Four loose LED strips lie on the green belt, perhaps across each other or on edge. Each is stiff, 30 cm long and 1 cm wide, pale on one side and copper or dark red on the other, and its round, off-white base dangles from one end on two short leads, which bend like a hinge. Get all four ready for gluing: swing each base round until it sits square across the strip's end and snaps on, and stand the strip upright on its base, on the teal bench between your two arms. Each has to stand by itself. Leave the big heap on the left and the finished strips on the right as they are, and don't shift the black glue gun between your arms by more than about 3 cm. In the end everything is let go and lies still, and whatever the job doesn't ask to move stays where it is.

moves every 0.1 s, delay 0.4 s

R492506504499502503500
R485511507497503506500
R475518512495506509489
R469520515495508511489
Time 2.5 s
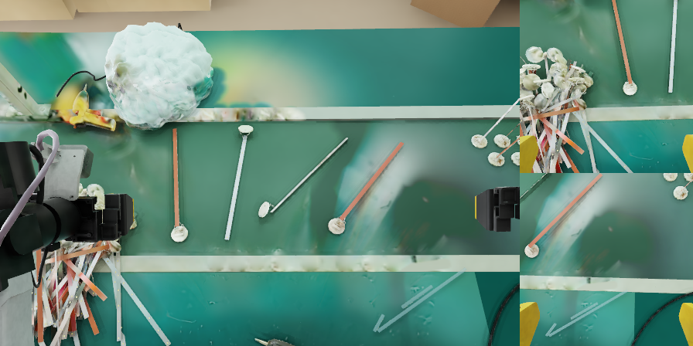C564 R591648303499588548600501500094 L423646305502587550600500497094

R467522516494510512495
R467521515493512512492
R467521516492513511492
R467523516491514511500
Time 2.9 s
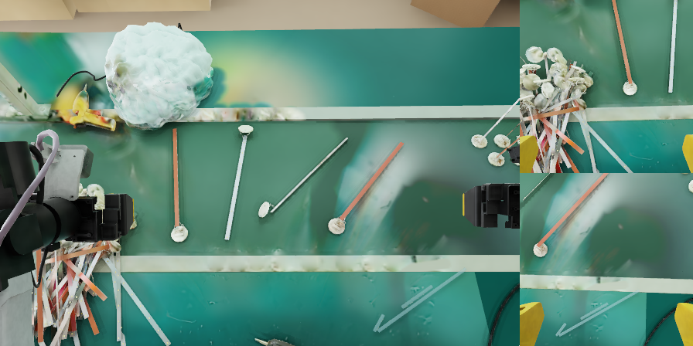C564 R585653306495590544600506500086 L423646305502587550600500497094

R478518512492512508500
R478518511492512507491
R475519514492512507491
R468523516490512508500
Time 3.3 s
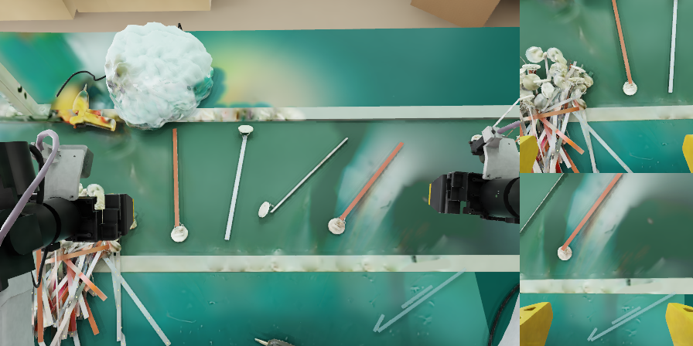C564 R573659311487592538598517492076 L423646305502587550600500497094

R477518512492511506500
R478518512491512505492
R475518513491512504492
R468522517490512505500
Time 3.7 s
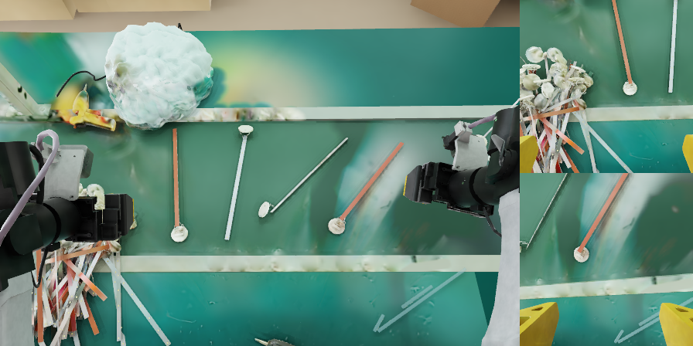C564 R564665315483594531596523483067 L423646305502587550600500497094

R478515514493511504500
R478513515493512503492
R475513517493512502492
R468515521492512502500
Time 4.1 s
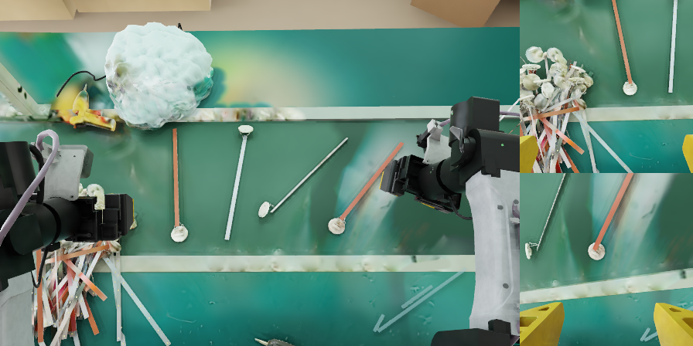C564 R555672319480596522593526473060 L423646305502587550600500497094

R477510518495510501500
R479509518495511500492
R476510520495512499492
R469515521493512499500
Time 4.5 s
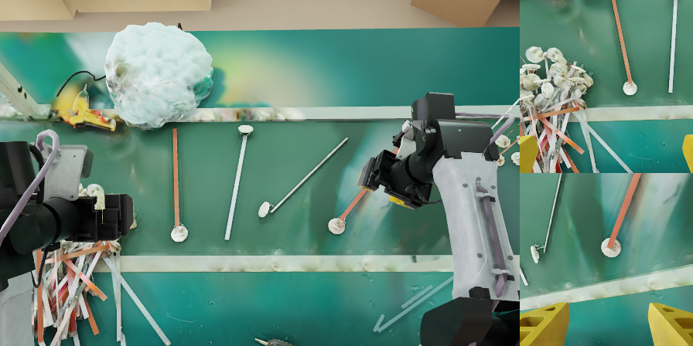C564 R546679323478597512589525462052 L423646305502587550600500497094

R476512515494510499500
R478512515494511499500
R476511517494512498500
R470516519493512497500
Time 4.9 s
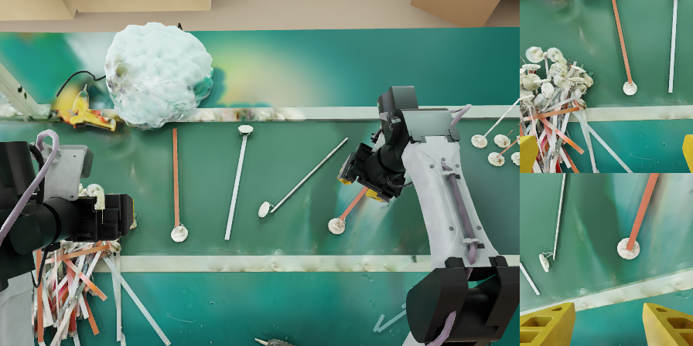C564 R537685328478597506586522453045 L423646305502587550600500497094

R476514514494510497500
R478515514494510496500
R477515517495511496500
R471520520494512495500
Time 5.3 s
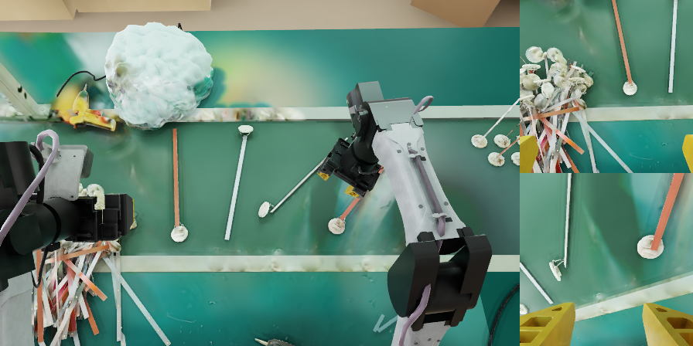C564 R528690332479598500582517445045 L423646305502587550600500497094

R478516513495510496500
R480518512497509496500
R483515512498508496500
R483516512498507496500
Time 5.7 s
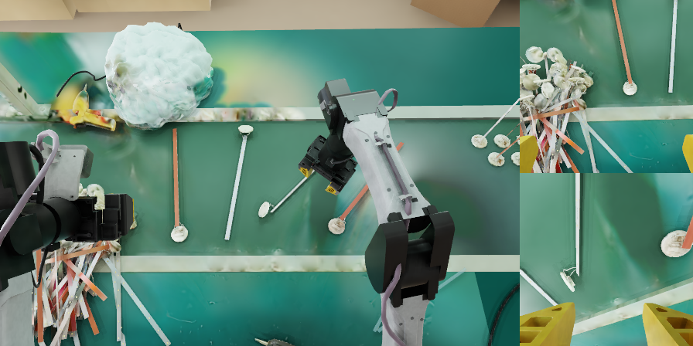C564 R520697337482598493577510437045 L423646305502587550600500497094

R484517509498506496500
R487514508499505496500
R492507507500504497500
R494506506501503498500
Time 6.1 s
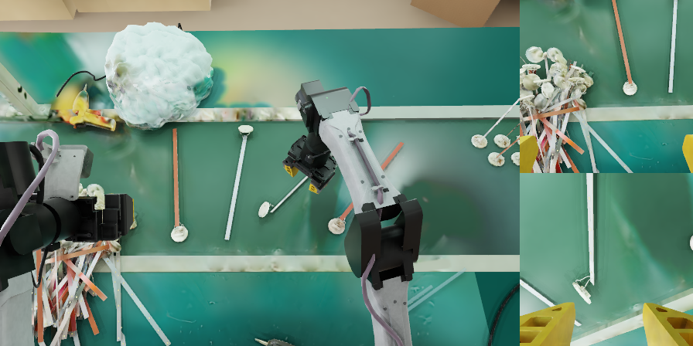C564 R512703340484598488573503432045 L423646305502587550600500497094

R496507505501502498500
R496508504
R495510503
R494510504
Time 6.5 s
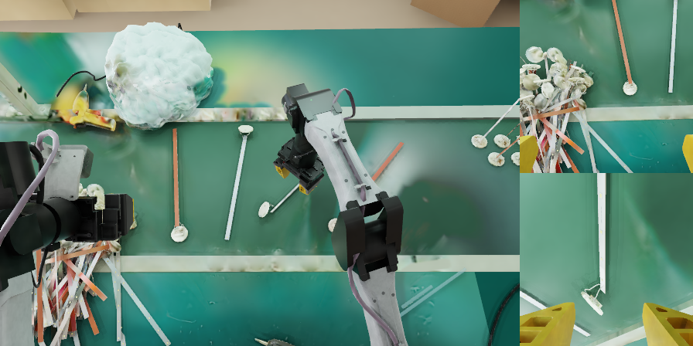C564 R509708342486598486571500429045 L423646305502587550600500497094

R495511503
R497511501
R498510500
R499509499
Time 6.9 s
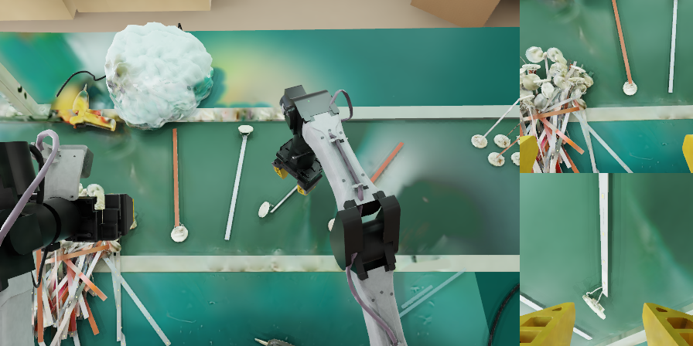C564 R508710342486598486570500429045 L423646305502587550600500497094

R499508499
R499508499
R499507499
R500507499
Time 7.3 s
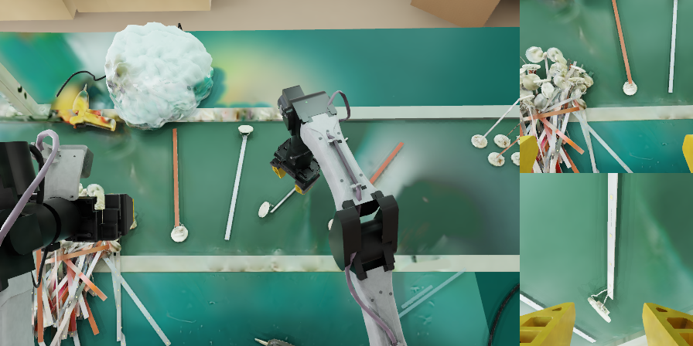C564 R507711343486598487570500429045 L423646305502587550600500497094

R500505499
R501502500
hold
hold
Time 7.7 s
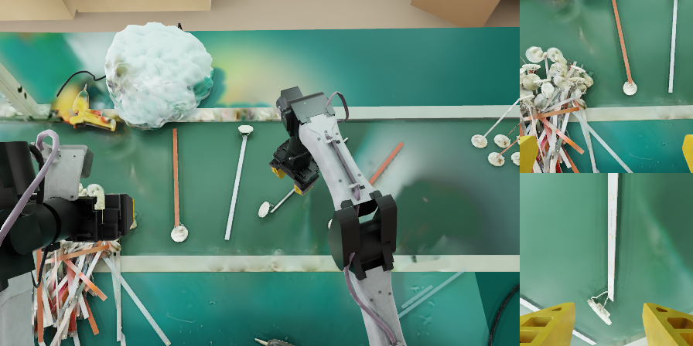C564 R506712343487598486570500429045 L423646305502587550600500497094

hold
R499511498
R498521496
R499522493
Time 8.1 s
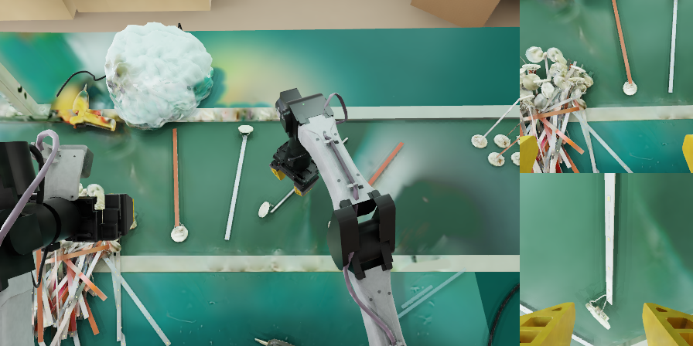C564 R507713342488598486570498428045 L423646305502587550600500497094

R498510497
R498501501504500501500
R499497503504500501500
R499494502504500501500
R499494502503500501500
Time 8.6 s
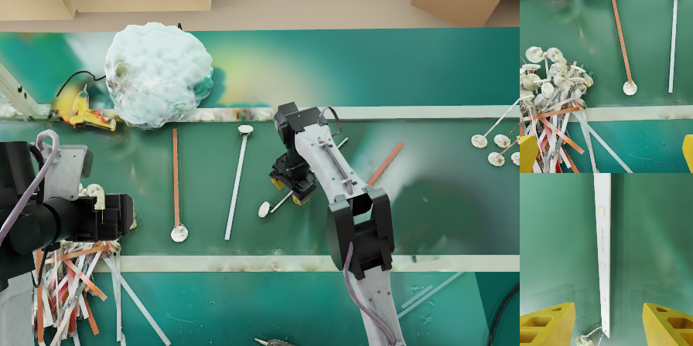C564 R506724341489598483570495428045 L423646305502587550600500497094

R499496501
R500499501
R500502501
R500505500
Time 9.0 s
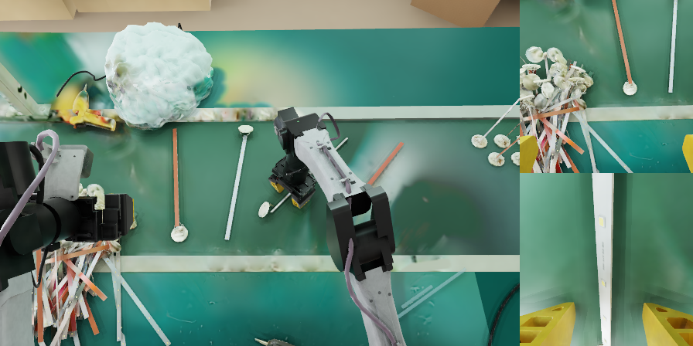C564 R506727341488598484570497428044 L423646305502587550600500497094

R500507500
R501507499
R501507498
R501507498
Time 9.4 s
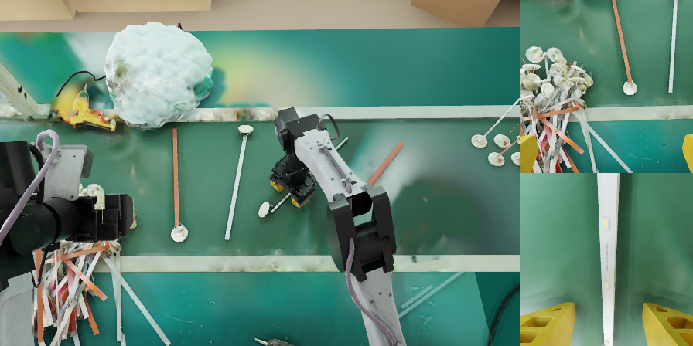C564 R506727341488598486570498428044 L423646305502587550600500497094

R501506498
R501506498
R501506498
R501507498
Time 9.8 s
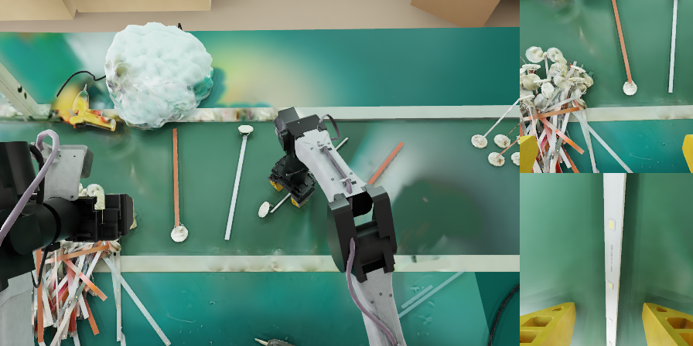C564 R506727342487598487570499428044 L423646305502587550600500497094

R501507498
R501506498
R501507498
R501507498
R501507498
R501506498
R501506498499500499460
R501506498499500499460
R502507497499500499481
R502506496499500499494
R502506496498500499494
R502506496498500499495
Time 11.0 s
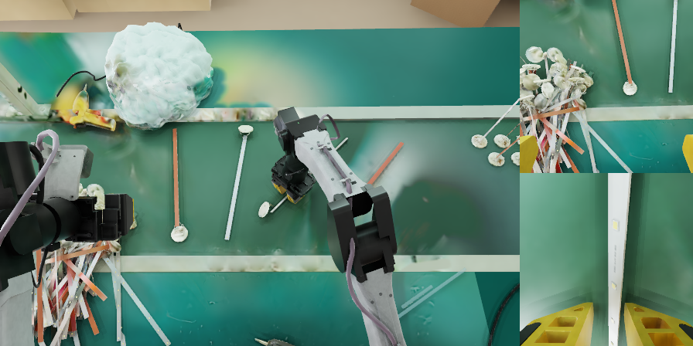C564 R506727342487598488570500428013 L423646305502587550600500497094

R502499497
R502492496
R502479498
R501466500
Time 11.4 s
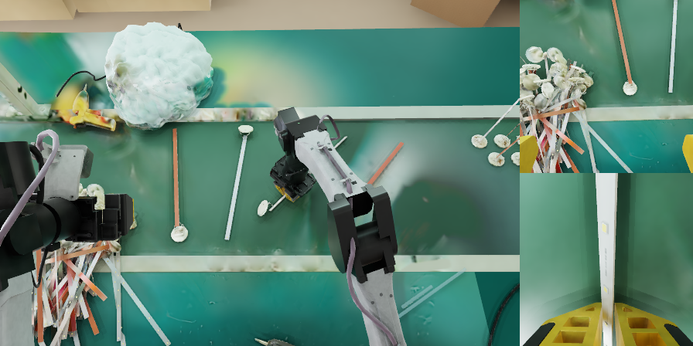C564 R506727342487598488569501428006 L423646305502587550600500497094

R497458508504500501494
R496457512506500502495
R496464510505500502495
R496470509505500502495
R497479508504500502495
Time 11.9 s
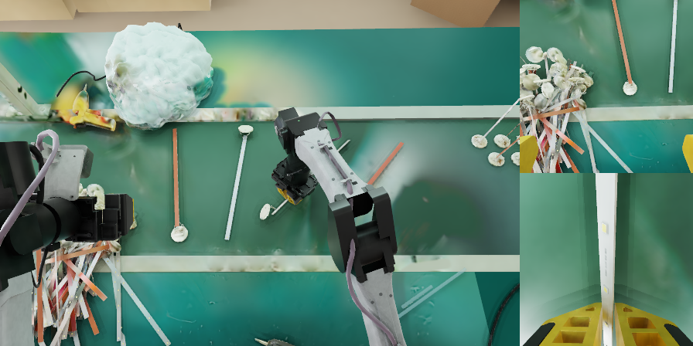C564 R507724339489598482569494428006 L423646305502587550600500497094

R497485506503500502495
R497488506503500502495
R497489505503500502495
R497488505503500502495
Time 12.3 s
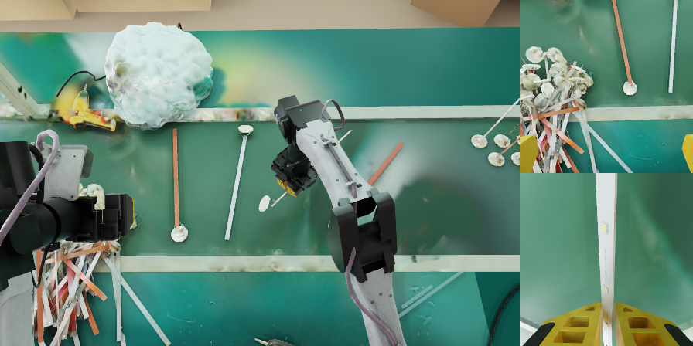C564 R507716340489598484569496428006 L423646305502587550600500497094

R497488505503500502495
R498489504503500502495
R498492502
R499494501
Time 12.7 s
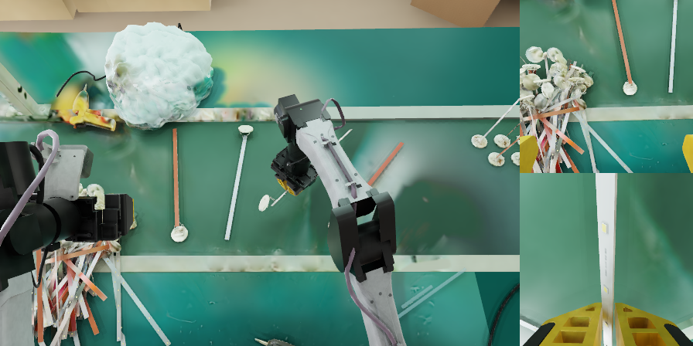C564 R507716341489598484569496428006 L423646305502587550600500497094

R499494501
R499494501
R499494501
R499494501
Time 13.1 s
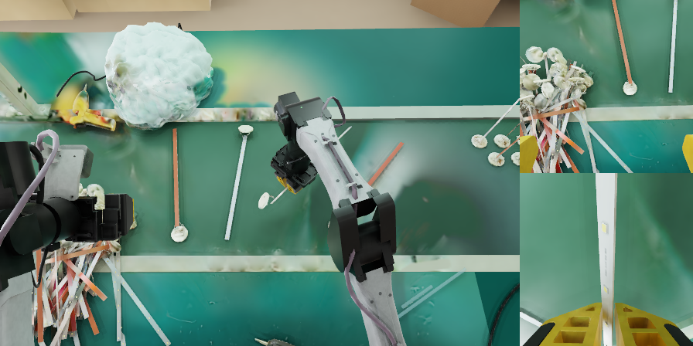C564 R506714341488598486569498428006 L423646305502587550600500497094

R499494501
R500494501
R500494500
R500495501
R500495500
R500497500
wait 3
R499498498502497501495
R497496496504494503495
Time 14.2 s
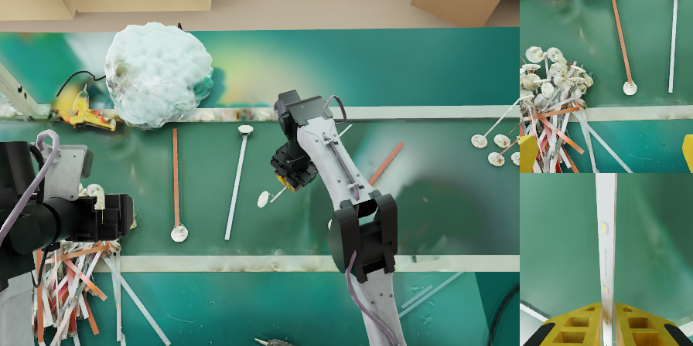C564 R506713342488598487569499428006 L423646305502587550600500497094

R493491490508489505495
R489487486511485507495
R486486481512482508495
R484488479512480508495
R484492478512479508495
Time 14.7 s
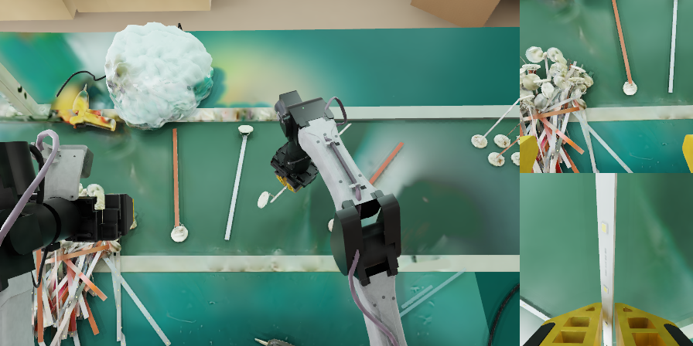C564 R506712342486599491571503430006 L423646305502587550600500497094

R484496477511479508495
R484497477511479508495
R483498477512478508495
R482498477512478508495
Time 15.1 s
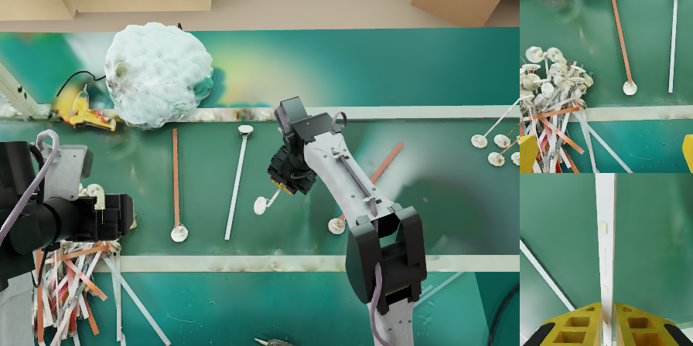C564 R502706338477597505580522444006 L423646305502587550600500497094

R481498476512478508495
R481499476512478508495
R482500475512478508495
R482501475513478508495
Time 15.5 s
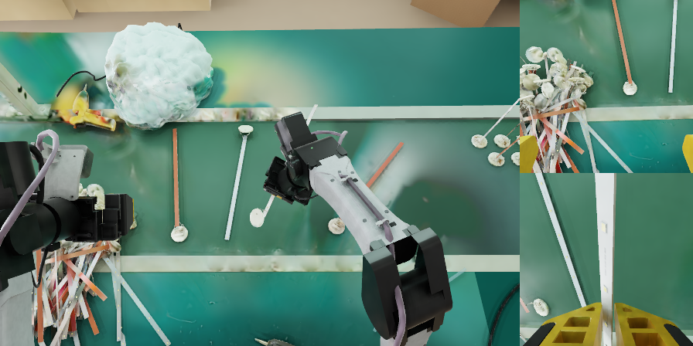C564 R497703333466593516586538466006 L423646305502587550600500497094

R481501475513479508495
R481502475512478508495
R481503474512478508495
R481504474513478509495
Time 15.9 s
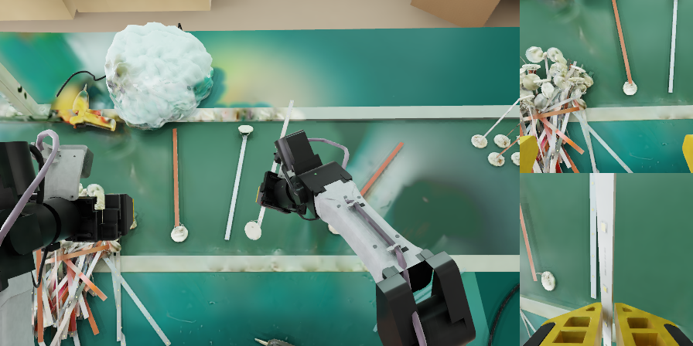C564 R491700327453585523586550491006 L423646305502587550600500497094

R481503473513478509495
R481503473512478508495
R481504473512478508495
R481504473513478508495
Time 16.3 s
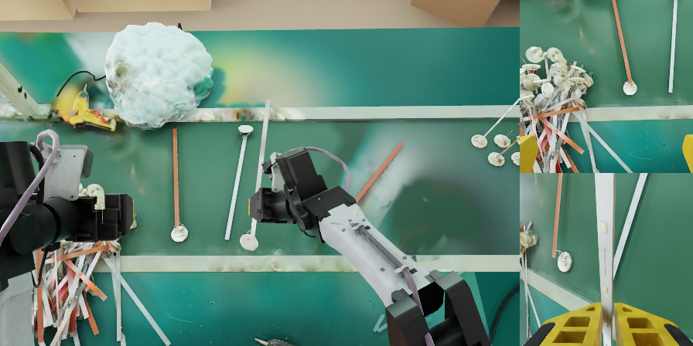C564 R486699322440575527580558518006 L423646305502587550600500497094

R482505472513478508495
R482505471513478508495
R482505471513478508495
R482505470513478508495
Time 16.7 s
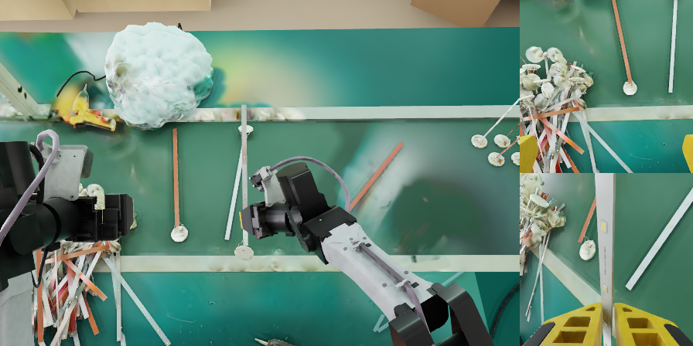C564 R480697316428564525568560543006 L423646305502587550600500497094

R483505471513478509495
R484507470513478508495
R484509470513478508495
R484513469512478507495
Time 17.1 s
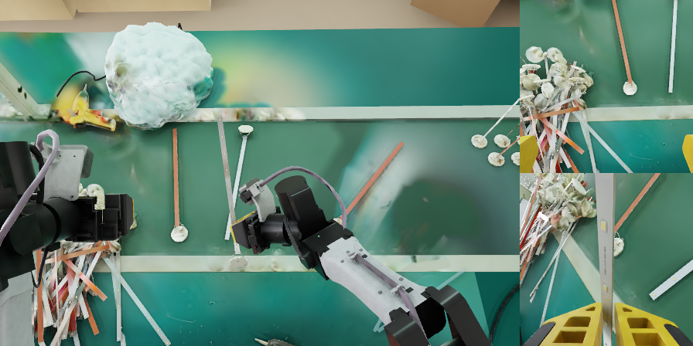C564 R474697310417553520551556565006 L423646305502587550600500497094

R485517469511478507495
R486522469510478506495
R486524468510478505495
R487523468511478506495
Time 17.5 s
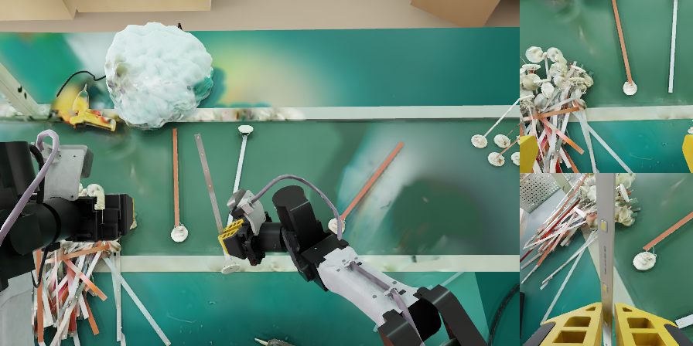C564 R468693304409539512530546584006 L423646305502587550600500497094

R487522468511478506495
R489524468511479506495
R489524468511479506495
R490525468511479506495
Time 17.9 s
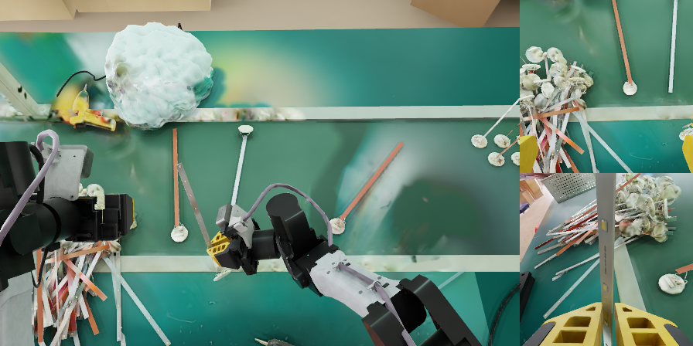C564 R463693298404529499508531595006 L423646305502587550600500497094

R491525468512478506495
R491526466509482505495
R490525465507487504495
R497526465502492501495
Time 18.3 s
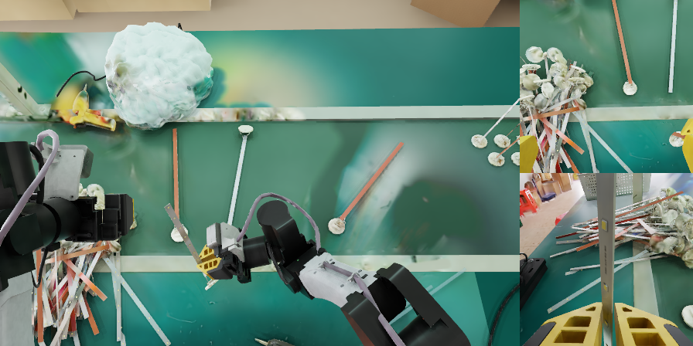C564 R458694290404521484486515598006 L423646305502587550600500497094

R507532466496496496495
R514532471494498495495
R516529474495500495495
R517525476495500495495
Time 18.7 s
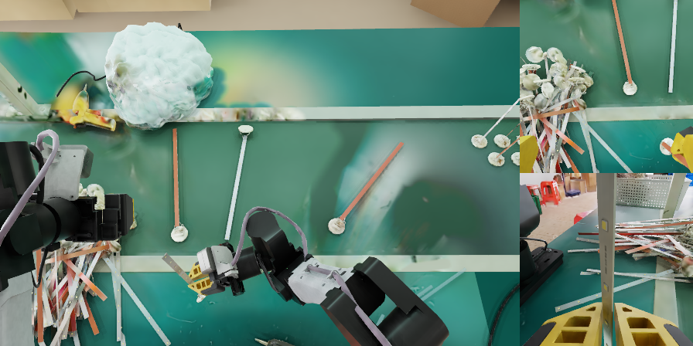C564 R454696281406516471470498595006 L423646305502587550600500497094

R517522476495501495495
R516517478497501497495
R515514479497501497495
R515514480496501496495
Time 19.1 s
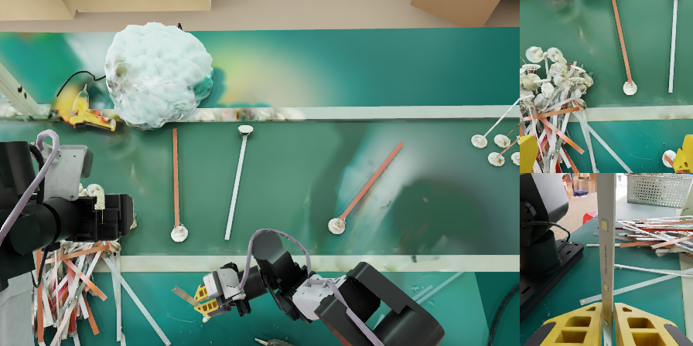C564 R458701272407517467467498594006 L423646305502587550600500497094

R514514482496501496495
R509510487497501497495
R508510489497501498495
R507510490497501498495
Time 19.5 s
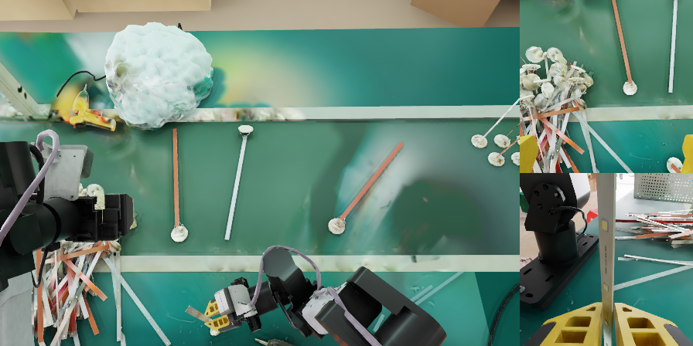C564 R462704266407517467467499594006 L423646305502587550600500497094

R507512491496501496495
R505515493495501496495
R503515495496501496495
R502518496495500496495
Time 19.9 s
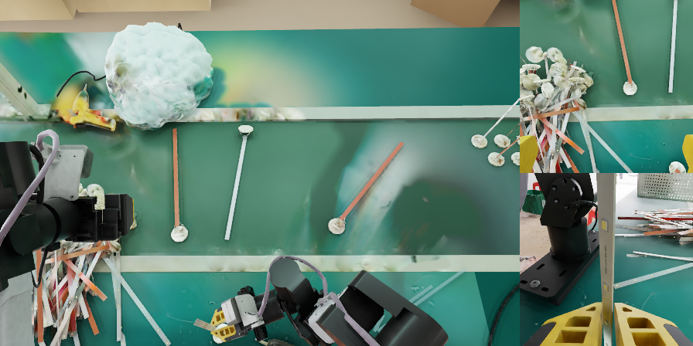C564 R465705262407517468467498594006 L423646305502587550600500497094

R502522497494500494495
R502523497494500495495
R502521498495501496495
R502519498495500496495
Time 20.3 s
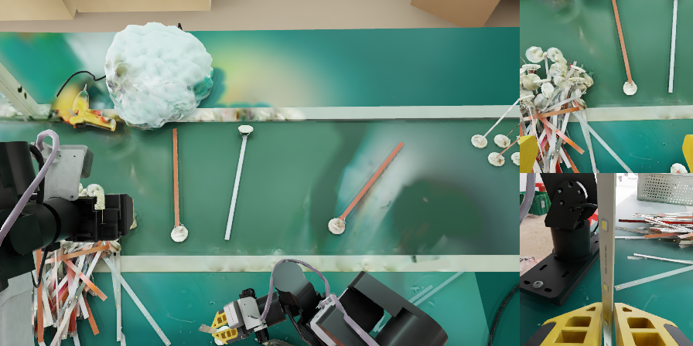C564 R466705261407516468467496594006 L423646305502587550600500497094

R502516497495500495495
R502513497496500496495
R502513498496500496495
R502512498496500496495
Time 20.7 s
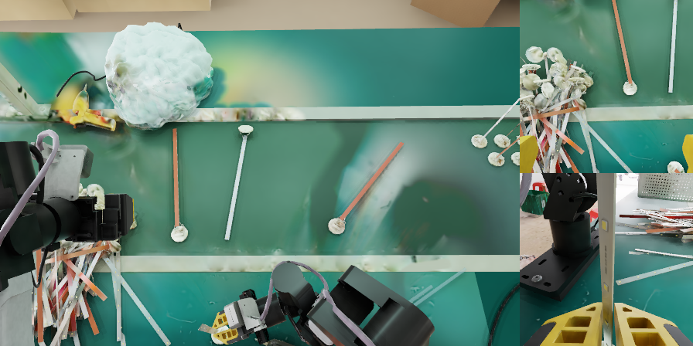C564 R466708261407516468467497594006 L423646305502587550600500497094

R501512498496500497495
R501510498497500497495
R501506499
R500504499
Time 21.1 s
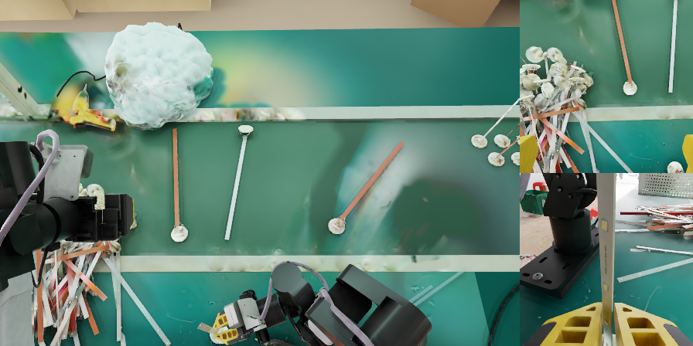C564 R466709261407517468467499594006 L423646305502587550600500497094

R500504499
R501504499
R501504499
R501503499
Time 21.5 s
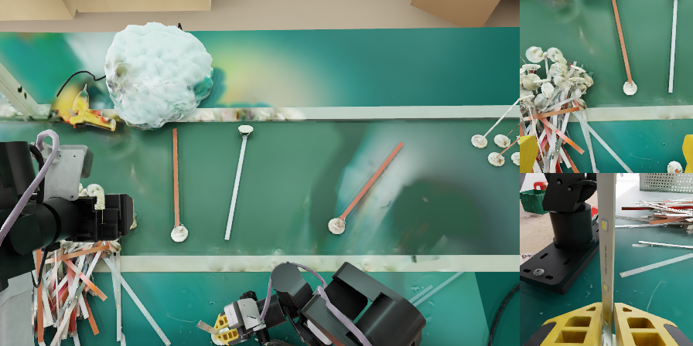C564 R466710261407518467467501594006 L423646305502587550600500497094

R500503499
R500502500
R500502500
R500502499
R501502499
R501502499
R501502499
R501502499
R501502499
R501502499
R501502499500500500535
R501502499500500500535
R500498500501500501521
R499492502502500503500
R499491502503500503500
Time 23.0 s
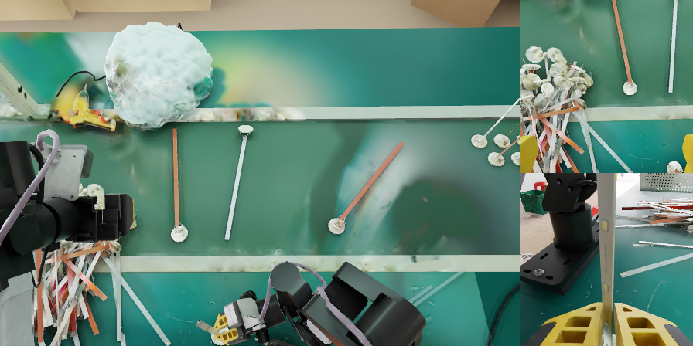C564 R466711261407518467467502594012 L423646305502587550600500497094

R499492502502500503500
R504492503502500503500
R509492505
R518492507
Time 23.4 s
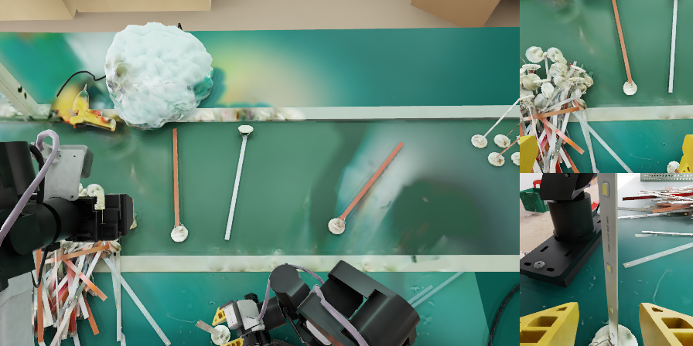C564 R466713260408520467468505594040 L423646305502587550600500497094

R525491510501500501500
R527489512497504499500
R525487512495507498500
R523488515491511496500
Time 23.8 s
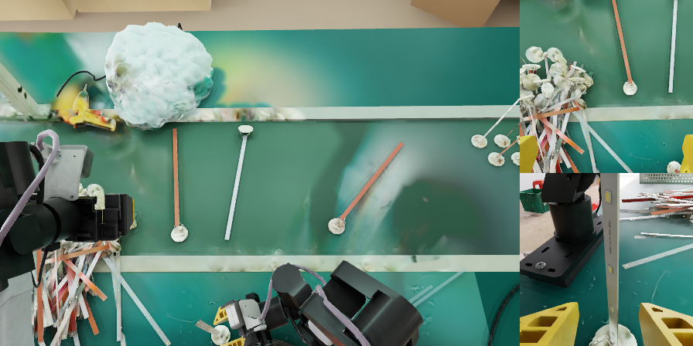C564 R468713261407520468468505595040 L423646305502587550600500497094

R523490517489512494500
R522491520487514493500
R521491522488515493500
R520491524488516492500
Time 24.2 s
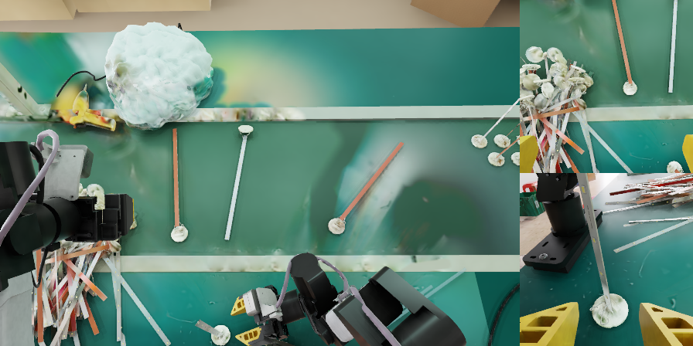C564 R477711265406523474477515596040 L423646305502587550600500497094

R520491526488516491500
R518489531490516492500
R517487535492516492500
R518488534492516492500
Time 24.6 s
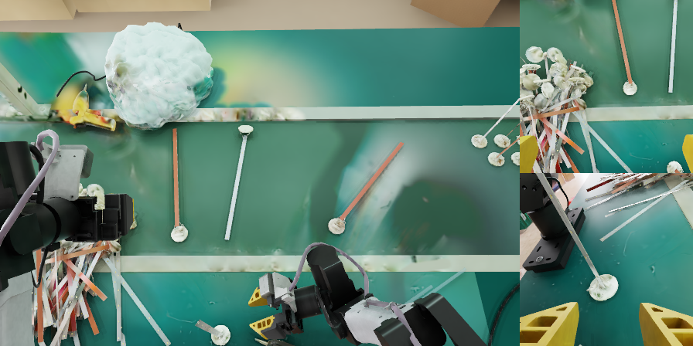C564 R485710269406530484494533594040 L423646305502587550600500497094

R519488534492517492500
R519488534491517491500
R519488534490517491500
R519489535491517491500
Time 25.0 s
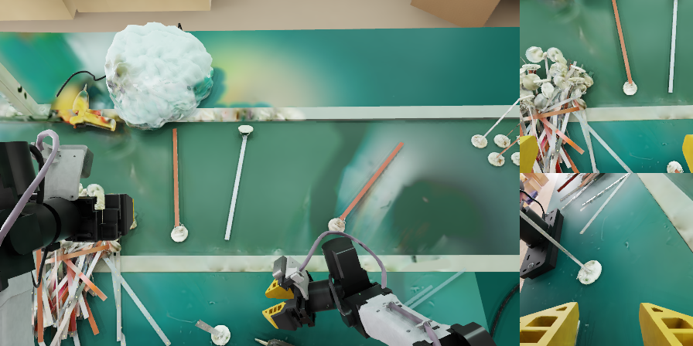C564 R492710275409540493515550585040 L423646305502587550600500497094

R520489535491517490500
R521489534490517490500
R522490534489517490500
R522491534489518489500
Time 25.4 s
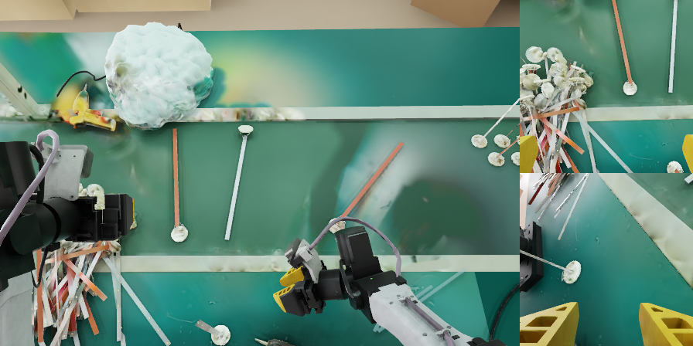C564 R499709282414550501536559572040 L423646305502587550600500497094

R523494533487518489500
R523497532486518489500
R524498532486518489500
R524497532486518489500
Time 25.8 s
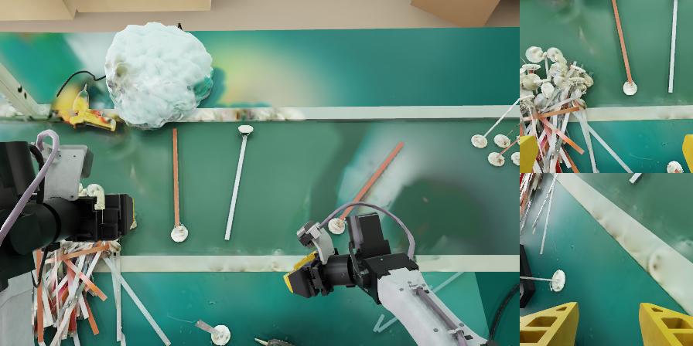C564 R505706290421561508554563556040 L423646305502587550600500497094

R525497532486519489500
R525497532486519488500
R525498531486519488500
R525499532486519488500
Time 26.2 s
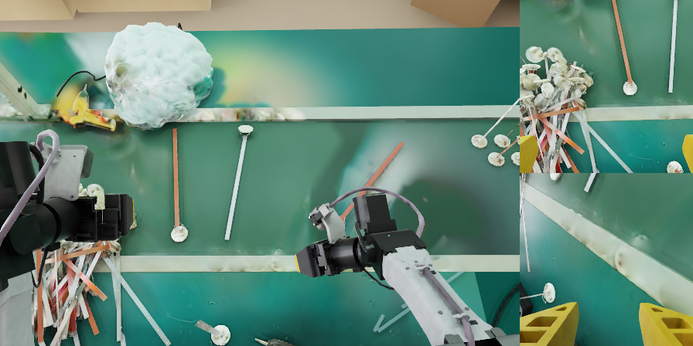C564 R512705297431571509570563534040 L423646305502587550600500497094

R526499532486519488500
R526500531486519488500
R527500531486519488500
R527501530486519488500
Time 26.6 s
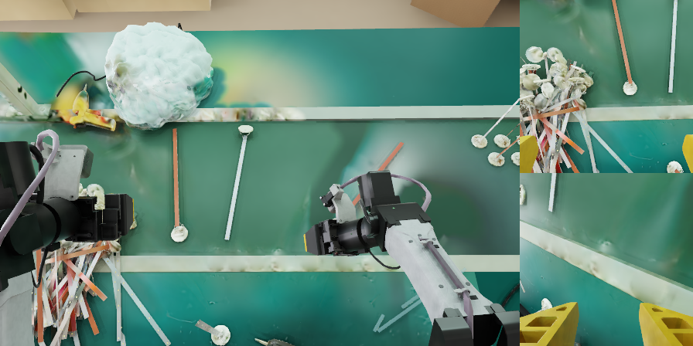C564 R518705304442581507581558511040 L423646305502587550600500497094

R527502530486519487500
R527502530486519487500
R527503530486519487500
R528504530486520487500
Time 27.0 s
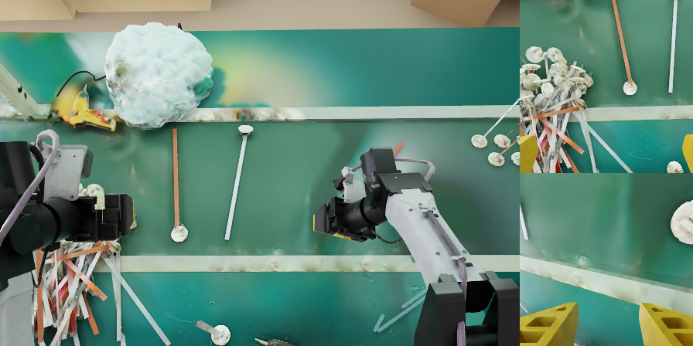C564 R525704312453588502587547487040 L423646305502587550600500497094

R528505529486520487500
R528507528486520487500
R528508528486519487500
R521507521491514490500
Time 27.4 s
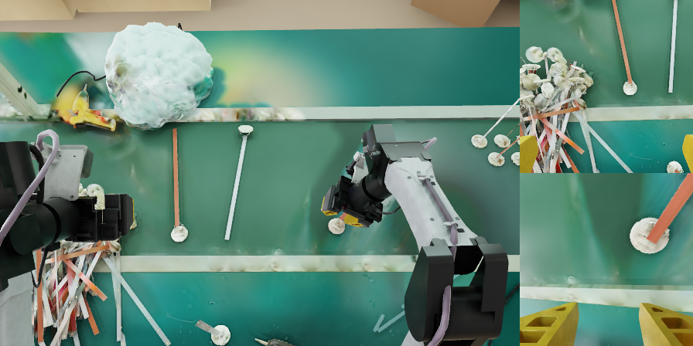C564 R532704320464593493588532465040 L423646305502587550600500497094

R519509519493512491500
R518508515493511492500
R518510517493511492500
R516510512494509493500
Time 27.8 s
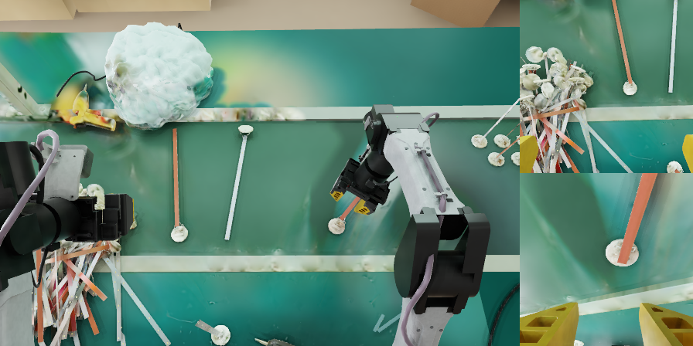C564 R538705327473595483583514446040 L423646305502587550600500497094

R513511510496506495500
R511510508498504497500
R510511507499503498500
R510512506499502498500
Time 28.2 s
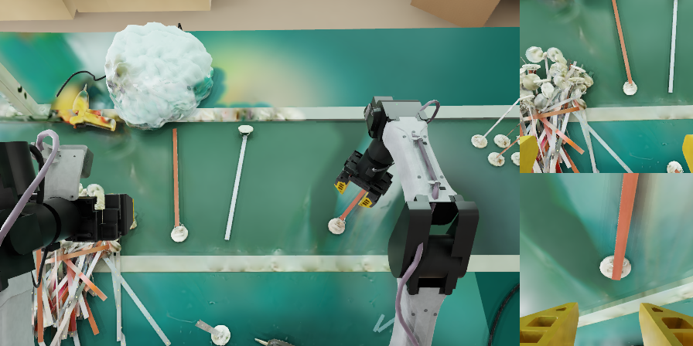C564 R541707331478595478578504438040 L423646305502587550600500497094

R509513507
R509514507
R509511507
R508508506
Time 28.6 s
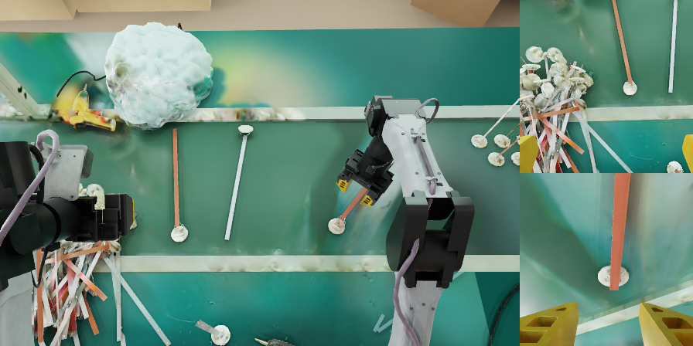C564 R543709332479595477576501435040 L423646305502587550600500497094

R507506506
R507505506
R507505506
R507505506
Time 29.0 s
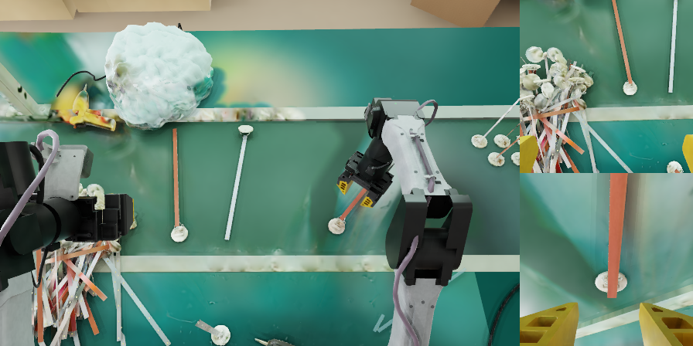C564 R543711332479595475576500435040 L423646305502587550600500497094

R506505504
R503503502
R501501502
hold
hold
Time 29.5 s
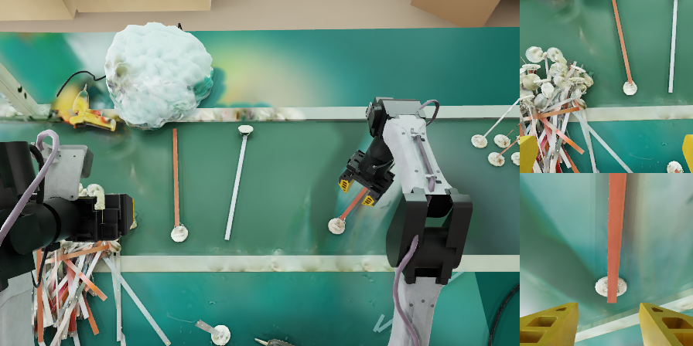C564 R544712334480595476576499435040 L423646305502587550600500497094

hold
hold
hold
hold
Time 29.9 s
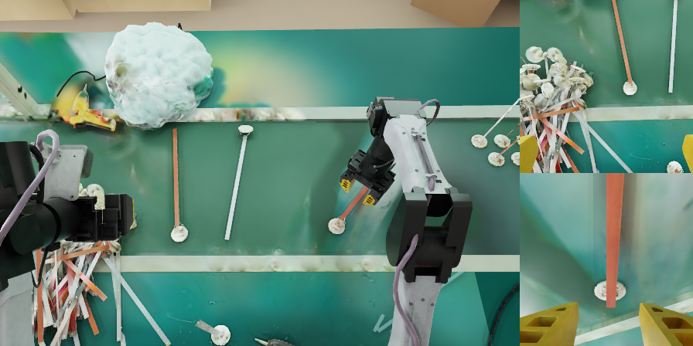C564 R545712334480595476575499434040 L423646305502587550600500497094

R501509499
R502517499
R502523495
R502524490496501500500
R501522490496500500500
R501519490496500500500
R501516490497500500500
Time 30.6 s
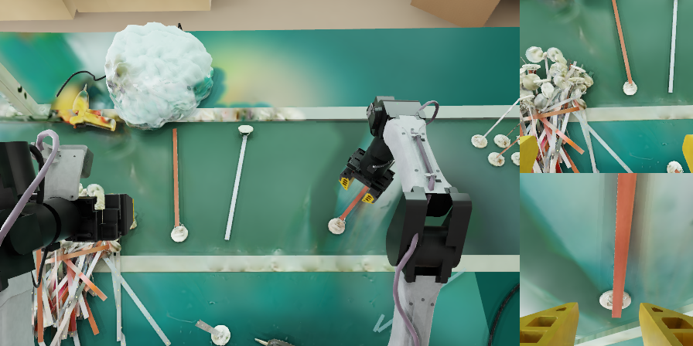C564 R545714336480596480575501434040 L423646305502587550600500497094

R500512490497500500500
R500511490496500500500
R500511492497500500500
R500513492497500500500
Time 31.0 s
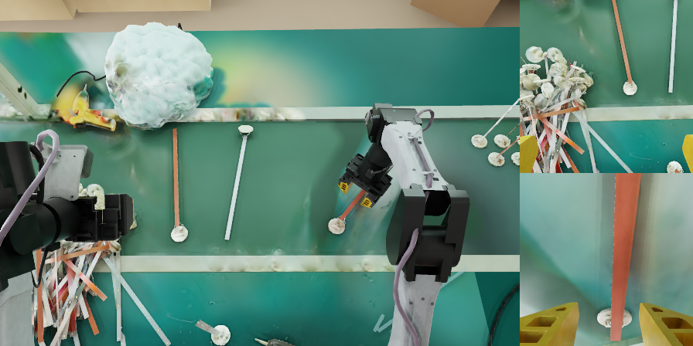C564 R546720336480596480575501434040 L423646305502587550600500497094

R500514490496500500500
R500512490496500500500
R500509490496500500500
R500506491496500500500
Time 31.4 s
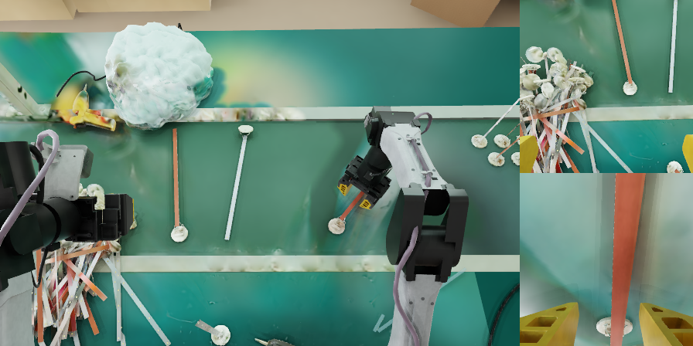C564 R546722336481596480575501434040 L423646305502587550600500497094

R500506491497500500500
R500506491497500500500
R500505491497500500500
R500502493
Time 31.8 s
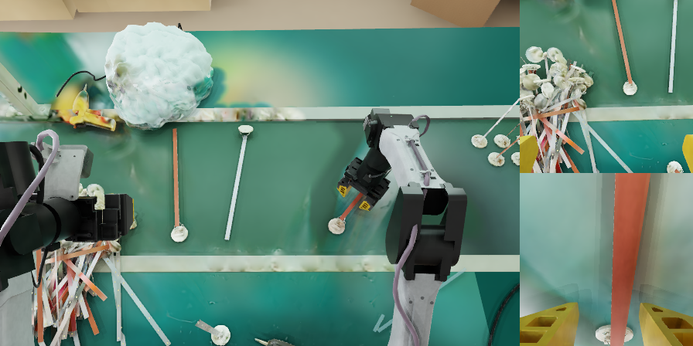C564 R546724336481596479575501434040 L423646305502587550600500497094

R500501496
hold
hold
R500498501
R500498501
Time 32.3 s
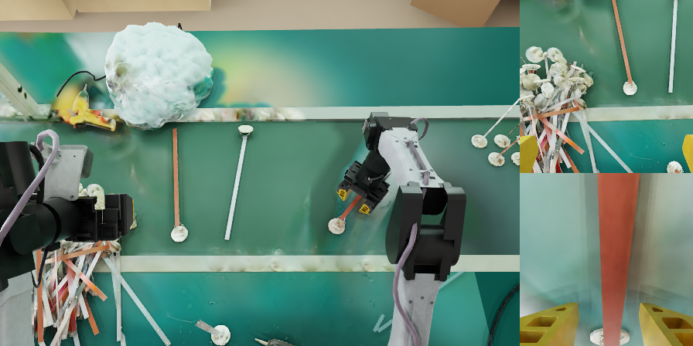C564 R546726334481595477575499434040 L423646305502587550600500497094

R500497501
R500497501
R500497501
R500497501
R500497501
R500497501500500500460
R500497501500500500460
R500498502501500500486
R500498503501500500493
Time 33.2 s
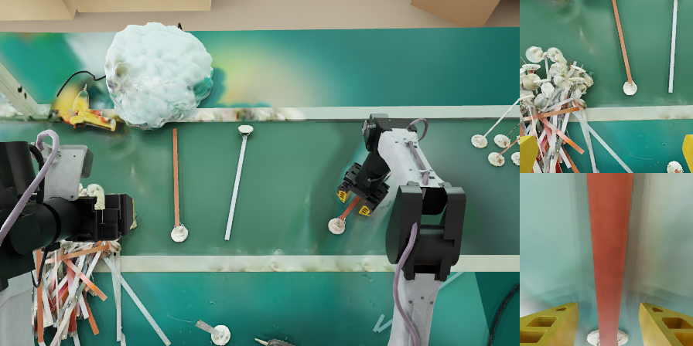C564 R546726333481595476575499434040 L423646305502587550600500497094

R500498502501500500493
R500498502501500500493
R500491503
R500485502
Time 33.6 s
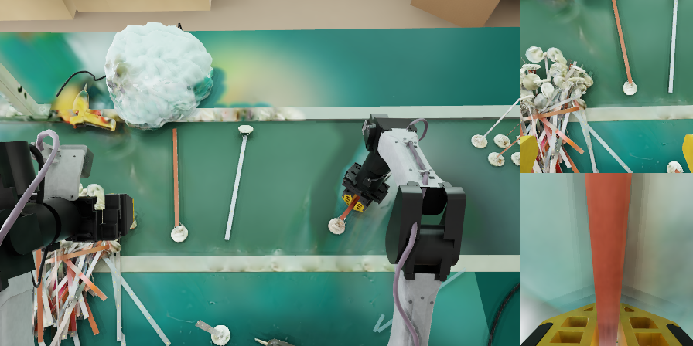C564 R546726333481595476575499434008 L423646305502587550600500497094

R500473503
R500465504
R500462506503500500493
R500464507505500500493
R500471506504500500493
R500477504503500500493
R500485504
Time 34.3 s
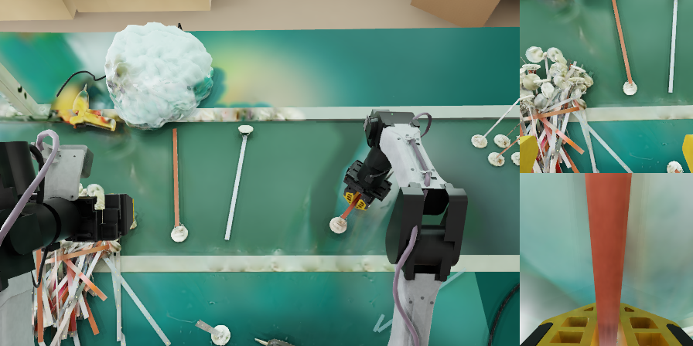C564 R546720333481594473575497434008 L423646305502587550600500497094

R500489503
R500491502
R500491502
R500492502
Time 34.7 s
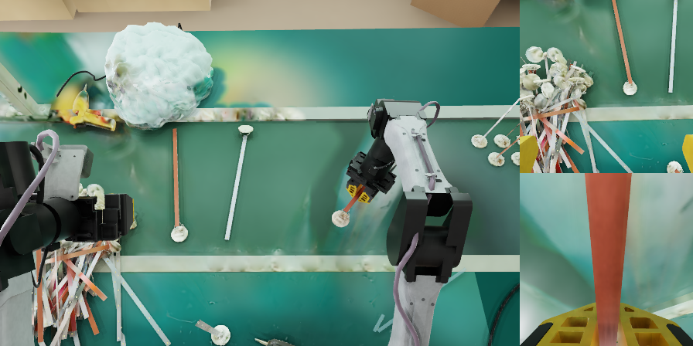C564 R546713334481595475575498434008 L423646305502587550600500497094

R500492502
R500492502
R500493502
R500496501
hold
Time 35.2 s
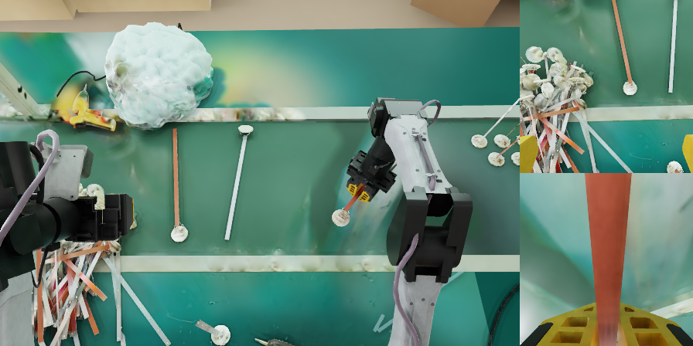C564 R546713334481595475575498434008 L423646305502587550600500497094

hold
hold
hold
hold
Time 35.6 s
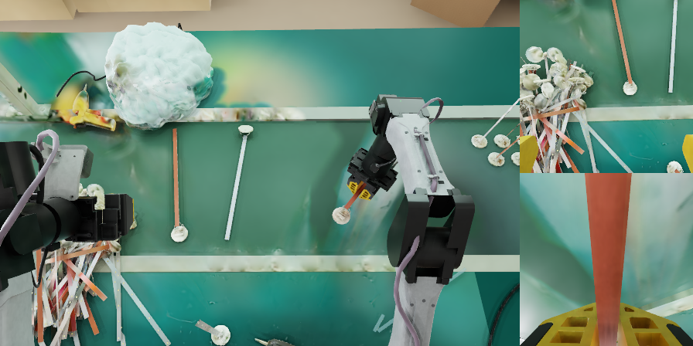C564 R546710334481595477575499434008 L423646305502587550600500497094

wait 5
R498498498502498502493
R497494497505495503493
R493486494509490506493
R489480493513486508493
R485478491515483510493
R483479489515481511493
R480482486515480512493
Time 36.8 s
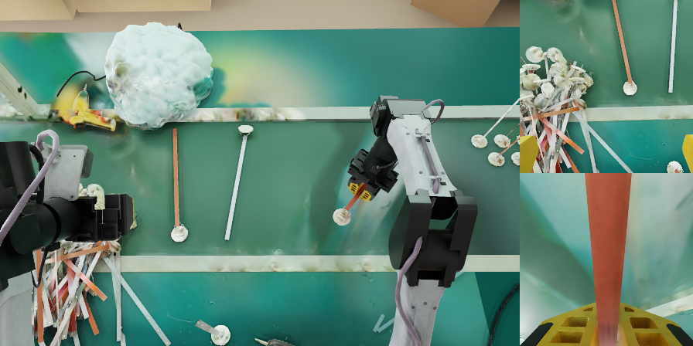C564 R546710334481596479577502436008 L423646305502587550600500497094

R478485485515479512493
R476487484515479512493
R475487484515479512493
R474489484515478512493
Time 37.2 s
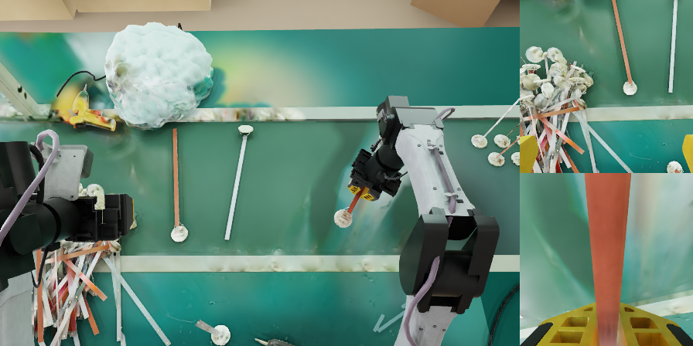C564 R543702331476597493584518449008 L423646305502587550600500497094

R473490483515478512493
R472492482515478513493
R470493482515478513493
R468494481515478513493
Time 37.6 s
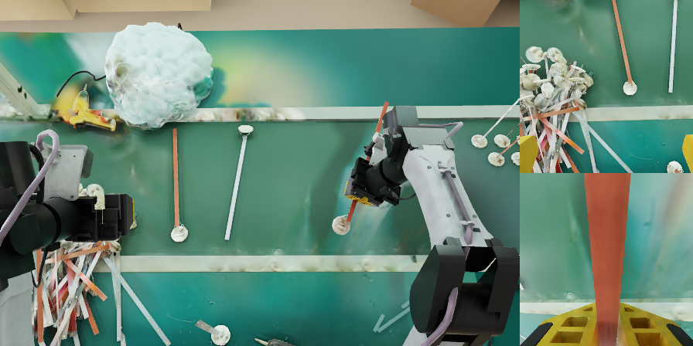C564 R539697327467594506589534470008 L423646305502587550600500497094

R467494481516477513493
R467495480516477513493
R468495480516477513493
R468497479515477512493
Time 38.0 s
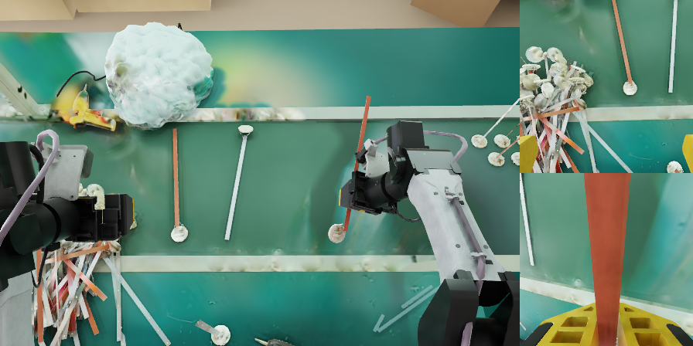C564 R534694322456588515589545494008 L423646305502587550600500497094

R467497479516477513493
R467498479516477513493
R468498478516478513493
R468499478516478513493
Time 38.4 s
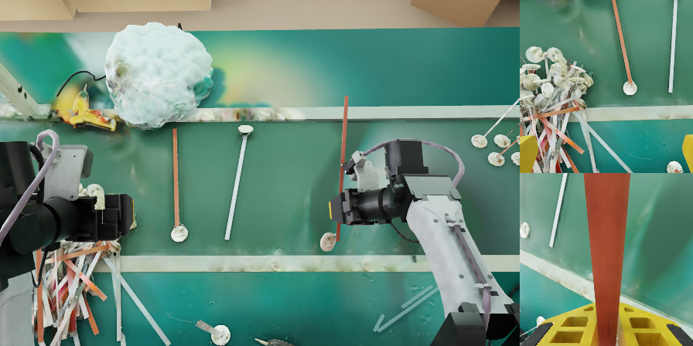C564 R527692317444580521583553520008 L423646305502587550600500497094

R468499477515477513493
R468500476515477513493
R469500477516477513493
R470500476516478513493
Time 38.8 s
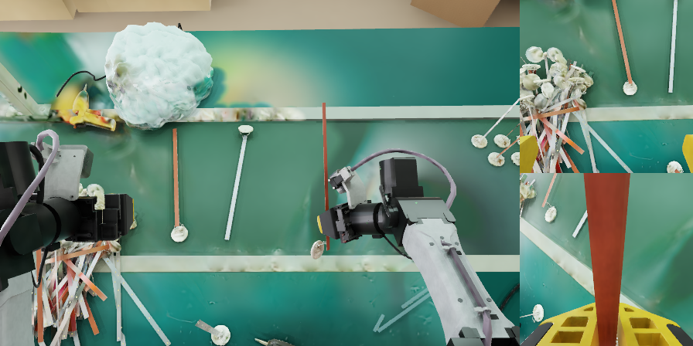C564 R519692312433570523572554545008 L423646305502587550600500497094

R470500476516478513493
R470502475515478513493
R471503475515477513493
R471504474515477513493
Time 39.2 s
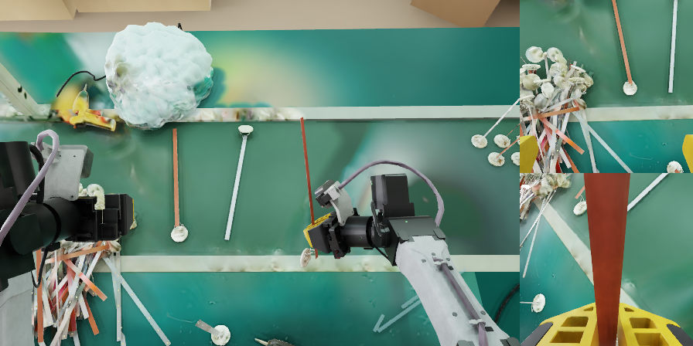C564 R512693306422560520556549567008 L423646305502587550600500497094

R472505475515477513493
R473508474514478513493
R473511474513478513493
R474514473511478512493
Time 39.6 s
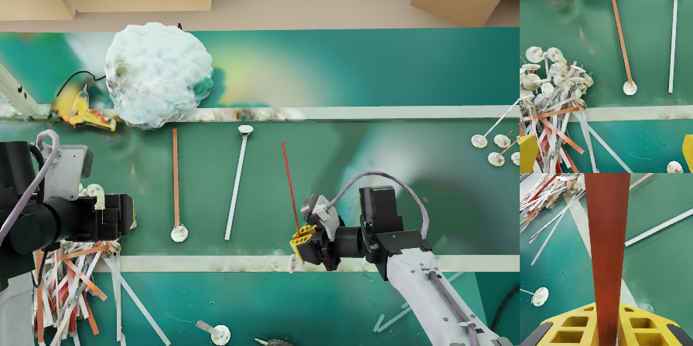C564 R505693301414549515536539585008 L423646305502587550600500497094

R475515473510478512493
R476515474511478512493
R476516475512478512493
R474520474508482510493
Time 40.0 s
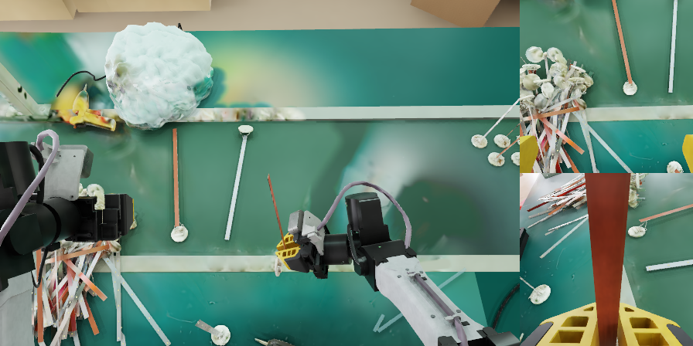C564 R497694297407537506514521597008 L423646305502587550600500497094

R473524473504487507493
R473525473495492503492
R475525477488495500493
R475524482485498498493
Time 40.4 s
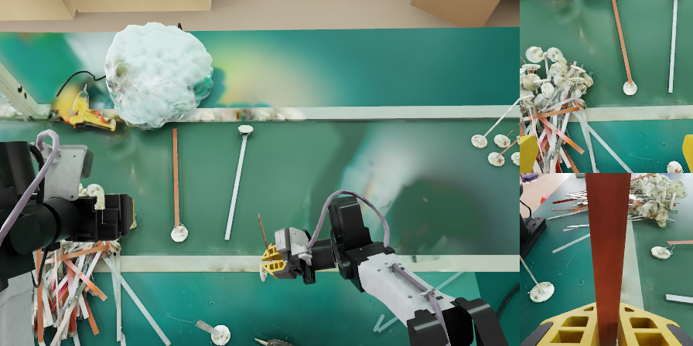C564 R489697292404528493494503600008 L423646305502587550600500497094

R475524486485500496493
R476524487485501495493
R477524489486501495493
R478524490487501495493
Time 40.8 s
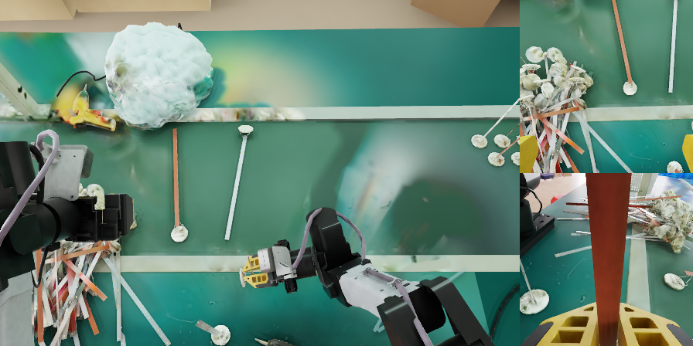C564 R480700288403522487484489598008 L423646305502587550600500497094

R478524490489501495493
R479521492491501495493
R480519494492501496493
R485518497492501496492
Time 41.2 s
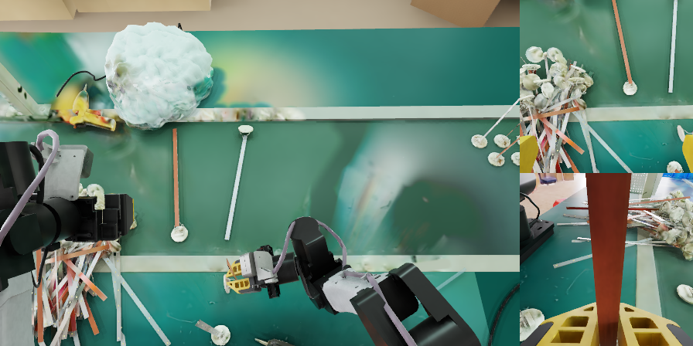C564 R471703285403521485484493598008 L423646305502587550600500497094

R487520497492501495493
R489521497493501495493
R491521497494501496493
R494522498494500496493
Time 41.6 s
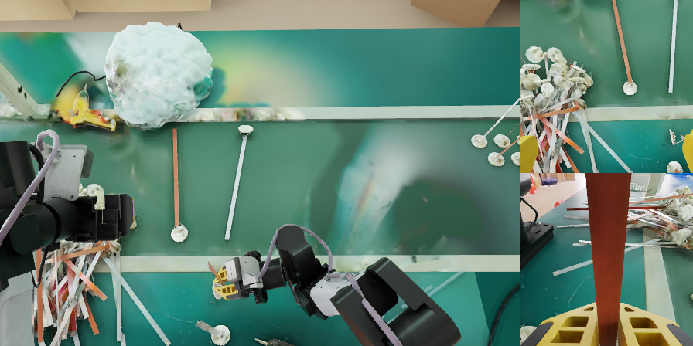C564 R465704283403521485484495599008 L423646305502587550600500497094

R497523498493500496493
R500524498494501496493
R502525498494501495493
R502526497494501495493
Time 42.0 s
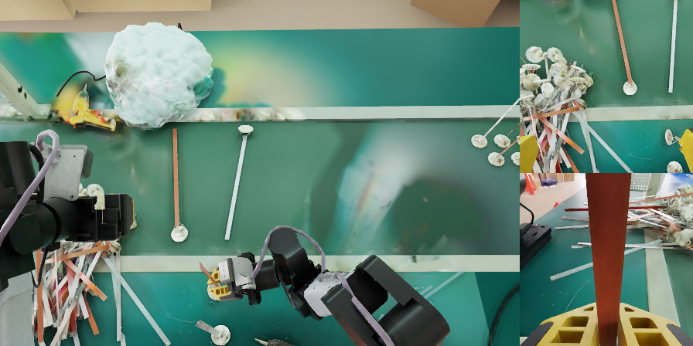C564 R462705283403521485484496599008 L423646305502587550600500497094

R501526496494500495493
R501523495494500496493
R501519495495499497493
R501516495496499497493
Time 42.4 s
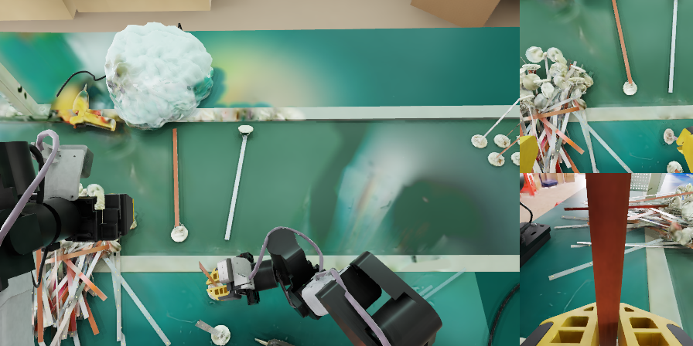C564 R462707283403521485484497599008 L423646305502587550600500497094

R501516495495499497493
R500516495495499497493
R500515495495499497493
R500511496496499498493
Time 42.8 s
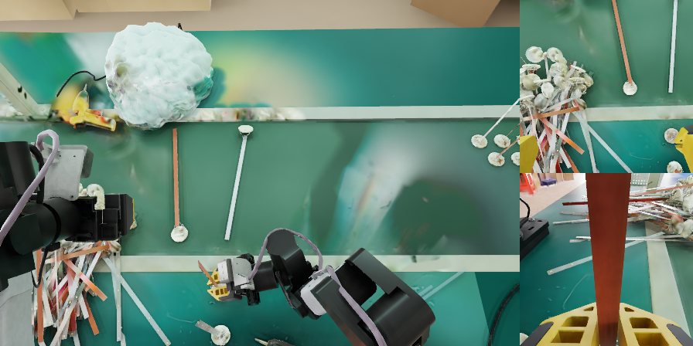C564 R462709283404522485484498599008 L423646305502587550600500497094

R500508497498500498493
R501507498
R501507498
R501507498
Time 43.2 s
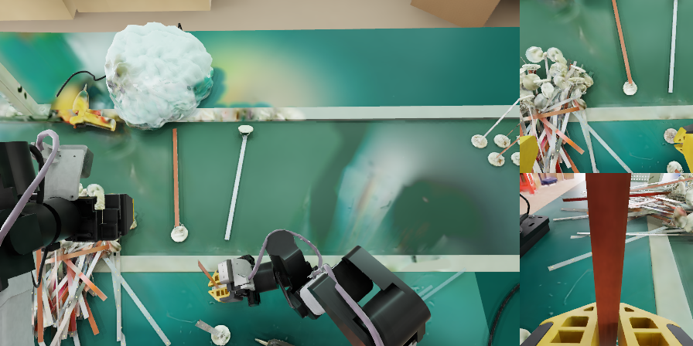C564 R462711283404523485484500599008 L423646305502587550600500497094

R501507498
R501507499
R501507498
R501507499
R501507498
R501507498
R501507498
R501507498498500498533
R501507498498500498533
R500503499499500499520
R499492501503500502500
R498491500503500502500
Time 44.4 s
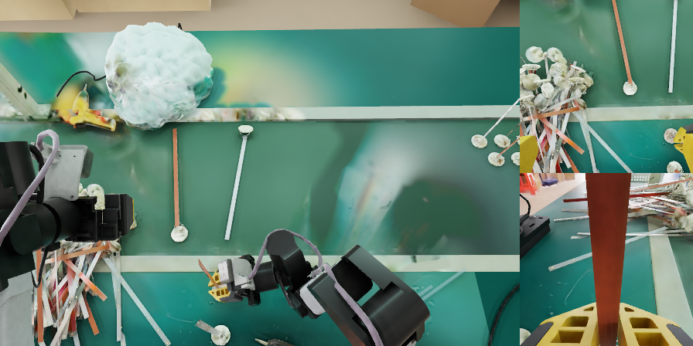C564 R462712283404523484484501599014 L423646305502587550600500497094

R498492500503499502500
R504491501502499502500
R509490503502499502500
R519490504502500502500
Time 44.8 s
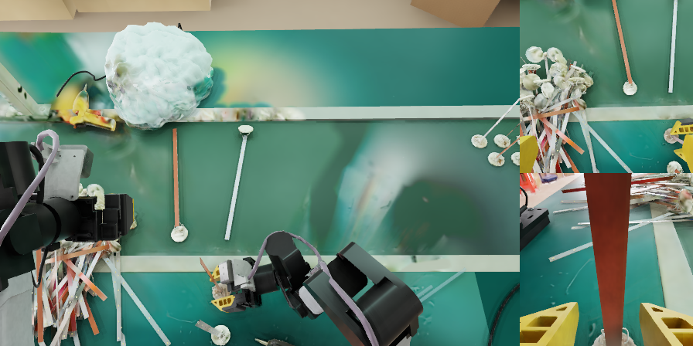C564 R463715282405526484485505599040 L423646305502587550600500497094

R528490506501501502500
R528489513499507499500
R523486519497512497500
R516485526496517495500
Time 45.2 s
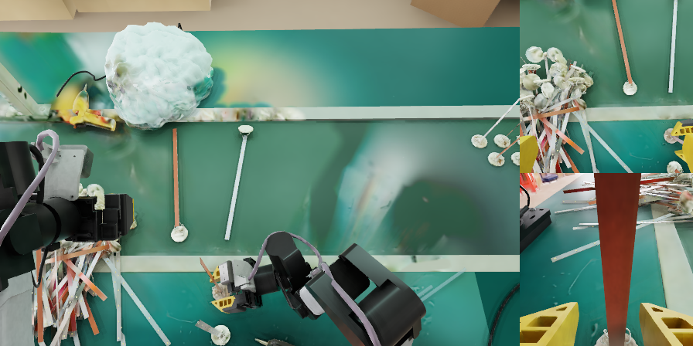C564 R464715282405526484485505599040 L423646305502587550600500497094

R513488533494521493500
R510492537492524492500
R508492541492525492500
R506490544493526492500
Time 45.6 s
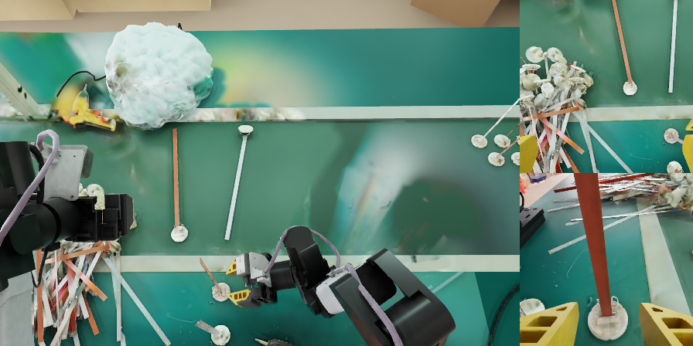C564 R472712286405528491494509599040 L423646305502587550600500497094

R504486549494527492500
R503484551495527493500
R502484550495527493500
R502484549495527493500
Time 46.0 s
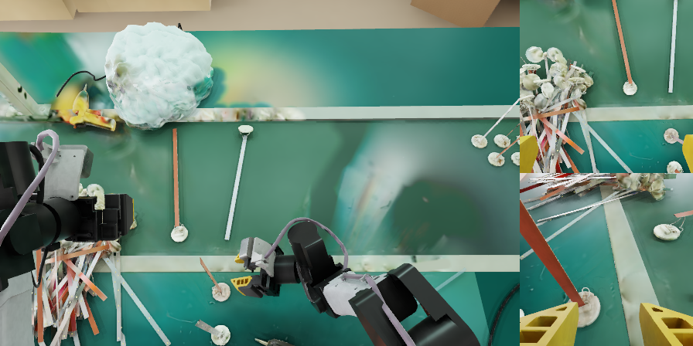C564 R475712293408539508516518597040 L423646305502587550600500497094

R501483548495527493500
R499482548496526493500
R499482548496526493500
R500484548496527493500
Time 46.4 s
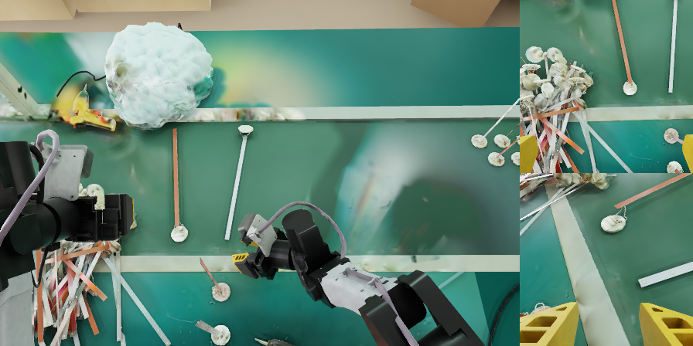C564 R477711305418551526542523588040 L423646305502587550600500497094

R500489547495527493500
R501496545494527492500
R502498544493527492500
R502497544494527492500
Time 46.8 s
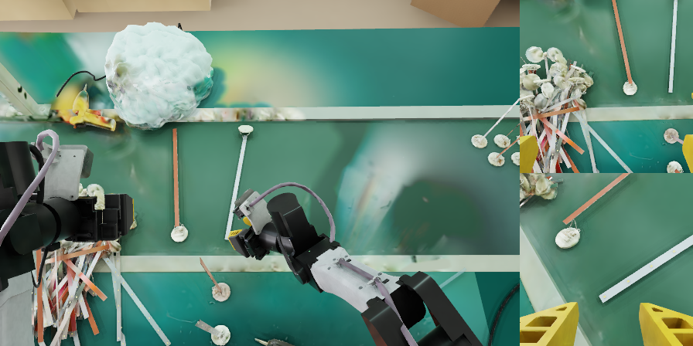C564 R477708317432561540564523573040 L423646305502587550600500497094

R501496545495528492500
R500497545495528492500
R500498544495528492500
R501499544496527493500
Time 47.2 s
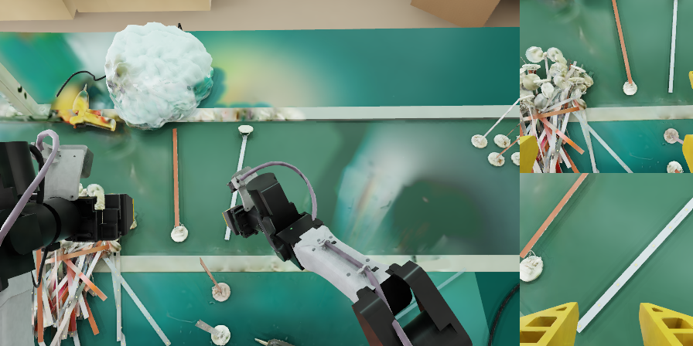C564 R477707328450572548582521554040 L423646305502587550600500497094

R501499544496527493500
R501502543496527492500
R500503541497526493500
R500502531500520496500
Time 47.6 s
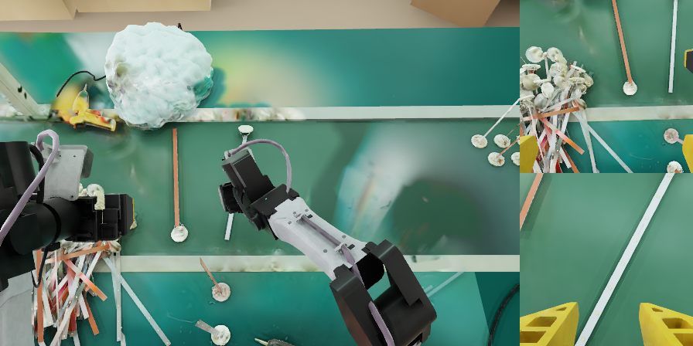C564 R476707339471581551594515530040 L423646305502587550600500497094

R500504527501518496500
R501505524500517496500
R500507524500516496500
R501508519500513497500
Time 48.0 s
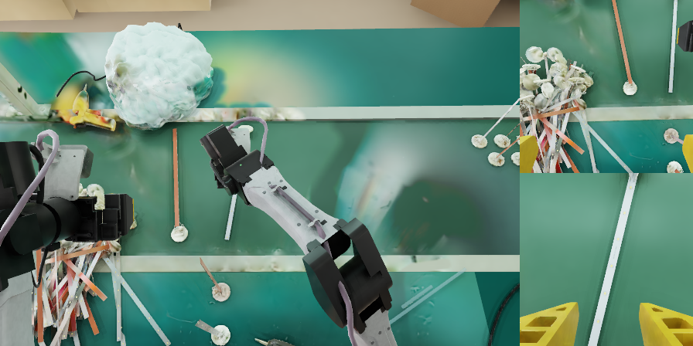C564 R476708350491587548600506506040 L423646305502587550600500497094

R501508516502509498500
R501507514502506499500
R502508512502504499500
R503511511501504498500
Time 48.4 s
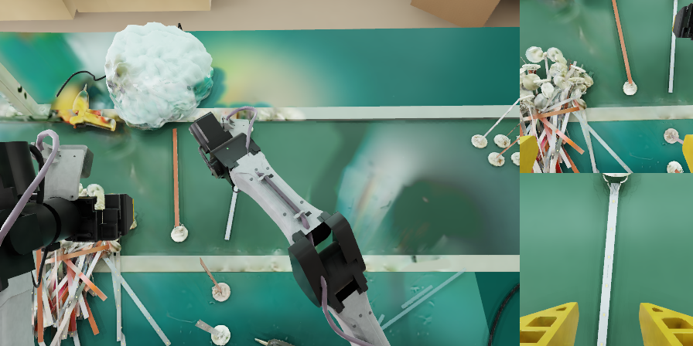C564 R476709355503589545600501492040 L423646305502587550600500497094

R504513511501503498500
R504512511501503498500
R505509509501503498500
R505506507501503499500
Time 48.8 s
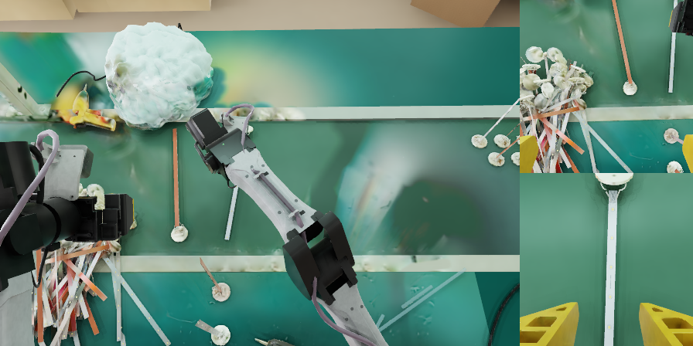C564 R475711358505589545599501488040 L423646305502587550600500497094

R505505506501503499500
R504505506501502499500
R504505505
R504504504
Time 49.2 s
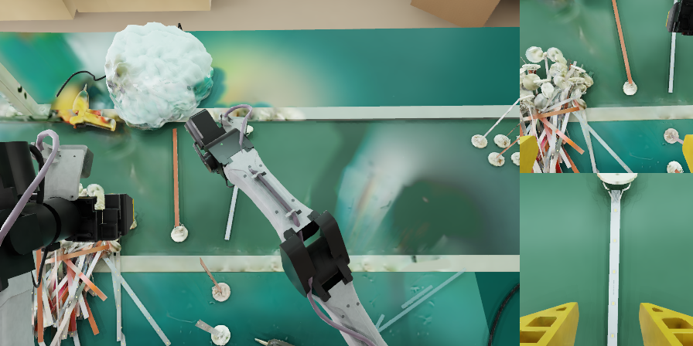C564 R474713359505589545599501487040 L423646305502587550600500497094

R503503504
R503502503
R502501503
R502500502
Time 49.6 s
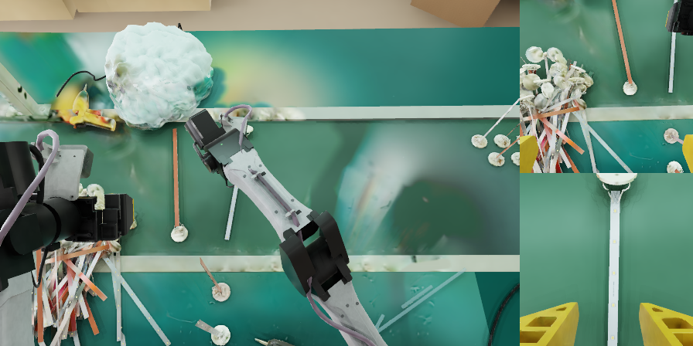C564 R474713360506589545599500487040 L423646305502587550600500497094

hold
hold
hold
hold
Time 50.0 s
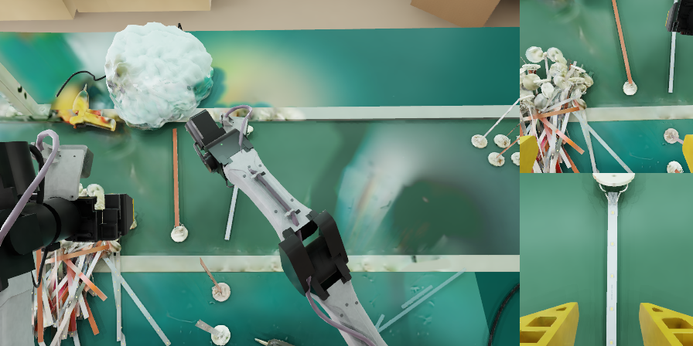C564 R475714360507589546599500486040 L423646305502587550600500497094

R501509501
R502519501
R504529497
R507529493497500497500
R504522494
R504519493498500498500
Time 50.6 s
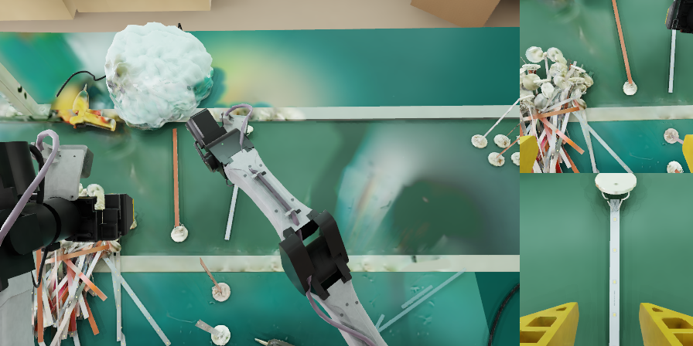C564 R474715362505588548599502486040 L423646305502587550600500497094

R504515494498500498500
R504511494498500498500
R504511494498500498500
R504514494497500498500
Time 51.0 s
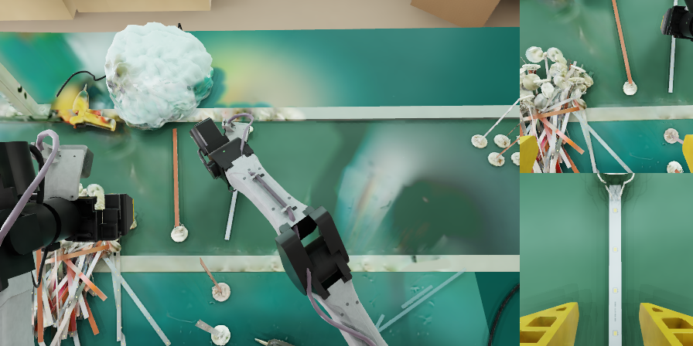C564 R475723362506588548599502485040 L423646305502587550600500497094

R504516493497500498500
R503518493497500498500
R504518493497500498500
R504516492497500498500
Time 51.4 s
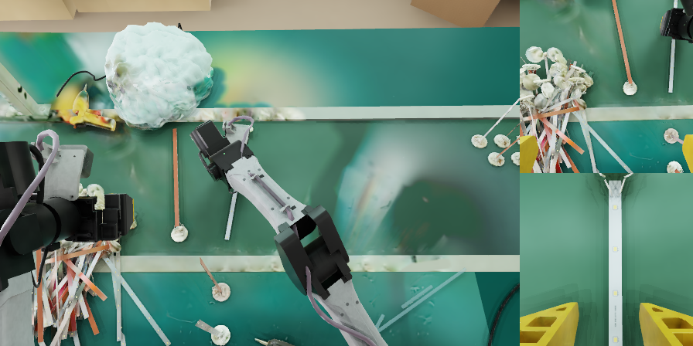C564 R475724362506587548599502485040 L423646305502587550600500497094

R504514492497500498500
R504512492497500498500
R504510493497500498500
R504510493497500498500
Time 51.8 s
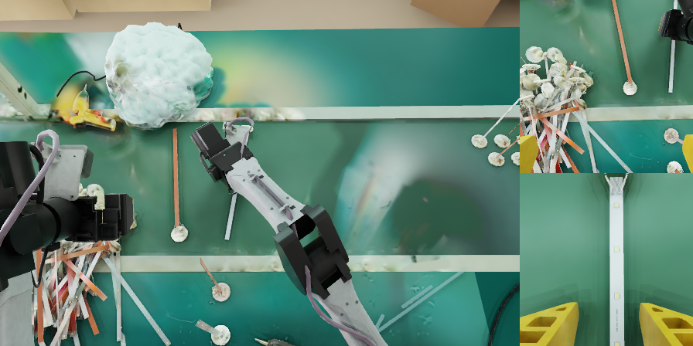C564 R474726363506587549599502485040 L423646305502587550600500497094

R503507495497500498500
R502506495
R502505496
R501505496
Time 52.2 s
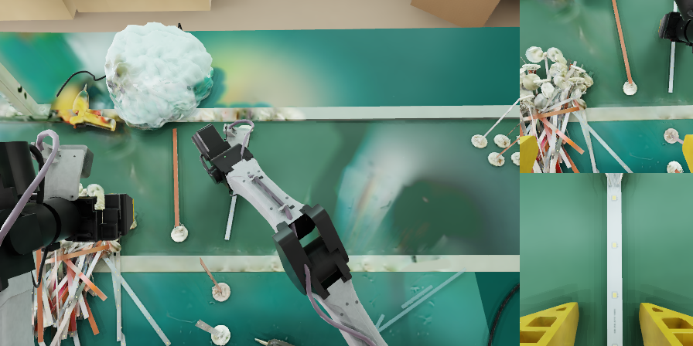C564 R475728362506588548599501485040 L423646305502587550600500497094

R500505497
R500504497
R500504498
R500504498
R499504499
R499504499
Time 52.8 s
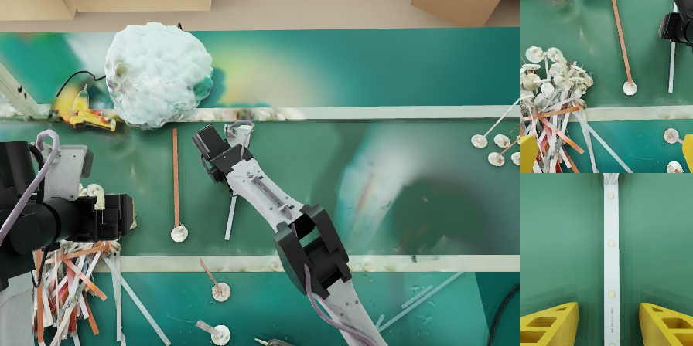C564 R475728362507588548599501484040 L423646305502587550600500497094

R499504499
R499504499
R499504499
R499504499
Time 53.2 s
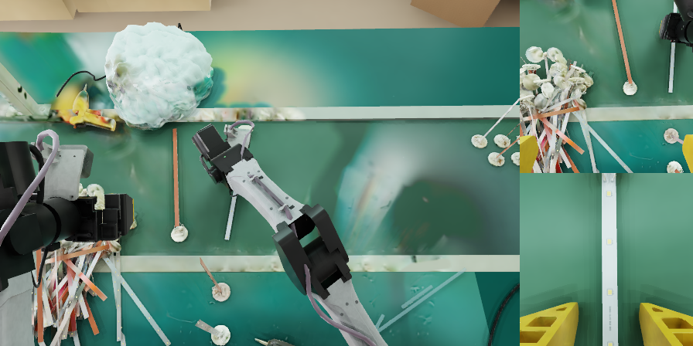C564 R476728361507588547599500484040 L423646305502587550600500497094

R500504499
R500504499
R500504498
R500504498499499500460
R500504499500499500460
R501504498499499499486
R501504497499500500492
R501504498499500500492
R501504498499500500492
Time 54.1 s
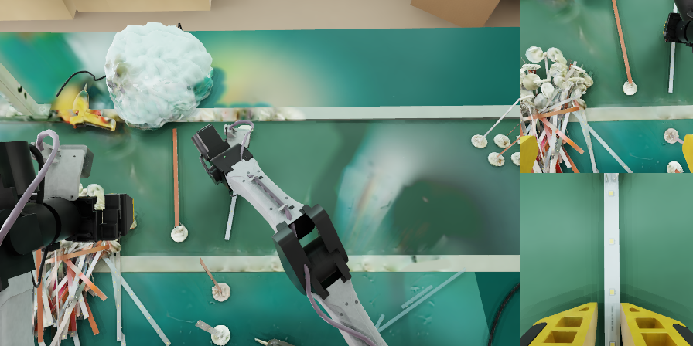C564 R475728362507588547599501484011 L423646305502587550600500497094

R501497498
R501490498
R500476499
R499463501
R496455505503500503492
R493448510506500505492
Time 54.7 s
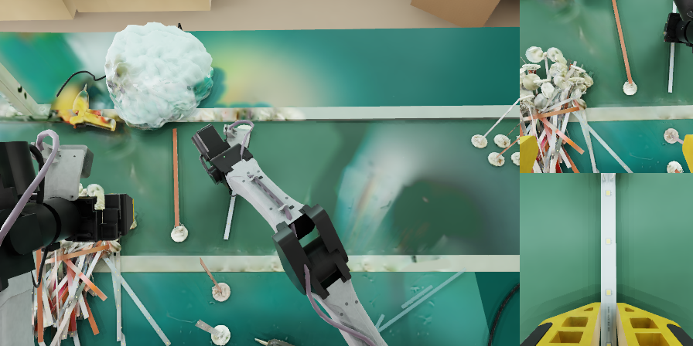C564 R475728361507588547599500485009 L423646305502587550600500497094

R492448513509500506492
R492449515510501506492
R493455513509501505492
R492457514510501506492
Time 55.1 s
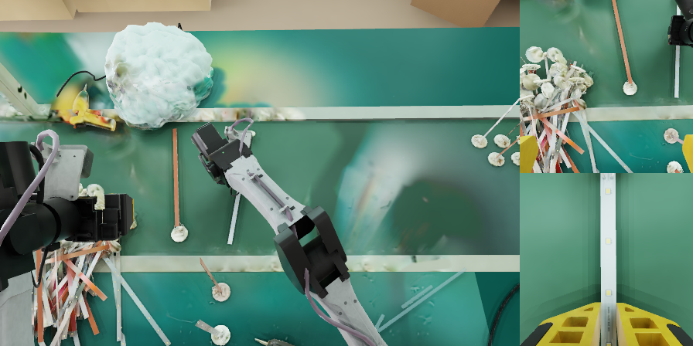C564 R478726357512591539599494485009 L423646305502587550600500497094

R493463513509501505492
R495466511509501505492
R494466512509501505492
R495466511509500504492
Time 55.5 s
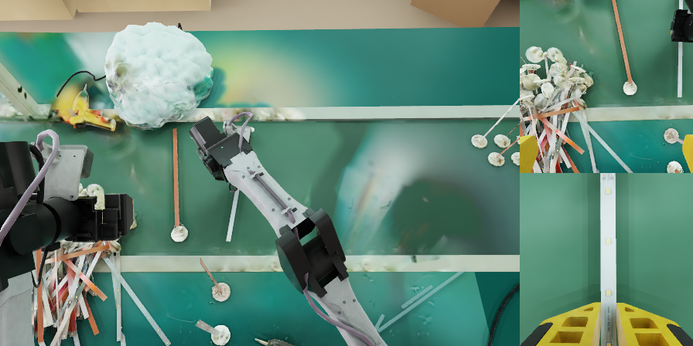C564 R477721358511591539599494486009 L423646305502587550600500497094

R496466509508500504492
R497467508507501504492
R498468507506501503492
R498473506505501502492
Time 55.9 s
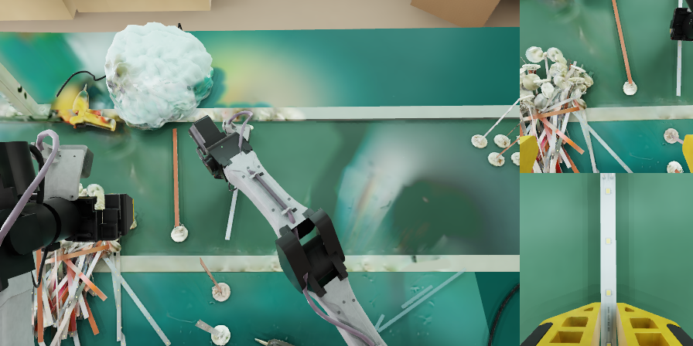C564 R477721359510591540599495486009 L423646305502587550600500497094

R499483504504500501492
R501494501
R502502499
R503509497
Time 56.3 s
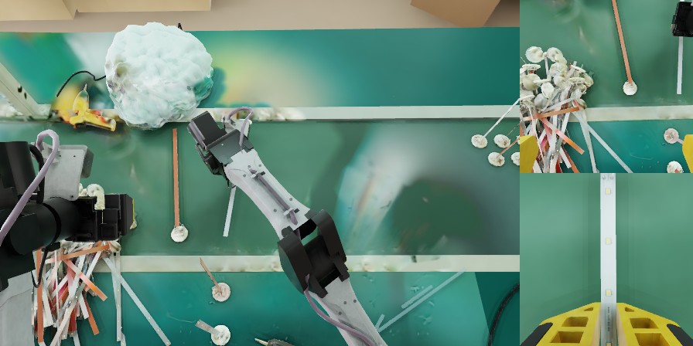C564 R475716360508589544599499485009 L423646305502587550600500497094

R502511497497500498492
R501509497
R501509499
R500507501
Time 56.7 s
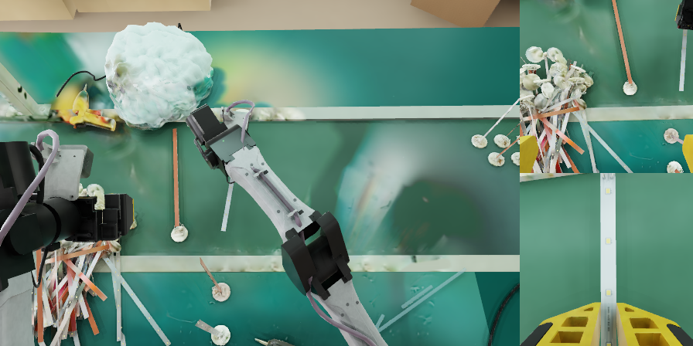C564 R475710362506588548599501485009 L423646305502587550600500497094

R499507500
R499507500
R499508500
R500509500
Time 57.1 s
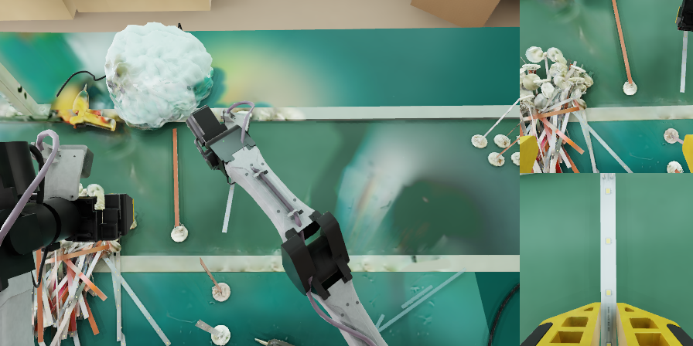C564 R476711361507588547599500485009 L423646305502587550600500497094

R500508499
R500504499
hold
hold
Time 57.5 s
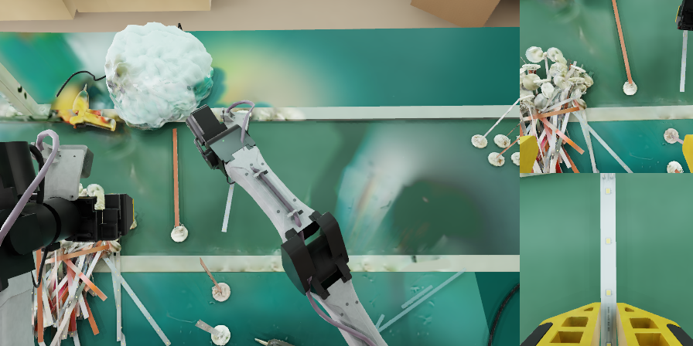C564 R475711361507588547599500485009 L423646305502587550600500497094

hold
R503495497498501503492
R506490495496501506492
R511480487491503511492
R516467482487505516492
R515451479487508521492
R511442477488509524492
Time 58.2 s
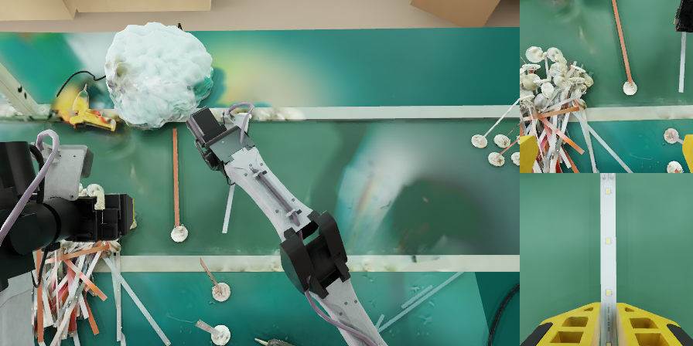C564 R476713361507589545599499485009 L423646305502587550600500497094

R506445471487509524492
R504453466485509523492
R502461462483509523492
R502465461482510522492
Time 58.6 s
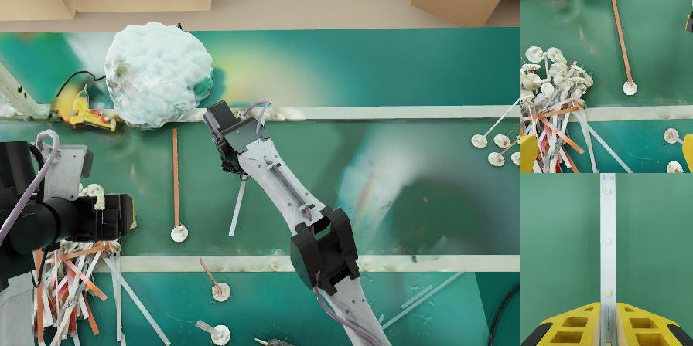C564 R482711355502596529598505479009 L423646305502587550600500497094

R502465459482511522492
R501464459482511521492
R499465457482511521492
R498466457482511521492
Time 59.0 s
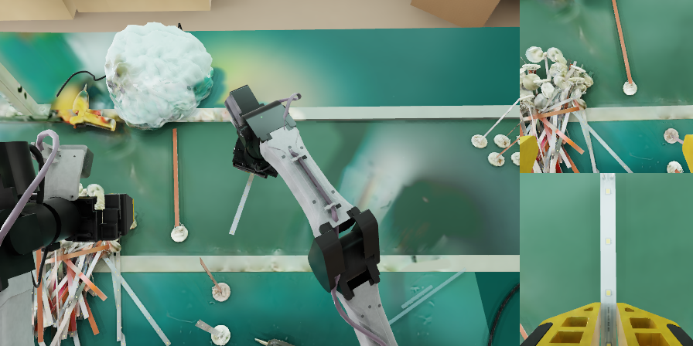C564 R486700345487598513593517468009 L423646305502587550600500497094

R498469455481512520492
R497470455480512519492
R496471455480512519492
R496472455480512518492
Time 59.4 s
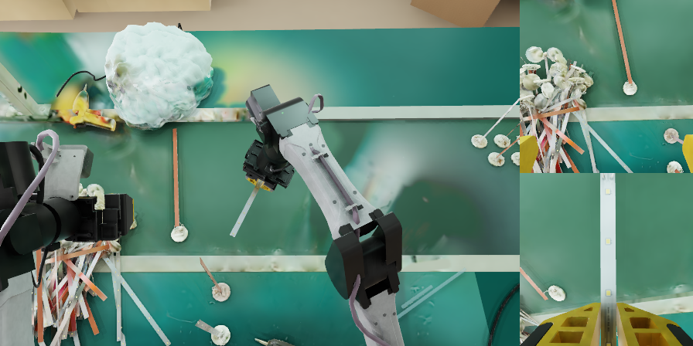C564 R489695334472596496586523453009 L423646305502587550600500497094

R495474455480513518492
R495474455480513518492
R494476455479513517492
R493477457479513517492
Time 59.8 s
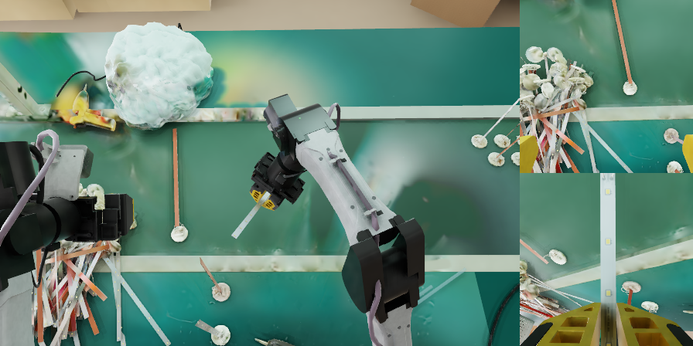C564 R490691321458589480576523439009 L423646305502587550600500497094

R492479459479513517492
R491480460479513517492
R490482460479513517492
R490483460478513517492
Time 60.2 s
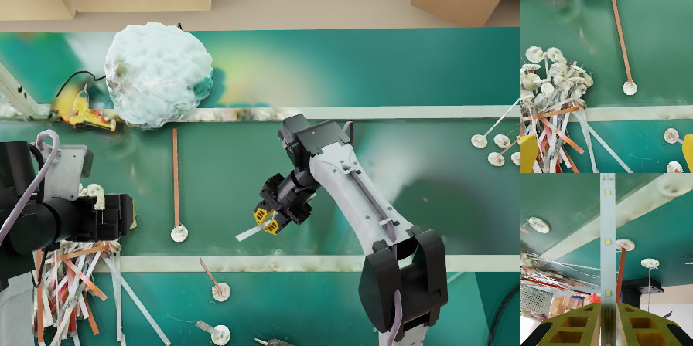C564 R490688307446577467566515426009 L423646305502587550600500497094

R489487459483511514492
R487490458488509512492
R488489465491506509492
R486494465492504507492
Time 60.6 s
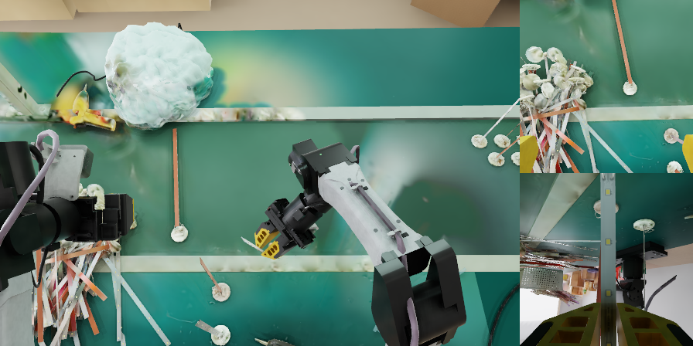C564 R489688294434562458556503417009 L423646305502587550600500497094

R484503469495503506492
R493504476494503504492
R504500486493503503492
R515500497495502502493
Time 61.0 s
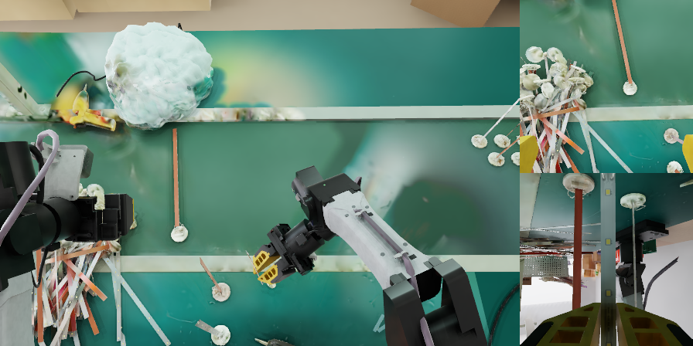C564 R487690284427553457550499413009 L423646305502587550600500497094

R520502502497501502493
R522505506499500503493
R521506509502499503493
R521508510503499502492
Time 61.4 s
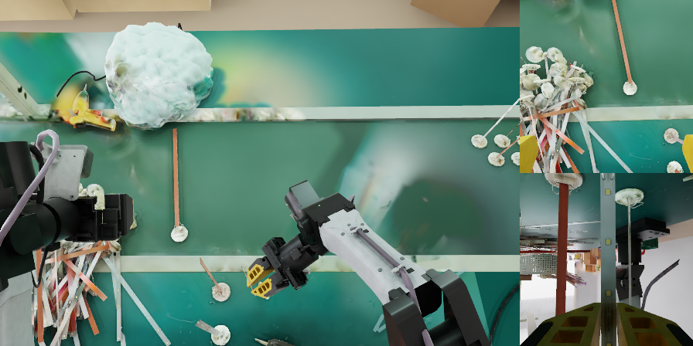C564 R485692279425550457549498413008 L423646305502587550600500497094

R521508509503498501492
R519506509503498502492
R516502510505498503492
R510500508505499504492
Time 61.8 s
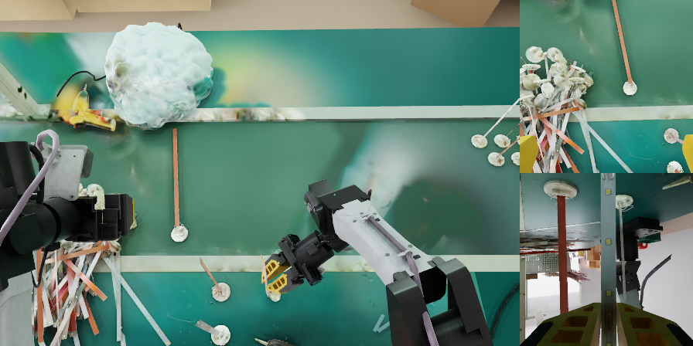C564 R492693281423547457547495412009 L423646305502587550600500497094

R508500507504499503492
R507500506502500503492
R505500505502500503492
R502501503502500503492
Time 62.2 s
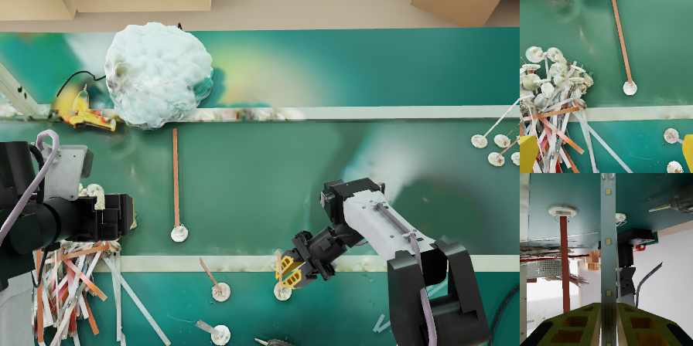C564 R499696284425549456548494412009 L423646305502587550600500497094

R499501502501500503492
R498501501
R497502501
R497503501501502502492
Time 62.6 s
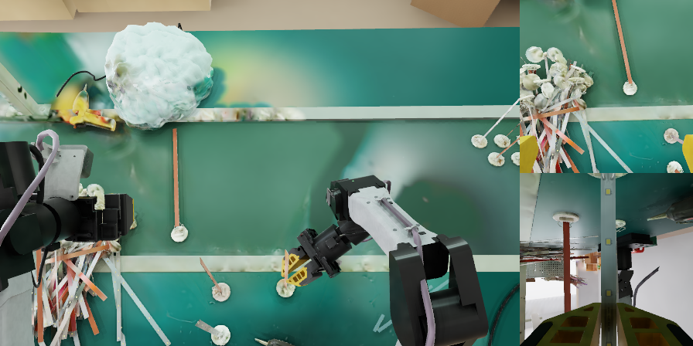C564 R501697285425549456549496413009 L423646305502587550600500497094

R497505500
R498503497498501502492
R498502495497501502492
R498502496497501502492
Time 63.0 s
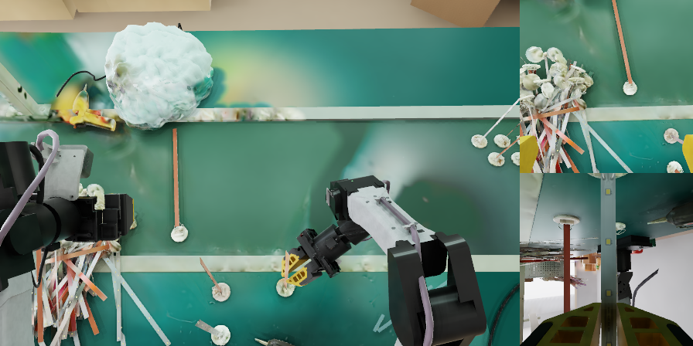C564 R501699285425549456549498413009 L423646305502587550600500497094

R498502496497502502492
R498502496497502502492
R499502496497502502492
R499502496
R499502497
R500502498
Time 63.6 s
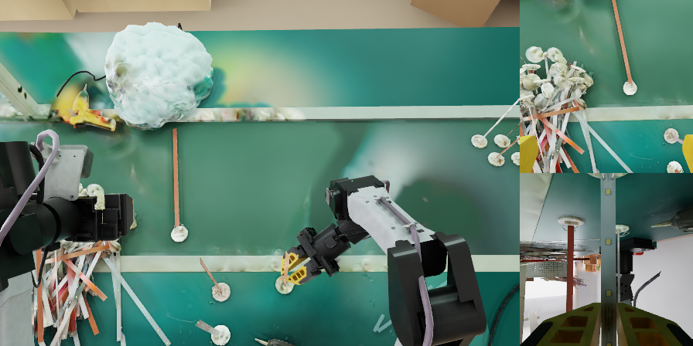C564 R501699286424549457549499413009 L423646305502587550600500497094

R501502499
R501502499
R501502499
R501502499
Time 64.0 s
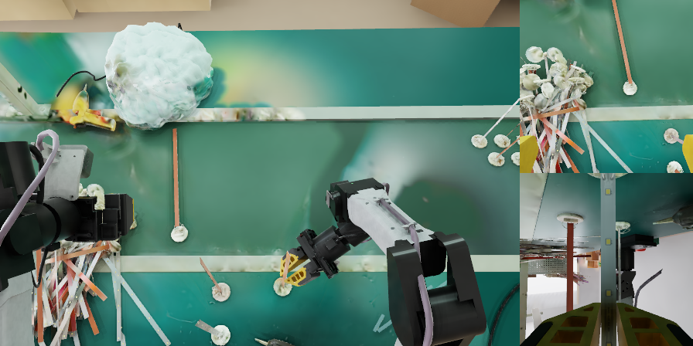C564 R500699285423547457548499412009 L423646305502587550600500497094

R501502499
R501502499
R501502499
R501502499
R501502499
R501501499500499499532 L502508504497499500495
R501501499500499499532 L504517509494499500495
R503499502501499499520 L505529516490498500486
R504493507503500501500 L506538521487497500489
R505491509503501502500 L506541523485495500495
R509490513504501503500 L505540523485495501488
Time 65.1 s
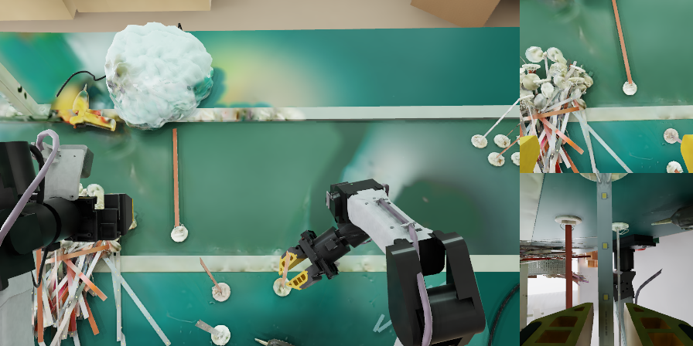C564 R501700285423547456548496412029 L423646305502587549600499497090

R512490517505500503500 L505539523486494501488
R515489520506500503500 L505538524486495501495
R510490518507500503500 L503526517491495501500
R513490516511497501500 L504523519492496502488
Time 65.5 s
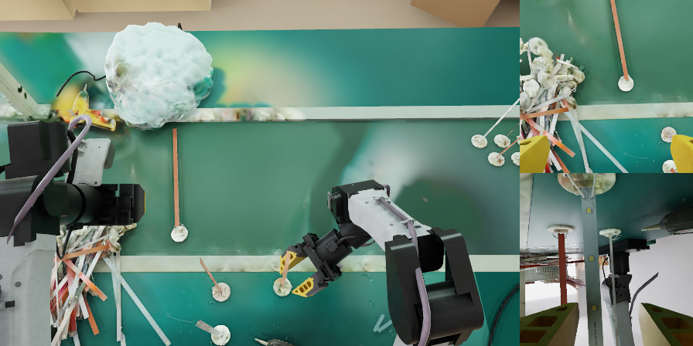C564 R503702284425548454548493413039 L426657312503593537600498497075

R516489515514494498500 L505522522492496502488
R521488516516493496500 L507529527489496502494
R516489514514494497500 L504524519491496501500
R517487513515494496500 L504524517491496501488
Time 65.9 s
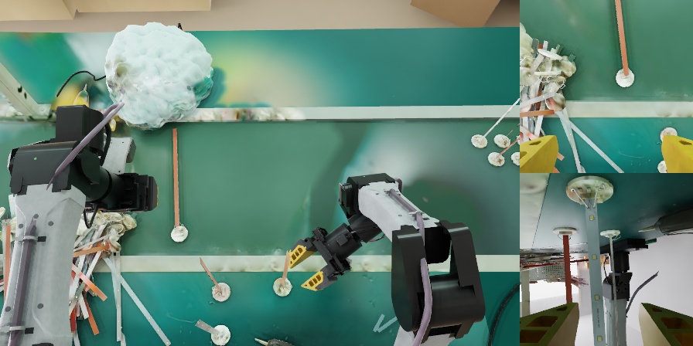C564 R507701287425548454548493413039 L428670318503598522600497501064

R520484513516493496500 L505523520491496501488
R524481515518493495500 L508531524488497502495
R518481514517494496500 L506526517490497502500
R518479513518493496500 L505526516491497502500
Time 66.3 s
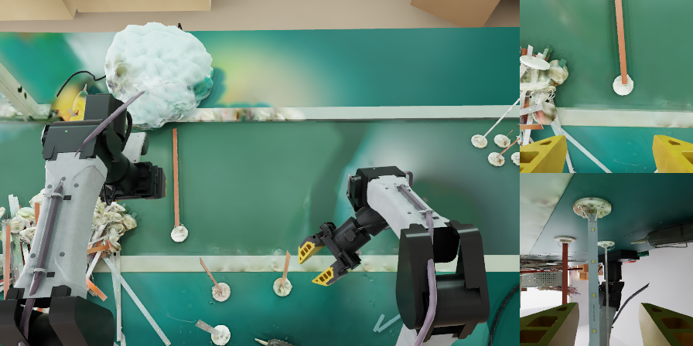C564 R513701289430555454553497415039 L430679325503599511600497504052

R519478513518493495500 L505525518491497502500
R524476515520492494500 L507533522488497501500
R518478513517494496500 L505529515490498501500
R519477512518493495500 L505531513491498501500
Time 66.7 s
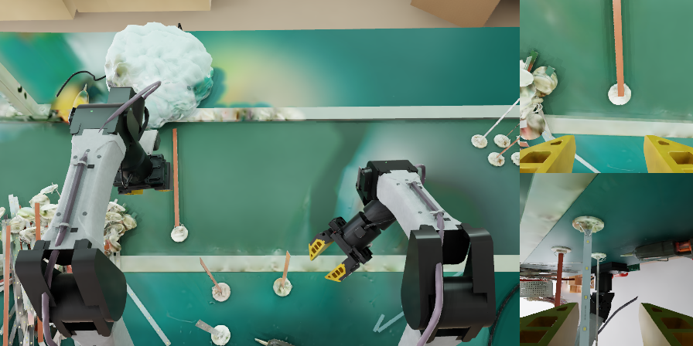C564 R519701290437562454558500419039 L433689331503600499600497507043

R521477512518492495500 L506530513491497501500
R524474514520491494500 L508535516490497501500
R530471515523490492500 L507539510492498501500
R534469515525488490500 L506536505496499501500
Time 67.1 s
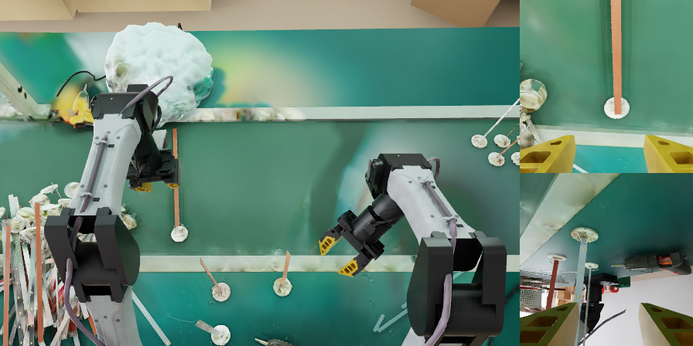C564 R525699292444571457564504423039 L434698336503599487600499509043

R538467515526487488500 L504520501
R539466515526486487500 L503511497
R539466514526485487500 L502506497
R539465513526485487500 L502506498
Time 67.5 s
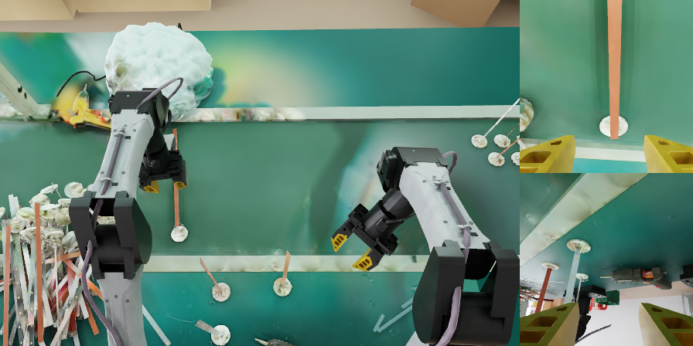C564 R533696295452580463570509429039 L435709340502598478599500511043

R538464513526485487500 L502506498
R538463514526485486500 L502506498
R538463515526485486500 L502505498
R538462514526485486500 L502505498
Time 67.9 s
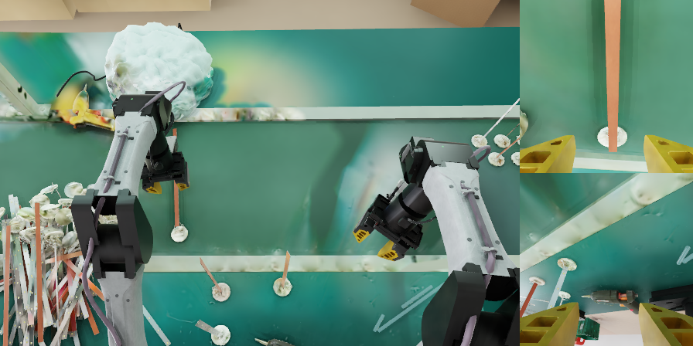C564 R544691298467591475579513440039 L436711341502598478599500512043

R538460514526484485500 L501504499
R537459513526484485500 L500503499
R536458513525484485500 L499502500
R533459512523485486500
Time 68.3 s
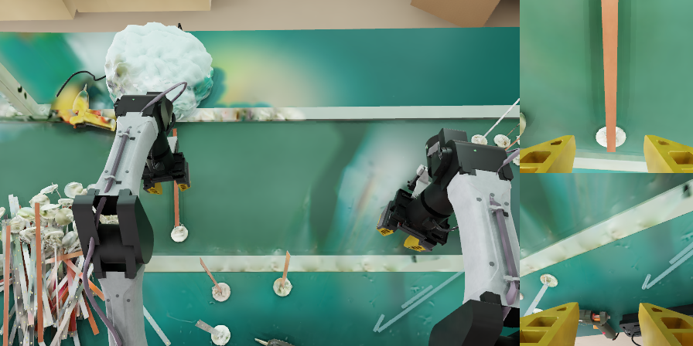C564 R556685301480597490587513453039 L436712340502598478599500512043

R524464509519488489500
R519468510518488490500
R515471512517489490500
R513474510516490491500
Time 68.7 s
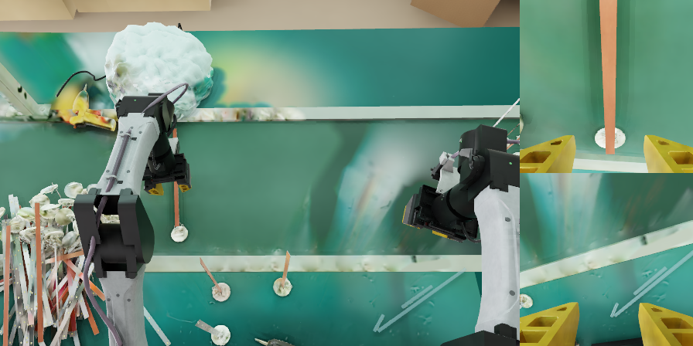C564 R568679305493599509594509467039 L436713340502597477599501512043

R509478505512492493500
R502484500509495495500
R497488499507496497500
R494489499506498498500
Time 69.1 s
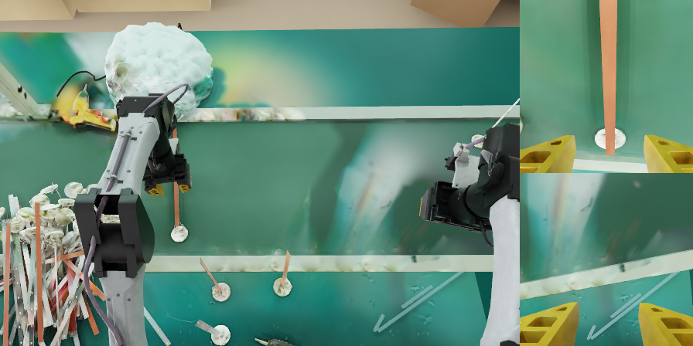C564 R575676310501597523597505477039 L436713340502597477599501512043

R493489500506498498500
R493489500506498498500
R492488500506498498500
R493485500506499498500
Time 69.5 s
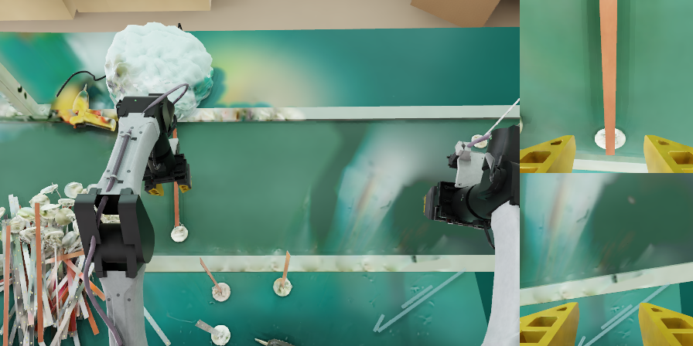C564 R577676311503596527598502481039 L436713340502597477599501512043

R494484500506499499500
R496482500507500499500
R496482500507500499500
R496482499506500499500
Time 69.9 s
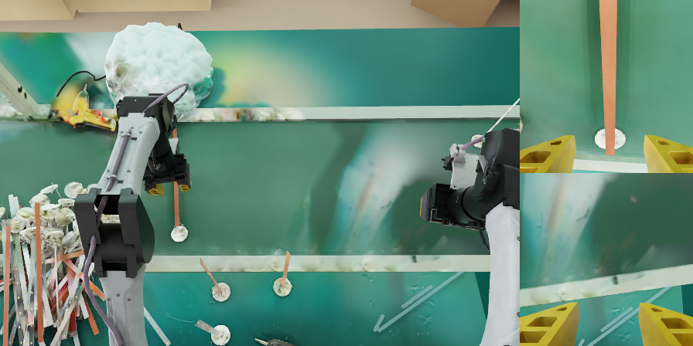C564 R576678311503596526598501483039 L436713340502597477599501512043

R496483499506500499500
R496485500505500499500
R497490500503499500500
R499495501
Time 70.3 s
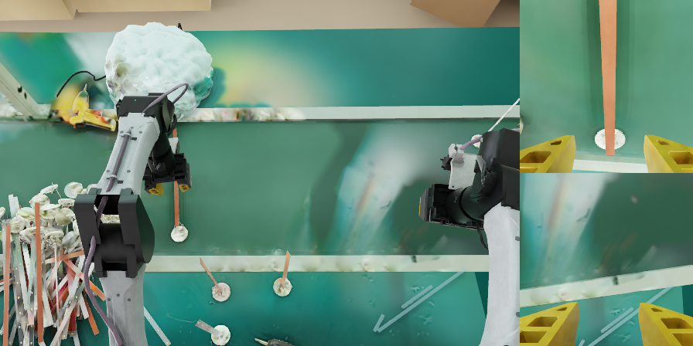C564 R575678311504596527598501483039 L436713340502597477599501512043

R500497501
R500497501
R500497501
R500497502
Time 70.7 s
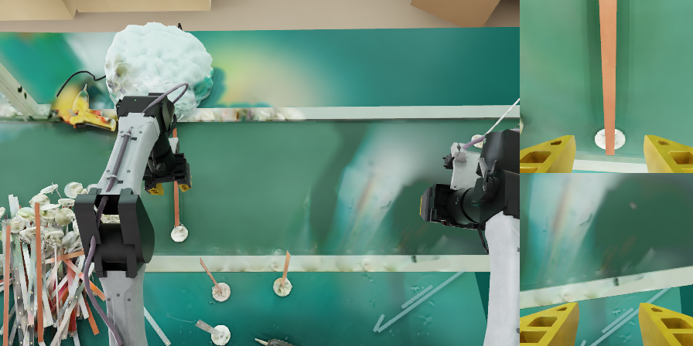C564 R575675311505595531598501483039 L436713340502597477599501512043

R500497502
R500499502
hold
hold
hold
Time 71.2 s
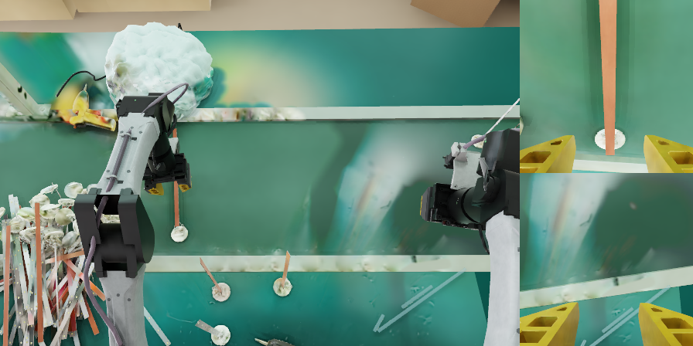C564 R575674311505595531598501483039 L436713340502597477599501512043

L500508499
L500517499
L500523495
L500522491496500500500
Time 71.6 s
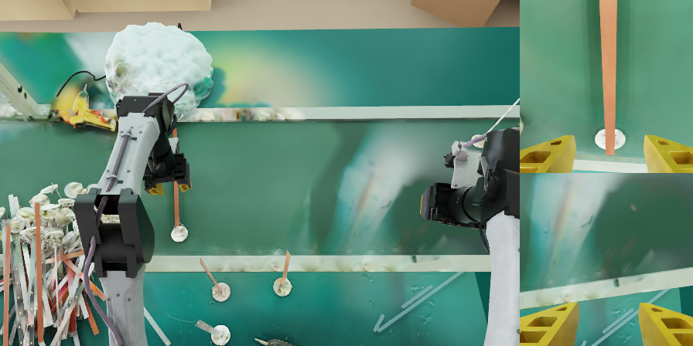C564 R574674311505595532599501483039 L436713340502597477599501512043

L500518492497500500500
L500516493
L500516492497500500500
L500514492497500500500
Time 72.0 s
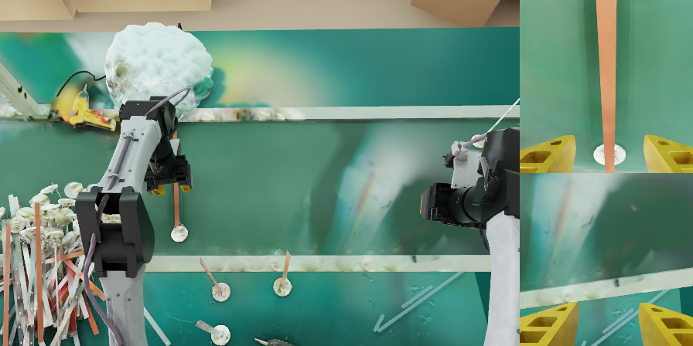C564 R574674311505595532599501483039 L436717342502598479599500512043

L500514492497500500500
L500514492496500500500
L500514492496500500500
L500512493497500500500
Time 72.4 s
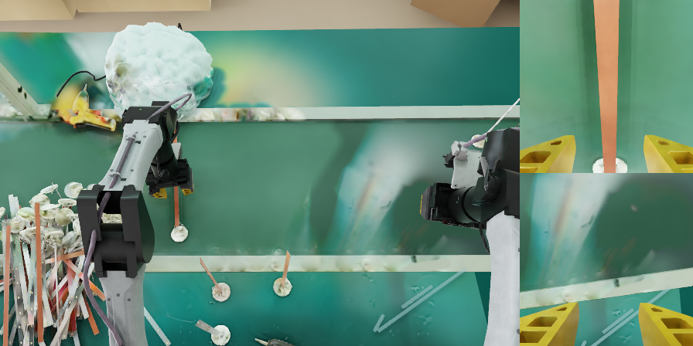C564 R574674311505595532599501483039 L436721342502598480599500512043

L500509493
L500507492497500500500
L500506492497500500500
L500505493497500500500
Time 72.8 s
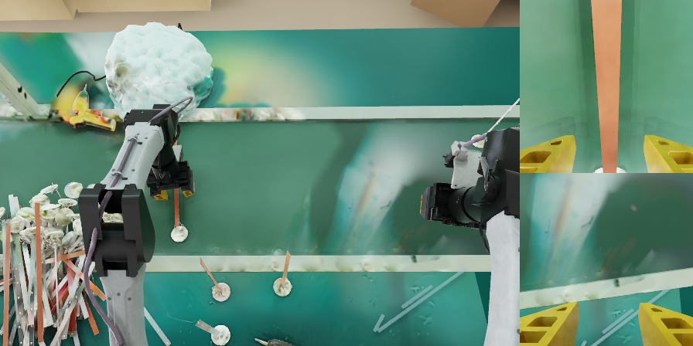C564 R574674311505595532599501483039 L436724342502598480599500512043

L500505493497500500500
L500504494
L500503496
L501501498
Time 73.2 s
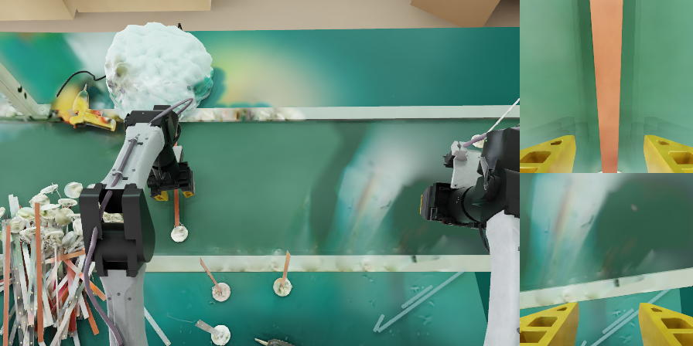C564 R574674311504595532599501483039 L436725341502598479599500512043

hold
hold
L501500500500500500460
L500500500500500500460
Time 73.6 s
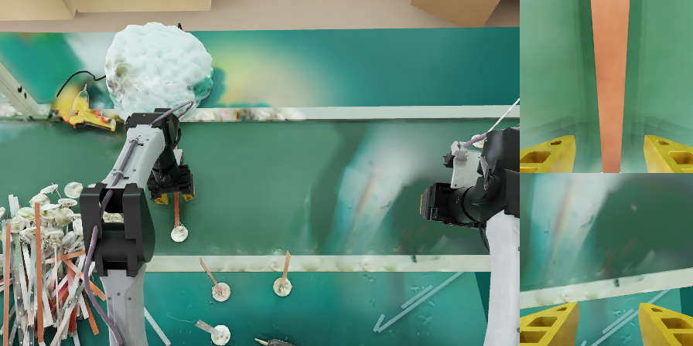C564 R574674311504595532599501483039 L436726340502597477599501512043

L500500500500500500481
L501500500500500500492
L500500500500500500492
L500500500500500500492
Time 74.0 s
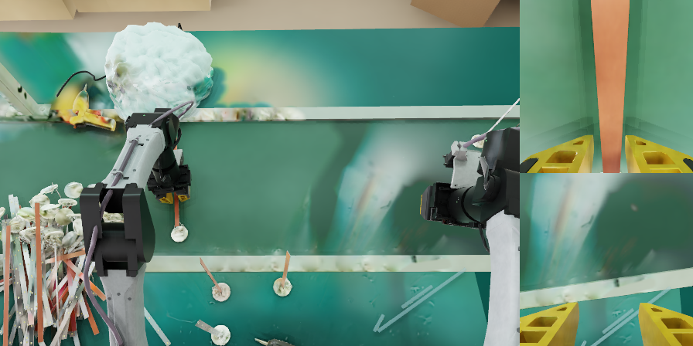C564 R574674311504595532599501483039 L436726340502597477599501512014

L501494495
L502488490
L502476484
L503464481
L504457484
L504454489505500499492
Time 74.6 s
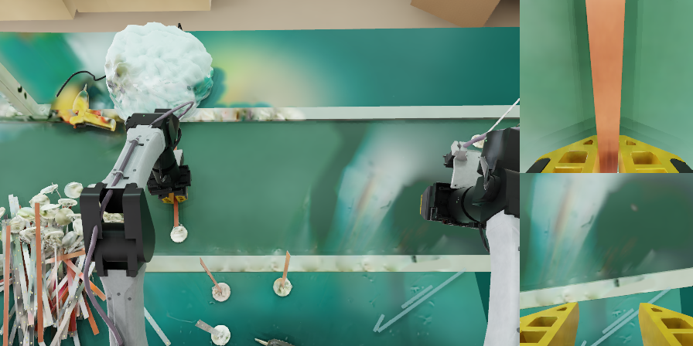C564 R574674311504595532599501483039 L436726339502597477599501512008

L504459494506499499492
L503466495504499499492
L503475497503499499492
L503481500504499499492
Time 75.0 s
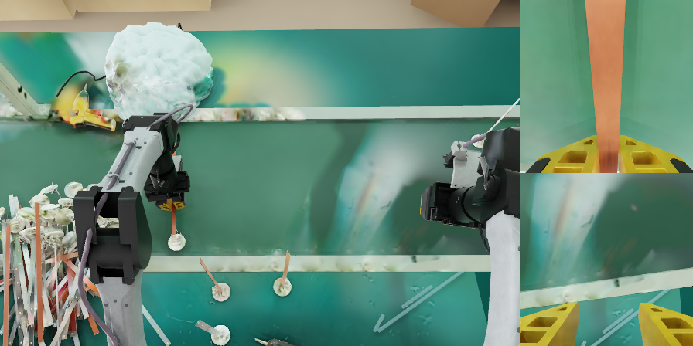C564 R574674311504595531599501483039 L437721333502596473599501511008

L503482502505500499492
L503481502505500499492
L503481502505500499492
L503481502505500499492
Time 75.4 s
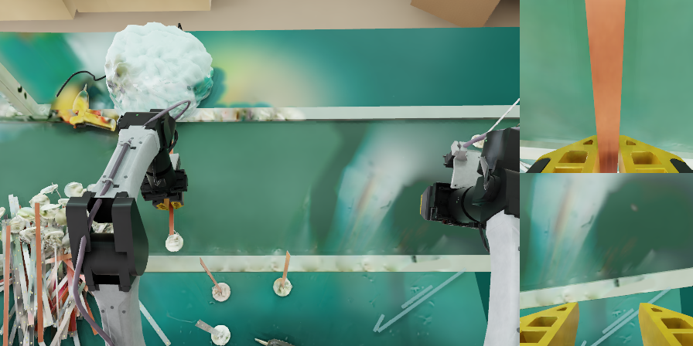C564 R574674311504595532599501483039 L437715331502596474599502512008

L503484501504500499492
L502491500
L501498499
hold
hold
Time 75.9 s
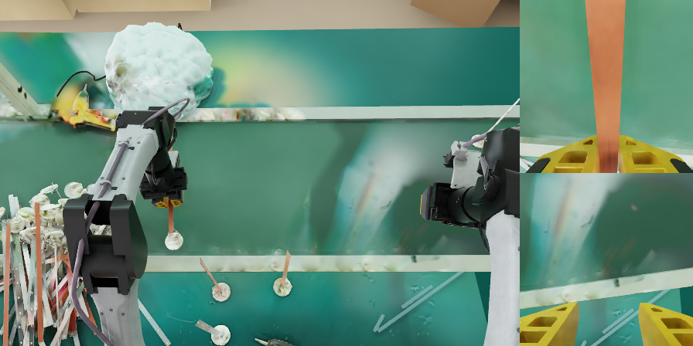C564 R574674311504595532599501483039 L437712332502597477599501512008

hold
hold
L509495499502501500492
L518489498504502501492
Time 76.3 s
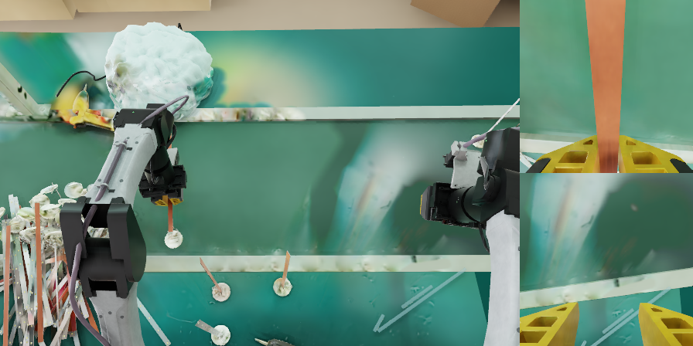C564 R574674311504595532599501483039 L437710332502598478599501512008

L535475497510504502492
L546463498517505503492
L551456497521505502492
L550455496521504501492
L547458494521503500492
L546461494521502500492
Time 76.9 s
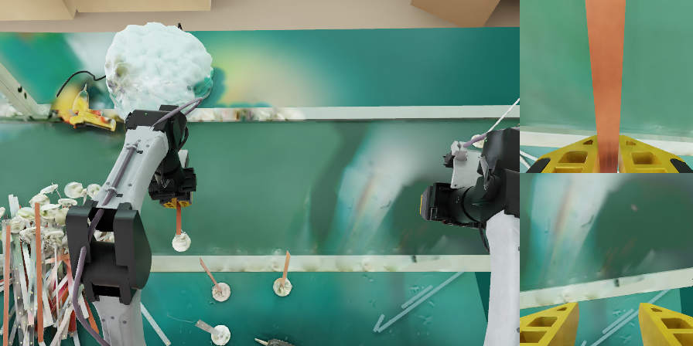C564 R574674311504595532599501483039 L445707329500598481600501507008

L547461494520502498492
L547460495521502497492
L547460496521502495492
L548460496520503495492
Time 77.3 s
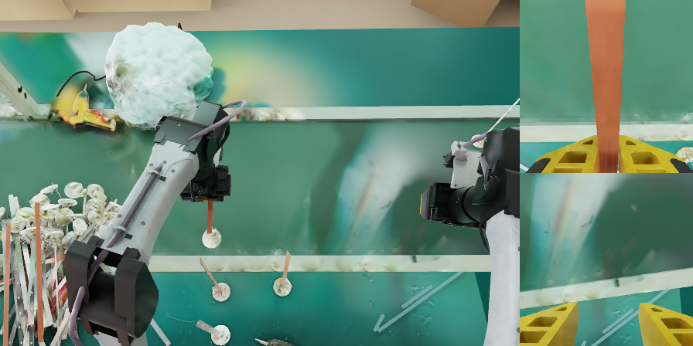C564 R574674311504595532599501483039 L465692327502600504600498498008

L541465498517502495492
L537469502516501495492
L534467505516500494492
L524471507513499495492
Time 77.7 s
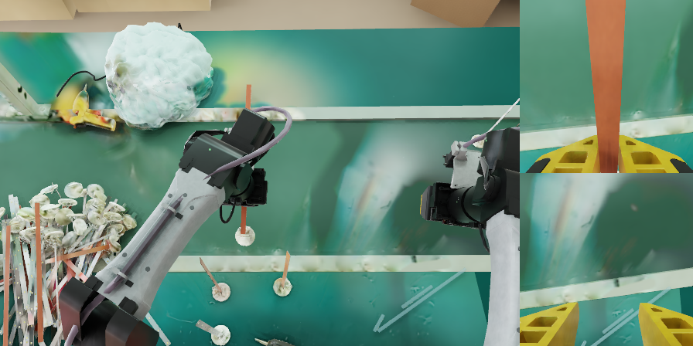C564 R574674311504595532599501483039 L484679323509596525599493490008

L525471506513500495492
L529471505514501495492
L537469503516502494492
L528474504513501495492
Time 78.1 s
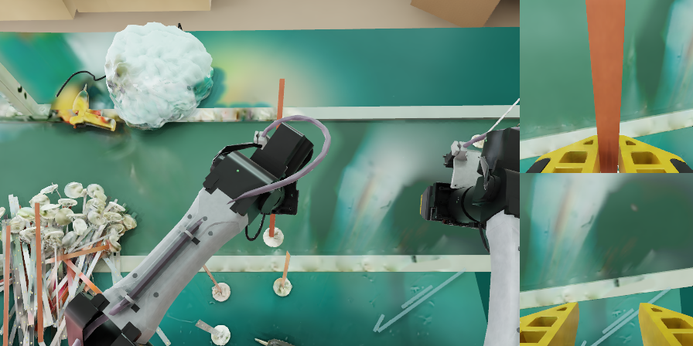C564 R574674311504595532599501483039 L498673320516592535598490483008

L526476504512500495492
L529475504513499495492
L538473502515500494492
L529480504512499496492
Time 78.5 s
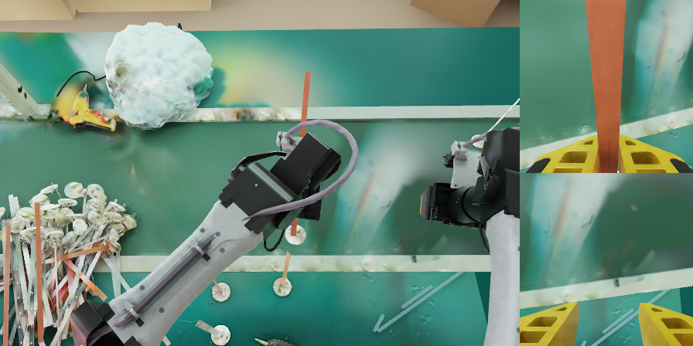C564 R574674311504595532599501483039 L508667318522587543597486478008

L527486503512498497492
L531488501514498497492
L538488496515499496492
L527495499511498498492
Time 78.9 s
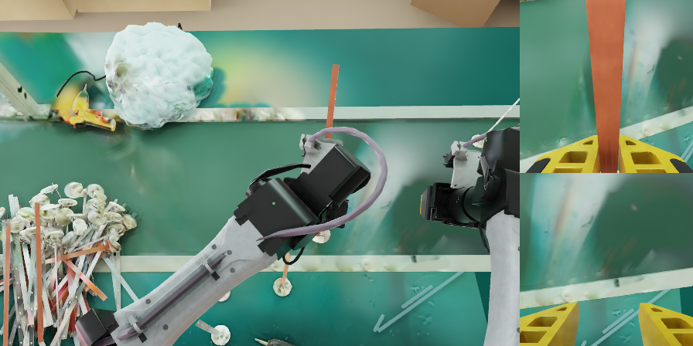C564 R574674311504595532599501483039 L519660315530581551595482472008

L522508498510497501492
L524518495511496502492
L528527487512497504492
L518523492509497505492
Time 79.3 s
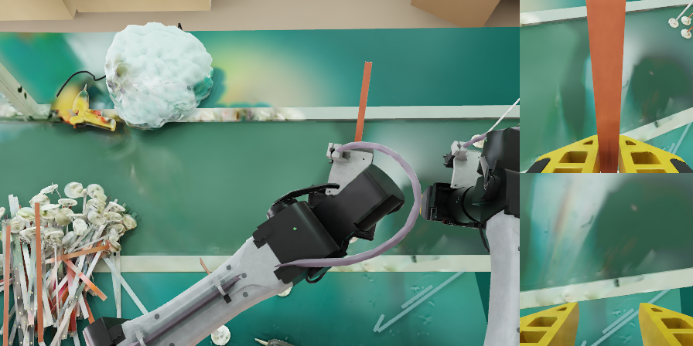C564 R574674311504595532599501483039 L529654311537571560592479467008

L512526493511496503492
L511529491513495499492
L509533483514496499492
L497526479515496498492
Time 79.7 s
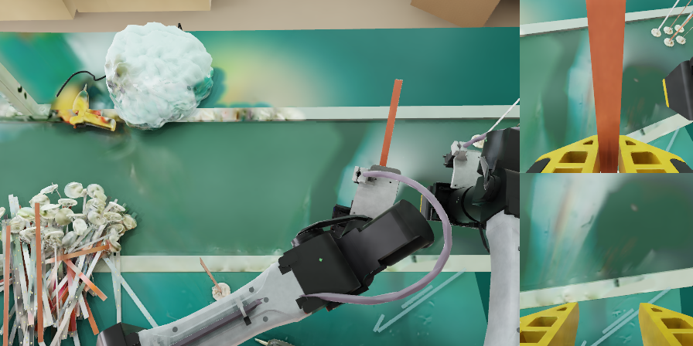C564 R574674311504595532599501483039 L539656305540564566591480463008

L483518482515495496492
L474517484515494496492
L479509492512494499492
L479513491510494502492
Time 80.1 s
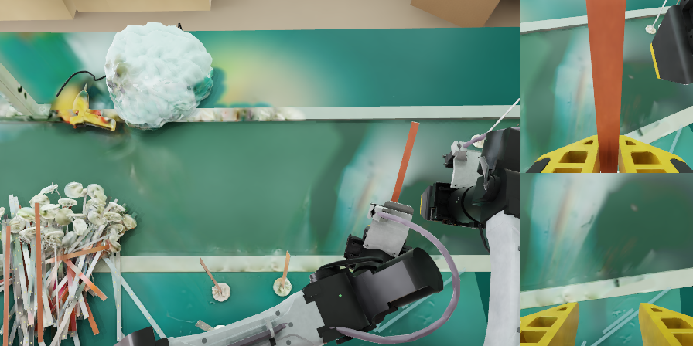C564 R574674311504595532599501483039 L545669298542556572590482460008

L478515489511495501492
L475519483512496500492
L480512489510496501492
L478511488510495502492
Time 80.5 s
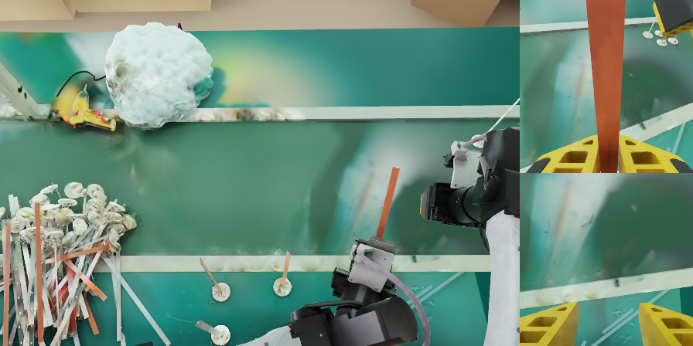C564 R574674311504595532599501483039 L540677291544545578590482460008

L476510485512494500492
L473514479513493501492
L477510487511493502492
L475507488512491501492
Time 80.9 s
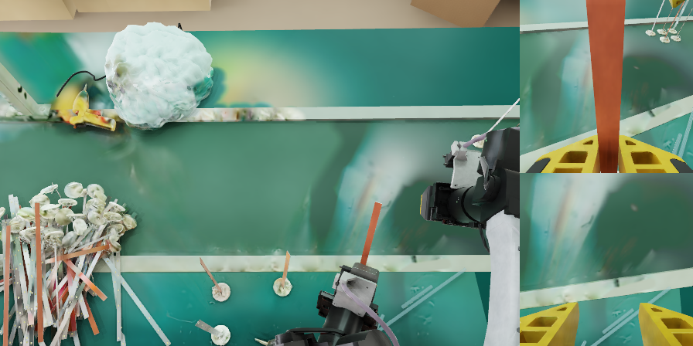C564 R574674311504595532599501483039 L535684284544539581590484459008

L472506485514490500492
L468510479515490501492
L467518484514490506492
L468525490513491511492
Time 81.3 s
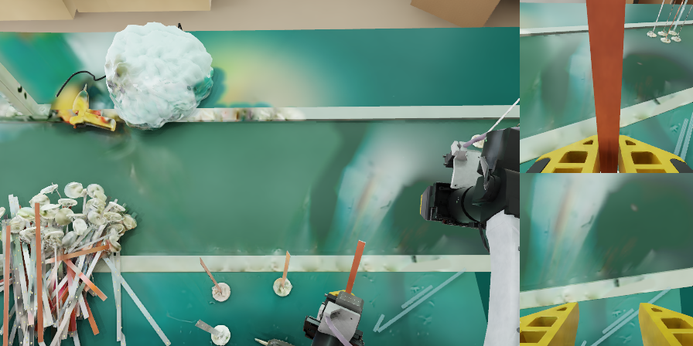C564 R574674311504595532599501483039 L529689276544531585590486458008

L476525503511492512492
L485520511509494509492
L495514520506495508492
L499514526505496509492
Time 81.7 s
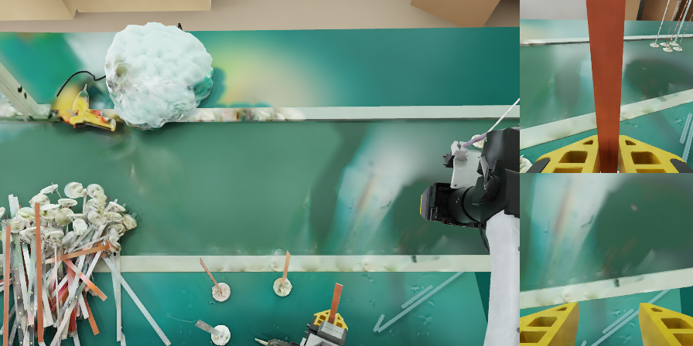C564 R574674311504595532599501483039 L521692268541521589591490460008

L502513529504497508492
L506515527503499509492
L507517525502500510492
L509515524501500508492
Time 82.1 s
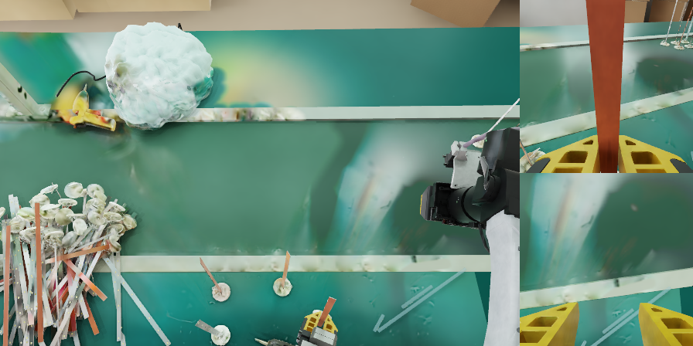C564 R574674311504595532599501483039 L518697270537516591593494463008

L511513522501501506492
L511514520501501506492
L509512514501502506492
L509512512501502506492
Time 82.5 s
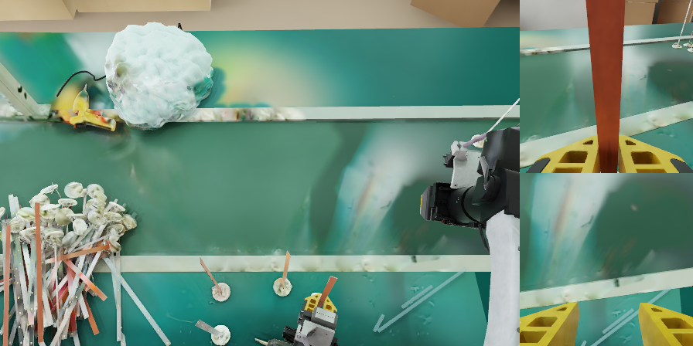C564 R574674311504595532599501483039 L519699279534515593594497466008

L509510511501501504492
L507508511501500503492
L506508508
L505508506
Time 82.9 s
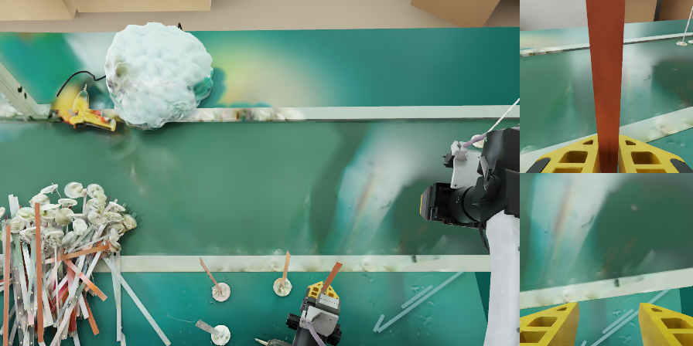C564 R574674311504595532599501483039 L521701284534516592594499465008

L504509504
L503509503
L503509503
L503511503
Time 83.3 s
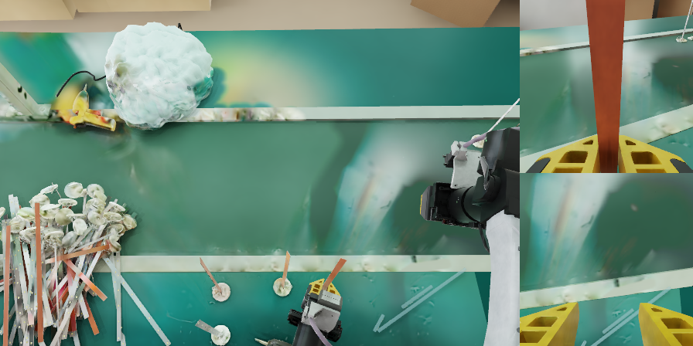C564 R574674311504595532599501483039 L522703285535517592593500464008

L502509503
L502507503
L502504504
L502505504
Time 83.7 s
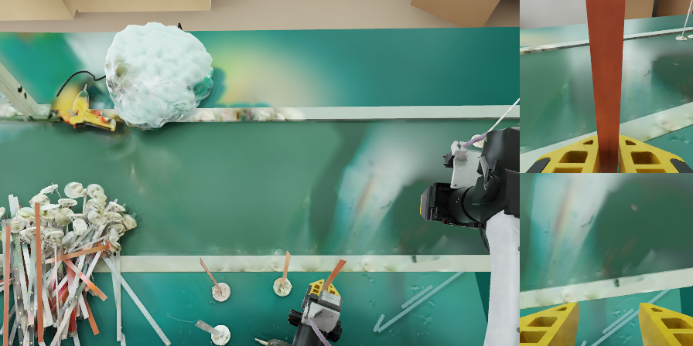C564 R574674311504595532599501483039 L522705285535517592593500464008

L502505504
L502504504
L501504503
L500504502
L500504502
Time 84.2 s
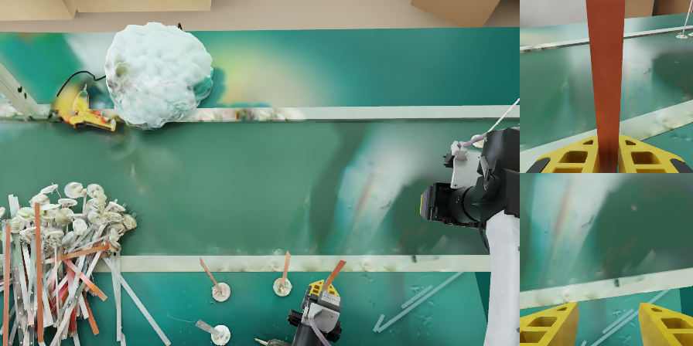C564 R574674311504595532599501483039 L522705285535517592593501464008

L499504501
L498504501
L498504501
L498504501
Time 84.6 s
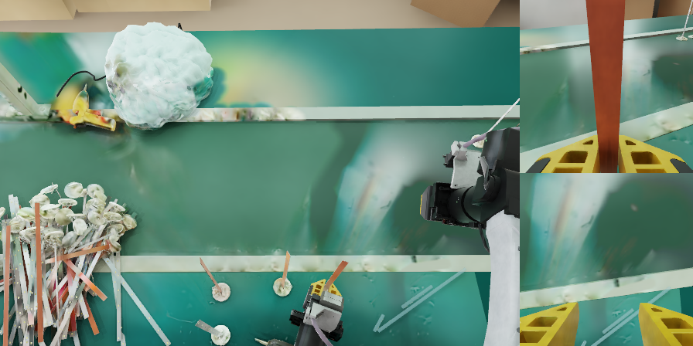C564 R574674311504595532599501483039 L523705285535516592594501465008

L499504501
L499503501
L498504501
L498504501
L498503501499500502532
L498503501499500502532
L499500500500500500520
L501494498500500497500
L501494498500500497500
L501494498
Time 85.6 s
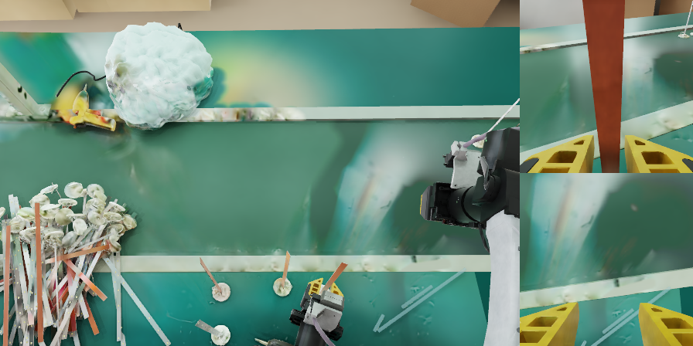C564 R574674311504595532599501483039 L522707286534517592594503465028

L499494494
L498494490
L494493481
L492490475
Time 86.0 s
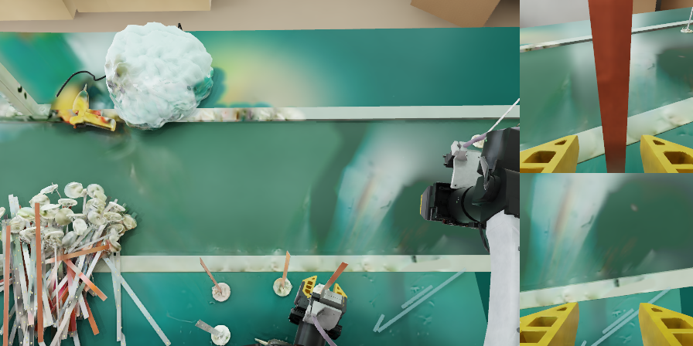C564 R574674311504595532599501483039 L522708286534518592594504465039

L489487473501498496500
L488487476501497495500
L487489480502496495500
L488490484502496495500
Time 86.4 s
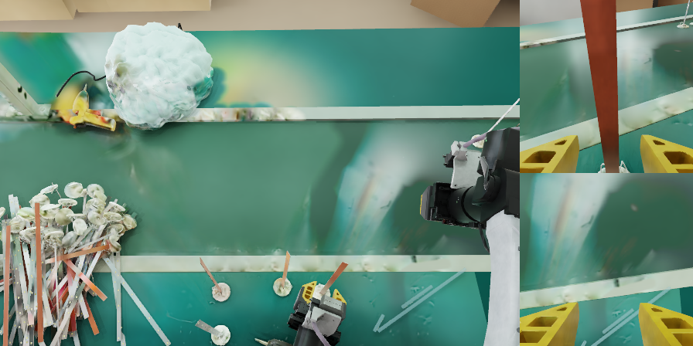C564 R574674311504595532599501483039 L522709282535519592593505463039

L489490487501496496500
L491490491501496496500
L493488492501496494500
L493490493501496495500
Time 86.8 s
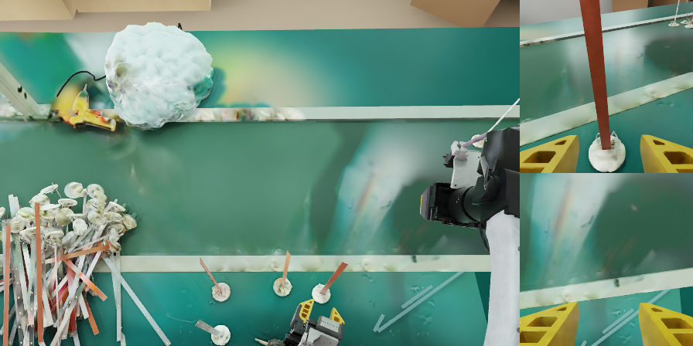C564 R574674311504595532599501483039 L520708274537519591592505462039

L493490492501497496500
L494489492501497495500
L494489492502497495500
L495490495502497495500
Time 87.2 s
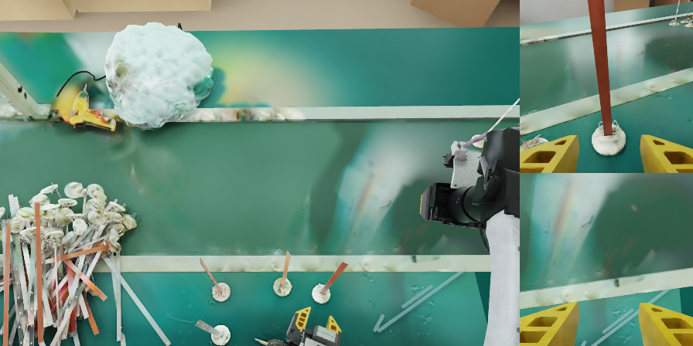C564 R574674311504595532599501483039 L518708271536519591593505463039

L496490498502497496500
L496491500502497497500
L496491500502498498500
L496491499501498498500
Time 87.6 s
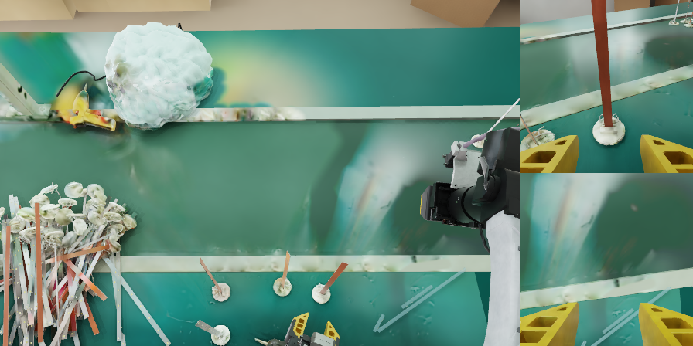C564 R574674311504595532599501483039 L517708268536519592593504463039

L497492499
L498492499501498498500
L499495500
L500497500
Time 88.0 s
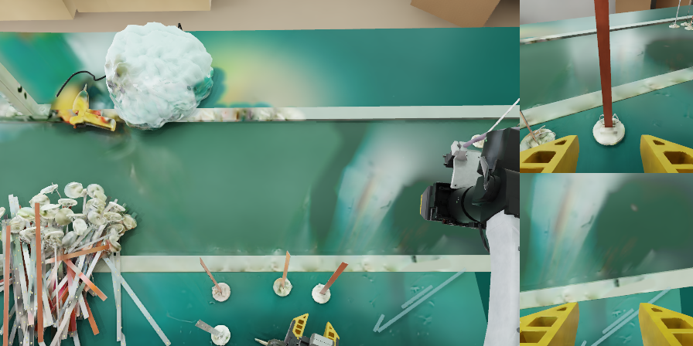C564 R574674311504595532599501483039 L516708268535518592593504464039

L501498500
hold
L502499499
L502499499
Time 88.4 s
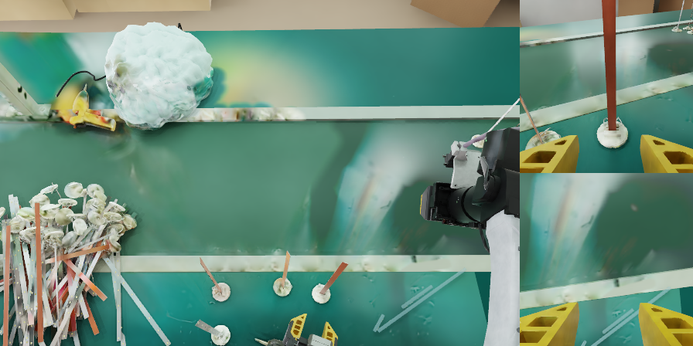C564 R574674311504595532599501483039 L515706268534517593594503465039

L502499500
L502499500
L502499500
L502499500
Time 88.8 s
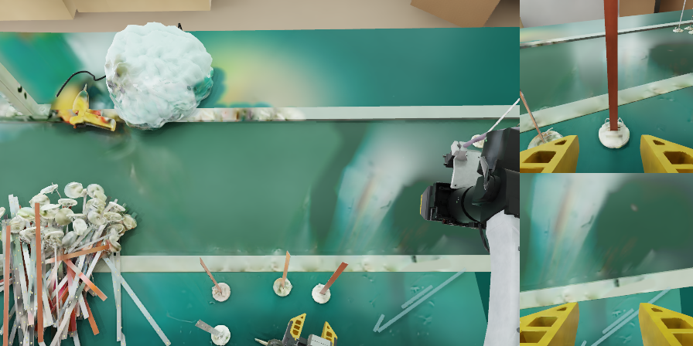C564 R574674311504595532599501483039 L515706268533517593594503466039

hold
hold
hold
hold
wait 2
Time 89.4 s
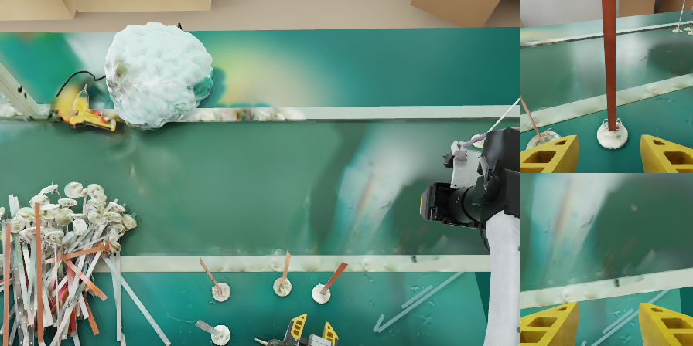C564 R574674311504595532599501483039 L516706268534516593594503466039

hold
hold
hold
hold
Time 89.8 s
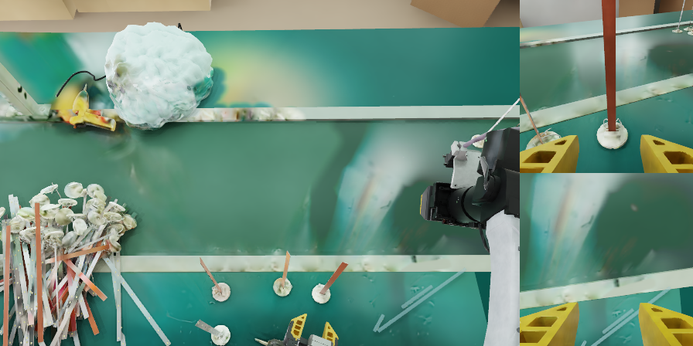C564 R574674311504595532599501483039 L516706268534516593594503466039

hold
hold
hold
hold
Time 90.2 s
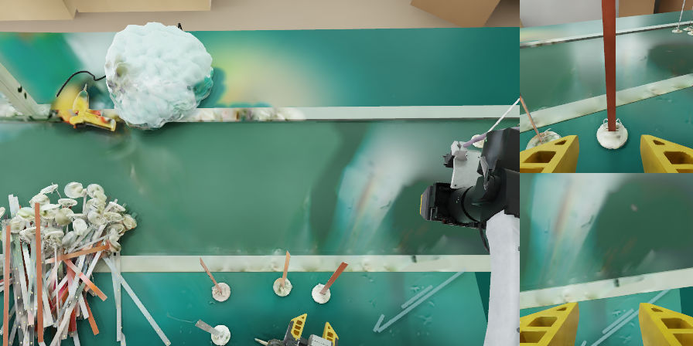C564 R574674311504595532599501483039 L516706268534516593594503466039

done
